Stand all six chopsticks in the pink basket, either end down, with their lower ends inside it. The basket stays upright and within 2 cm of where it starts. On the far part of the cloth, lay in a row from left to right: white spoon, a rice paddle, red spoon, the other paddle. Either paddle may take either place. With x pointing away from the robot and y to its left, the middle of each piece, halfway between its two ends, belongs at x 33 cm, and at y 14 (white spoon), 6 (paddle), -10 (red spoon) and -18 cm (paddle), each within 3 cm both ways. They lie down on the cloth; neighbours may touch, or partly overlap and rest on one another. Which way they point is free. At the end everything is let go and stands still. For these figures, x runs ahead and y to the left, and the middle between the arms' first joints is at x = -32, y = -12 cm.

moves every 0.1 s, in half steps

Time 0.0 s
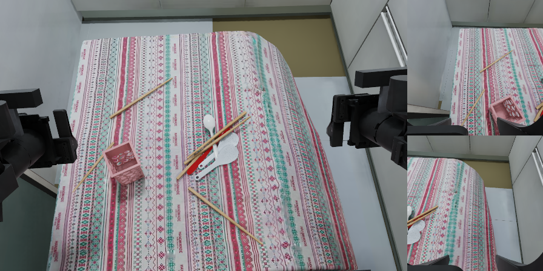C563 R571649329493568573600500509073 L418646317496565576600500505074

L491520505502506502500
L481540508502512502500
L476570501494522503488
L477596489481532504488
L489590489479534504500
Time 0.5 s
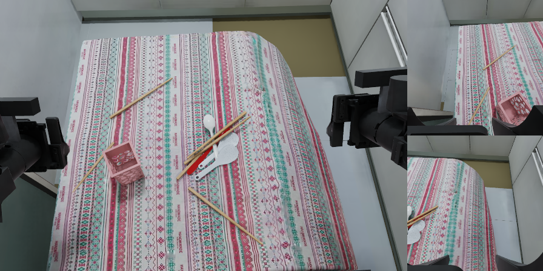C563 R571649329493568573600500509073 L413653317500566575600502498060

L493596487475542503486
L496604485473546503480
L498586484478538501493
L498592484476542501492
L498596484476546501481
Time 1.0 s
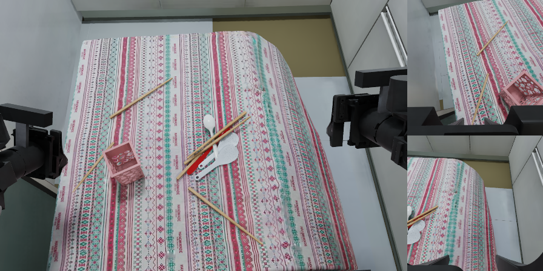C563 R571649329493568573600500509073 L410666316513574566597504477026

L498584482478538499495
L501588478478536499500
L505580478480534500500
L505582478480532498500
L505580476478528497500
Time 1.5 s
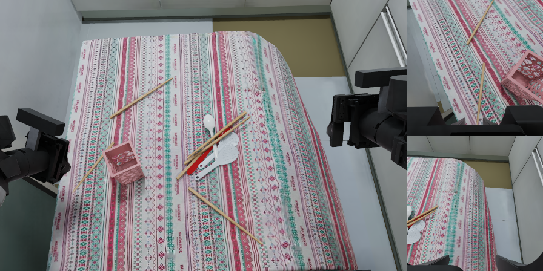C563 R571649329493568573600500509073 L408677317523580555591503458028

L507570479482522498500
L510558481484518496500
L512552481486514496500
L512550483489510495500
L512550483489510495500
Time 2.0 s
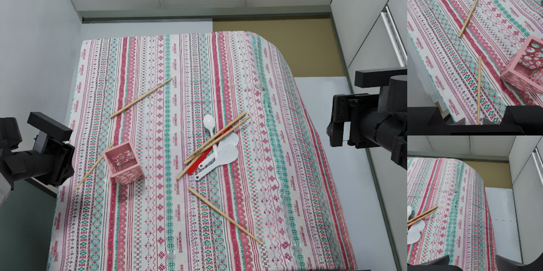C563 R571649329493568573600500509073 L408683316526583550587502451028

L512548485489508495500
L512548487489508495500
L512542487491508495500
L512536485491506495500
L512532485493506495500
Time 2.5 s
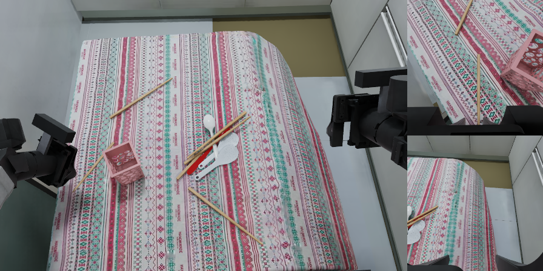C563 R571649329493568573600500509073 L408686317527583548586502448028

L512530485493504495500
L510530483491504495500
L512530481491502495500
L510526483491502495500
L507516489494502497500
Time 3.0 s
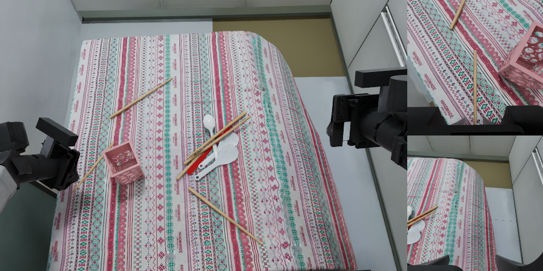C563 R571649329493568573600500509073 L409690315529584545585499447028

L502504496
hold
hold
L505518505
L509534511
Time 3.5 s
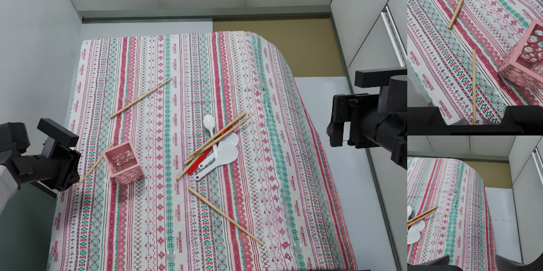C563 R571649329493568573600500509073 L410691315530584545585498447028

L511538513
L508536517
L503526523
L501520524506496503500
L499518522504496502500
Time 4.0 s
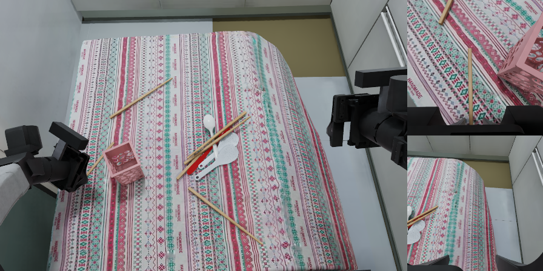C563 R571649329493568573600500509073 L412698316532585543584497445028

L500518518
L496512514502496502500
L497512512502494502500
L499514512502494502500
L499518512
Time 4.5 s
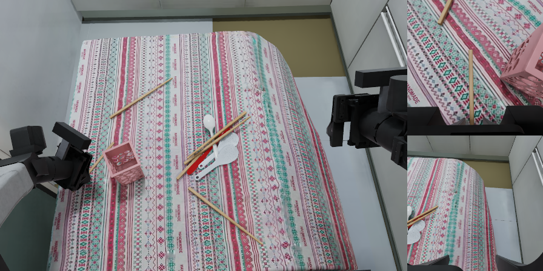C563 R571649329493568573600500509073 L413700318532584544584497445028

L499514510
L495508507
L495504507
L495504507
L495504507
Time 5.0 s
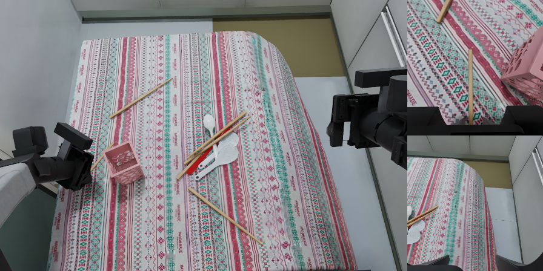C563 R571649329493568573600500509073 L413701318532584544584496446028

L495504507
L495504507
L495504507
L495504507
L495504507
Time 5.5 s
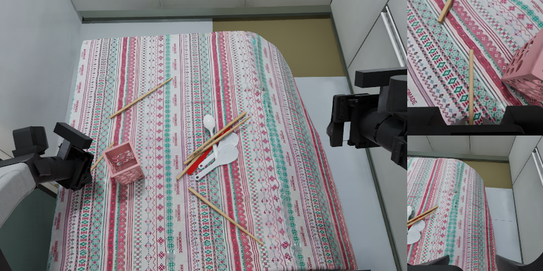C563 R571649329493568573600500509073 L413701318531584544585496447028

L495502507
L495504507
L495504507
L495504507
L495502507502500504472
L495502505502500504472
L498502502500500504486
hold
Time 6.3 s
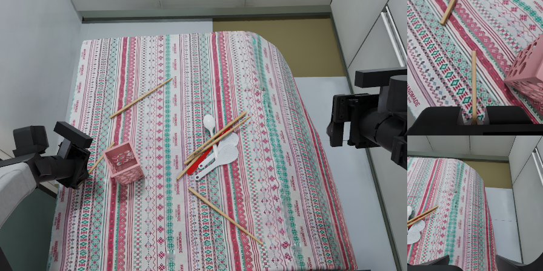C563 R571649329493568573600500509073 L413701319530584545585498447004

hold
hold
hold
L498502498
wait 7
L499468506501506506496
L500436514503510512496
L501414524499520524496
L498398532500528534496
L497398528497532540496
L495410511493534541496
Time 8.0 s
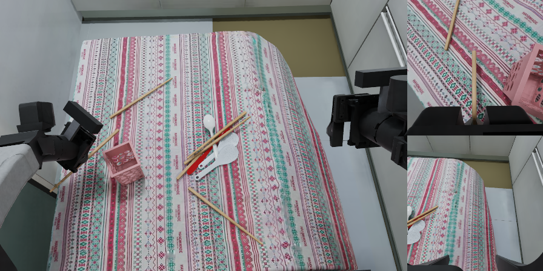C563 R571649329493568573600500509073 L415688327523587543575512435004

L492424497487534543496
L491432493485534545496
L491440493485534547496
L491444495485534547496
L489442495485534547496
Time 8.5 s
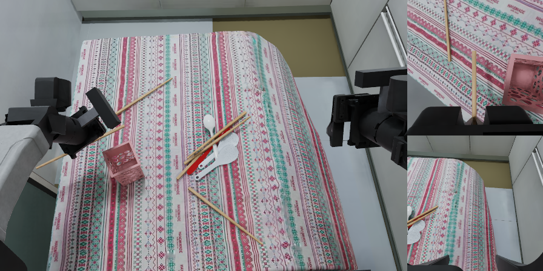C563 R571649329493568573600500509073 L417676331509593536553526420004

L488440499487534547496
L488436499489534547496
L488436499489536547496
L488436499489536547496
L488436501489536547496
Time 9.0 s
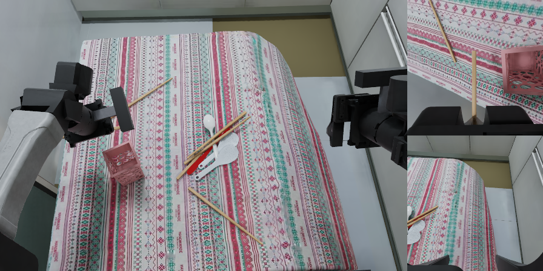C563 R571649329493568573600500509073 L418665334492594533526534409004

L490434501489536547496
L492434501488536549496
L494432501488536549496
L496432500488536549496
L498430498488536549496
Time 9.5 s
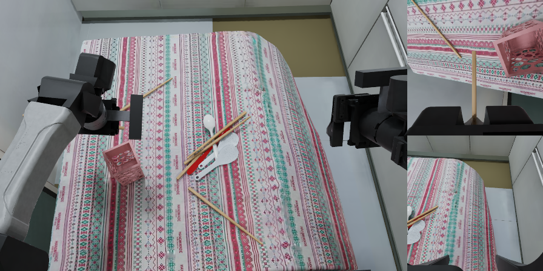C563 R571649329493568573600500509073 L421655337475591533495533406004

L498428496488536549496
L503424490490536547496
L506420487492536547496
L513420475492536547496
L518412464497534546496
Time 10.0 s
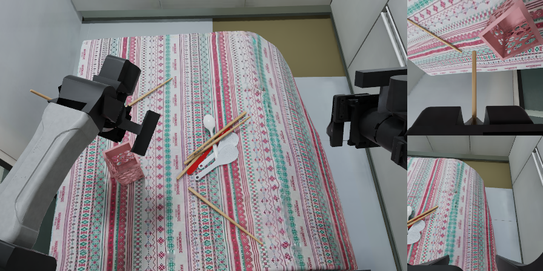C563 R571649329493568573600500509073 L426647337459584536464522409004

L521418454499532544496
L518430446500528538496
L510448447498524534496
L496464461497514526496
L491476471498508520496
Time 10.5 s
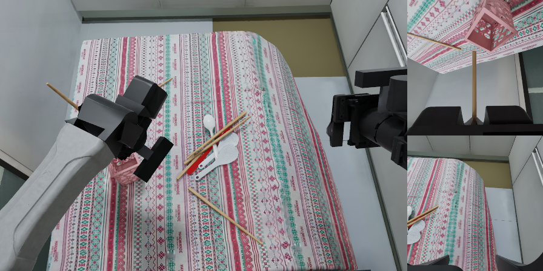C563 R571649329493568573600500509073 L434640331451576543445512417004

L493482473500504514496
L495486471501504512496
L497482473501504510496
L497480477503504506496
L495478477503502506496
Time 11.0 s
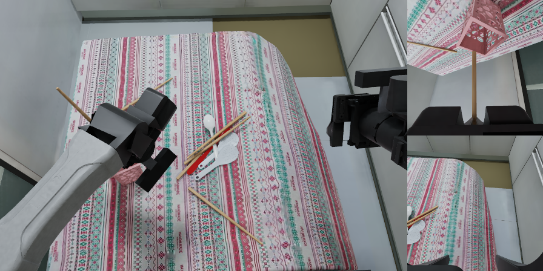C563 R571649329493568573600500509073 L435643329448574542442505419004

L495480477503502506496
L496478479505502505496
L490478483
L488474484506498501496
L485470488508498499496
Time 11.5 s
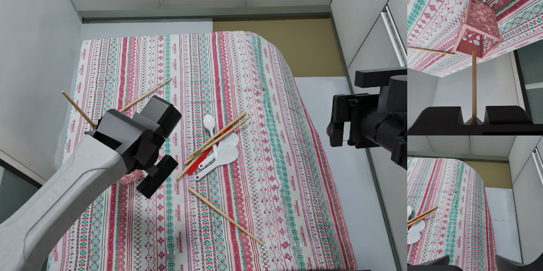C563 R571649329493568573600500509073 L436644327446573542440502420004

L487470490508498499496
L487470490508498499496
L487470490508498499496
L489474491506498499496
L491484493
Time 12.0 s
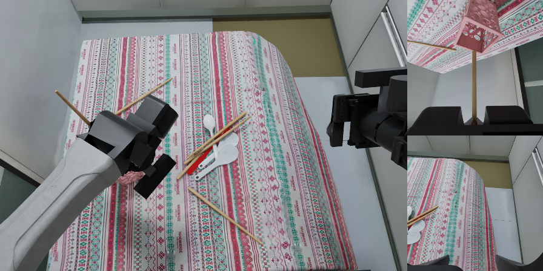C563 R571649329493568573600500509073 L435641326447572545440506420004

L494494497
L498502498
hold
hold
hold
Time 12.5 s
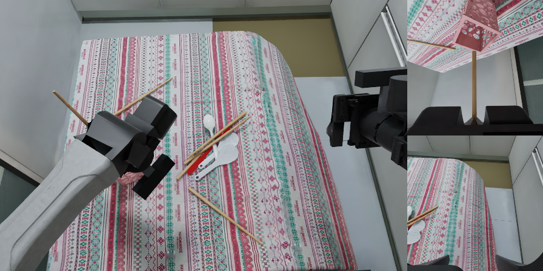C563 R571649329493568573600500509073 L435640325447572545440505420004

hold
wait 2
L505520507502500498509
L509536513504500496500
L509560511
L509572509
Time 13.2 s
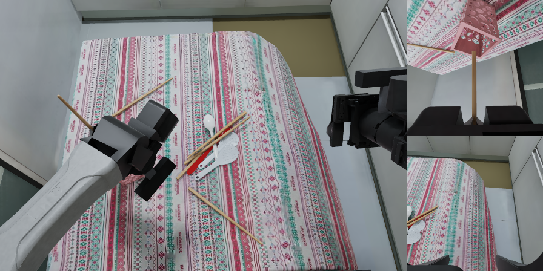C563 R571649329493568573600500509073 L435646326446572544440504420004

L509574509504500496500
L509570509507500495500
L509566509507500495500
L507562507506500497500
L509552507
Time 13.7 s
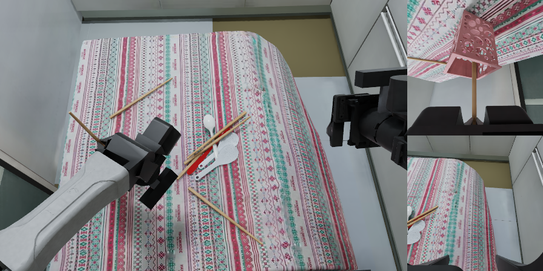C563 R571649329493568573600500509073 L435658325446572543441504419004

L509546507504500498500
L509540509
L507538507
L505536505
L504528504
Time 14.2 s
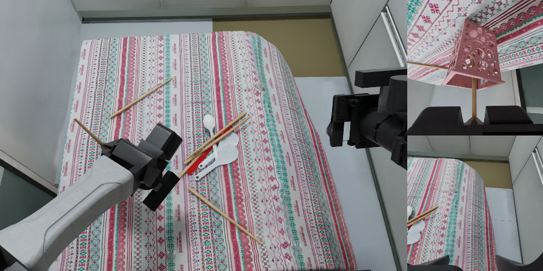C563 R571649329493568573600500509073 L435664325446572544441505419004

L505528505
L506530503
L504534502
L504532502
L504526502
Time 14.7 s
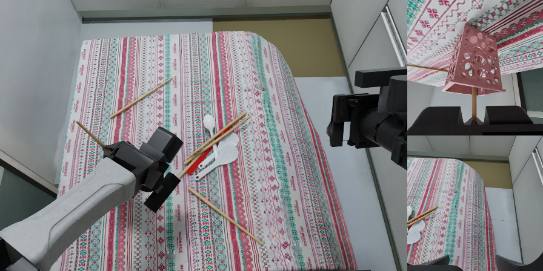C563 R571649329493568573600500509073 L435666325446572544441506419004

L504520502
L504516502
L504516502
L504516500498502502514
L504516500498502502514
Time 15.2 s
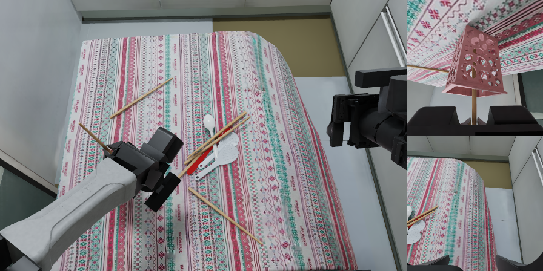C563 R571649329493568573600500509073 L435667325446572545441506419015

L502516500498502502508
L502510500
L502504502
hold
hold
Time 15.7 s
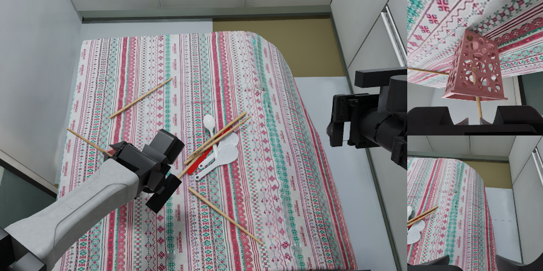C563 R571649329493568573600500509073 L436669325446572544441505420018

hold
hold
L511476491500500498500
L522454484502500498500
L533434480
L535420480502496496500
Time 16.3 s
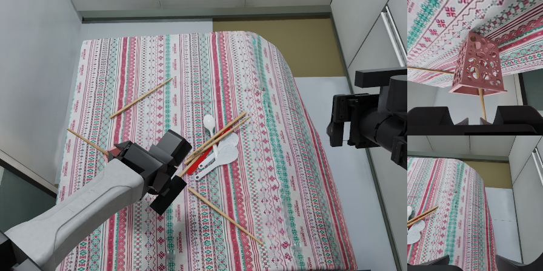C563 R571649329493568573600500509073 L441664324448572546439506421018

L513440508504484484500
L492466533501474474500
L480500548498468466500
L478524550495466459500
L487532543493468453500
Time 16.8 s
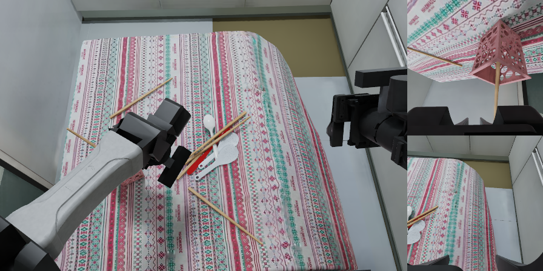C563 R571649329493568573600500509073 L440659333452577541453517413018

L495532540496470449500
L498530536498470447500
L500530534498468447500
L500530534498468447500
L502530534498468447500
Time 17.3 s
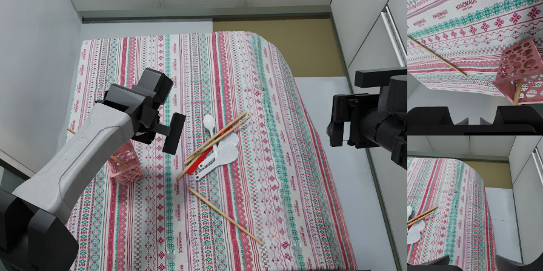C563 R571649329493568573600500509073 L438664343467588535477528407018

L502532532498468447500
L503530530500468446500
L504530531500468446505
L506528533500468446505
L507526541502468446500
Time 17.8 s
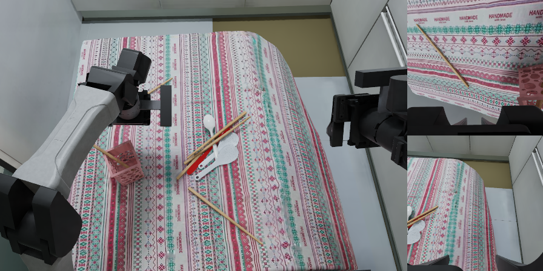C563 R571649329493568573600500509073 L435670350486594531504532405023

L507526541504468446500
L507528541504468444500
L509526545504468444500
L510524553506468444500
L511522558508468445500
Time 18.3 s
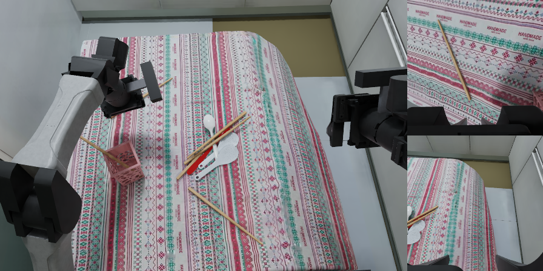C563 R571649329493568573600500509073 L433677359505594532532529410023

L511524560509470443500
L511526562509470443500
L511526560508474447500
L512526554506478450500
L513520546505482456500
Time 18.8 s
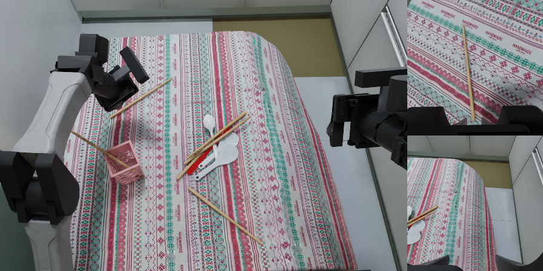C563 R571649329493568573600500509073 L432686368523590537554520418023

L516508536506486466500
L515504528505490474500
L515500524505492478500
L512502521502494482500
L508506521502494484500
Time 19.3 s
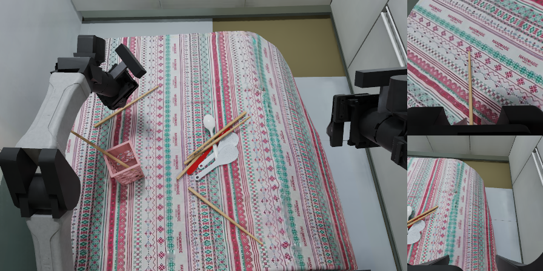C563 R571649329493568573600500509073 L433689371530587539560515421023

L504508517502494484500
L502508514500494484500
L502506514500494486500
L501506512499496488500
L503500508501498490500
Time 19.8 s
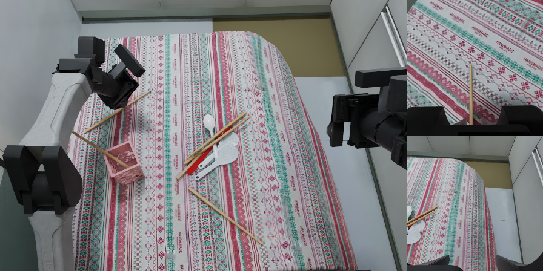C563 R571649329493568573600500509073 L433692373532586539562512422023

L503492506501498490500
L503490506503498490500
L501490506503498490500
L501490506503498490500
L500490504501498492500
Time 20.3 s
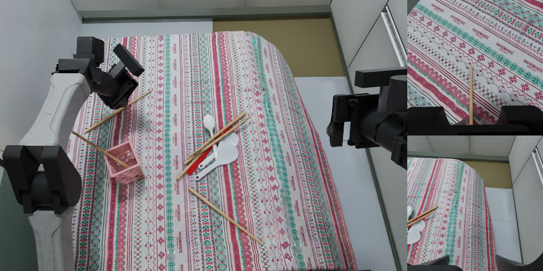C563 R571649329493568573600500509073 L434692373535585540562511423023

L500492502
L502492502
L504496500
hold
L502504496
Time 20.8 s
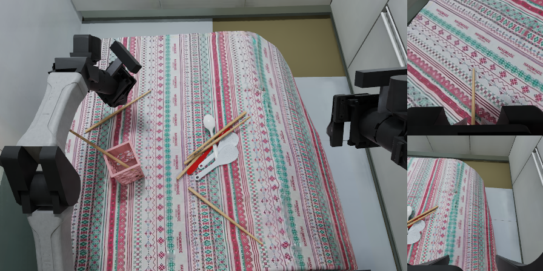C563 R571649329493568573600500509073 L434690374536584541563511423023

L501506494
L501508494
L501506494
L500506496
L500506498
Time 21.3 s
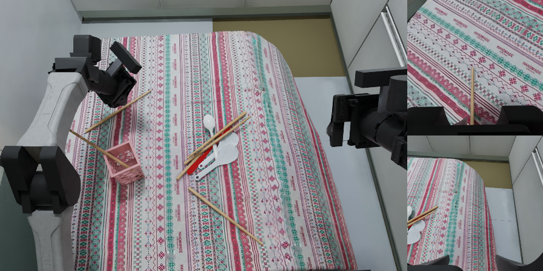C563 R571649329493568573600500509073 L434691374536584540563510423023

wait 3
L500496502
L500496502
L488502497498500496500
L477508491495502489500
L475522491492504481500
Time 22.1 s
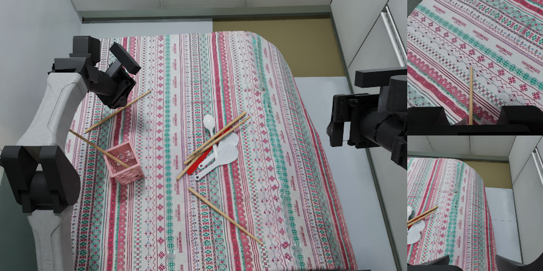C563 R571649329493568573600500509073 L433692373538584539563507423023

L471532493491504475500
L481530494492504479500
L501530494494504485500
L516522498499506492500
L524518503501508494500
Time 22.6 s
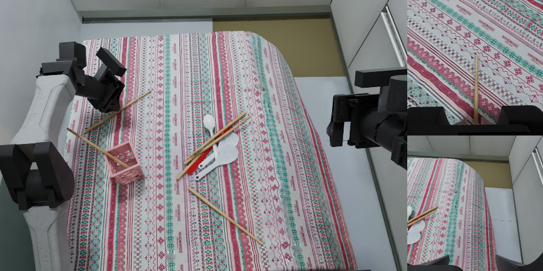C563 R571649329493568573600500509073 L428697373545582536565498424023

L523520507502506496500
L519524506502506496500
L515526508
L513530506
L511532505
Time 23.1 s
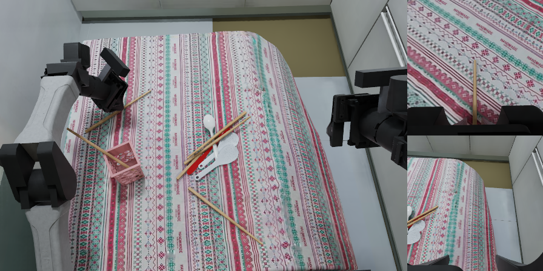C563 R571649329493568573600500509073 L430698374546581536563499423023

L512530501
L512524499
L510518499
L508514499
L508514499
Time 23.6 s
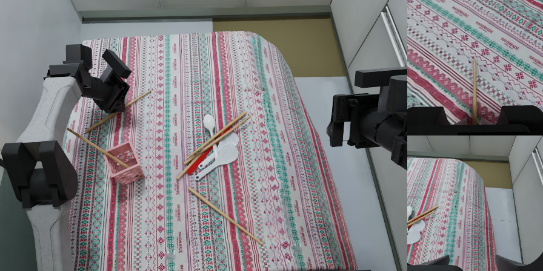C563 R571649329493568573600500509073 L430700374546581536563499422023

L508516499
L506512499
L506508499
L504506500
L504506500
L504506500
L504506500
L504506500
L504506500
L504506500
L504506500
L504504500
L504506500
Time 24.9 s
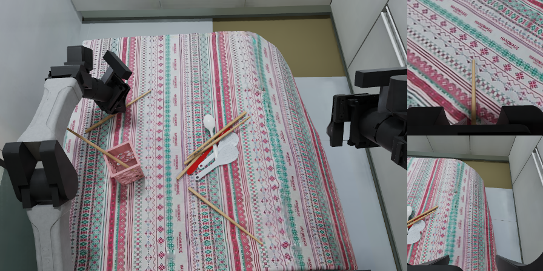C563 R571649329493568573600500509073 L431701374547581536563498422023

L504504500500500500477
L504504500500500500477
L503504494496500500489
L503504490
L505504491
L503504490
L503504490
L503504490
L503504490
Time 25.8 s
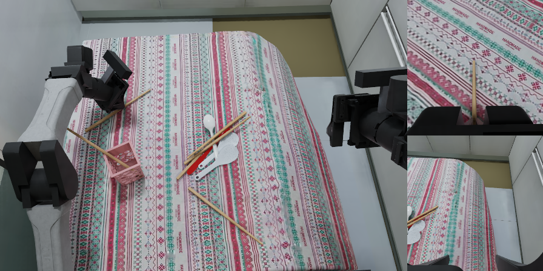C563 R571649329493568573600500509073 L431701375547580537563500422004

L503504490
L503504490
L503504492
L501504494
L501504494
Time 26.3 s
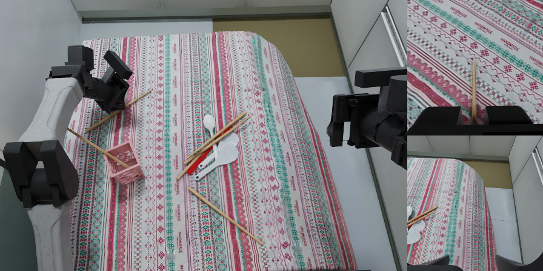C563 R571649329493568573600500509073 L431701375547580536562499422004

L500504496
L498504496
L500504496
L500504496
L500504496
L498504496
L500504496
L498504496
L500502496
L495464489500500500496
L492426485504500500496
L502390468507510513496
L509356457513520524496
L505360478524518523496
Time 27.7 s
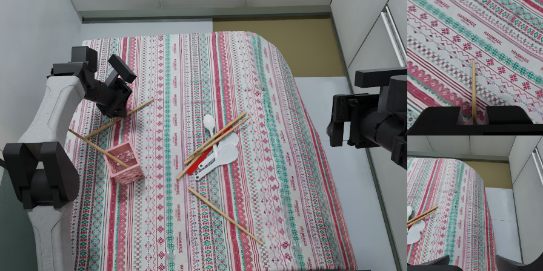C563 R571649329493568573600500509073 L435698365547585525558492419004

L497348494535524530496
L484350500540528535496
L473370503537532543496
L470384503533532546496
L467388506530534550496
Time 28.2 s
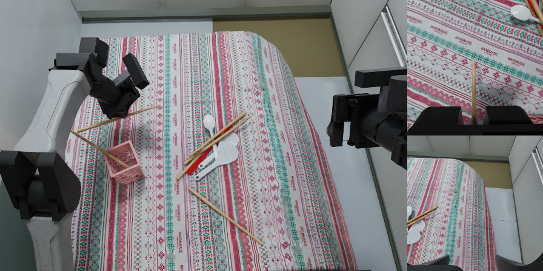C563 R571649329493568573600500509073 L438686357536592518542502409004

L469380508532536550496
L468366512534536550496
L465364508535534548496
L461356504535534548496
L462354500535534548496
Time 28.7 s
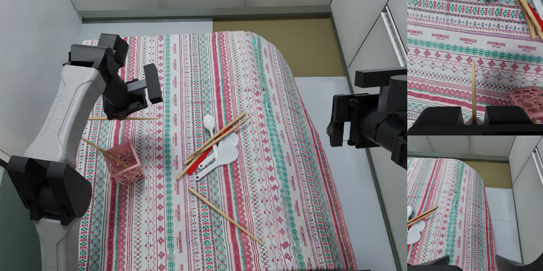C563 R571649329493568573600500509073 L438678351515598510518508402004

L462348500537534549496
L464346498539534549496
L466350498539534547496
L464360494537534547496
L465374492535532546496
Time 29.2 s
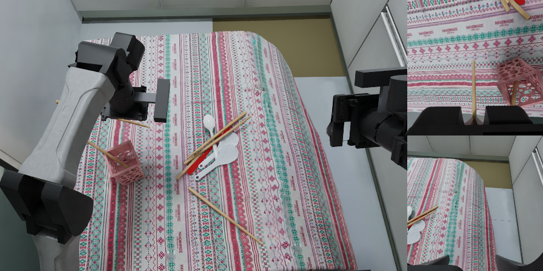C563 R571649329493568573600500509073 L437663344491599513492512401004

L467382492533532546496
L471386493533532546496
L476386495535532544496
L479388492535532544496
L481390494535532542496
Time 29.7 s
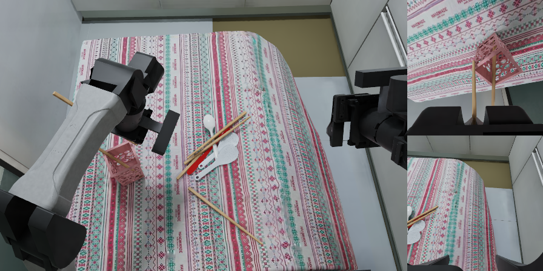C563 R571649329493568573600500509073 L436656334467593516467504406004

L485394492536532540496
L487396490534532538496
L493406489532530536496
L497414494531528532496
L498424500531524526496
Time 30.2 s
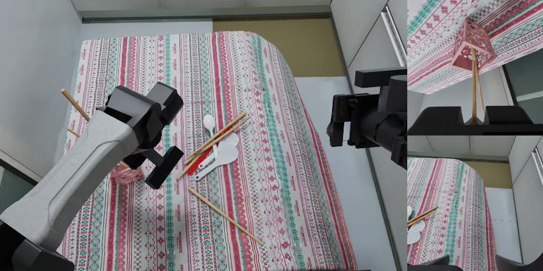C563 R571649329493568573600500509073 L437650326448582524448491415004

L495430511531514514496
L496436516532510506496
L498440518532508502496
L499446512530508501496
L503446510530508499496
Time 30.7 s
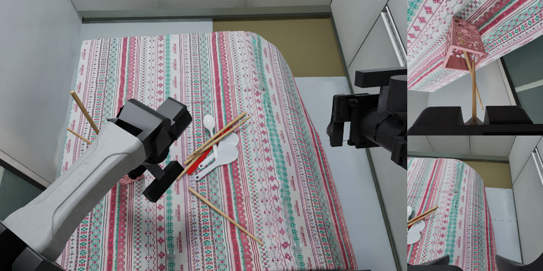C563 R571649329493568573600500509073 L438650323441577526443484419004

L505446513530508499496
L503446512530508497496
L500446514531506496496
L498444518531502492496
L495442522531502490496
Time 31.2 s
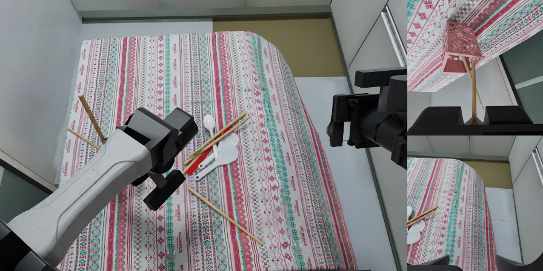C563 R571649329493568573600500509073 L440651322439574528441481422004

L495442522531500490496
L495444522532500488496
L495444522532500488496
L496448520527500489496
L500462518521502490496
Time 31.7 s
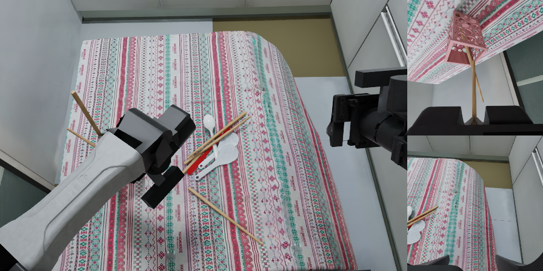C563 R571649329493568573600500509073 L439645323441573535440489421004

L502478516513500493496
L503492512507500495496
L503498508
L502504504
hold
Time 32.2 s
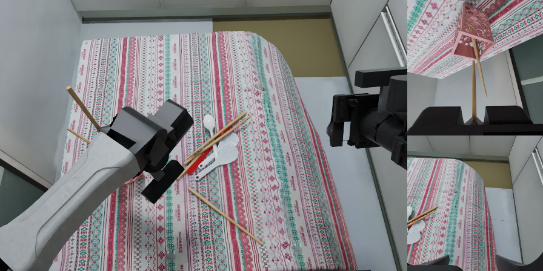C563 R571649329493568573600500509073 L440643325443572539439495421004

hold
L500504498
L500504498
L500504498
L500504498
L500504498
L500504498
L500504498
L504524500502500498509
L508544501506500497500
L508570499504500496500
L509580495506500497500
L509574493507500495500
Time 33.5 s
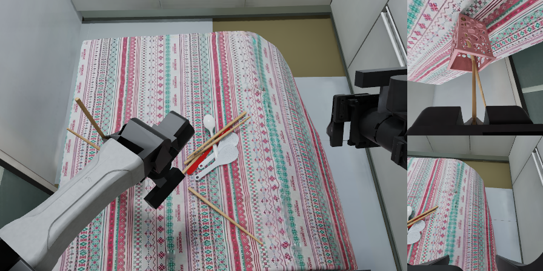C563 R571649329493568573600500509073 L439654324442572537440492421004

L507566493509498493500
L509548495509500493500
L511540495509500493500
L509536495507500495500
L509534493507500495500
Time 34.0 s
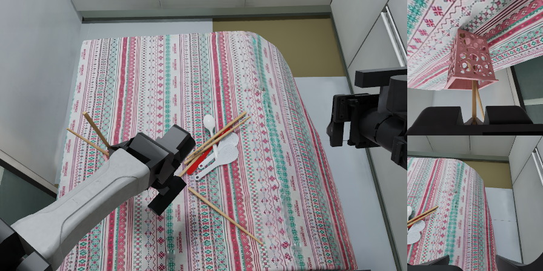C563 R571649329493568573600500509073 L439663323442572538440493421004

L507530493
L505524493
L505522493502500498500
L505524493
L505526493
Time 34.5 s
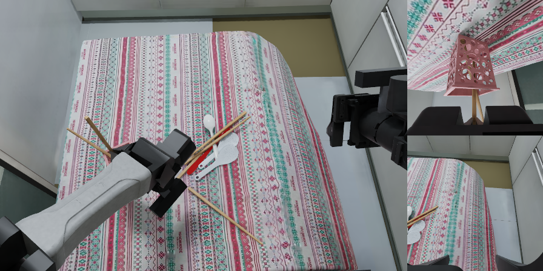C563 R571649329493568573600500509073 L440666323443572538440494420004

L505530491
L505526493
L505522493
L505518495
L503518492
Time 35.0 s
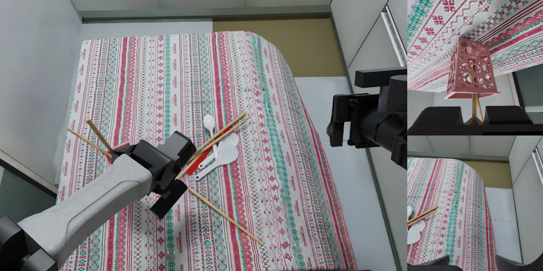C563 R571649329493568573600500509073 L440667322443572539440495420004

L503518492500500500514
L503518492500500500514
L503514494500500500508
L502508498
L502506500
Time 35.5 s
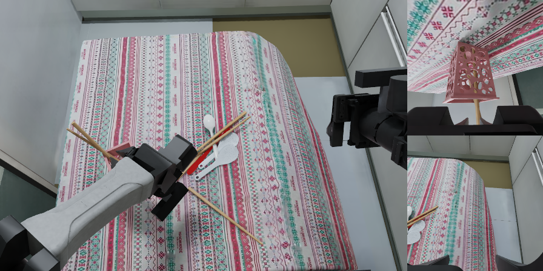C563 R571649329493568573600500509073 L440669322443572539440495420018

L500504500
hold
hold
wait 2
R474504485500496500500 L511480493
R447508472498494498500 L524460487502500498500
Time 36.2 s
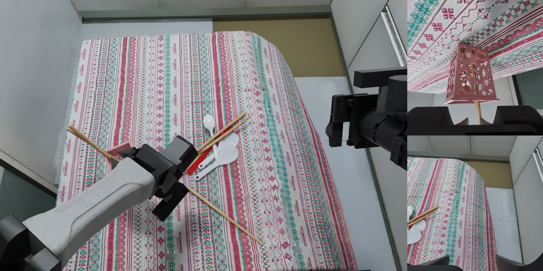C563 R569649328492568573599500511073 L441669321443572539440495420018

R449510470498494498500 L524458487
R449522468493492495500 L520448486
R456538467485492492500 L510446481
R448554462477488487500 L509438475502496498500
R456552465477490489500 L507446479
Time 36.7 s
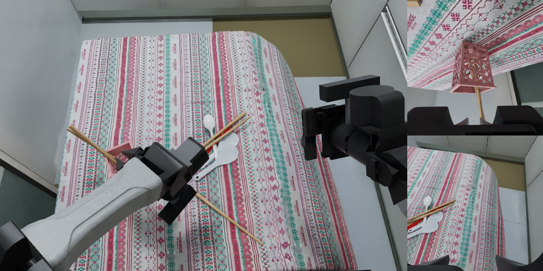C563 R555651323485570569597498523073 L446663318444572540439496421018

R464554466475490487489 L482452464507490493500
R466550464476490485489 L454456448511484489500
R458548461476486483500 L435452434518480486500
R464540466479488488505 L442460441514484487500
R462538467480484486486 L440474447518478484500
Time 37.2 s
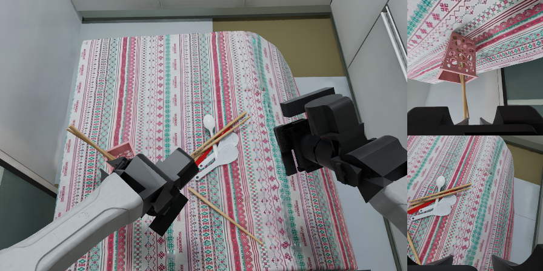C563 R545659317482580558594495535058 L439657309445572541445505417018

R454536466480482486488 L435490450522474480500
R455532469482482486500 L439498457520474482500
R447532468480478486493 L439498457525472479500
R447532468478478485486 L438498459529470475500
R453528472482480486500 L444500461527472479500
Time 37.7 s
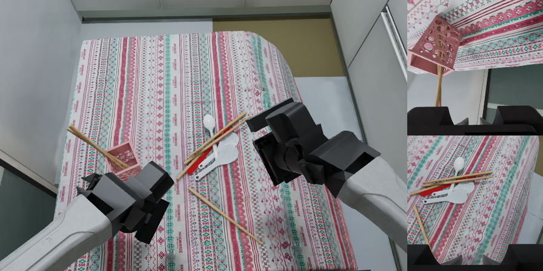C563 R534666311481587545587493549036 L427658300444573540460519410018

R447534468480476486496 L440502459527470477500
R446538462478474485489 L440506461529470477500
R449532468479478488500 L444506463527472479500
R446536465477476487500 L444506463527474479500
R444538463477474487500 L444506465529474479500
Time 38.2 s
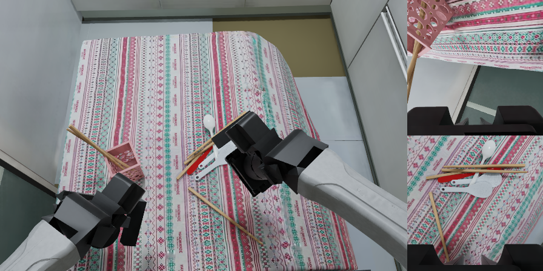C563 R523674305483594531578493562028 L414660291444573540479535409018

R446538465479474488500 L445510467527474479500
R442544461479474488500 L442512463524476481500
R448546462479476488500 L443514467522478482500
R450544466481478490500 L445514467518482486500
R457538471483480492500 L455512475514486487500
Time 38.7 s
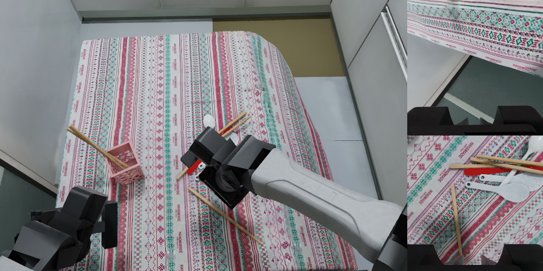C563 R512683299487598517567496574028 L401664282444572540500548412018

R469532476487486494500 L468510482509494491500
R476526483491490495500 L476510485505498495500
R484524486493492495500 L481508488
R483522490494494497500 L483506490500502496500
R485520492494494497500 L487502492
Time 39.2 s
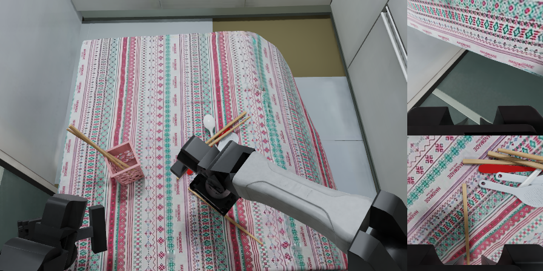C563 R508688296489599511563498577028 L396666278444573538505549413018

R485518494496494500500 L489502495
R482518496496494500500 L489504495500502498500
R480516496498494500500 L487504492
R480516496 L489502493
R482510498 L494500497
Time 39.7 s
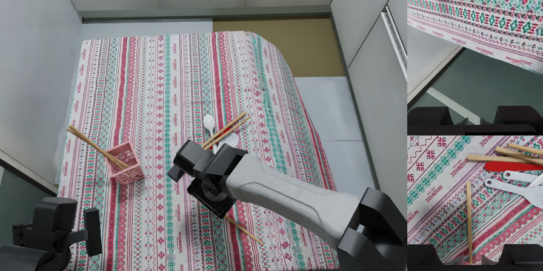C563 R507690295491599509562498579028 L393667276444574537506549413018

R486506502
R490506503
R490506503
R490506503
R492504503
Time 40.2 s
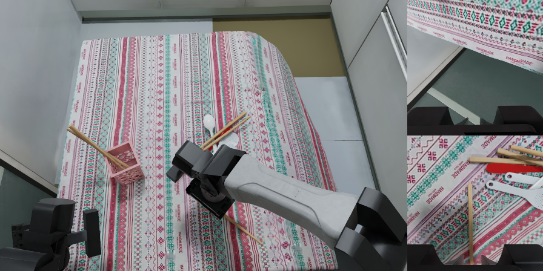C563 R507691295490599509562499579028 L393667277444574538505549413018

R492502501
R494500499
hold
hold
hold
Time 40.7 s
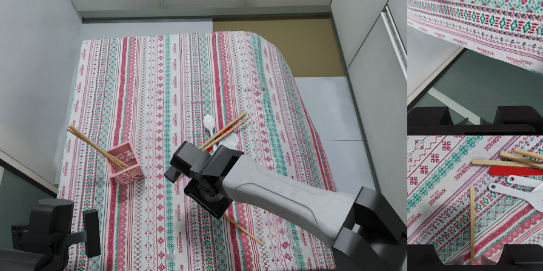C563 R505691295490599509561499579028 L393667277445574539505549413018

hold
R500518502
R496532504
R496536504500498500500
R502542500
R506540497
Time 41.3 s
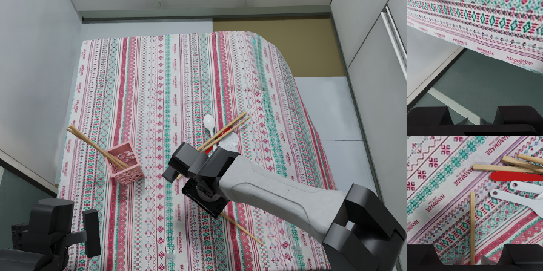C563 R504695296488599510560499580028 L393667277445574539505549413018

R509538495
R506534497
R506530497
R509530495
R511530493
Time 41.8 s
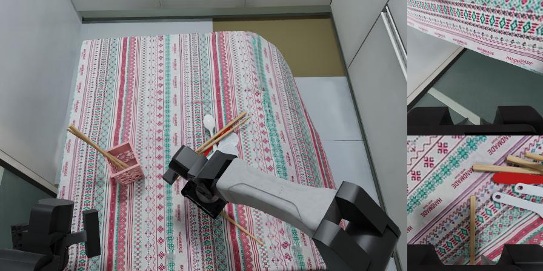C563 R503699297488599511560499580028 L393667277445574539505549413018

R513530493
R513524493
R511518493
R513514493
R513514491
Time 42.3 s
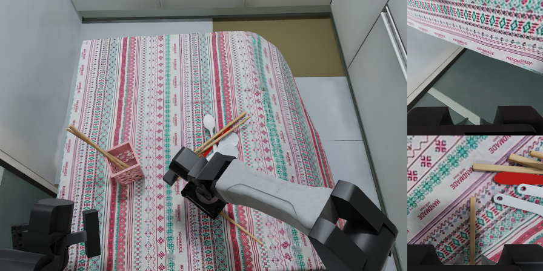C563 R503701297487599511560499580028 L393667277445574539505549413018

R515514492
R515514492
R513510491
R509506495
R506504497
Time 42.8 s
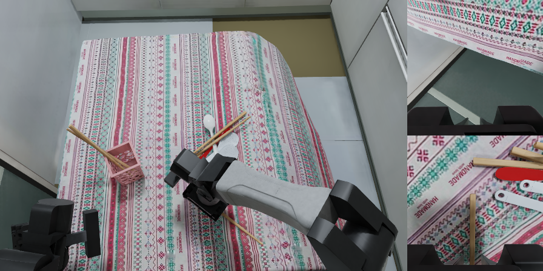C563 R504702296488599510560499580028 L393667277445574539505549413018

R506504497
R506504497
R506504497
R506504497
R506504497
R506504497
R506504497
R506504497
R504504496
R504502496498502500473
R506502497498502498473
R506496499498502498485
R506496501
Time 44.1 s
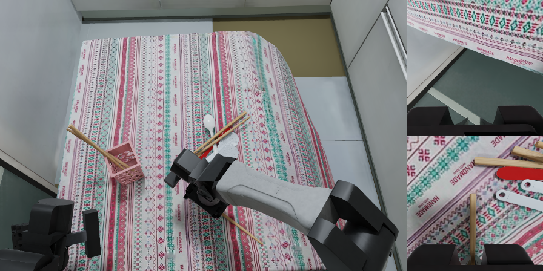C563 R504702296488599509560500580004 L393667277445574539505549413018

R504496498
R504496498
R504496498
R504496498
R504496498
R504498498
R504496498
R504496498
R504496498
R502496498
hold
R493498505
R489498507
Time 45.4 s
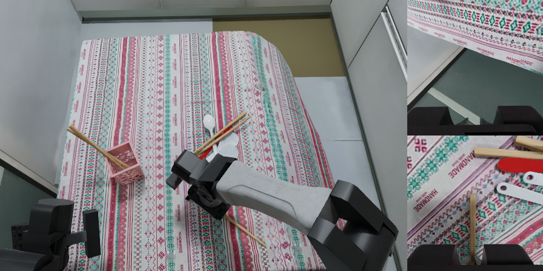C563 R505702294491599507560500580005 L393667277445574539505549413018

R489498507
R474462513507498511496
R461426520510496517496
R442394530515492530496
R434374535519488543496
R432372532523484549496
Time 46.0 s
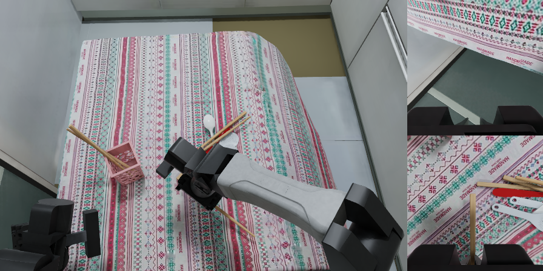C563 R497690299478597513558502581005 L393667277445574539505549413018

R428376532524480551496
R421388535526478553496
R417398537526476555496
R419400537526476557496
R419394539527476560496
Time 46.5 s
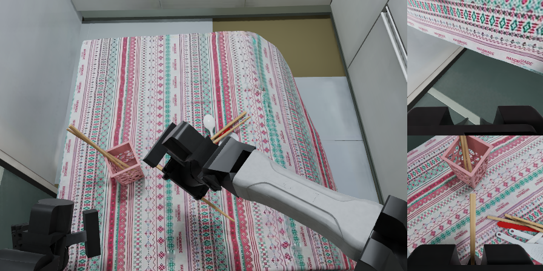C563 R484675304451585518547508588005 L393667277445574539505549413018

R419390541529476560496
R419388541531476562496
R419390539531474562496
R419394537531474562496
R423394535531474560496
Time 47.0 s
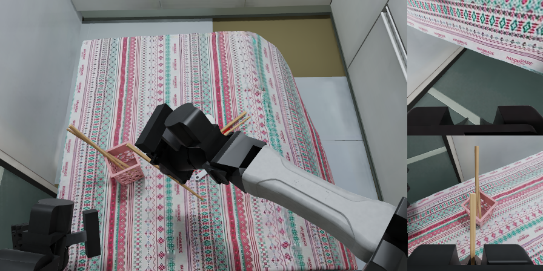C563 R469662310424562520533510594005 L393667277445574539505549413018

R426394532531476560496
R428394530531476560496
R428396528532476558496
R426400530530476556496
R424406531530476556496
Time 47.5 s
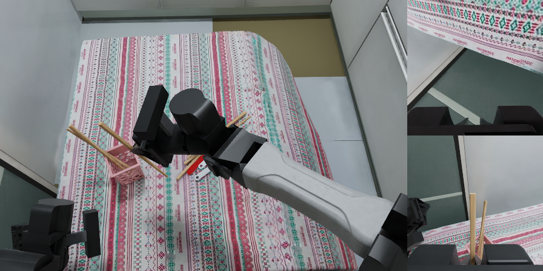C563 R455645315406531516518504598005 L393667277445574539505549413018

R422416533524478549496
R428418530521480545496
R439420525517482540496
R456428517516486534496
R466450514511490525496
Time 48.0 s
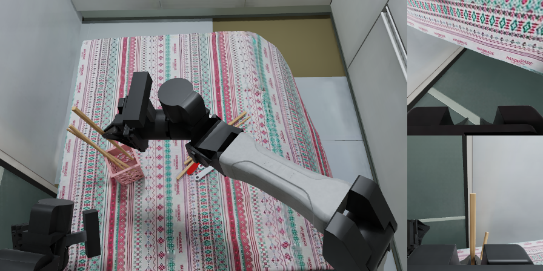C563 R442637320401510507507499600005 L393667277445574539505549413018

R475470511508494517496
R477484511505494511496
R481490510503496508496
R483490508503496508496
R485490506503496508496
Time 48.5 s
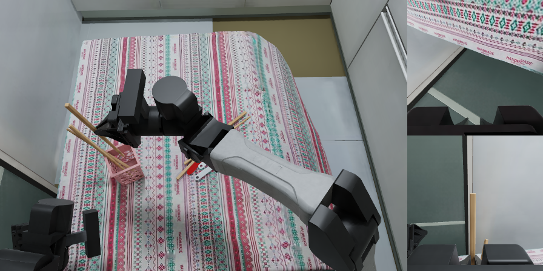C563 R438638322400506505505499600005 L393667277445574539505549413018

R483490504503496508496
R483488504503496506496
R488486503503498506496
R494482501505498507496
R498482500503498506496
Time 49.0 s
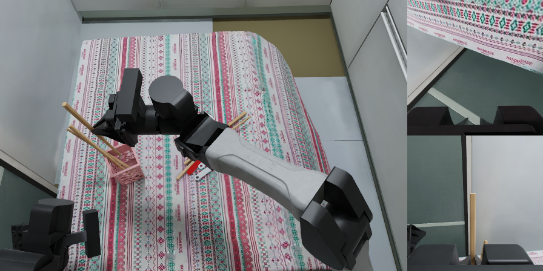C563 R436639323400506504504499600005 L393667277445574539505549413018

R498482500503498506496
R496482500505498507496
R496482500505498507496
R498484500505500505496
R498488500
R498492500
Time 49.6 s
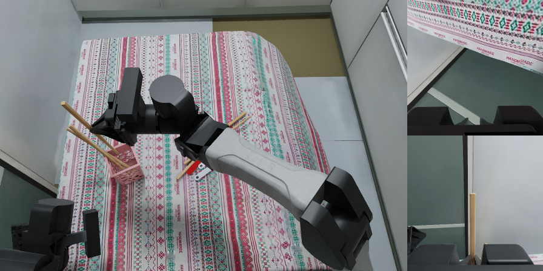C563 R436637323400503503503498600005 L393667277445574539505549413018

R500494502
R500496502
hold
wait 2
R509506509502500502509
R518510516505500507500
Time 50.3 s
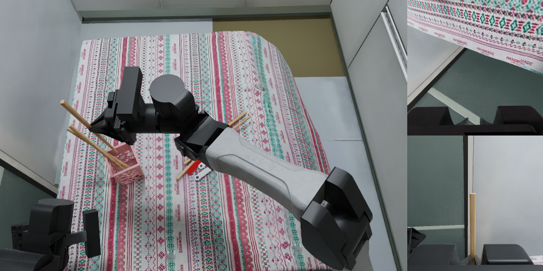C563 R436636323400502503503497600005 L393667277445574539505549413018

R518540514505500505500
R520574514
R519592510498500498500
R513588506
R510580503498498498500
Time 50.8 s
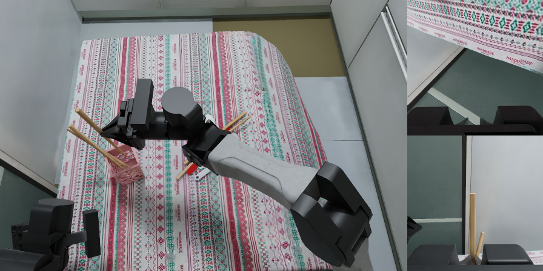C563 R438647325400500504504496600005 L393667277445574539505549413018

R510558503
R510550503
R512544503498500498500
R512548503
R512556503495500493500
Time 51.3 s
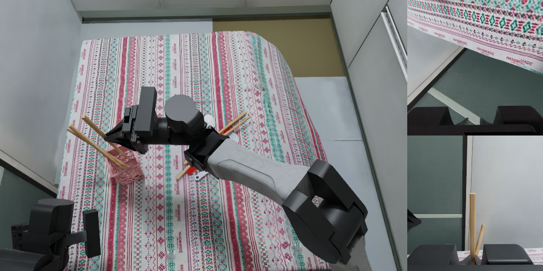C563 R439652325400499504504495600005 L393667277445574539505549413018

R512556503495500493500
R512554503495500493500
R512552501495500493500
R512550501496500496500
R512548501496500496500
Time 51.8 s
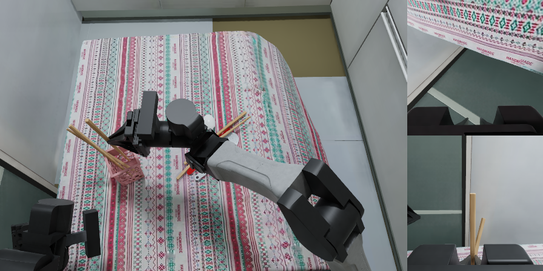C563 R439656325400500504504496600005 L393667277445574539505549413018

R512544501496500496500
R512536501495500495500
R512532501496500496500
R510530501496500496500
R510532501495500493514
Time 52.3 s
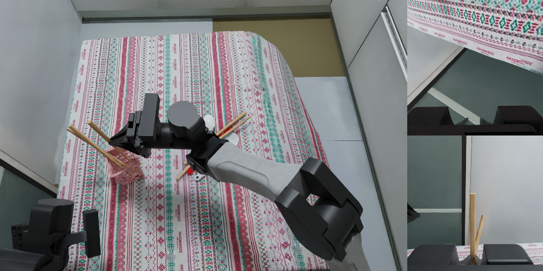C563 R439658325400500504504496600007 L393667277445574539505549413018

R510530501495500493513
R506522501496500496508
R504514498
R500508498
hold
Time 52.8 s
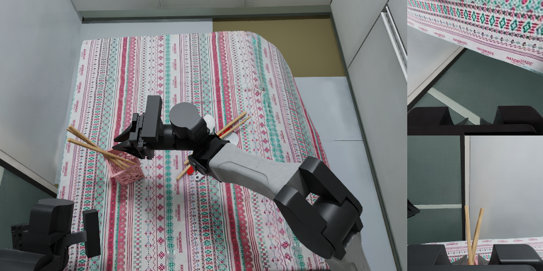C563 R441661325400502504504497600016 L393667277445574539505549413018

hold
hold
hold
hold
R523474497504500502500
R545446495507500507500
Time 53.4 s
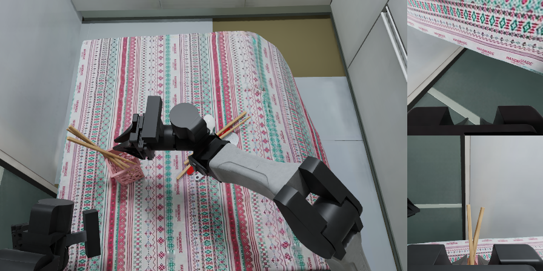C563 R442663325400504504504498600016 L393667277445574539505549413018

R569444492507498505500
R583422496511498505500
R582416491519492496500
R576430485524484487500
R565458477523480474500
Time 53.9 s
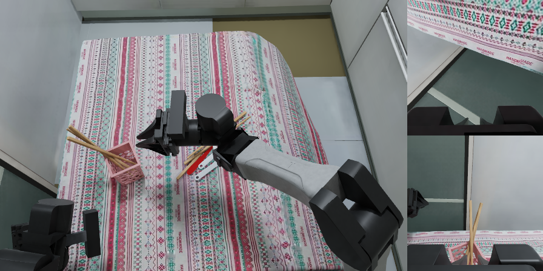C563 R456657325400509501501492600016 L393667277445574539505549413018

R560488473520478468500
R553510476516478464500
R550514482514478463500
R550508486516478466500
R550504488518478466500
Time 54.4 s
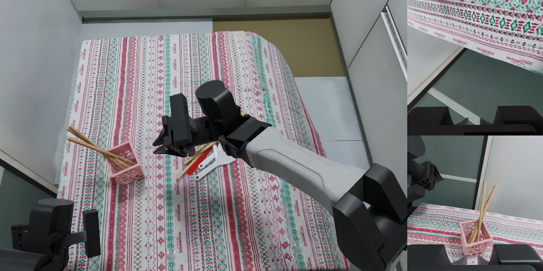C563 R465662322405531490485486598016 L393667277445574539505549413018

R552506488518478466500
R552510490516478466500
R555522494517478462505
R556534500517478458505
R560544507517478454500
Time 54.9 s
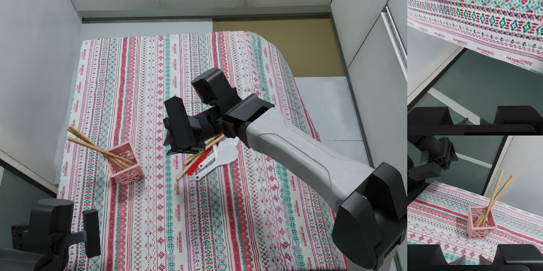C563 R471664322415550481467479592021 L393667277445574539505549413018

R563546509518478452500
R562546517520478450500
R564544522520478450500
R557544527522476450500
R555544529522474448500
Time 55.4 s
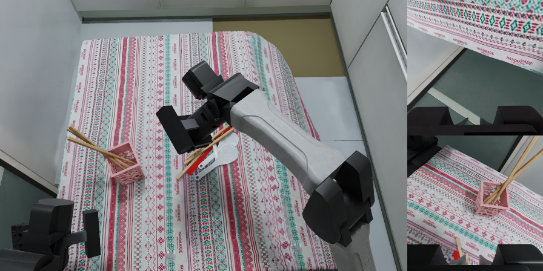C563 R478673327435572477449480584021 L393667277445574539505549413018

R551544530520476452500
R547540526517480456500
R544534517515482461500
R537520510511488471500
R527514509508490479500
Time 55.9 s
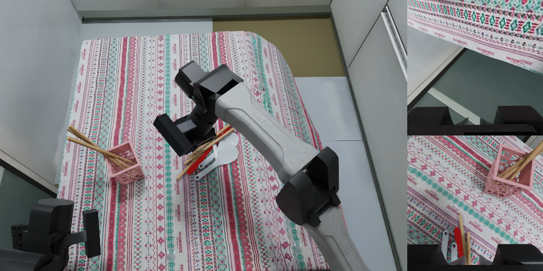C563 R484681332454586477436486576021 L393667277445574539505549413018

R519510506508494485500
R511510509507494489500
R509510509507496489500
R507512509507496491500
R505512511507496491500
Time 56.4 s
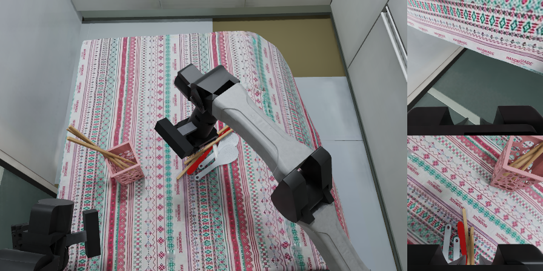C563 R486685333460589477433489574021 L393667277445574539505549413018

R503506508507496493500
R499502506507496495500
R500498504506498497500
R498492504506498497500
R498490504506498499500
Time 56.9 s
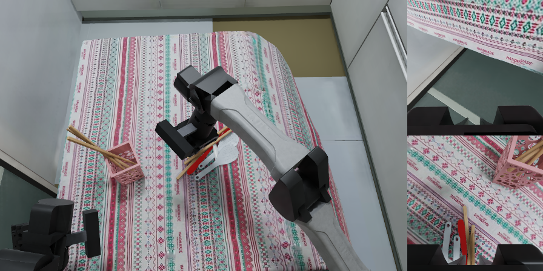C563 R487687333462590477432490573021 L393667277445574539505549413018

R498490504506498499500
R496490504506498499500
R496490502
R496490502
R498496500
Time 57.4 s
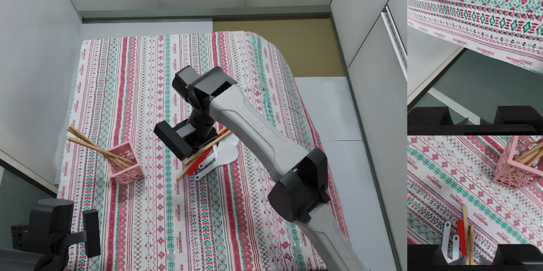C563 R487686334463590478431490572021 L393667277445574539505549413018

R500496502
R500496502
R500496502
R500496502
R500496502
R500496502
R500496502
R500496502
hold
R496514500
R492528499
R492530499502500502500
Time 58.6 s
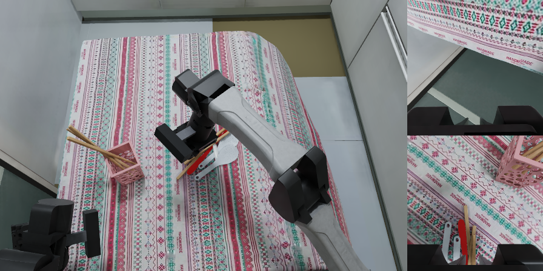C563 R487690333465591477431492572021 L393667277445574539505549413018

R486520500504500504500
R481506504507500509500
R479496504507500509500
R480494502507500509500
R482494500505500507500
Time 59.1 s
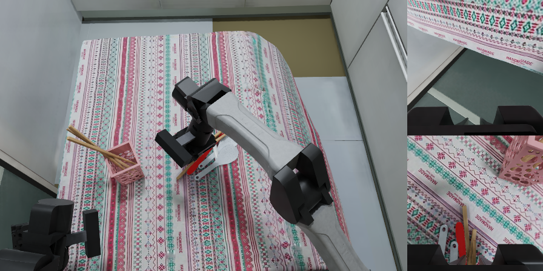C563 R486696333464591477431491572021 L393667277445574539505549413018

R484498496504500504500
R485500494
R487502494
R491500495
R495494495
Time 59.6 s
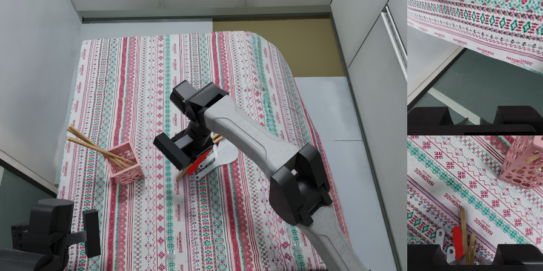C563 R485698333464591478430489571021 L393667277445574539505549413018

R494492497
R496492496
R496490496
R496490496
R496490496
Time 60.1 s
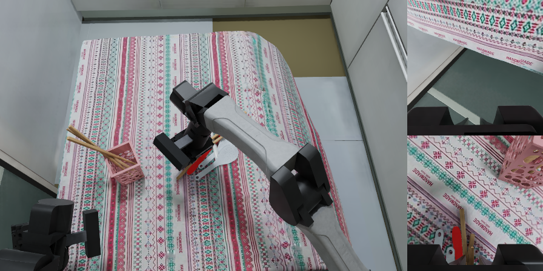C563 R484698333464591478431489571021 L393667277445574539505549413018

R496488496
R498492498
R498496500
hold
hold
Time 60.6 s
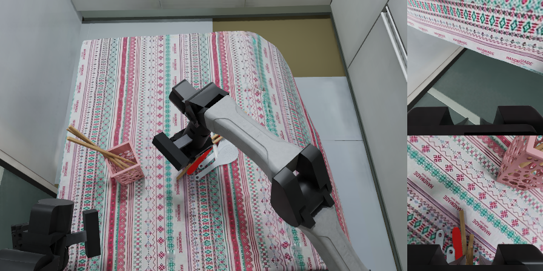C563 R484696333463590479431488571021 L393667277445574539505549413018

hold
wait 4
R500502500500500500479
R500502500500500500479
R500502500500500500492
hold
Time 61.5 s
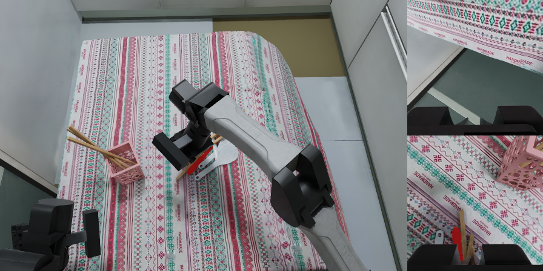C563 R484696333463590479431488571003 L393667277445574539505549413018

hold
hold
hold
hold
hold
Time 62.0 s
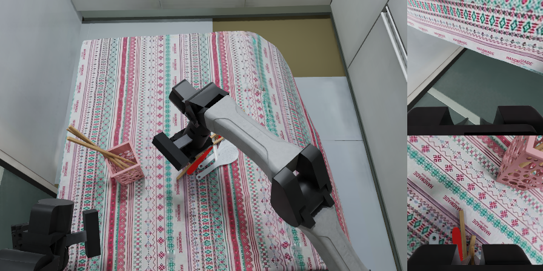C563 R484696333463590479431488571003 L393667277445574539505549413018

hold
hold
R500482498
R498462498
R493416487497502508498
R487382474496504514498
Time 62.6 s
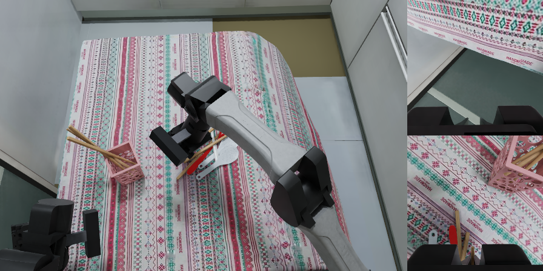C563 R482688334459589482432483571003 L393667277445574539505549413018

R485376452483510522498
R483366438476516529498
R465360442477518542498
R445358451482518548498
R432368462484516552498
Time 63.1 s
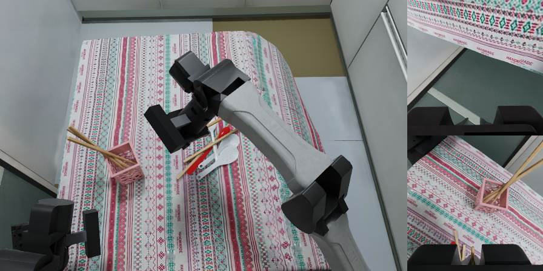C563 R476664327439577480444476579003 L393667277445574539505549413018

R423380469484516554498
R423390469482514554498
R427388469481514556498
R431378474481516556498
R432366476481516558498
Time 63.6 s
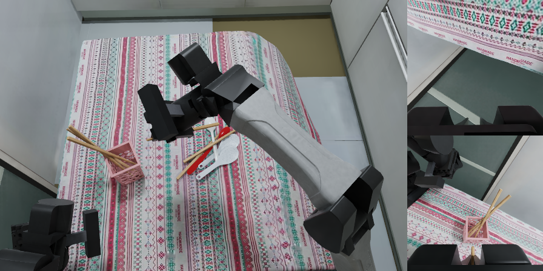C563 R465647321417553480461473588003 L393667277445574539505549413018

R438360481479516560498
R444364479475514558498
R448372480471512555498
R452376482470510553498
R450388484464508550498
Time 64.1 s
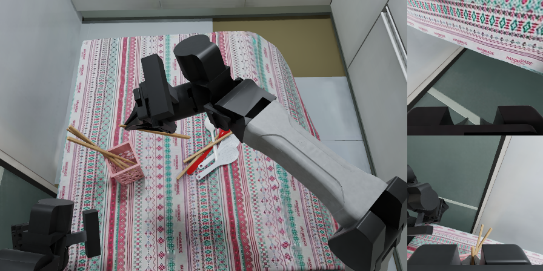C563 R455628318404522484479479596003 L393667277445574539505549413018

R447398490462506548498
R444394498462504550498
R443390503464500552498
R435418519462496548498
R432450532461494542498
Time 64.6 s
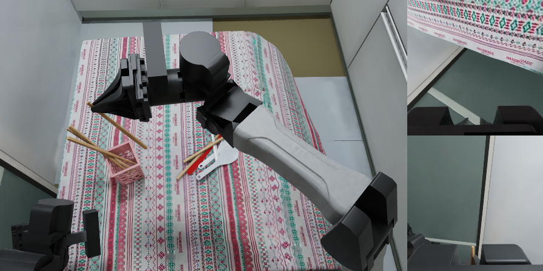C563 R445610319402489484484495599003 L393667277445574539505549413018

R446476528468494531498
R463498526474496517498
R473500523481500512498
R477496524487502509498
R481502526489504507498
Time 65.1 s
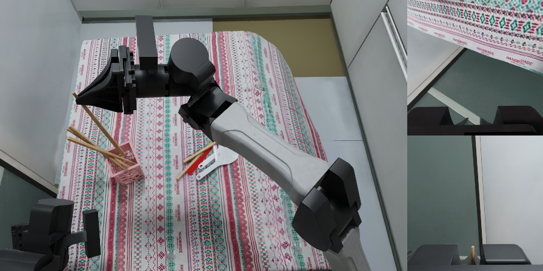C563 R439611323404479483481508598003 L393667277445574539505549413018

R481512526492504503498
R481520528492504501498
R483524528492504501498
R485524526490504501498
R485522526492506501498
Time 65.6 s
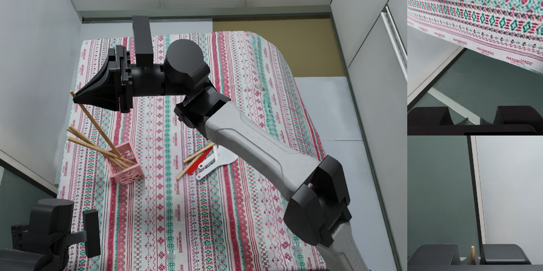C563 R436613325404478484481512597003 L393667277445574539505549413018

R487518527492506501498
R489512525496506502498
R492508521496506502498
R494506519498506502498
R494508519498506502498
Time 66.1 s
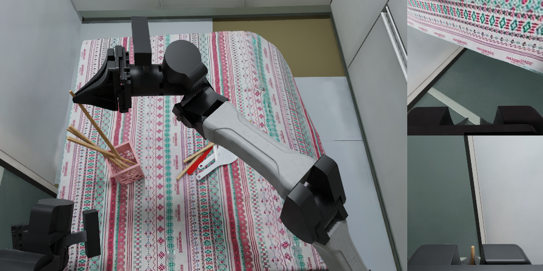C563 R436614326404478484481514597003 L393667277445574539505549413018

R494508519498506502498
R494508517
R494508515
R497506512
R497502506
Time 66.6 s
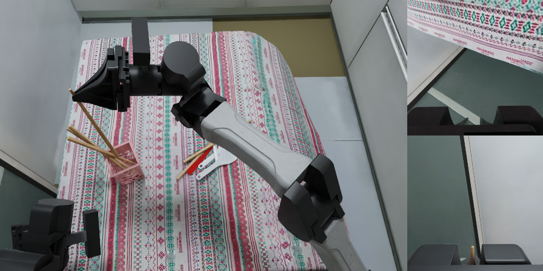C563 R434616328404477486483515597003 L393667277445574539505549413018

hold
R500496498
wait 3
R508506501504500502509
R514514502507500507500
R513544495505500505500
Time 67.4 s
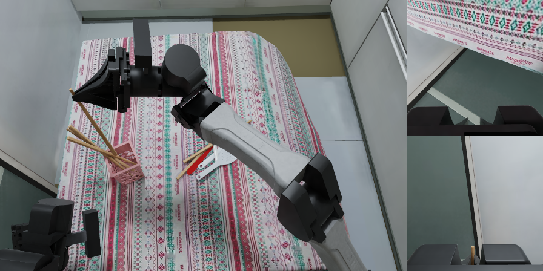C563 R434617328404476486483513598003 L393667277445574539505549413018

R511568489
R514564485500498500500
R516538484504498504500
R516514482507498507500
R514494484509498507500
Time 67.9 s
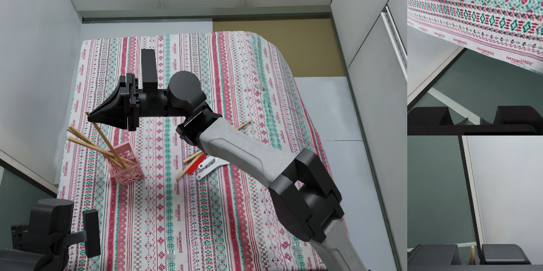C563 R435635327403478487483517597003 L393667277445574539505549413018

R514496485507498505500
R512498485505498505500
R512506485
R512508485
R510506487502498500500
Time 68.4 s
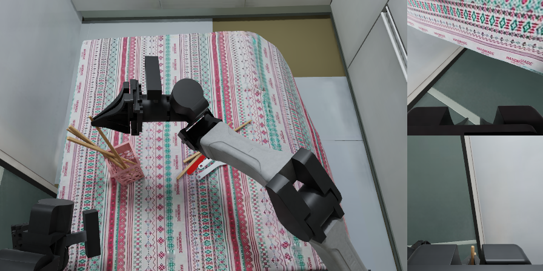C563 R436638327404477487483515597003 L393667277445574539505549413018

R510506487
R509508489
R509512489
R507510489
R507506489
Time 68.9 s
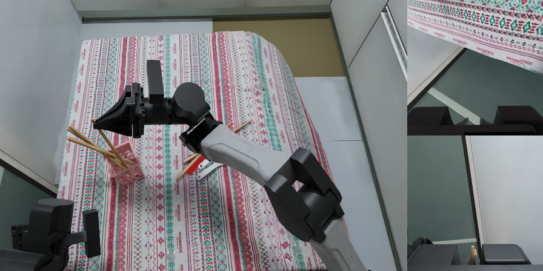C563 R436639326404476487483514598003 L393667277445574539505549413018

R507502491
R507504491
R507504491
R507504491498498498514
R505500493498500498514
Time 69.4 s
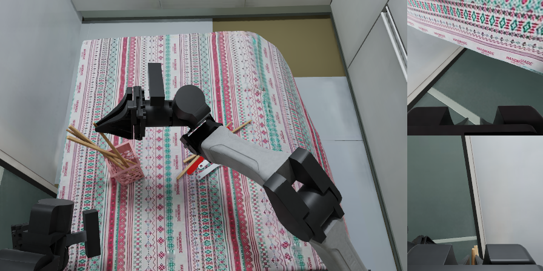C563 R436642326404477487483515597014 L393667277445574539505549413018

R505488493502500500508
R505482495
R504480496
R502484498
R500494498
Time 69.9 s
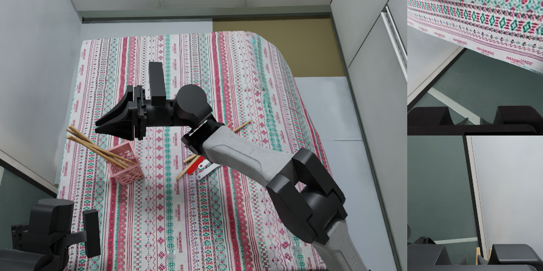C563 R437639325404477487483515597015 L393667277445574539505549413018

hold
R498506502
R498506502
R500506502
R500506502
R500506502
R498506500
R498506500
R498506500
R528482503505500505500
R556456504511502511500
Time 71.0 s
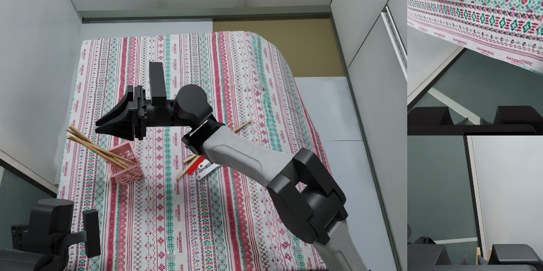C563 R438640325404477487483514598015 L393667277445574539505549413018

R580464503511500507500
R598462509514500504500
R576464507512500503500
R570484500515496490500
R568508490517492476500
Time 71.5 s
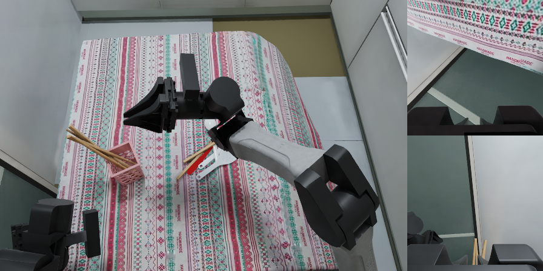C563 R453637328403480487485509598015 L393667277445574539505549413018

R568526486516490466500
R562532487516490464500
R555540498514494465500
R548550500512494465500
R542556501508494465500
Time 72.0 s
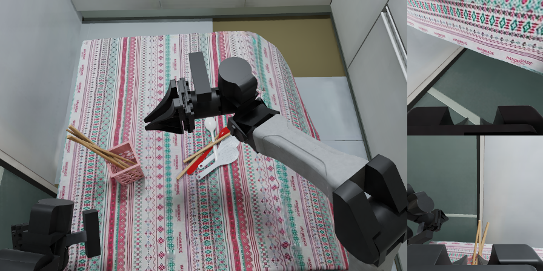C563 R464641326402501482482502598015 L393667277445574539505549413018

R538552502508494467500
R538540502510494469500
R540534503511494471500
R542532503513494471500
R544532501514494469500
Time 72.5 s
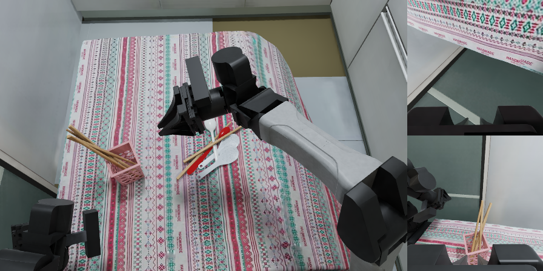C563 R469647326404520479478499598015 L393667277445574539505549413018

R548536504514496465505
R549544508515498461505
R555560512515498455500
R561578515514498449500
R564590518515496443500
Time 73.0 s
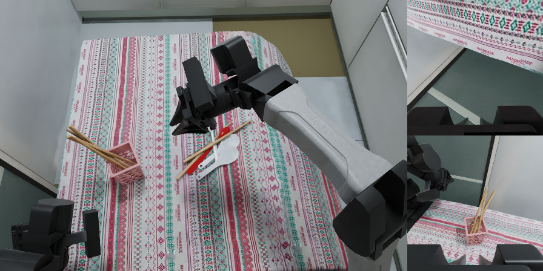C563 R477648327411540479473489596020 L393667277445574539505549413018

R569592516517496440500
R570588518519496440500
R572584518519494440500
R570580524521494440500
R569578530521494440500
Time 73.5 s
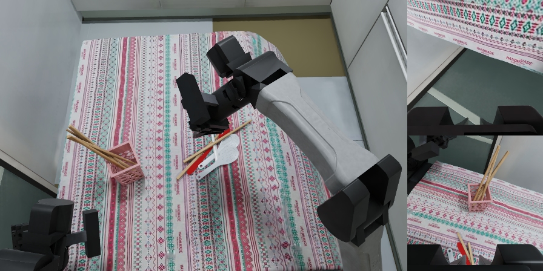C563 R488659331428568484466486593020 L393667277445574539505549413018

R569580534521494440505
R566578538523494440505
R564580542523492440500
R561578543523492440500
R555576547523492444500
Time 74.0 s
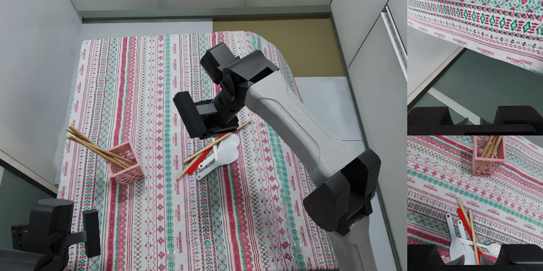C563 R499671337455589492457486589025 L393667277445574539505549413018

R551570546522492452500
R541562543519494460500
R530548534514496469500
R521548529509496475500
R515548524506498481500
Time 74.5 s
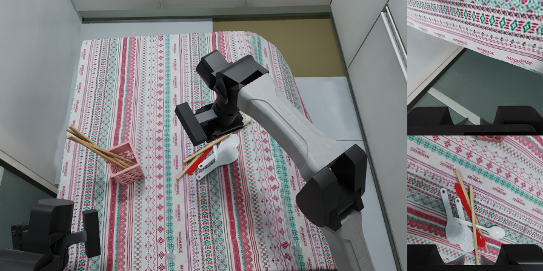C563 R506678342473596499452487587025 L393667277445574539505549413018

R512546521506498485500
R508540519505498489500
R506540519503498490500
R504538521505498491500
R503540523505500491500
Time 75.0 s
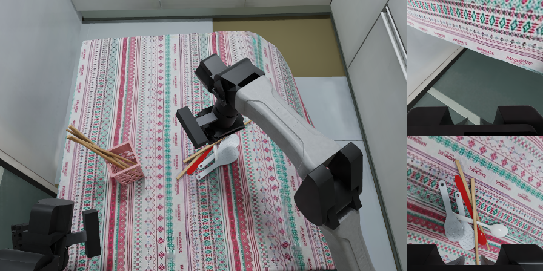C563 R507681344477597501450488586025 L393667277445574539505549413018

R505542523503500490500
R504542519501500492500
R502538514501500494500
R499530512
R499526512
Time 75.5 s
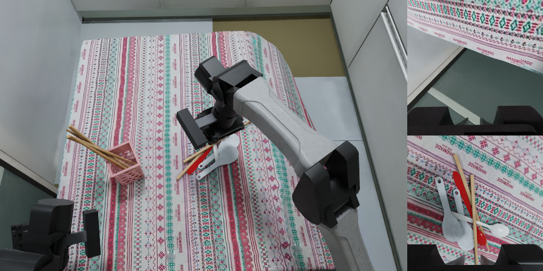C563 R508683345479598501450488586025 L393667277445574539505549413018

R499524512
R501522510
R501522508
R501520506
R500512502
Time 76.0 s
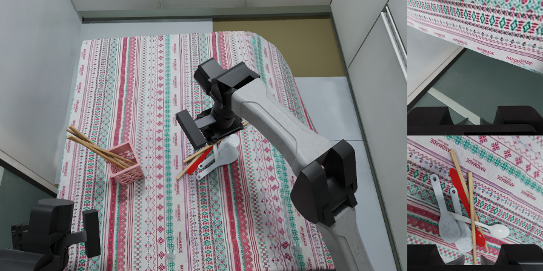C563 R508686346481598502449488585025 L393667277445574539505549413018

R500504500
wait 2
R500496500
R500496500
R500496500
R500496500
R498496500
R498496500
R500496500
R499492506504512504500 L502480516503496494500
R501488512505522507500 L506462531506492487500
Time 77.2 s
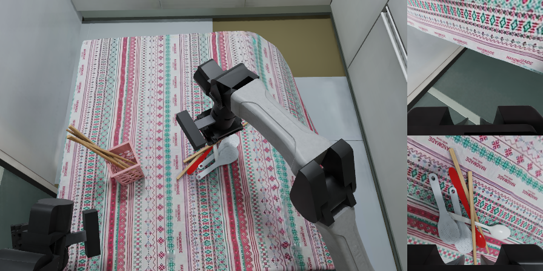C563 R508687346481598502451488586025 L393666277445574538506549413018

R498482518507536513500 L509448545511484475500
R498476518510546515500 L514450552516480464500
R502478516508556517500 L515464546515476455500
R506476515508560517500 L518472538513476453500
R506468517510562517500 L522478535512476451500
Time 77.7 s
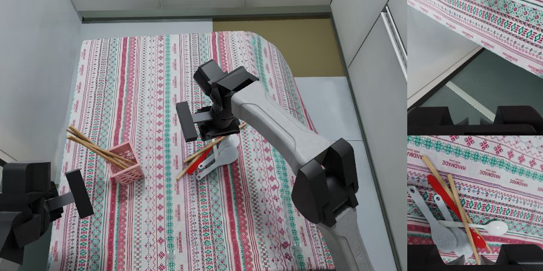C563 R508689348478597509475486596025 L393656287454580538528554421018

R508466519510564517500 L524484533512476449500
R508466517510564517500 L525484531512476449500
R508468515508564517500 L525484531512476449500
R509472513508564517500 L525484531512476449500
R509472511508564517500 L527484531512476447500
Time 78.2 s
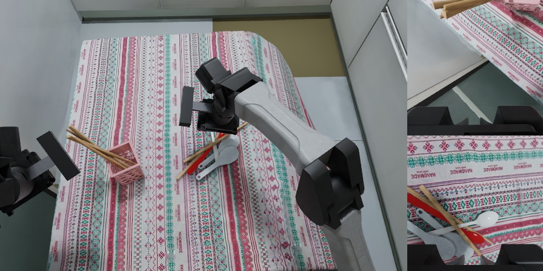C563 R509688349477596519510483598025 L395651295470587540555550433018

R509472511508564517500 L527486531512476447500
R509470511508564517500 L529484532512476447500
R509470513508564517500 L528484533512476447500
R511470513508564517500 L528482533512476447500
R511472511508564517500 L530480536512476449500
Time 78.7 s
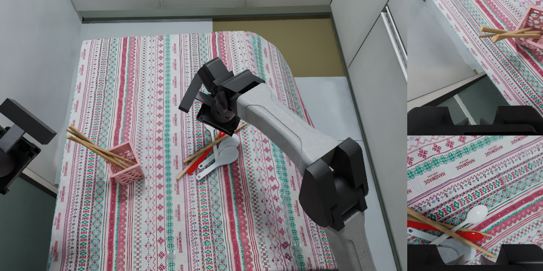C563 R510689350480594527544484588025 L396646302488589545578537449018

R511472509508566517500 L530478538512476449500
R511472509508566515500 L532476540512476447500
R509472511508564515500 L529476542512476447500
R511472511508564515500 L531476544510474447500
R511474509508564515500 L533474546510476447500
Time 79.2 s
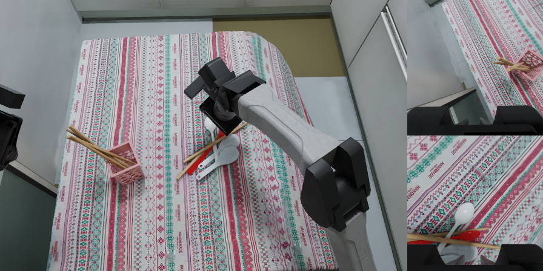C563 R512689350487593534573485567025 L398641310504585552592517466018

R511474509509548513500 L529484532507482459500
R511474509509548513500 L529486530504488466500
R509474509509546511500 L527486525501490472500
R507470509509542511500 L523484529501492478500
R509470509509548513500 L518490520500496484500
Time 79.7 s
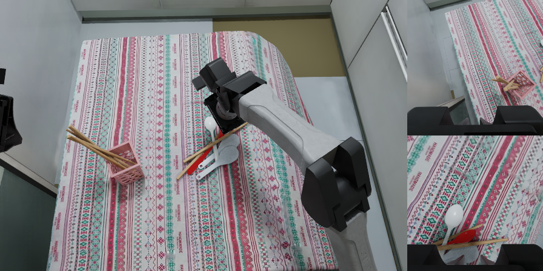C563 R513689350493592538588487546025 L401638316512582556597503474018

R509470511509552513500 L517498508499498488500
R509470511510558515500 L514502502499500490500
R511470511510562515500 L512502501499500492500
R511470511510564515500 L512502501499500494500
R511470511508564515500 L510502501499500494500
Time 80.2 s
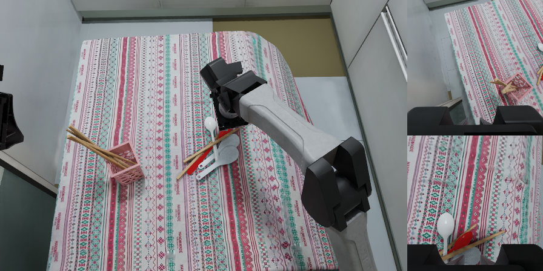C563 R514689351501591542598492516025 L402637317514582556597501476018

R513470510508564515500 L510502501
R513470510508564515500 L506502501
R513478510507564513500 L504502502
R513480508507564513500
R513484510507564513500
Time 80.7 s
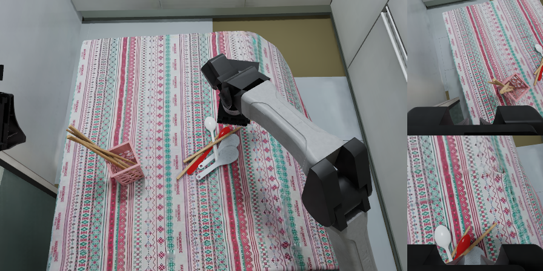C563 R515686352509589544598499481025 L403638317515582556597498476018

R515496506503564512500
R516502504501566510500
R515504506501566510500
R514508504501564510500
R516510500499564510500
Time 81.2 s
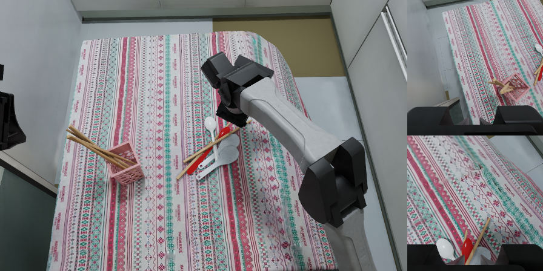C563 R515686352518589541585507448025 L403638317515582556597498476018

R516512500499564510500
R516512502501564510500
R518514500501560508500
R518516500499554506500
R516510502500540504500
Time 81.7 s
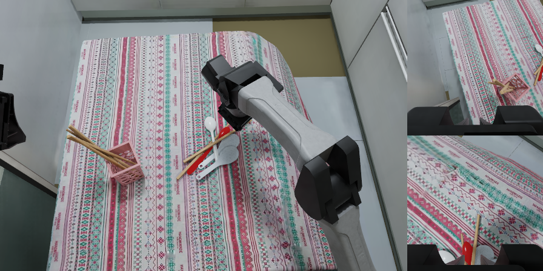C563 R516688352526590534563511423025 L403638317515582556597498476018

R514506504500526502500
R512502503500516500500
R511502505500510500500
R509500505500508500500
R509502505500506498500
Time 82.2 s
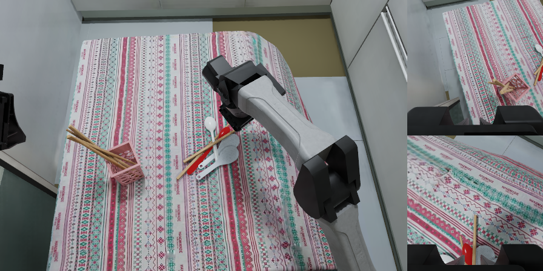C563 R517688352527591532557512419025 L403638317515582556597498476018

R507502505
R506502503
hold
hold
hold
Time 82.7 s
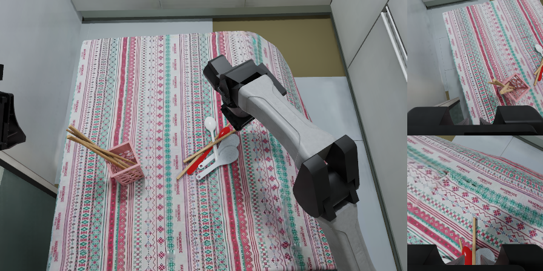C563 R518688352529590532556511418025 L403638317515582556597498476018

hold
R500518502500502500500
R500534502
R500536502
R502542504
R501534510
R500532514
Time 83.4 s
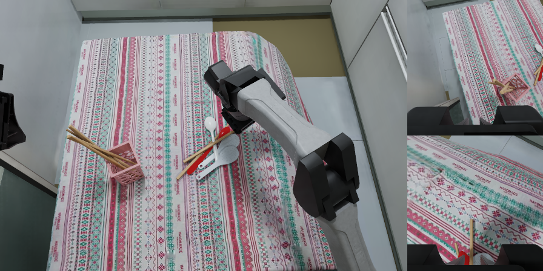C563 R519693352530590531555510417025 L403638317515582556597498476018

R501532512
R501530508
R499530506
R499528506
R499528508
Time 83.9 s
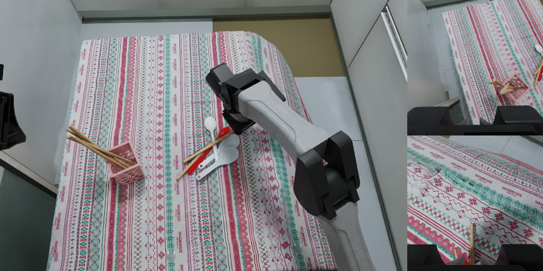C563 R519697353530590531554511417025 L403638317515582556597498476018

R499524506
R500518502
R500514500
R498512498
R498512498
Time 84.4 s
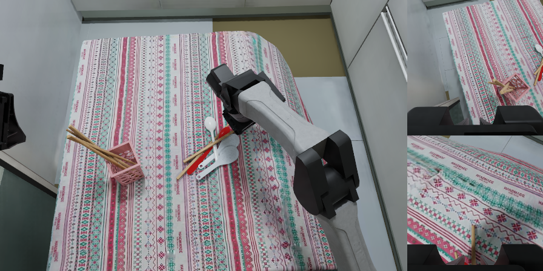C563 R519698354529590531554512417025 L403638317515582556597498476018

R500512498
R498508498
hold
hold
hold
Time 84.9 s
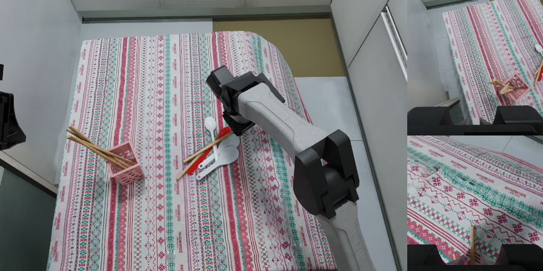C563 R519699354529590532555511417025 L403638317515582556597498476018

hold
hold
hold
R500500498500502502476
R500500498500502502475
R500498498500502502488
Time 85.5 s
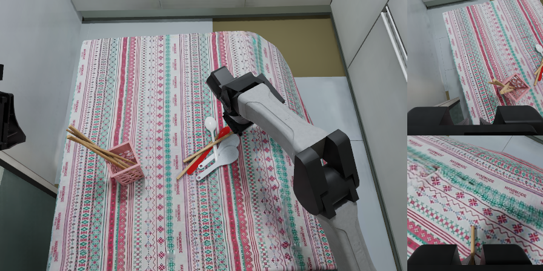C563 R520700354530590531555511417003 L403638317515582556597498476018

R498494500
R498494500
R498494500
R498494500
R498494500
R500494500
R500494500
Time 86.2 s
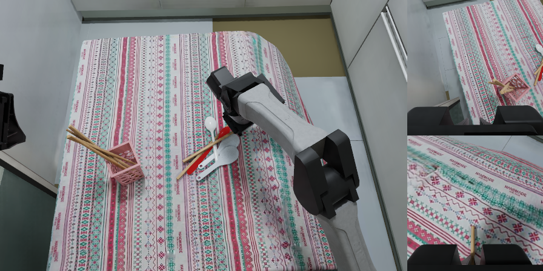C563 R519700354529590531554511417003 L403638317515582556597498476018

R500494500
R500494500
R500494500
R500494500
R502496500
R498476502
R496456502502498500497
R480418498508496499497
R466390494515492496497
R456368483524486487497
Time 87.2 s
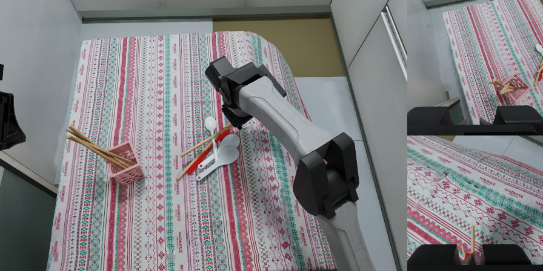C563 R517689355528589535555515418003 L403638317515582556597498476018

R447358472533480478497
R444374463536476470497
R452390464536478466497
R463400474539480462497
R474404481541480460497
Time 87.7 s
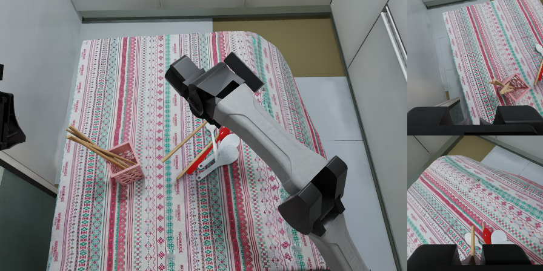C563 R503666349530575559569525432003 L403638317515582556597498476018

R473410487541480460497
R469416486541480460497
R461400489546480467497
R455402491550480470497
R446396494553482474497
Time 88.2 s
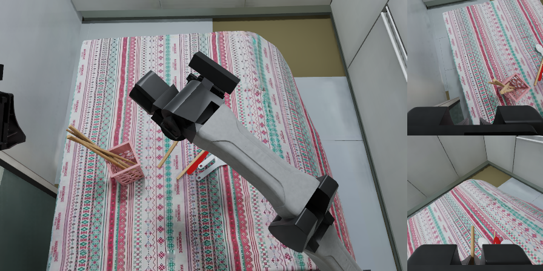C563 R494651345532553579583525450003 L403638317515582556597498476018

R438376497558482483497
R436368499562486489497
R442376495557488491497
R453398492550492490497
R459416491542494489497
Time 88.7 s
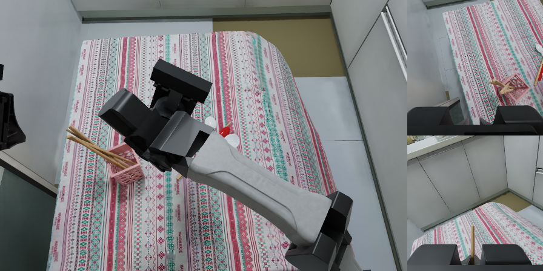C563 R483633343523525594591529470003 L403638317515582556597498476018

R463430492536494488497
R465436490532496488497
R467442486529496489497
R470442484527496491497
R470450480525496491497
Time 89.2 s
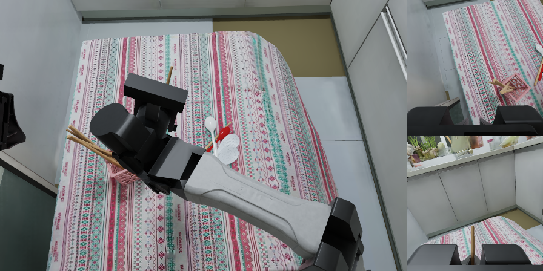C563 R477628342519509598595522480003 L403638317515582556597498476018

R470454480523496491497
R472454479523496493497
R473456477523496493497
R471454472523496493497
R469456470523496491497
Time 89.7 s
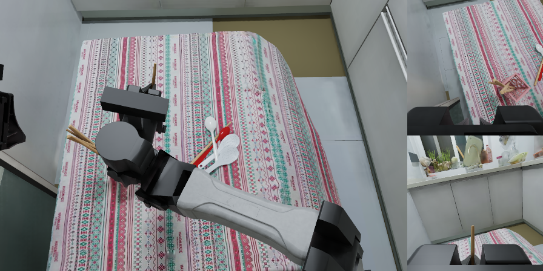C563 R471621339514495599597518488003 L403638317515582556597498476018

R460464467526494487497
R450478466526492483497
R428496461529490475497
R412496458532486469497
R430490464527488477497
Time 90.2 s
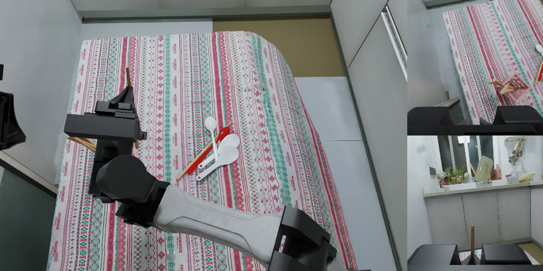C563 R460617333506478597600509496003 L403638317515582556597498476018

R432492464523488474497
R431498468521490472497
R425506471521490472497
R425530471517490472497
R431544472511492473497
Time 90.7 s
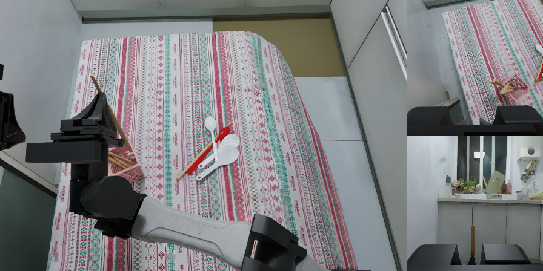C563 R449615329496467594600496503003 L403638317515582556597498476018

R440544475509494477497
R452534478508496483497
R460528481506496487497
R466526482505496489497
R466528482503496488497
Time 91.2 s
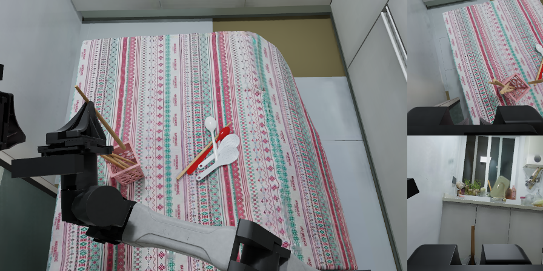C563 R443617327492464593599490505003 L403638317515582556597498476018

R464534482504496486497
R462538481502496486497
R462540481502496486497
R468538484502496486497
R471534487501498488497
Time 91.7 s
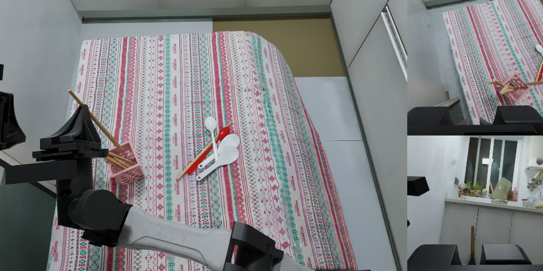C563 R441618325490463592599488505003 L403638317515582556597498476018

R477530487501498490497
R477530489501498490497
R477532487499498490497
R479532488499498490497
R481530490499498490497
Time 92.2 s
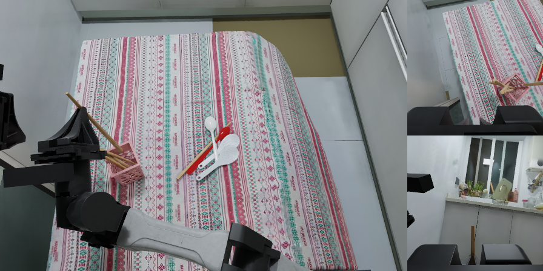C563 R439620325489463592599485506003 L403638317515582556597498476018

R487522492499498494497
R494510497
hold
R502502504
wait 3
R509510505502500504509
R517520508503500508500
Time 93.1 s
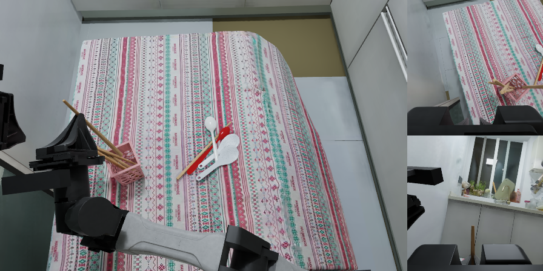C563 R437625323487463592598481507003 L403638317515582556597498476018

R519542506501500508500
R528534505502502514500
R532518506504502521500
R534504506505502523500
R531502508506502521500
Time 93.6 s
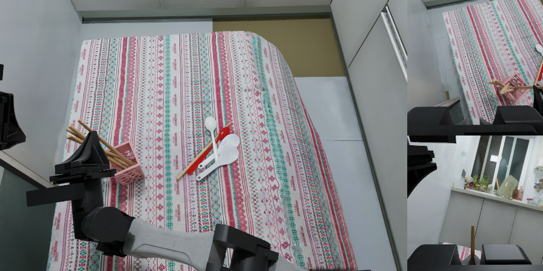C563 R438641323485465592597477507003 L403638317515582556597498476018

R527502509504502517500
R523498509504502517500
R519498508502500514500
R517500508503500512500
R515502508501500510500
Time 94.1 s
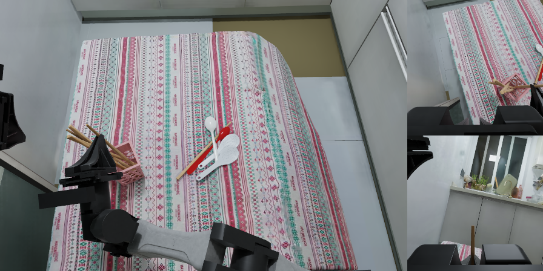C563 R440646324485465592597478507003 L403638317515582556597498476018

R515496508503502510500
R515496510503502510500
R513500510503502510500
R513504510501502508500
R511506509501502506500
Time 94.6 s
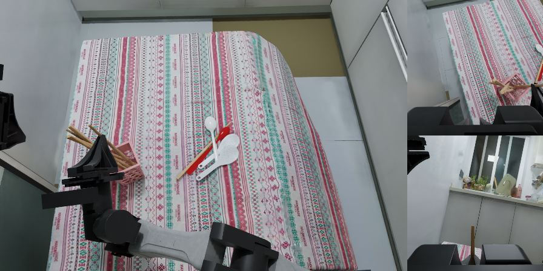C563 R440646324486464592598481507003 L403638317515582556597498476018

R509506509
R509504507
R509502509
R509502507501500506514
R507502507502500504514
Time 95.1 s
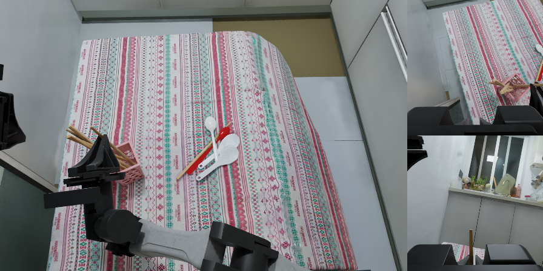C563 R441647324487463592598482507014 L403638317515582556597498476018

R505502505500500504508
R502496502
R500496498
R500496498
hold
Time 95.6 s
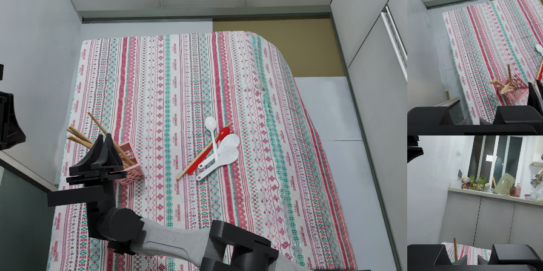C563 R442647325487463592598483507016 L403638317515582556597498476018

hold
R500496498
R500494498
R500496498
R500494498
R500494498
R500496498
R500496498
R507486475501500506500
R512478451503498512500
R507480455501500508500
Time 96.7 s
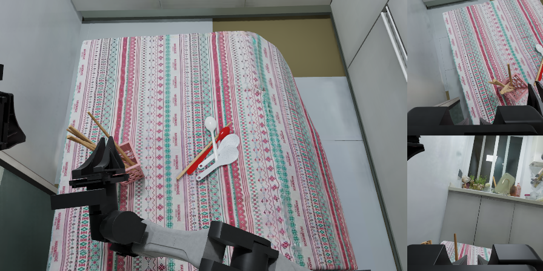C563 R442649323487463592598483507016 L403638317515582556597498476018

R495476459500500502500
R498454496
R506442533499502506500
R511432558499502506500
R516420574499500508500
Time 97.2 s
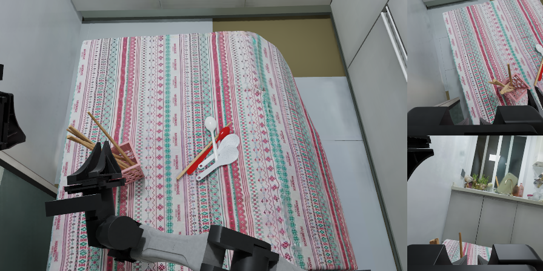C563 R441648323485464592598481509016 L403638317515582556597498476018

R531414576495494507500 L526498499508500503500
R542414569489486507500 L551494496516500504500
R535430544489484505500 L553494494516500504500
R535446526489482505500 L558502489516500502500
R534472516486480500500 L555516492514498500500
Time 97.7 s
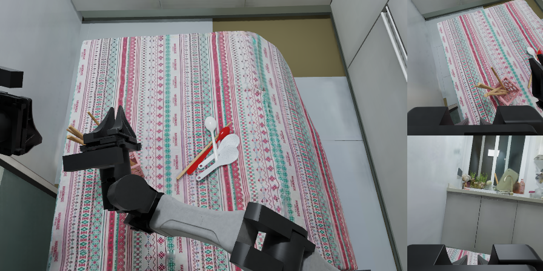C563 R451635335483469593598486513016 L412637315516577562596502472018

R543496515483478494500 L564538487510500499500
R551494512480478496500 L574544488510506497500
R565482514480480500500 L574540490515510496500
R573474511478480501500 L571536492519512496500
R550478506484482502500 L546522499517506496500
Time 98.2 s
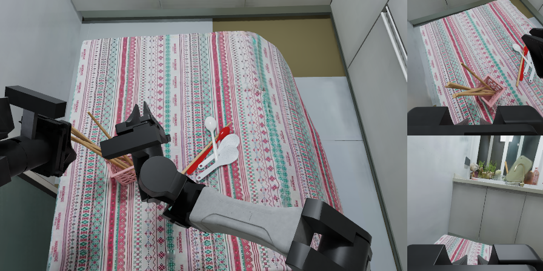C563 R464633337472481594596486525016 L428646311523574564593503463018

R548484500482482500500 L550522502517510496506
R551498496480480496500 L558526503517512494506
R565510493475478491500 L571540496517518494500
R553506498481484494500 L559532495513514495500
R555498494480484496500 L556528502515514496500
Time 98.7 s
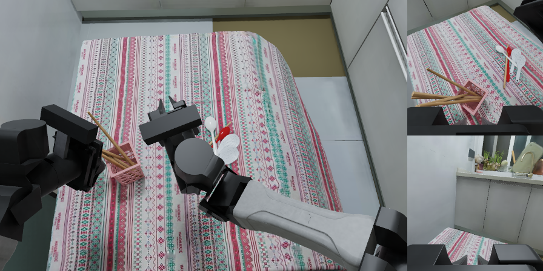C563 R477630337464491593593489535016 L441652309533567566588504453024

R556502486478480495500 L561528509517516494500
R567512482475478491500 L574538507517520494500
R556508486479482493500 L560534503513516493500
R556508482479482493500 L557534509513514493506
R555518474477478491500 L561534513515514494506
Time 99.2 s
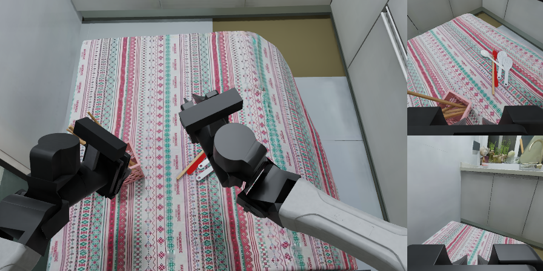C563 R489628335455500589589493545016 L453659309543561566581506442028

R566526469473476489500 L571542514515518494500
R555522476477480491500 L559536511511516495500
R551522474477480491500 L558540517509514495500
R552532468475478489500 L564542518511516495500
R563542463471478487500 L575552517511518495500
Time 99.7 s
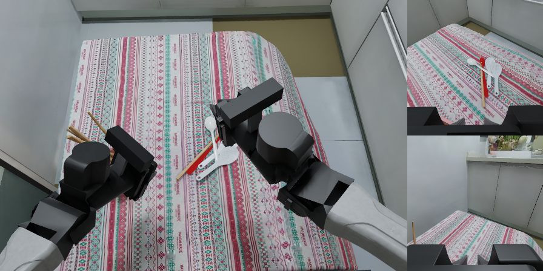C563 R502628332446512584584497554016 L466666311553555564573509432030

R552538468475482489500 L561546509509516495500
R542534471479486490500 L555548510506514497500
R533534472483486492500 L553550512504514498500
R537538476485490490500 L557558511502514500500
R537534480487492492500 L550560502500514502500
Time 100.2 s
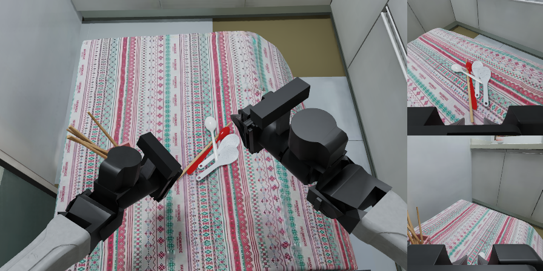C563 R511632328442521579580499559016 L479675313560553559565510425030

R522522484491494493500 L536556498498508504500
R509514489493496495500 L524548501498504504500
R503512492495496495500 L518544500496502504500
R505510495 L512542497496502504500
R504506496 L508540497496502504500
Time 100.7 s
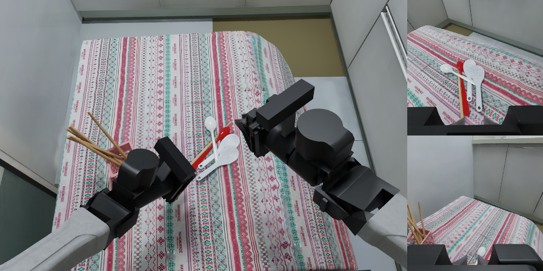C563 R513634327441524577579500561016 L484681313562555556562510422030

R504506496 L507538495496500504500
R506504499 L505538493493500505500
R504500500 L505540493493500505500
R504498500 L503540492491500505500
R502494500 L501534492493500505500
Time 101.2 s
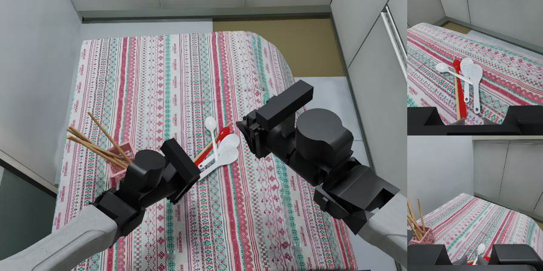C563 R513635327441526576579500561016 L486685314562556555561509421030

R500494500 L499526492494500503500
R500494502 L499520494
R500494502 L499520494
R500494502 L499518494
R500494502 L499520494
R498494502 L497518494
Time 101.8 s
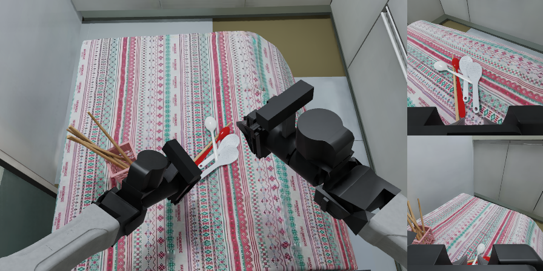C563 R513635327441526576579500561016 L486686313562557554561509421030

R498494502 L497514494
R498494500 L497510494
R498494500 L498506496
R498494502
R498494502
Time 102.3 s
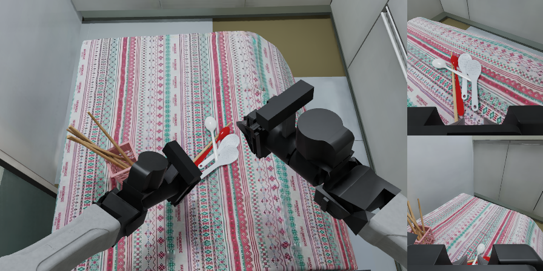C563 R513635327441526576579500561016 L486687313561558553561508421030

R498496500
R500498500
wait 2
L507514507498498500500
L516526514494498497500
L524538521494498497500
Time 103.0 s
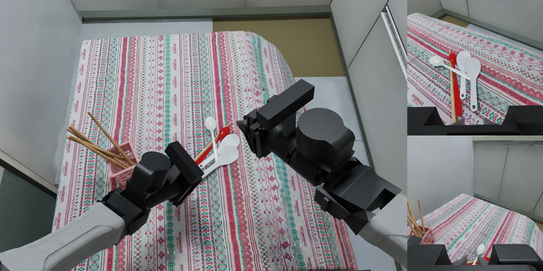C563 R513635327441526576579500561016 L486692313561560552561506421030

L527530527
L533512532505498495500
L532490536509500491500
L532480538511500491500
L528480537511498491500
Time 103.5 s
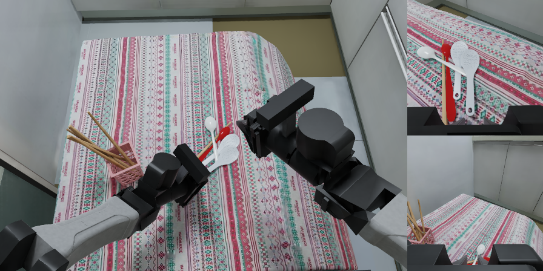C563 R513635327441526576579500561016 L489700314560563550561504421030

L524484535511498493500
L523488529509500495500
L519484526507500495500
L519484526507500495500
L519488526507500495500
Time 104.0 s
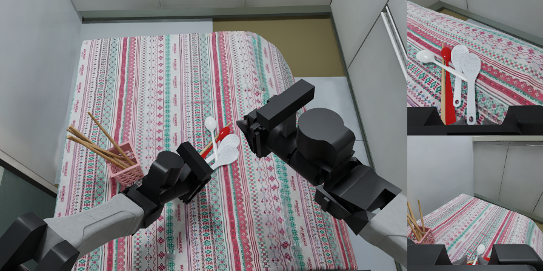C563 R513634327441526576579500561016 L491701317561561551561504421030

L517490524506500497500
L516490520
L510490515
L509490513
L509490511
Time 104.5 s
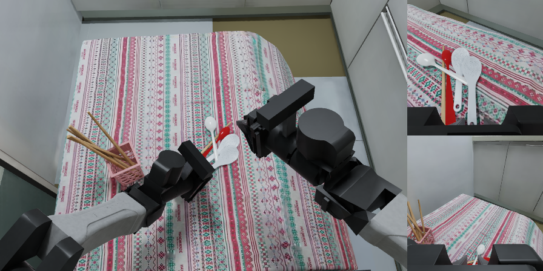C563 R513634327441526576579500561016 L492701318561560552562505421030

L509490511
L507490511
L503492508
L502494504
hold
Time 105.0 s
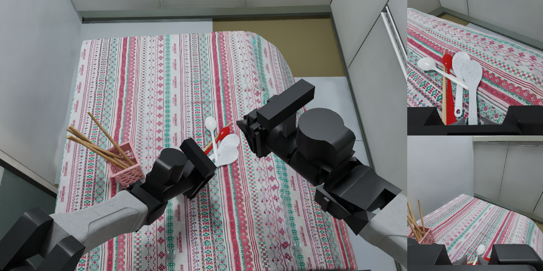C563 R513634327441525576579500561016 L494700319562559552562505421030

hold
hold
L498498500500500500469
L498498500500500500469
L498498500500500500483
L498498498500500500489
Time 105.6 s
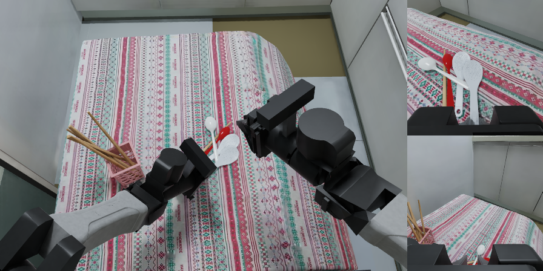C563 R513634327441525576579500561016 L494700319562559552562506421011

L500498498500500500489
L500498498500500500489
L500476502500500498490
L500452504502500496490
L499420524505494495490
L499392546507490493490
L495406574507482493490
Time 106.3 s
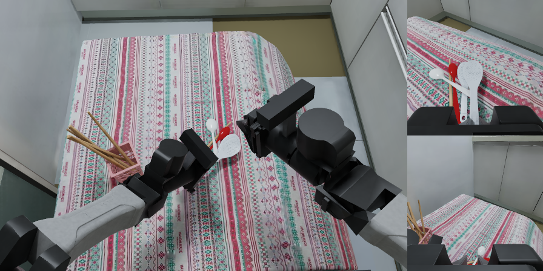C563 R513634327441525576579500561016 L495689324562556555563506423011

L488438585501476492490
L483478579494472497490
L485512575488470499490
L491528574486468498490
L493526578488466497490
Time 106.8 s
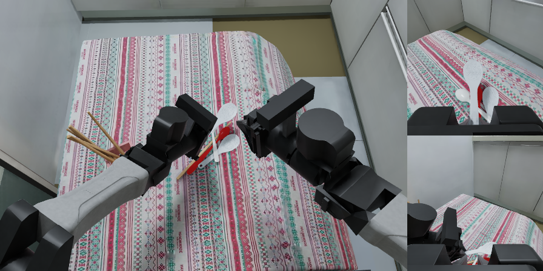C563 R513634327441526576579500561016 L495682341554553565575504434011

L498516586493464493490
L499510593495462491490
L502510591497462492490
L502516589497462492490
L502522585495462493490
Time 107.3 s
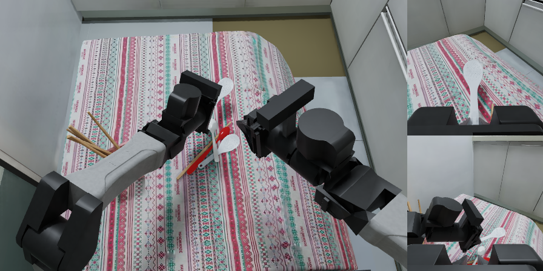C563 R513634327441526576579500561016 L497682360543550575587500451011

L502526583493462493490
L502530583493462493490
L500534583493464493490
L496536566493468495490
L497544564492470497490
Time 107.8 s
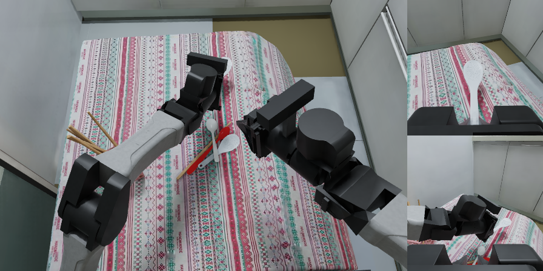C563 R513634327441526576579500561016 L501683377530548582595495468011

L497550564492472497490
L496544548492478497490
L494556538492482499490
L491564529492486501490
L494560534494488499490
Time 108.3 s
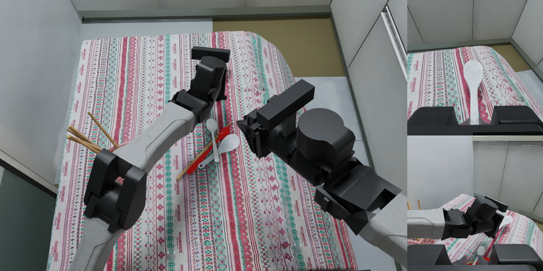C563 R513634327441526576579500561016 L503688387523548585597493478011

L490566521492490501490
L487562511492492501490
L487556505494494501490
L491546505
L491542505
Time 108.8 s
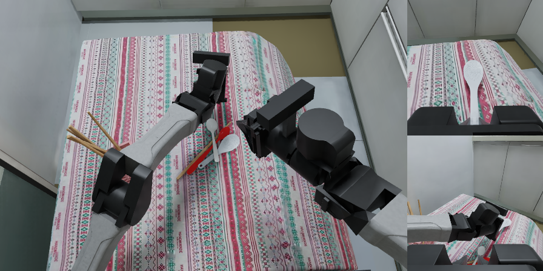C563 R513634327441526576579500561016 L503694388520550584598493480011

L491542505
L491546505498496500490
L491550505
L492552503496496502490
L492550501
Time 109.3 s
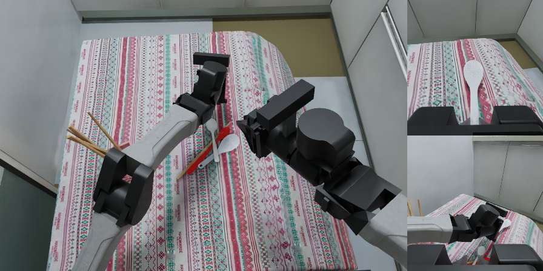C563 R513634327441526576579500561016 L503696388520550584598494480011

L492544501
L492534503
L492530503
L494530503
L494528503
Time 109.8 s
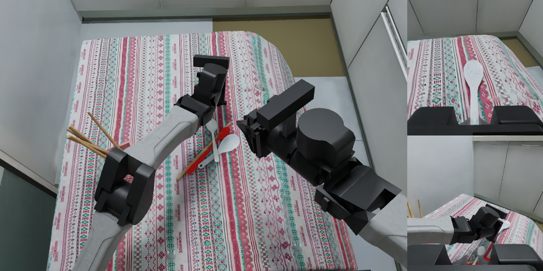C563 R513634327441526576579500561016 L503699388519551584598494481011

L494522503
L496510502
L496504502
L498504500
L500504498
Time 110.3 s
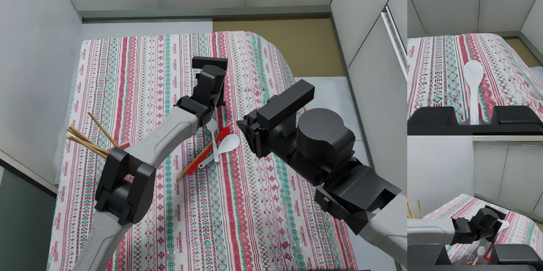C563 R513634327441526576579500561016 L502701389519551584598493482011

L500504496
L500504496
L500504496
L500504496
L501504494
L500504496
L500504496
L500500496498502502514
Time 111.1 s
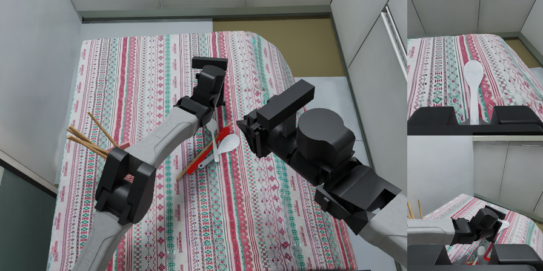C563 R513634327441526576579500561016 L502701389519551584598493482011

L500494496498502502512
L500480496500502500512
L495466495
R508490515502502500500 L495452495
R518482532502506502500 L495436493
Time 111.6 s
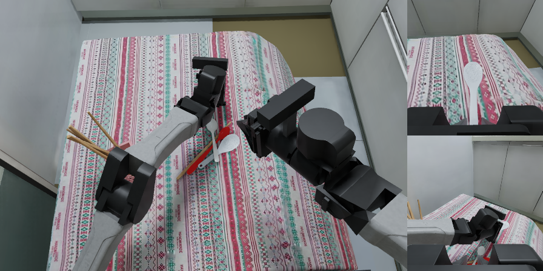C563 R514634327441526577579500561016 L502700389519551584598493482023

R532478556504514502500 L496408485502502498500
R538476573504520502500 L496380481
R527476564504516502500 L500372486507502495500
R529484566504518502500 L507356477516498488500
R532490570504520502500 L510352463520494480500
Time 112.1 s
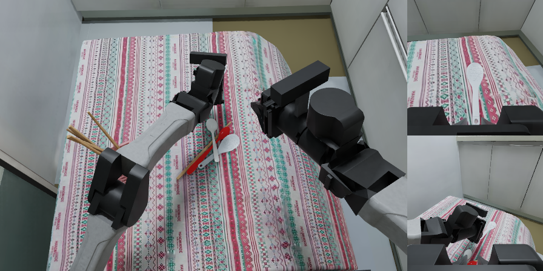C563 R522634338450526583586500552016 L500693384517554582598494483023

R527490562504518502500 L510370467520494480500
R526494555502516500500 L519378460523490476500
R523496547502512500500 L522386450523488473500
R516490538504508502500 L517404458521490476500
R509488529504506502500 L517406456521486474493
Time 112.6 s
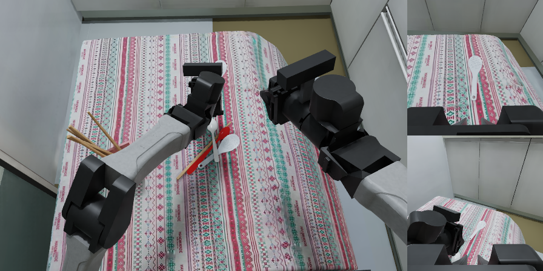C563 R528637346457527586590500545016 L500687371516553584599488489021

R498484518 L515404453524484471493
R494484513 L508412449522482470500
R494484513 L510412445520482470500
R494484513 L515414443522480466500
R495486511 L513420437520480466500
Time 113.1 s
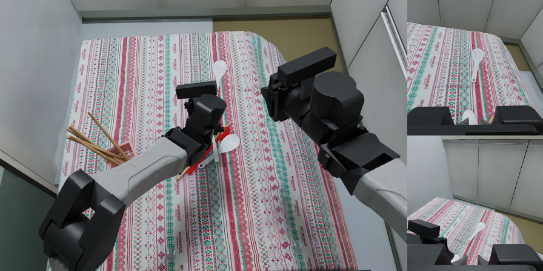C563 R528635347457526587590500544016 L499686356512550586598480498017

R497490508 L512436435518480470500
R500496504 L511448441515482472500
R500502500 L508456451515482476500
L507458460515484478500
L508448481514488480500
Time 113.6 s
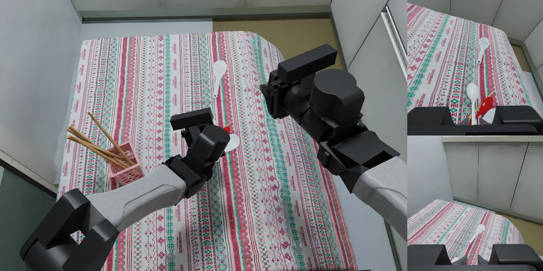C563 R527634348457525587590500544016 L498690342507551586596474507017

L511448493514492482500
L512448501514494484500
L512454501514494485500
L512458499514496487500
L514458500514498487500
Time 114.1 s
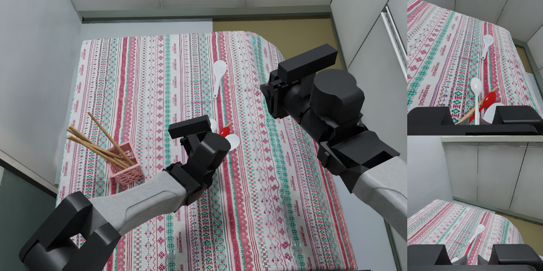C563 R527634348458525587590500544016 L498693339505551586595472511017

L514460500512498487500
L514460502512498487500
L514460504511498489500
L516460504511498489500
L515456506511498489500
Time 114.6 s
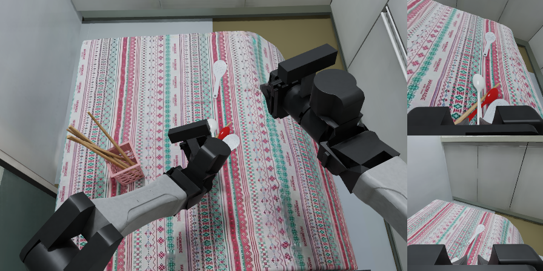C563 R527634348458525587590500544016 L497694337504551586595472512017

L515456508511498489500
L513456508511500489500
L513456508511500489500
L515456508511500489500
L515452510511500489500
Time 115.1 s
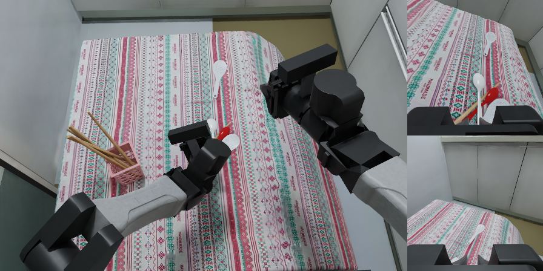C563 R527634348458525587590500544016 L497694337504551586595471512017

L515454510511500491500
L513458510511500491500
L509470507507500495500
L504486504
hold
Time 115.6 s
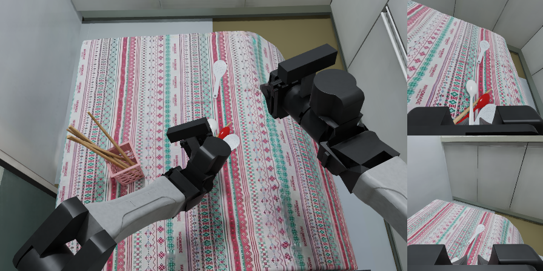C563 R527634348458525587590500544016 L499689338506546589594467511017

hold
hold
hold
hold
hold
L498504500
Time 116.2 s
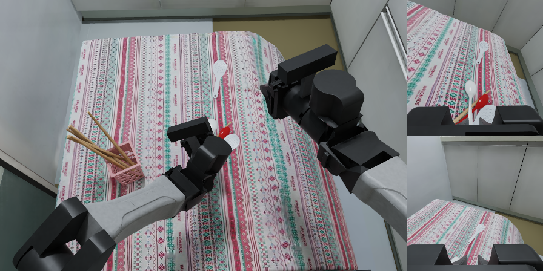C563 R527635348458525587590500544016 L500688339507545589594466510017

L498506498
L498508498
L498506498
L498504500
L500504500
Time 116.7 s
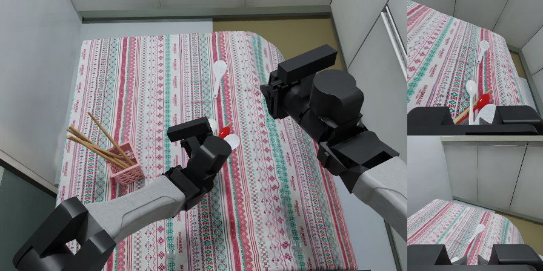C563 R527635348458525587590500544016 L499688338506546588594467511017

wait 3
L500504500
R516488500502494500500 L505490493496502504500
R532476498504486500500 L512476483489502507500
R548482500502474498500 L515478474478504514500
R553488498502462496500 L516486464467506520500
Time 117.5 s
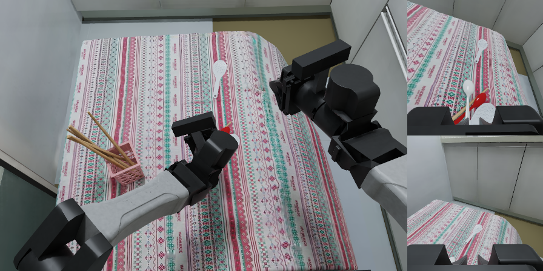C563 R534634350455524586589501546016 L502684338506550586595471511017

R545494491500452496500 L507500455459508525507
R530498483500446496500 L498520449454508529507
R510496479498452496500 L490544448457506527505
R502498482500458496500 L485562442454506529500
R500498484500466498500 L487564440454506529500
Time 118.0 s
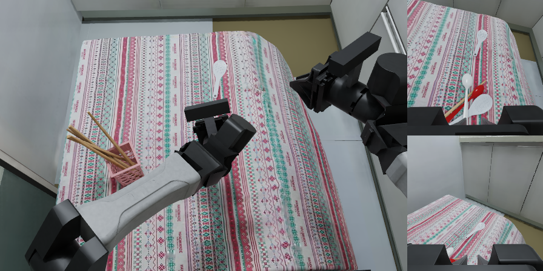C563 R543635350438524575577500563016 L504680334501565576598485512025

R504498486500472498500 L492550447459506523500
R509498491498480498500 L497538453466506518500
R503494492498484498500 L494536461472504515500
R497490494500488500500 L494542469474504513500
R496488496500490500500 L493546475477504511500
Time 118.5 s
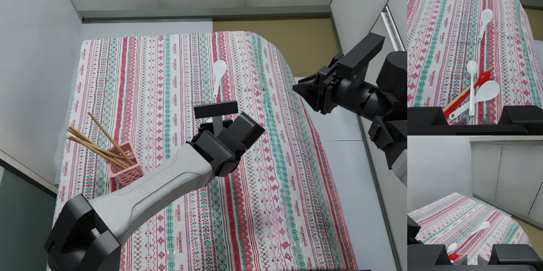C563 R544636349432525569572500570016 L503683329495575566599496511025

R498490498500494500500 L495546477479502510500
R500490498 L496538481483502506500
R500490500 L500528486488502503500
R500490500 L503522490492502501500
R500494500 L505518493494502499500
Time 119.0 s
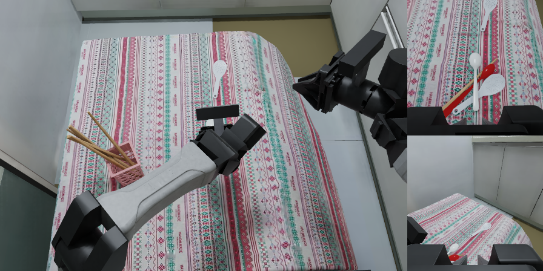C563 R543634349431525568570500571016 L502686327493579561599501511025

L507518495494502499500
L505518495494500499500
L505516495
L502512496
L502506498
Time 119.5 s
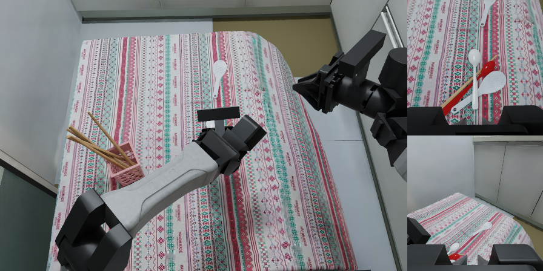C563 R543634349431525568570501572016 L502689326493580559599501510025

hold
hold
hold
hold
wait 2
L499516508500500500505
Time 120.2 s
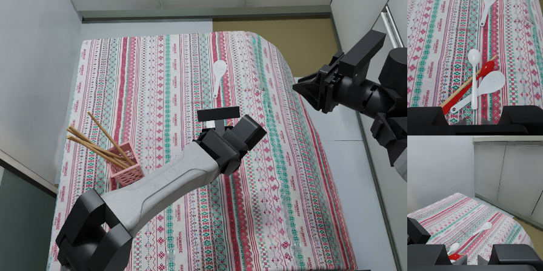C563 R543634349431525568570501572016 L503688326493580559599500511025

L498530516500500500505
L500534518
L500536520
L498530520
L496526520
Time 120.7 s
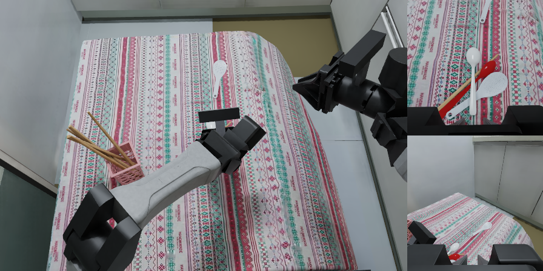C563 R543634349431525568570501572016 L503693328493581559599500511029

L496526516
L494528513
L493532511
L491532509
L491532509
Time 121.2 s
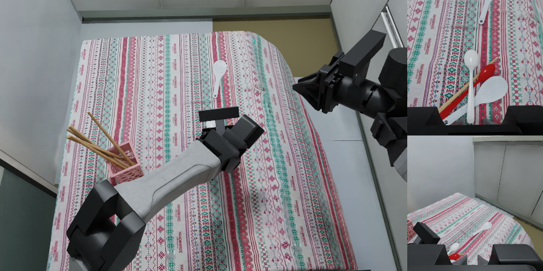C563 R543634349431525568570501572016 L504696331494580559599499511029

L489526505
L490520503
L490516501
L490516501
L490516501
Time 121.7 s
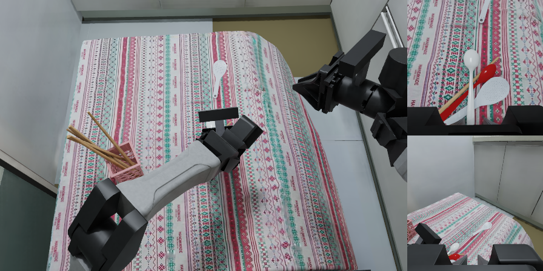C563 R543634349431525568570501572016 L503698331494580559599499511029

L492512499
L496506502
hold
hold
hold
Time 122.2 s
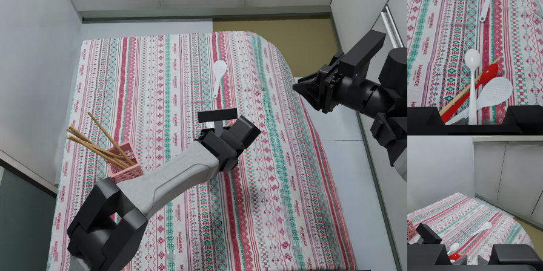C563 R543634349431525568570501572016 L503699331494580559599500510029

hold
hold
hold
L498500498500500502470
L498500498500500502470
L498500498500500500484
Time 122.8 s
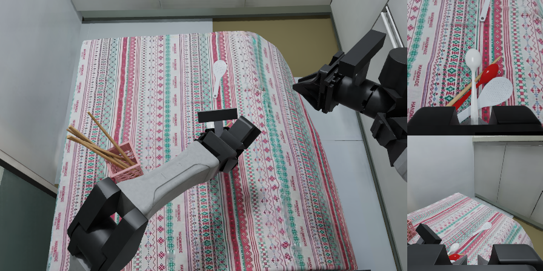C563 R543634349431525568570500571016 L502699331494580559599500510010

L498500498500500500491
L498500498500500500491
L500498498500500500490
hold
L500476500
L500454502502500498491
L478422520504498496491
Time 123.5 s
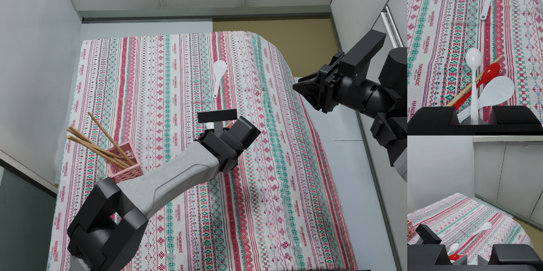C563 R543634349431525568570500571016 L502699331493581558599501510010

L457390537509494495491
L439390557511490493491
L428394566515488494490
L430414562513488493491
L455436541511494495491
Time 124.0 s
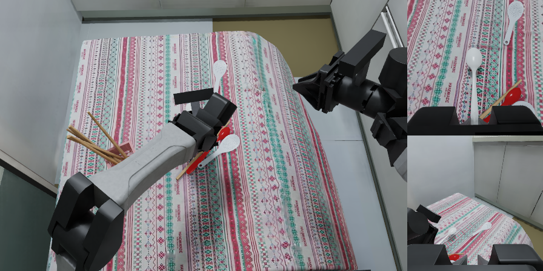C563 R543634349431525568570500571016 L488691340487580559598502519010

L459448540509494495490
L455450545511494495490
L445452556513490495491
L456452551513492495491
L453450559515490494491
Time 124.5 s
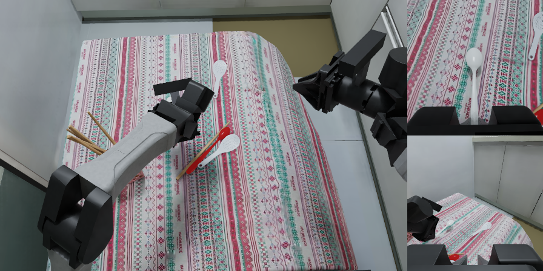C563 R543634349431525568570500571016 L475690346482580557597504526010

L456448563517490494491
L450448571519488492491
L463454562517490494490
L455464561517490494490
L452470563515490496490
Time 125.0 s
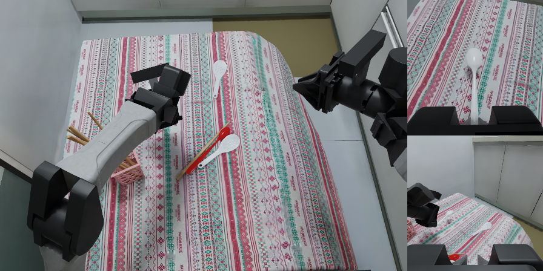C563 R543634349431525568570500571016 L464686355478577560594501534010

L446478568514488498490
L457480559512490497491
L453482561512488497491
L451482561512490497490
L442482568512488497491
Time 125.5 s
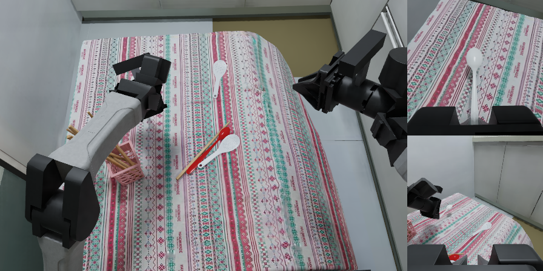C563 R543634349431525568570500571016 L453687364473575560591500542010

L451482557512490499491
L449488557512490499491
L449492558510492499491
L442496568512490499491
L455492557512492499491
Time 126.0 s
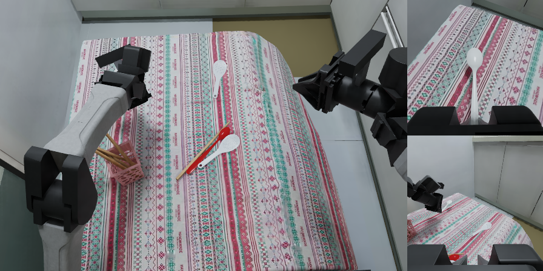C563 R543634349431525568570500571016 L440689373468574559587499549010

L453502555512494499491
L461508556512496499491
L469510561514498498491
L476506554512498497491
L487508539510500497491
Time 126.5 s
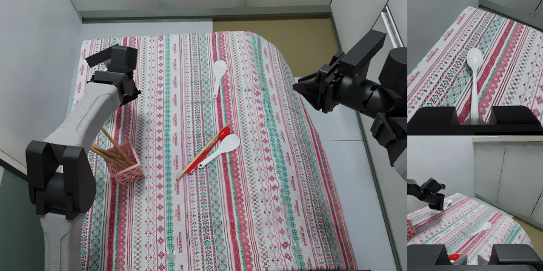C563 R543634349431525568570500571016 L432696379465573559585499552010

L499504530510500497491
L505502525508502499491
L506506521508502499491
L506512515
L505510513
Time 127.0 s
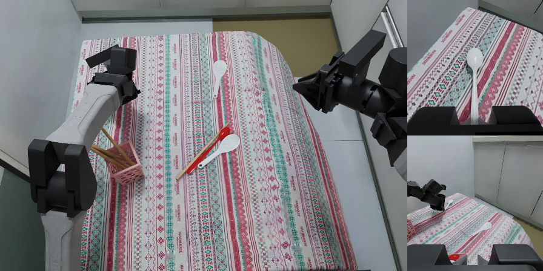C563 R543634349431525568570500571016 L431698381465572560585497552010

L505512509502500498491
L505512509
L505516507500500500491
L505514507
L505508509
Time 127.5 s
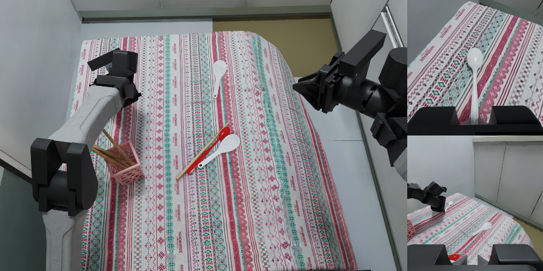C563 R543634349431525568570500571016 L431701381465573559585499552010

L505500511
L505498511
L505498511
L505498511
L505498511
L503498510
L501498508
L499498506
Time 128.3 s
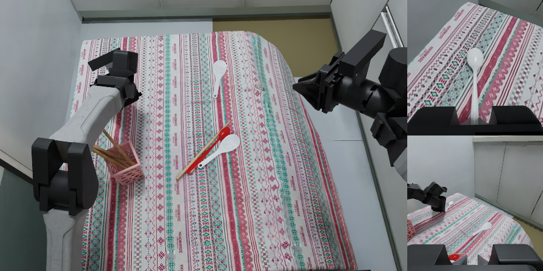C563 R543634349431525568570500571016 L431701381465572560585498552010

L502498504
hold
hold
hold
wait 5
L500494498500500500514
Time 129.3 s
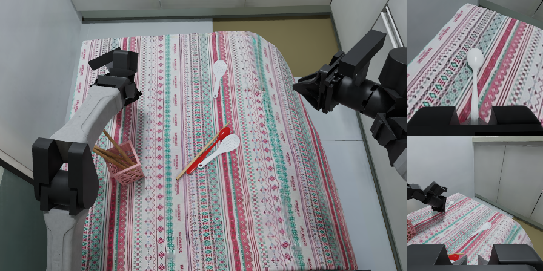C563 R543634349431525568570500571016 L432701382465572560585498552010

L498490498500500500512
L500476498500500498511
L500464496
L505448495502502498500
L505440493
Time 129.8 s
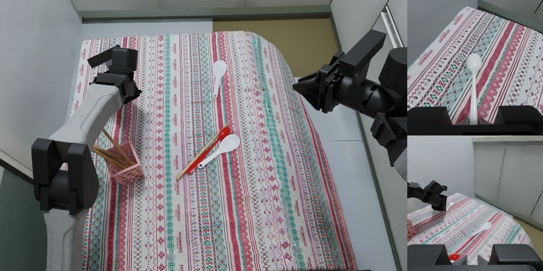C563 R543634349431525568570500571016 L432699382465572560585497552019

L512414479504504498500
L519378472506506499500
L544358467516520498500
L571350462527534497500
L584380449524546499500
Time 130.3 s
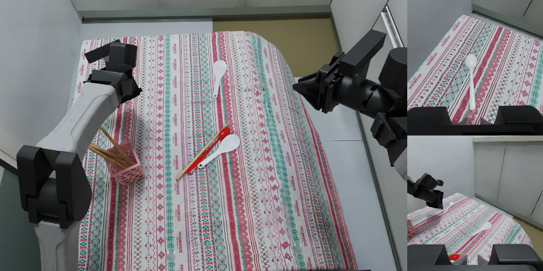C563 R543634349431525568570500571016 L437686376471570565589496545019

L586414452522550501500
L564446469516542502500
L555464464512542503500
L557466458509546505500
L559464444509552505500
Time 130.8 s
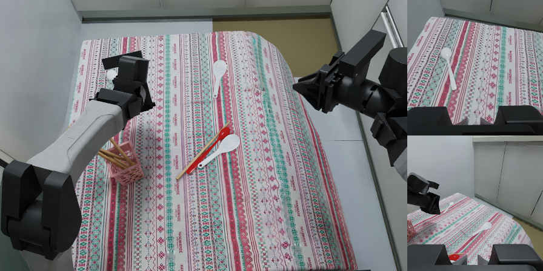C563 R543634349431525568570500571016 L450684366488569571598496520019

L565454447513556506500
L574450450516558504505
L574454452516558502505
L570462452516558502500
L567470447514558504500
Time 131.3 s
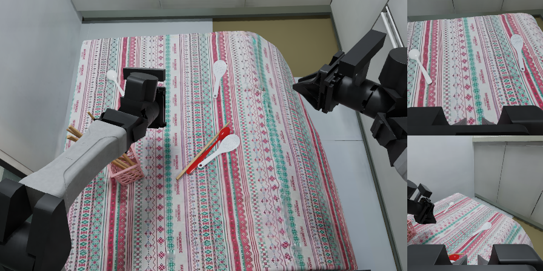C563 R543634349431525568570500571016 L463683356511568573599499487024

L567474447512558503500
L569474446512558503500
L571476446514560504500
L571478442514560502500
L573482442512558501500
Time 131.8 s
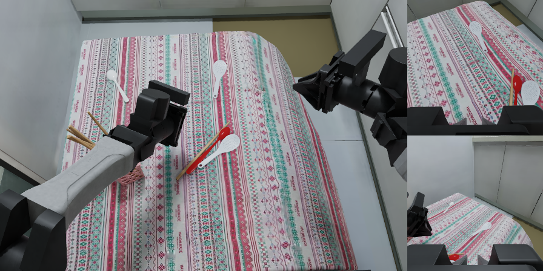C563 R543634349431525568570500571016 L476686345533568565589501454024

L575484440512558501500
L555480456512542499500
L551484458512538499500
L545484463510534499500
L545484463510532499500
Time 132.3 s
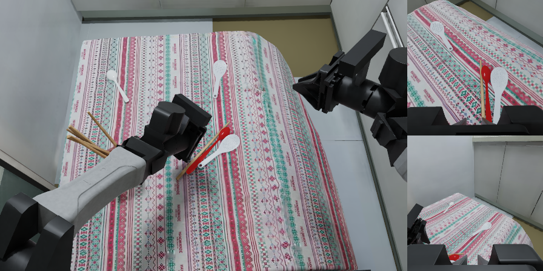C563 R543634349431525568570500571016 L487689337547568556575503433024

L540484468510528499500
L535490472508524499500
L527494477508518499500
L520496482506514499500
L516500484504510498500
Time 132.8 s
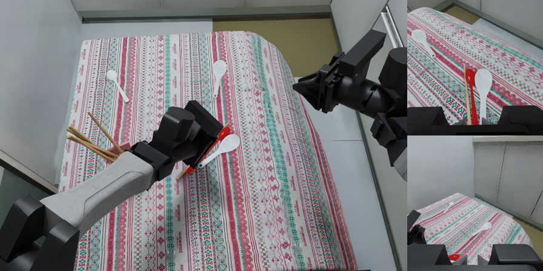C563 R543634349431525568570500571016 L494689334553567552567504426024

L516502484504510500500
L514506484504508500500
L514510484502508500500
L512514483502508502500
L506514487500506502500
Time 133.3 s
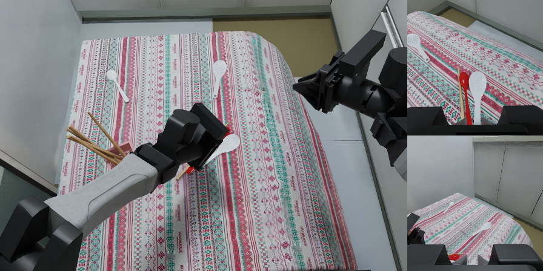C563 R543634349431525568570500571016 L497689332555566551564505424024

L501512488
L499508490
L497504492
L499504492
L497504492
L499504492
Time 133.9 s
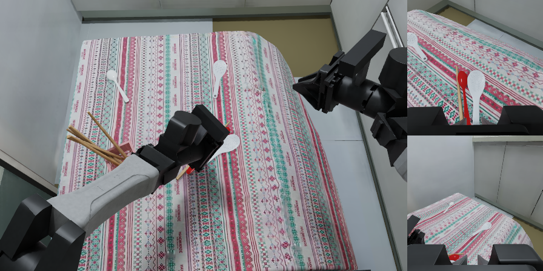C563 R543634349431525568570500571016 L497690332555567550564505423024

L499502492
L500496496
L502490500
L502490502
L502490502
L502490502
L513508510
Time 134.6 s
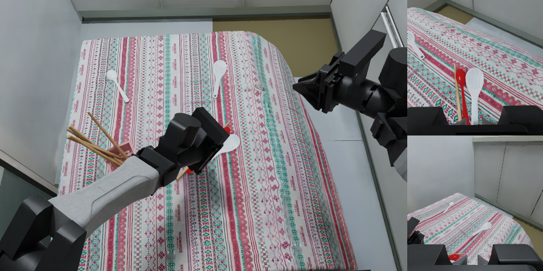C563 R543634349431525568570500571016 L497691331556567549563505422024

L522524517500502498500
L524528519
L524540523
L522536523
L523526525
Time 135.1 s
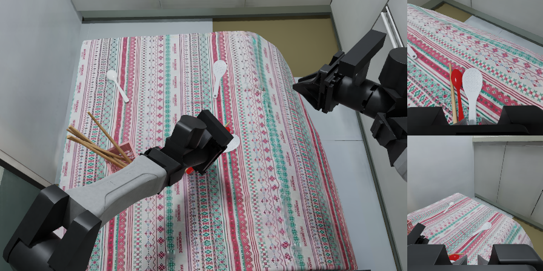C563 R543634349431525568570500571016 L499697332556568548562504421024

L523518525
L519516524
L516512522
L514514520
L514518520
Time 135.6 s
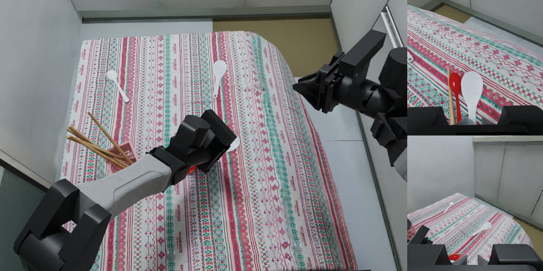C563 R543634349431525568570500571016 L502699334557567548561505421024

L516520520
L512520518
L511514513
L507510513
L507506513
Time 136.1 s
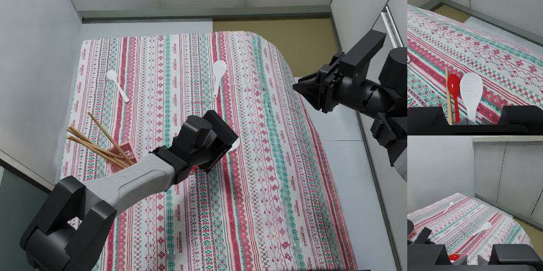C563 R543634349431525568570500571016 L503701335557567548561505421024

L507506513
L507508513
L505508511
L502506504
L498504502
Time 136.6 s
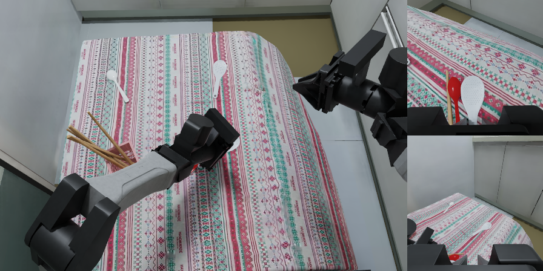C563 R543634349431525568570500571016 L504701337557566548561504421024

L498504500
L498504500
L498504500
L498504500
hold
L498504498
L498504500
L498504498
hold
L498502500500500500475
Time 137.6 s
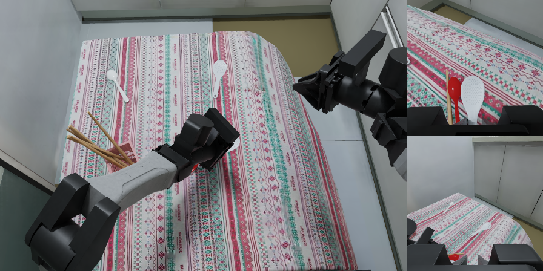C563 R543634349431525568570500571016 L504701337557566548562504421018

L498502498500500500475
L496502500500500500488
L498502500500500500489
L498502500500500500489
L496502500500500500489
hold
L498478502
L497454506502500498490
L484434530502494498490
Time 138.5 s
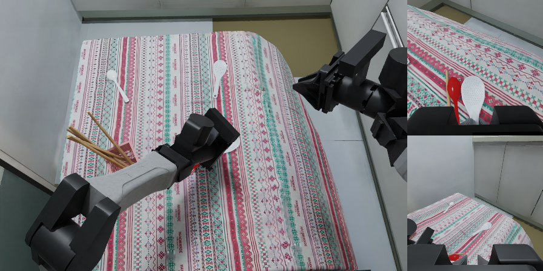C563 R543634349431525568570500571016 L504701337557567548562504421011

L472414553502488498490
L459410576502478496490
L450422583503472494490
L443446574496470496490
L459476542492478499490
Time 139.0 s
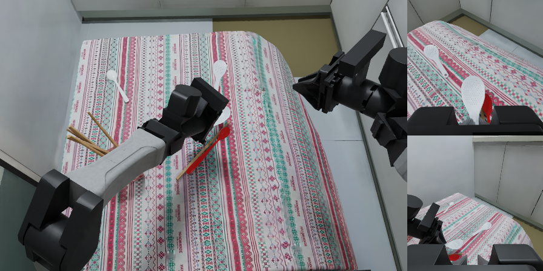C563 R543634349431525568570500571016 L497687352552562559572504431011

L459492540490476501490
L453496543488472501490
L452488551490468499490
L441480562495462495490
L432476567495458495490
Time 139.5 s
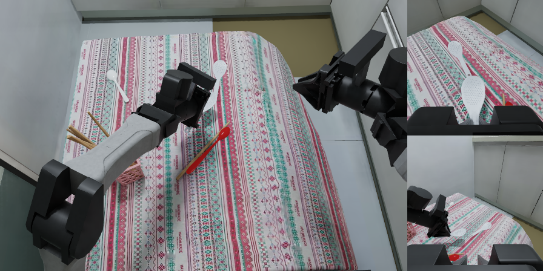C563 R543634349431525568570500571016 L489687363542564565583502445011

L441480558495464495490
L439484555495462495490
L436490551493460495490
L443492542492464497490
L436492545493462495490
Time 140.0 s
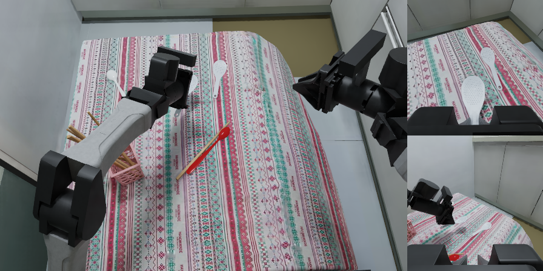C563 R543634349431525568570500571016 L478685375528564572594499465011

L430492546493462495490
L435490541495464495490
L427494540494464497490
L421496537494462497490
L425498538495464495490
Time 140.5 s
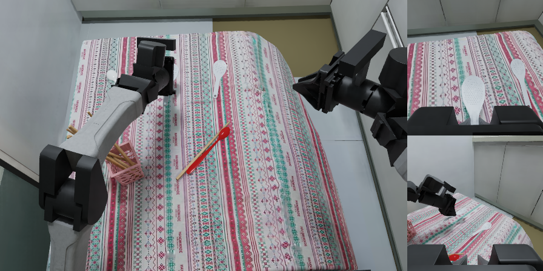C563 R543634349431525568570500571016 L466685385513564576599496486011

L419504535495464495490
L416508532493464495490
L411512534493464495490
L435506521494474497490
L444518514494480497490
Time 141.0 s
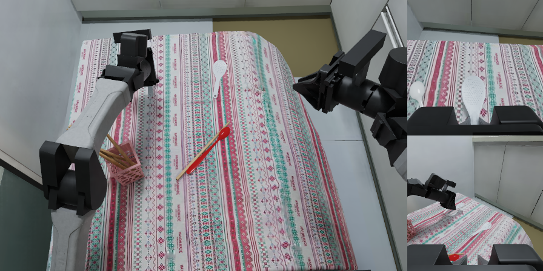C563 R543634349431525568570500571016 L451688393499565576600494507011

L456526511494484499490
L460528517496486498490
L470524513498490498490
L475522505498492498490
L481516504
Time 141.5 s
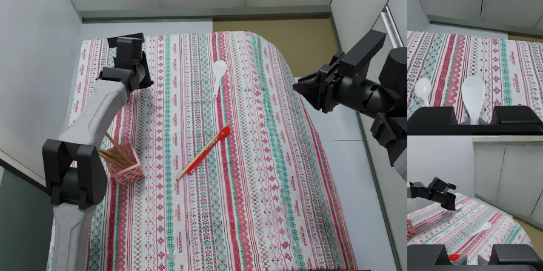C563 R543634349431525568570500571016 L445695395495566575599493513011

L490516503
L494522501
L494520501
L496516502498498500490
L496516502
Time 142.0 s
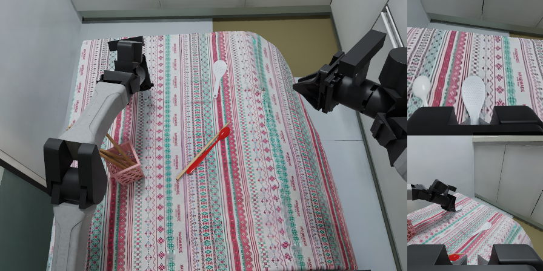C563 R543634349431525568570500571016 L445699395495567574599493513011

L494518499
L496512502
L496504502
L494502501
L494502499
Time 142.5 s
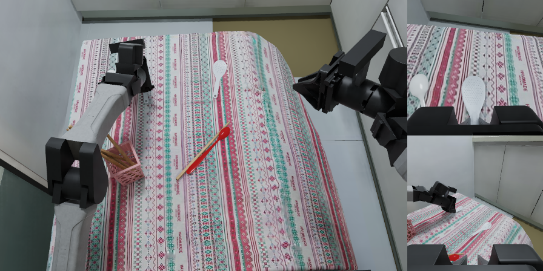C563 R543634349431525568570500571016 L445700395495567574599493513011

L494500499
L494502499
L494502499
L494500499
L494502497
L496500498
L496500498
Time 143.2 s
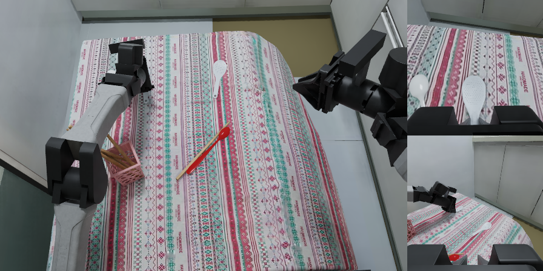C563 R543634349431525568570500571016 L445701396494566575599493513011

L496500496
L496500496
L498500496
L498500496
L498500496
L498500496
L500496496496500502514
L500492496496500500512
L500478496498500500512
L502464500
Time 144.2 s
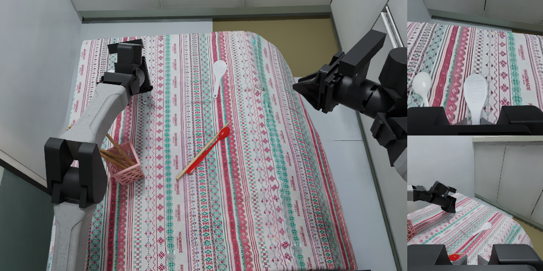C563 R543634349431525568570500571016 L444701395494568573599494514022

R475506489502494496500 L508448501
R448512480505490493500 L510434501506502499500
R435528474506482483500 L506406503510502499500
R427540471505476476500 L502378502514502498500
R448536478505480476500 L502366504518502498500
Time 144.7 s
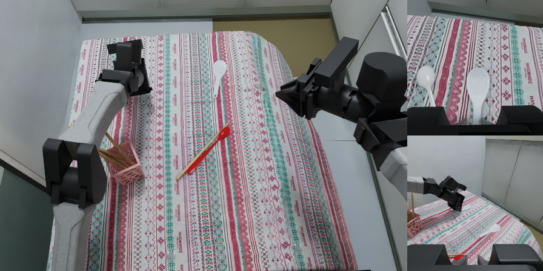C563 R533637345426528561562494578016 L443699391493572569599495515022

R462540481503480474500 L484352496518500498500
R466544484501480474500 L469352486516500498500
R464544484501478472500 L455368473512500497500
R460536483503476472500 L445396457504502498500
R459528485505474472500 L443422451498504500500
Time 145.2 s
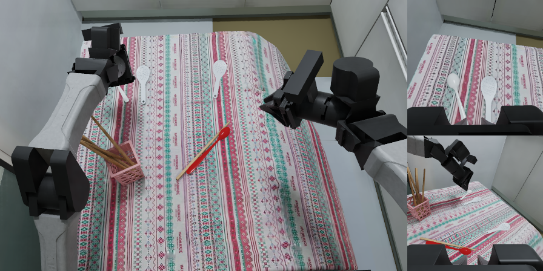C563 R525644342423538551549485586016 L434680386490570571598495519022

R463526486505474472500 L449438450496506500500
R465528486503474470500 L452446446494508499500
R466532482503476470500 L454444444496508500500
R466534480503476470500 L454438448498510500500
R468536480503474470505 L449436450500508500500
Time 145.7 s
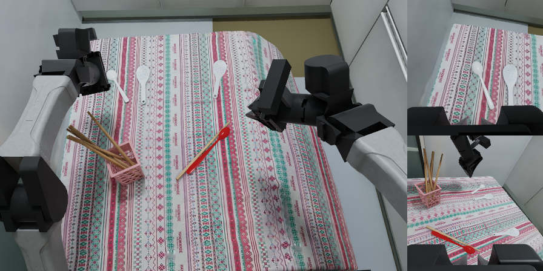C563 R517649339422548540532475591017 L420677374488576564598497522022

R470536482501474470505 L447436452500508500500
R472534485503474470500 L449442450498508500500
R470534482503474470500 L449452450498510500500
R470534478503472470500 L448460448496510500500
R472532481503474470500 L452468448496510500500
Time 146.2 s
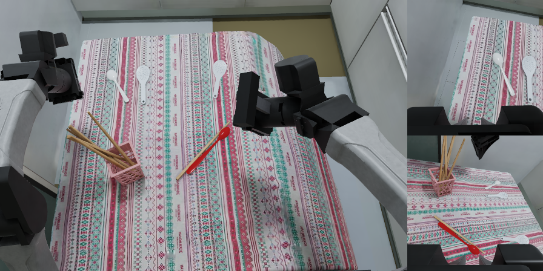C563 R511654336425559529512469594021 L406673363487581558597499523022

R468536478504470466500 L455474455498510500500
R464540478504468464500 L458478459498512500500
R461546475505464460500 L478474477502512500500
R463550474503462458500 L497468494508512499500
R465552472503462456500 L511464505510512499500
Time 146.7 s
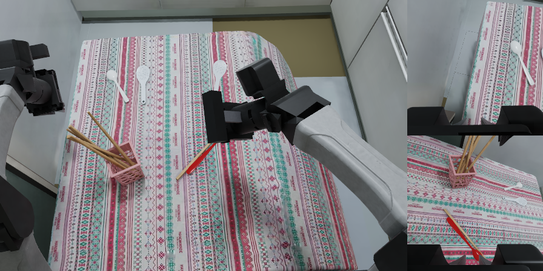C563 R501661333433572516485466593021 L396675355487584552597500524022

R467550472505462456500 L517462508512510499500
R469552470505462456505 L517460512512510499500
R469552470505462456505 L517460512512510499500
R467554472505462456500 L513462512512508499500
R467554472505460456500 L511472511510506501500
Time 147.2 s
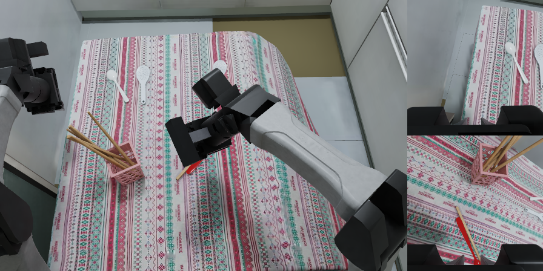C563 R491670329449586504456470585025 L398672355489583555598499520022

R465556472505460456500 L507484511508504501500
R465558472505460456500 L503496510
R469560470505464458500 L497502508
R475558471502468462500 L495504505
R485552474502474466500 L496506502
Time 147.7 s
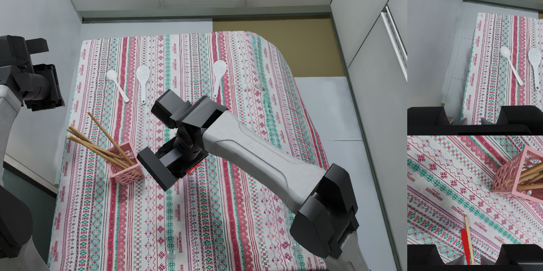C563 R482681324468595498433479571025 L399670357490581558598499519022

R494536483501480474500 L496506500
R497528488502486480500 L498506500
R499526490502490486500 L498508498
R495526489501490488500 L500508498
R491528489499490490500 L498508498
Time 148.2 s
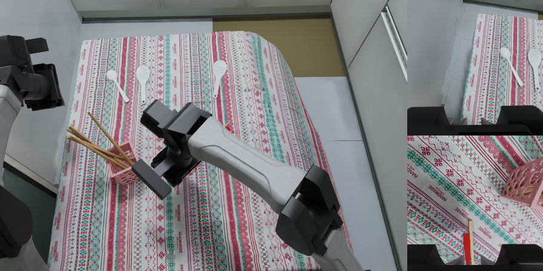C563 R481685322477597497427485566025 L399670357490581558598499519022

R491530489499492490500 L500506498
R491528489499492490500 L500506498
R491524489499492492500 L500506498
R489520491499492492500 L498504498
R491514491499494494500
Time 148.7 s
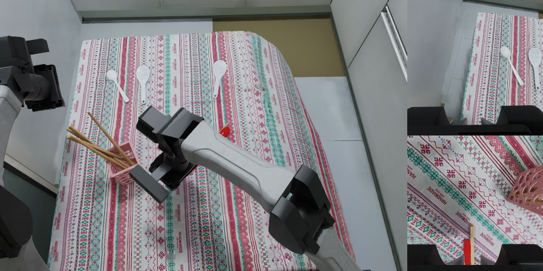C563 R479689321480598496425487564025 L399670357490581558598499519022

R495510491501494494500
R499508490500496496500
R499508490498496496500
R499508490498496496500
R499508492498496496500
R499508492
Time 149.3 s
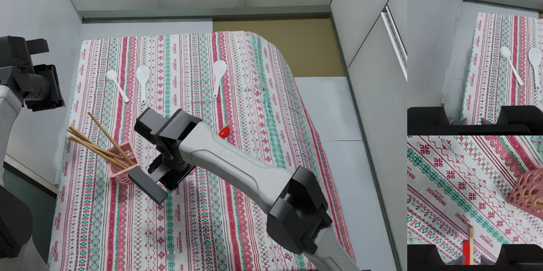C563 R479690321481598496424488564025 L399670357490581558598499519022

R501508494
R500506498
R502504500
hold
R498496502
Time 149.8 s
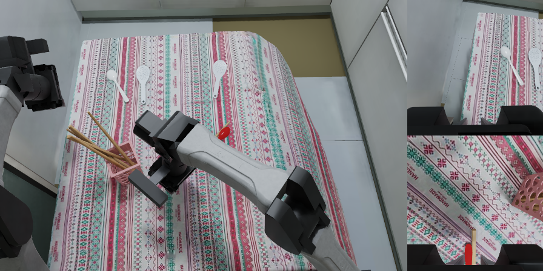C563 R479691320483598495423490563025 L399670357490581558598499519022

R498496502
R498496502
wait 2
R496512502495500505500
R494526503491498511500
R492538501491498511500
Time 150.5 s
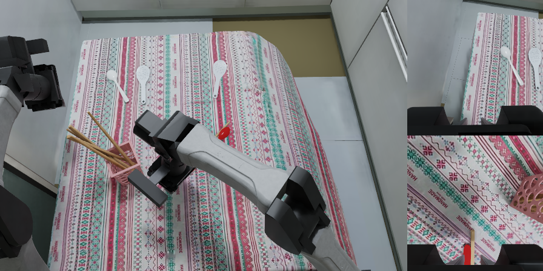C563 R478692320481598494422489562025 L399670357490581558598499519022

R488546497491498509500
R490542499493500507500
R488534503497500508500
R490534501497500508500
R494530499495500505500
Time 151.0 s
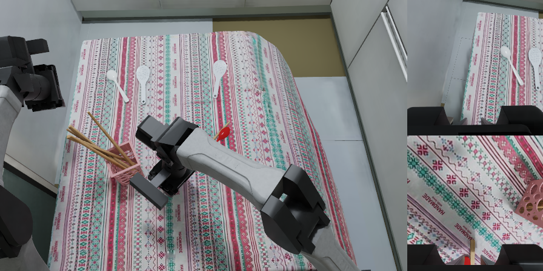C563 R477697319479598492422489562025 L399670357490581558598499519022

R494528499
R492526501
R494530499
R496530498
R500526496
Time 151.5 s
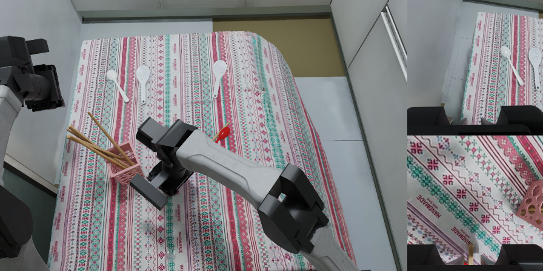C563 R476700319478597492422488562025 L399670357490581558598499519022

R500520496
R500516496
R500514496
R500514496
R500512496
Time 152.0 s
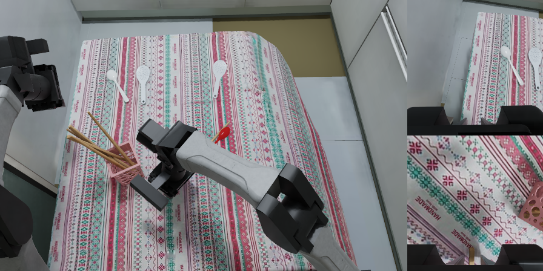C563 R476701319478597491422488562025 L399670357490581558598499519022

R500508498
R500504500
R500504500
R500504500
R500504500
R500504500
R500504500
R500504500
R500504500
R500504500
R500504500
R500504500500500500475
R500504500500500500475
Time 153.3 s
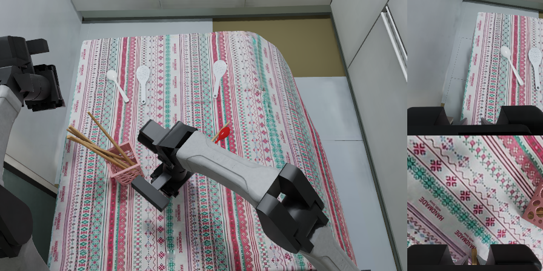C563 R477702318479597489422491562009 L399670357490581558598499519022

R495502505502500502488
R489500509504500504495
R489500509504500504495
R489500509504500504495
R489500509504500504495
R491500509504500504495
R491500509
R491500509504500504495
R491500509
R491500509504500504495
R491500509504500504495
R491500509504500504495
R491500509504500504495
R489480511505500505495
R487460511505500507495
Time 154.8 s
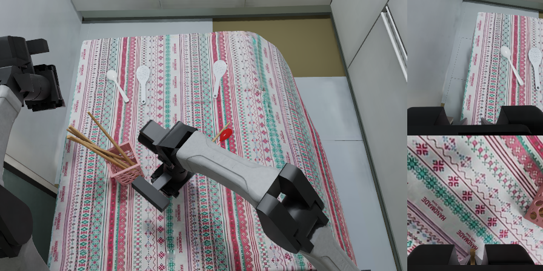C563 R477702318479597489422491562006 L399670357490581558598499519022

R484416514502504514495
R486372515497508522495
R493352507487514527495
R507356493477520527495
R515374478467522526495
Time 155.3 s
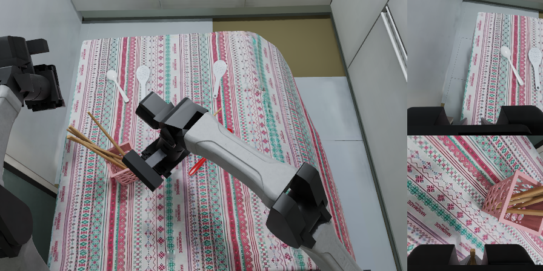C563 R469683325459590491430475566006 L399670357490581558598499519022

R516388464461522526495
R509386461460522530495
R500382462462522534495
R494374465465522538495
R489362473469522541495
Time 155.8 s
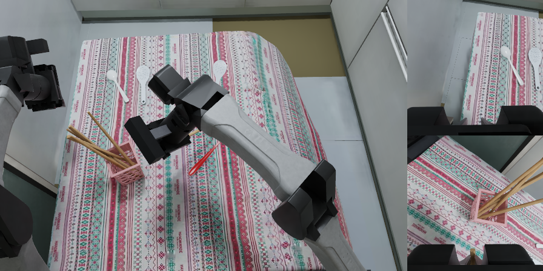C563 R467669325438576481445476580006 L399670357490581558598499519022

R480344482476522548495
R473332487480522554495
R469330488481520556495
R469336488481520556495
R467346490480518554495
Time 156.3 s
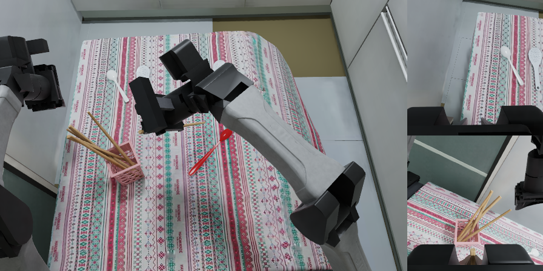C563 R460647326415551483465471589006 L399670357490581558598499519022

R469356490476518552495
R469358488474516551495
R472358485472516551495
R470358482470516551495
R468358480468516551495
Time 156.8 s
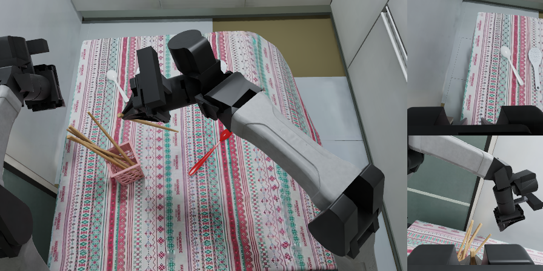C563 R452632328403522488483479596006 L399670357490581558598499519022

R462366483466518548495
R457376485462518546495
R451380486457520541495
R440388483453520537495
R447424486459518523495
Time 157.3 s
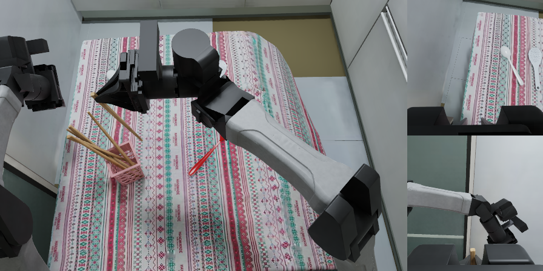C563 R443616328400495496496495600006 L399670357490581558598499519022

R457460493466514514495
R472488497473512505495
R479498504478512501495
R484498502482510500495
R482496498484508500495
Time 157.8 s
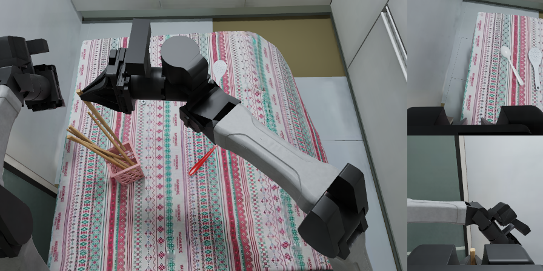C563 R438615328400490501500506600006 L399670357490581558598499519022

R481496494486506498495
R483494492486506498495
R487490492488506499495
R491484493490506499495
R495482493492506499495
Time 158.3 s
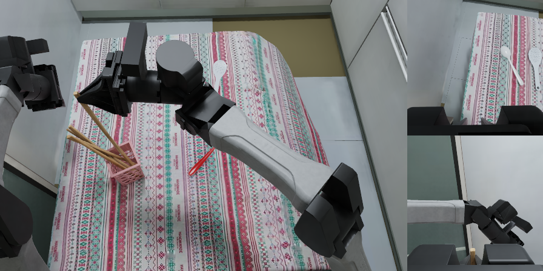C563 R436617329400490502502509600005 L399670357490581558598499519022

R495482493492504499495
R495482491494504499495
R495486491494502497495
R497498494493502495495
R500506498493502495495
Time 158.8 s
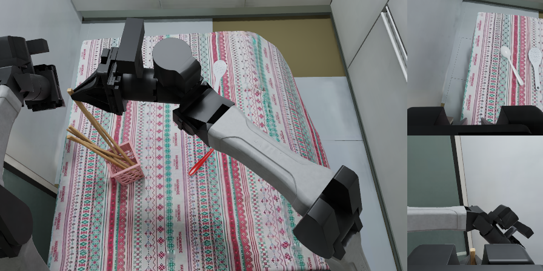C563 R435613327401489504503510599005 L399670357490581558598499519022

R502512502495502495495
R504512502
R502508502
R502504500
R502504500
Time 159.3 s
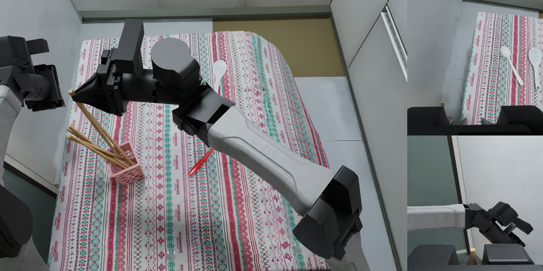C563 R435615328401491505504512599005 L399670357490581558598499519022

hold
hold
hold
R502496500
R502492500
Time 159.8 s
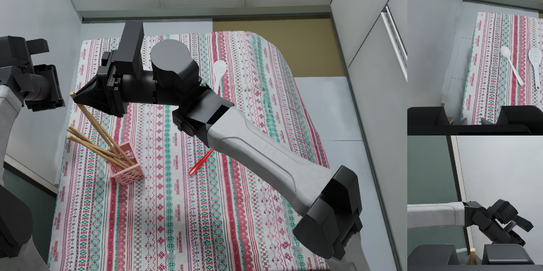C563 R435616328400492505504513599005 L399670357490581558598499519022

R502492500
R502492498
R508506501505500505509
R513522506507502507500
R512546497505500507500
R511540491507500507500
R511508491509500511500
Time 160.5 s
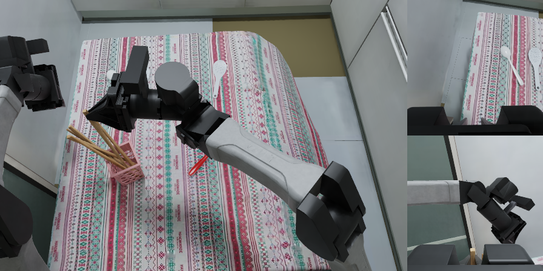C563 R436633327400496505504517598006 L399670357490581558598499519022

R511486491511500513500
R509468491513500514500
R509470491513500514500
R509476491509500509500
R509480493507500509500
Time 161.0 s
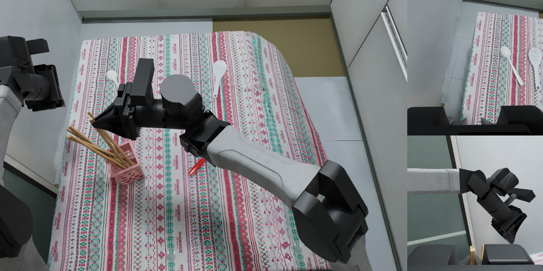C563 R437638326400495505504516599006 L399670357490581558598499519022

R507474495507500507500
R505472495507500509500
R505472495507500509500
R507478493507500507500
R507484495505500505500
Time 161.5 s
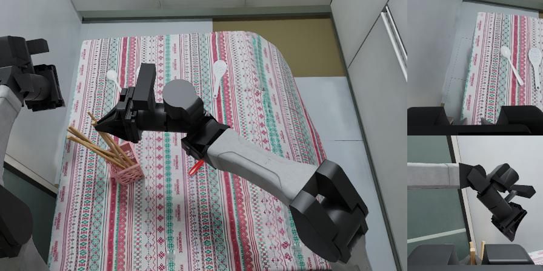C563 R437641326400495505504516599006 L399670357490581558598499519022

R507480495505500507500
R504472496507500507500
R505470495507500507500
R504466496507500507500
R504466496507500507500
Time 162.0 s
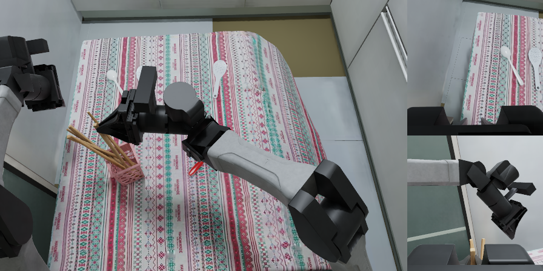C563 R438642326400495505504516599006 L399670357490581558598499519022

R504466496505500507514
R504466496505500507514
R504470496505500507508
R502476498504500504500
R502488498
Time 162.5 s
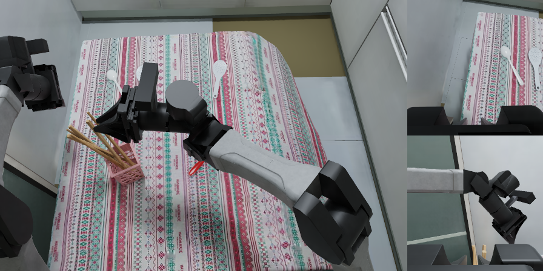C563 R438637325400491505504513599018 L399670357490581558598499519022

hold
R498508500
R498508502
R498508502
R500508502
R498508502
R498508500
R498508500
R500506502
R500506502
R520486500504500502500 L529498507
R541464497507500507500 L557496513502504500500
R551452494509500509500 L567494516504506500500
R559444499511500511500 L577494527506508501500
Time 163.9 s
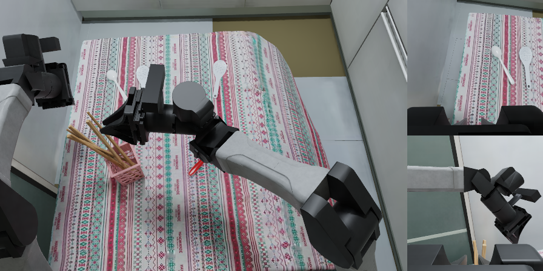C563 R442637325400492506505513599018 L407670358493581558599498514022

R560442501511500511500 L572492539508508499500
R563456497509500507500 L567490550512508499500
R547472493505498505500 L545494544510504501500
R555480498504502498500 L553508532506508501500
R568484506505506495500 L561516525504512500500
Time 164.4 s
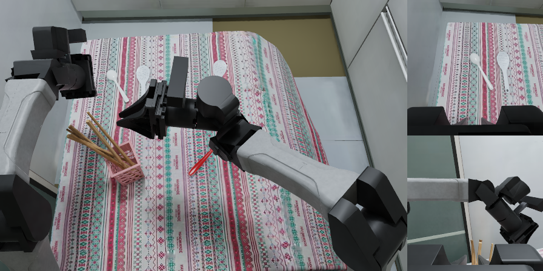C563 R452632326401491508507511599018 L420669365498578562600497506022

R585484510503512490500 L574522525504516500500
R569484510503510492500 L558516521504512500500
R569488514503512488500 L563510513506514499500
R571500516502514484500 L568502506510518499500
R584514520498518480500 L578500501512522497500
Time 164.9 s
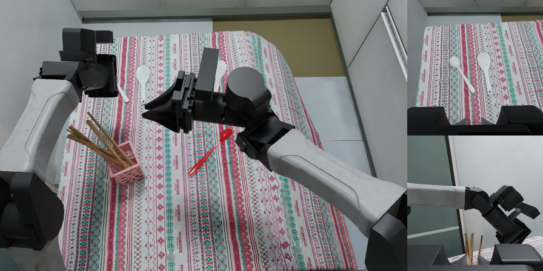C563 R466628328401496516515509598018 L434672367505577564600497496022

R594516527499522478500 L583502481514526498500
R595514531501524476500 L590488470519530496500
R593516531501524476500 L586468468525530495500
R591520531499524476500 L582456469531530494505
R593526531497526475500 L576458467533530494505
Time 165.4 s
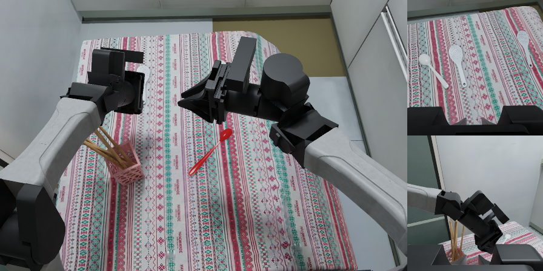C563 R484627335405506530531505595018 L451676359517574565598497478026

R593528531497526475500 L575468458529532493500
R566528520496518479500 L555472474523524495500
R564530522496516481500 L554476472523524493500
R567532526494514481500 L558478465525526491500
R581532534494518479500 L567482447525530491500
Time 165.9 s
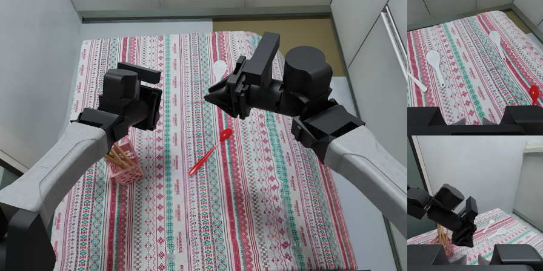C563 R498631340410518541542503591018 L462677351529567568593497463027

R567520526498514484500 L555476462521524492500
R554510518499510488500 L560474465523524491500
R545500513501504492500 L561476461525524489500
R547498515503504492500 L565486445525528489500
R539494515503502494500 L553484458521522492500
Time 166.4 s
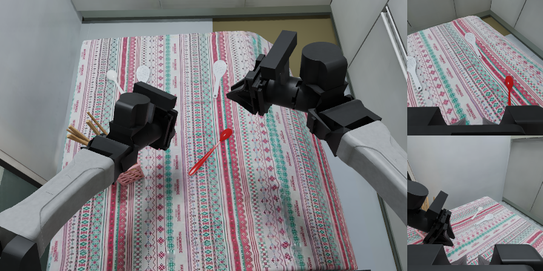C563 R509637346416526547550503587018 L473678341542560568586497449027

R521486507 L553490460517522492500
R506482499504496500500 L549500457515518492500
R500482496506496501500 L547512443511518493500
R500482496506496501500 L540512448509516495500
R500482498 L535514462506512497500
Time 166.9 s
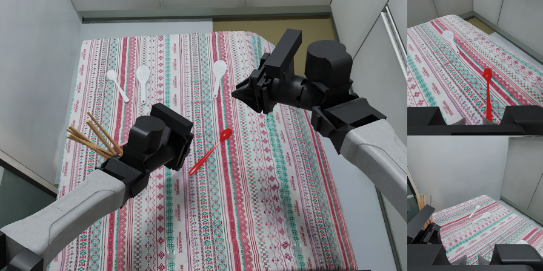C563 R510637346416527548550502587018 L483683331551558564580498439027

R500482498 L523510474506508497500
R500482498 L519512478504506496500
R500484498 L512518479
R502488498 L512520479500504498500
R502492500 L508520481
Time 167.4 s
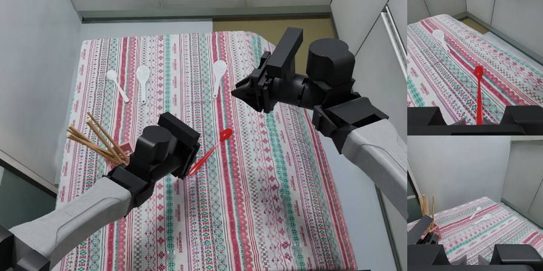C563 R510635346415526547548500587018 L486686328554557563577498436027

L506520485498500500500
L504524484
R500504500 L504528482496500502500
R500506500 L502532482
R500504500 L500530484
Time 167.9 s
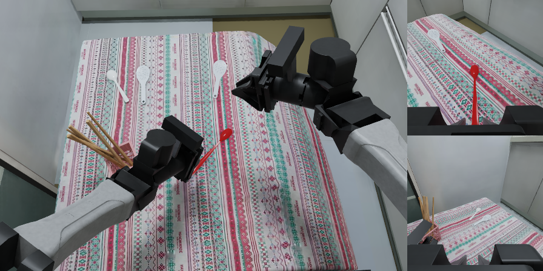C563 R510634346415525547549500587018 L488687327555557562576498435027

R500504500 L498526486
R500504500 L497520490
R500504500 L495518491
R500504500 L495518491
R500504500 L493518491
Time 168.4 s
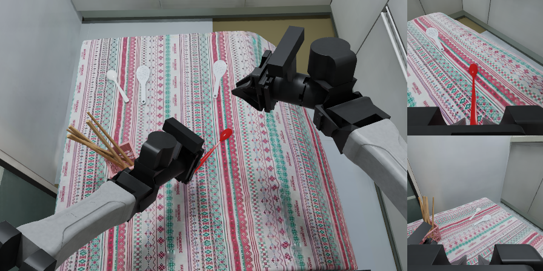C563 R510634346415525547549500587018 L488688326555557561576497435027

R500504500 L495516491
R500504500 L496508496
R500504500
R500504500
R500504500
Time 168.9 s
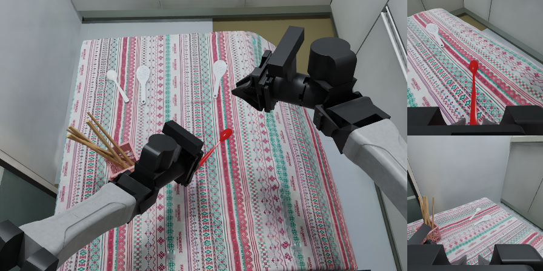C563 R510634346415525547549500587018 L488690325554558561576497436027

R500504500
R500504500
R500504500
hold
R500504500 L507512507
R500504500 L514526516500502502500
R500504500 L521538525
L523536529
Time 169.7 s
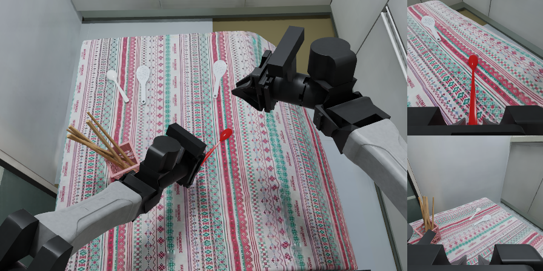C563 R510634346415525547549500587018 L489697325553561559576496435027

L526516535
L528492539511500495500
L528482539513500493500
L524490533509500495500
L521496529506500497500
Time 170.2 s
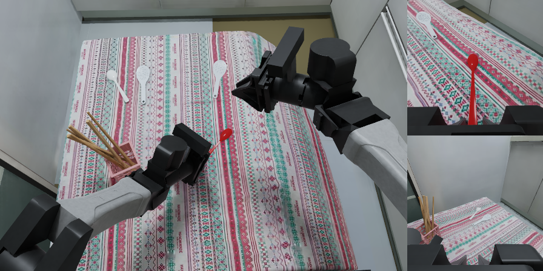C563 R510635346415525547549500587018 L491701328553560560576497435027

L519498528506500497500
L515496524
L516500520
L514504518
L514506518
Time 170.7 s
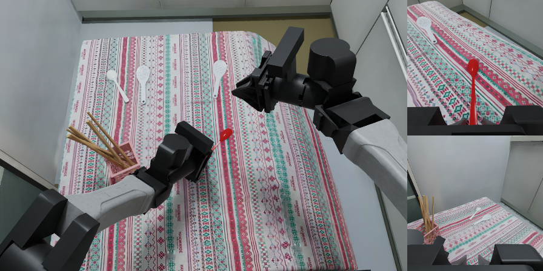C563 R510635346415525547549500587018 L493701331554557561576498435027

L511506513
L507506509
L505506507
L503506506
L504506504
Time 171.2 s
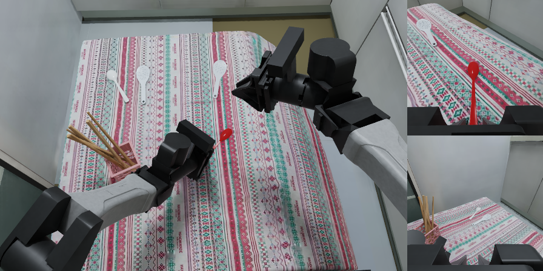C563 R510635346416525547549500587018 L494701332554557562576498435027

L502506502
L500506500
L498506498
L498506496
L496506496
L496506496
L496506496
L496506496
L496506496
L496504496496500502472
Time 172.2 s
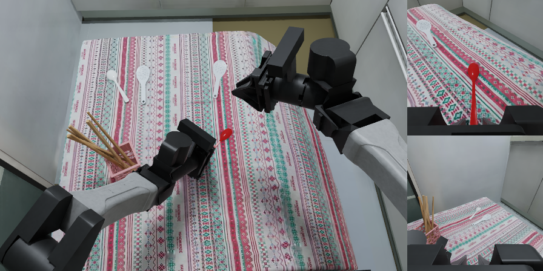C563 R510635346416525547549500587018 L494701333554557562576498435021

L496504496496500502472
L501504494496502502485
L501504494496502500491
L501504494498502500491
L501504494498502500491
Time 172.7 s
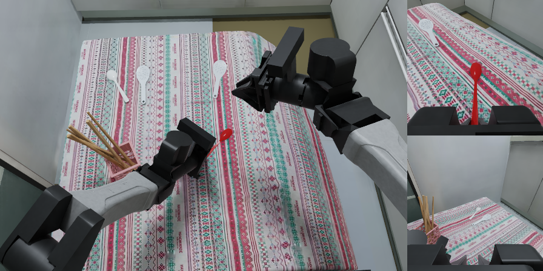C563 R510635346416525547549500587018 L494701334553557563577499436009

L501504494
L501504494
L501504494
L501504494
L501504494
L501504494
L501504494
L501504494
L501504494
L497470512500498498491
L493438529502496498491
L487428557502492498491
L486418583506488499491
L482410607512482497491
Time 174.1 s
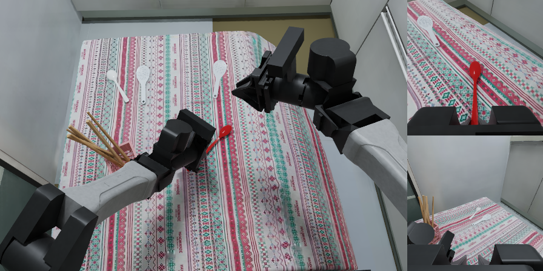C563 R510635346416525547549500587018 L493697337552562559577495436009

L478420618516478498491
L476436616514478500491
L473448614514476502491
L477454590514480502491
L475450594516478500491
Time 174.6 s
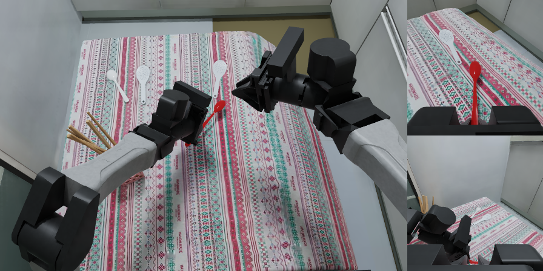C563 R510635346416525547549500587018 L491693352548563562582494443009

L474446604518476500491
L471442626520472500491
L472444605522476501491
L466448603520474502491
L468454605520474502491
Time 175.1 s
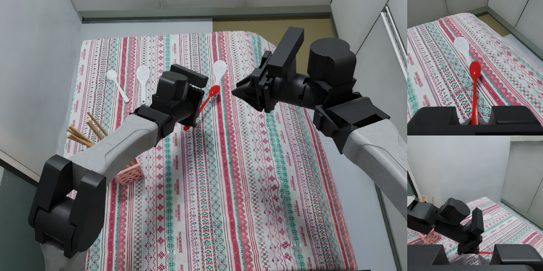C563 R510635346416525547549500587018 L488691365542563565586494449009

L470454617520474502491
L464460623520474502491
L458466622520472504491
L461466606520476504491
L465482591518478504491
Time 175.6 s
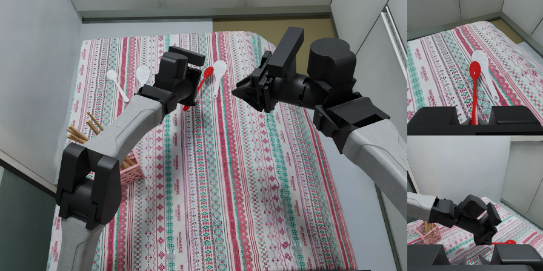C563 R510635346416525547549500587018 L486693382536562569590496457009

L471490577516480504491
L473492575518482502491
L475482563518484502491
L474478553520486502491
L476470550522486503491
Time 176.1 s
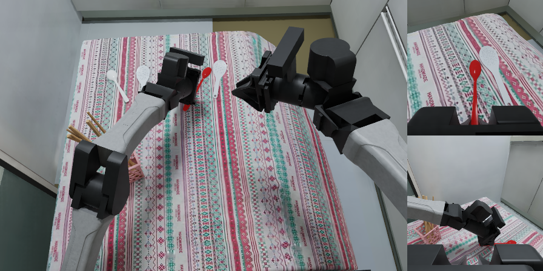C563 R510635346416525547549500587018 L485700386534564569591495459009

L478472550522486503491
L480476550522486503491
L480478550522486503491
L478482548522486503491
L478490548522488503491
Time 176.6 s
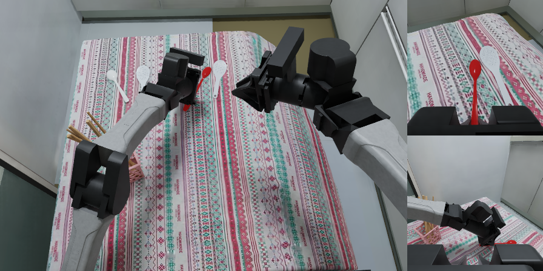C563 R510635346416525547549500587018 L485701387534564569591495460009

L479496546520488502491
L477496544518488504491
L477496540518488504491
L477496540516488504491
L475496539516488504491
L476496537516488504491
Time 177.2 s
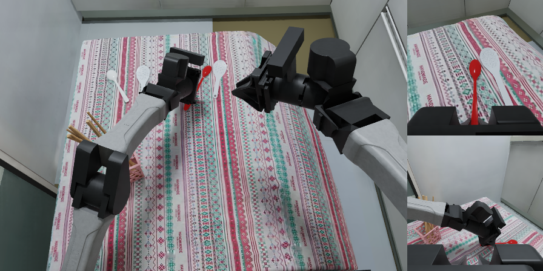C563 R510635346416525547549500587018 L485701388534563570591496460009

L475496539516488504491
L478496536516488504491
L478496532514488504491
L500500500500500500491
L500500500
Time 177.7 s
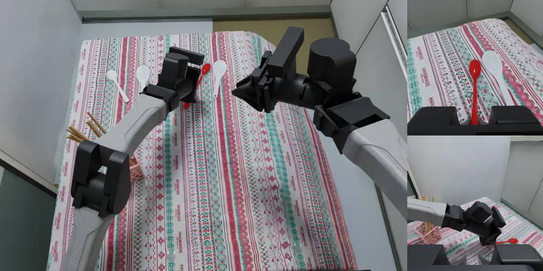C563 R510635346416525547549500587018 L485701389533561572592497461009

hold
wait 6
L498492500500500500514
L498484502502500500512
L498470500502500500511
L492456501
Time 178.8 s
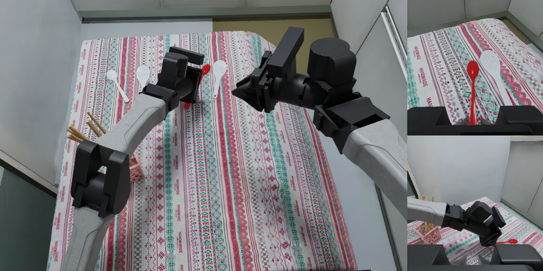C563 R510635346416525547549500587018 L485701389535562571591495460020

L494440499
L496424500506498501500
L492386499512496499500
L486346502519494496500
L487348505519494496500
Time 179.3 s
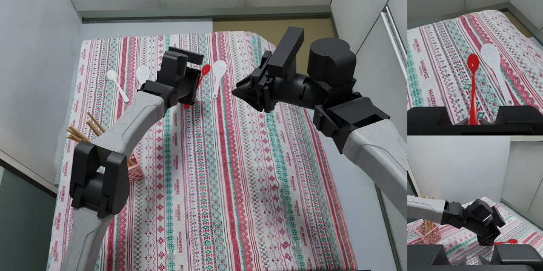C563 R510635346416525547549500587018 L484699385533567566591494460020

L492352515525496495500
L468330516531488494500
L472348517529488493500
L446324512531482492500
L458342517531484492506
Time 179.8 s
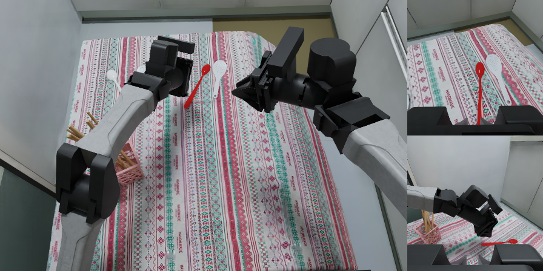C563 R510635346416525547549500587018 L478687385531564570593495464021

L436336513533478492506
L454360515531484494500
L436348511533478492500
L456362515533484492500
L434348510535478492500
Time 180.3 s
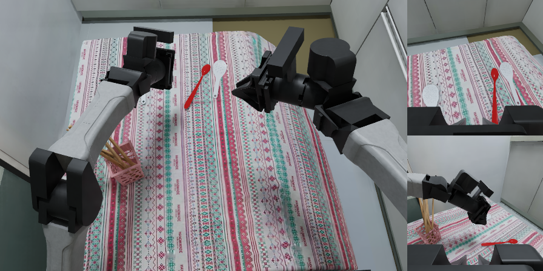C563 R510635346416525547549500587018 L467676384524561575596495473026

L452360515535482492500
L430346510537476492500
L450360512535482492500
L445366510533482494500
L445374510531484494500
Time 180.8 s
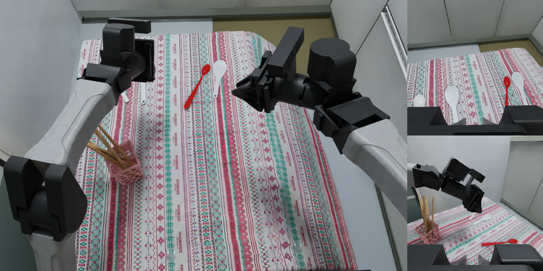C563 R510635346416525547549500587018 L456667385517557580598495482026

L445382506529484493500
L447386504527484495500
L459390503527488495500
L470396503527490497500
L476400501525492497500
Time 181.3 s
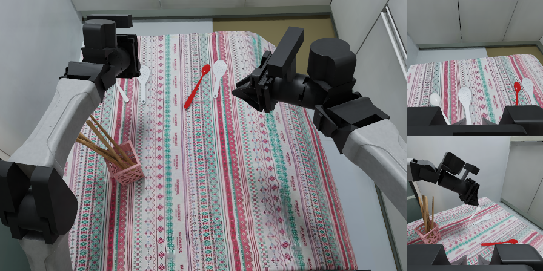C563 R510635346416525547549500587018 L447664385513555582599494489026

L480402502524494499500
L478404501522494499500
L476402501522494499500
L478402501522496499500
L478400501524496499500
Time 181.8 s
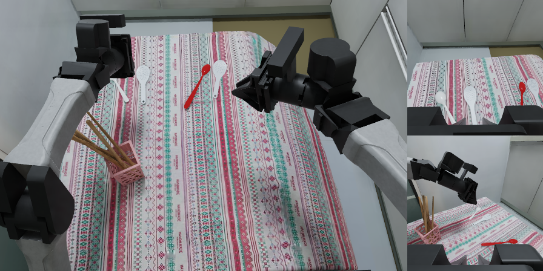C563 R510635346416525547549500587018 L443664385510556582599494492026

L486398502524496499500
L494396503524498499500
L498396502526498499500
L500396502526500499500
L500394504526500499500
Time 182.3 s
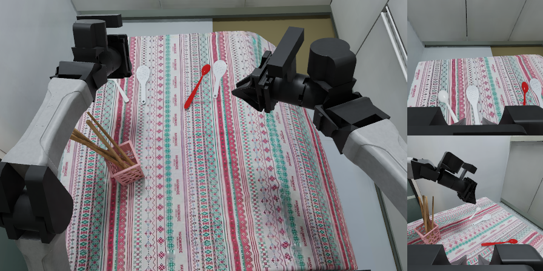C563 R510635346416525547549500587018 L441664385510557582600494493026

L500396504526500499500
L500400504526498499500
L501416506522498499500
L501444506516500498500
L501480506508500499500
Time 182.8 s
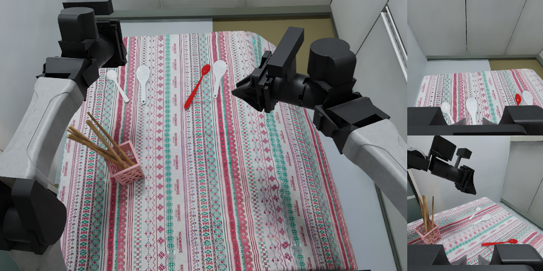C563 R510635346416525547549500587018 L441649385510546588599494492026

L502508504
L502520502
L502520500
L502520500
L502520500
L500518500
L500518500
L500518500
L500518500
L500518500
L500516500
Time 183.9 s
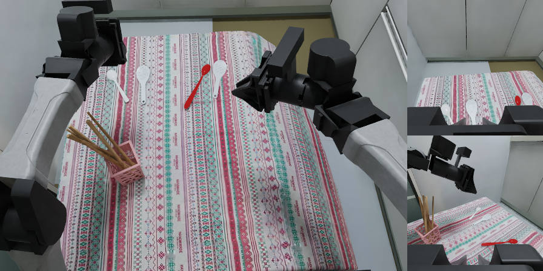C563 R510635346416525547549500587018 L441649386510545589599493492026

L500514500
L498510500
L498506498
hold
hold
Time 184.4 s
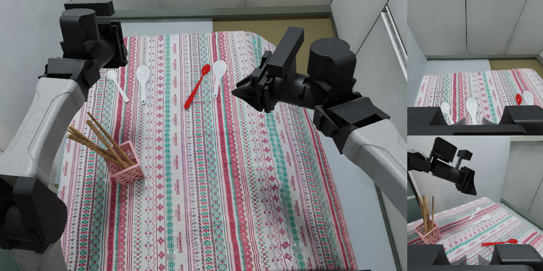C563 R510635346416525547549500587018 L441651386510547588599494492026

hold
L500496500
L500496500
L500496500
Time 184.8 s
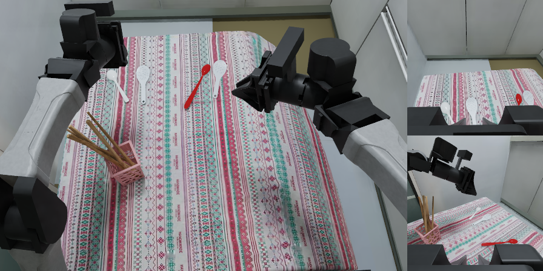C563 R510635346416525547549500587018 L441651386510547588599494492026

done
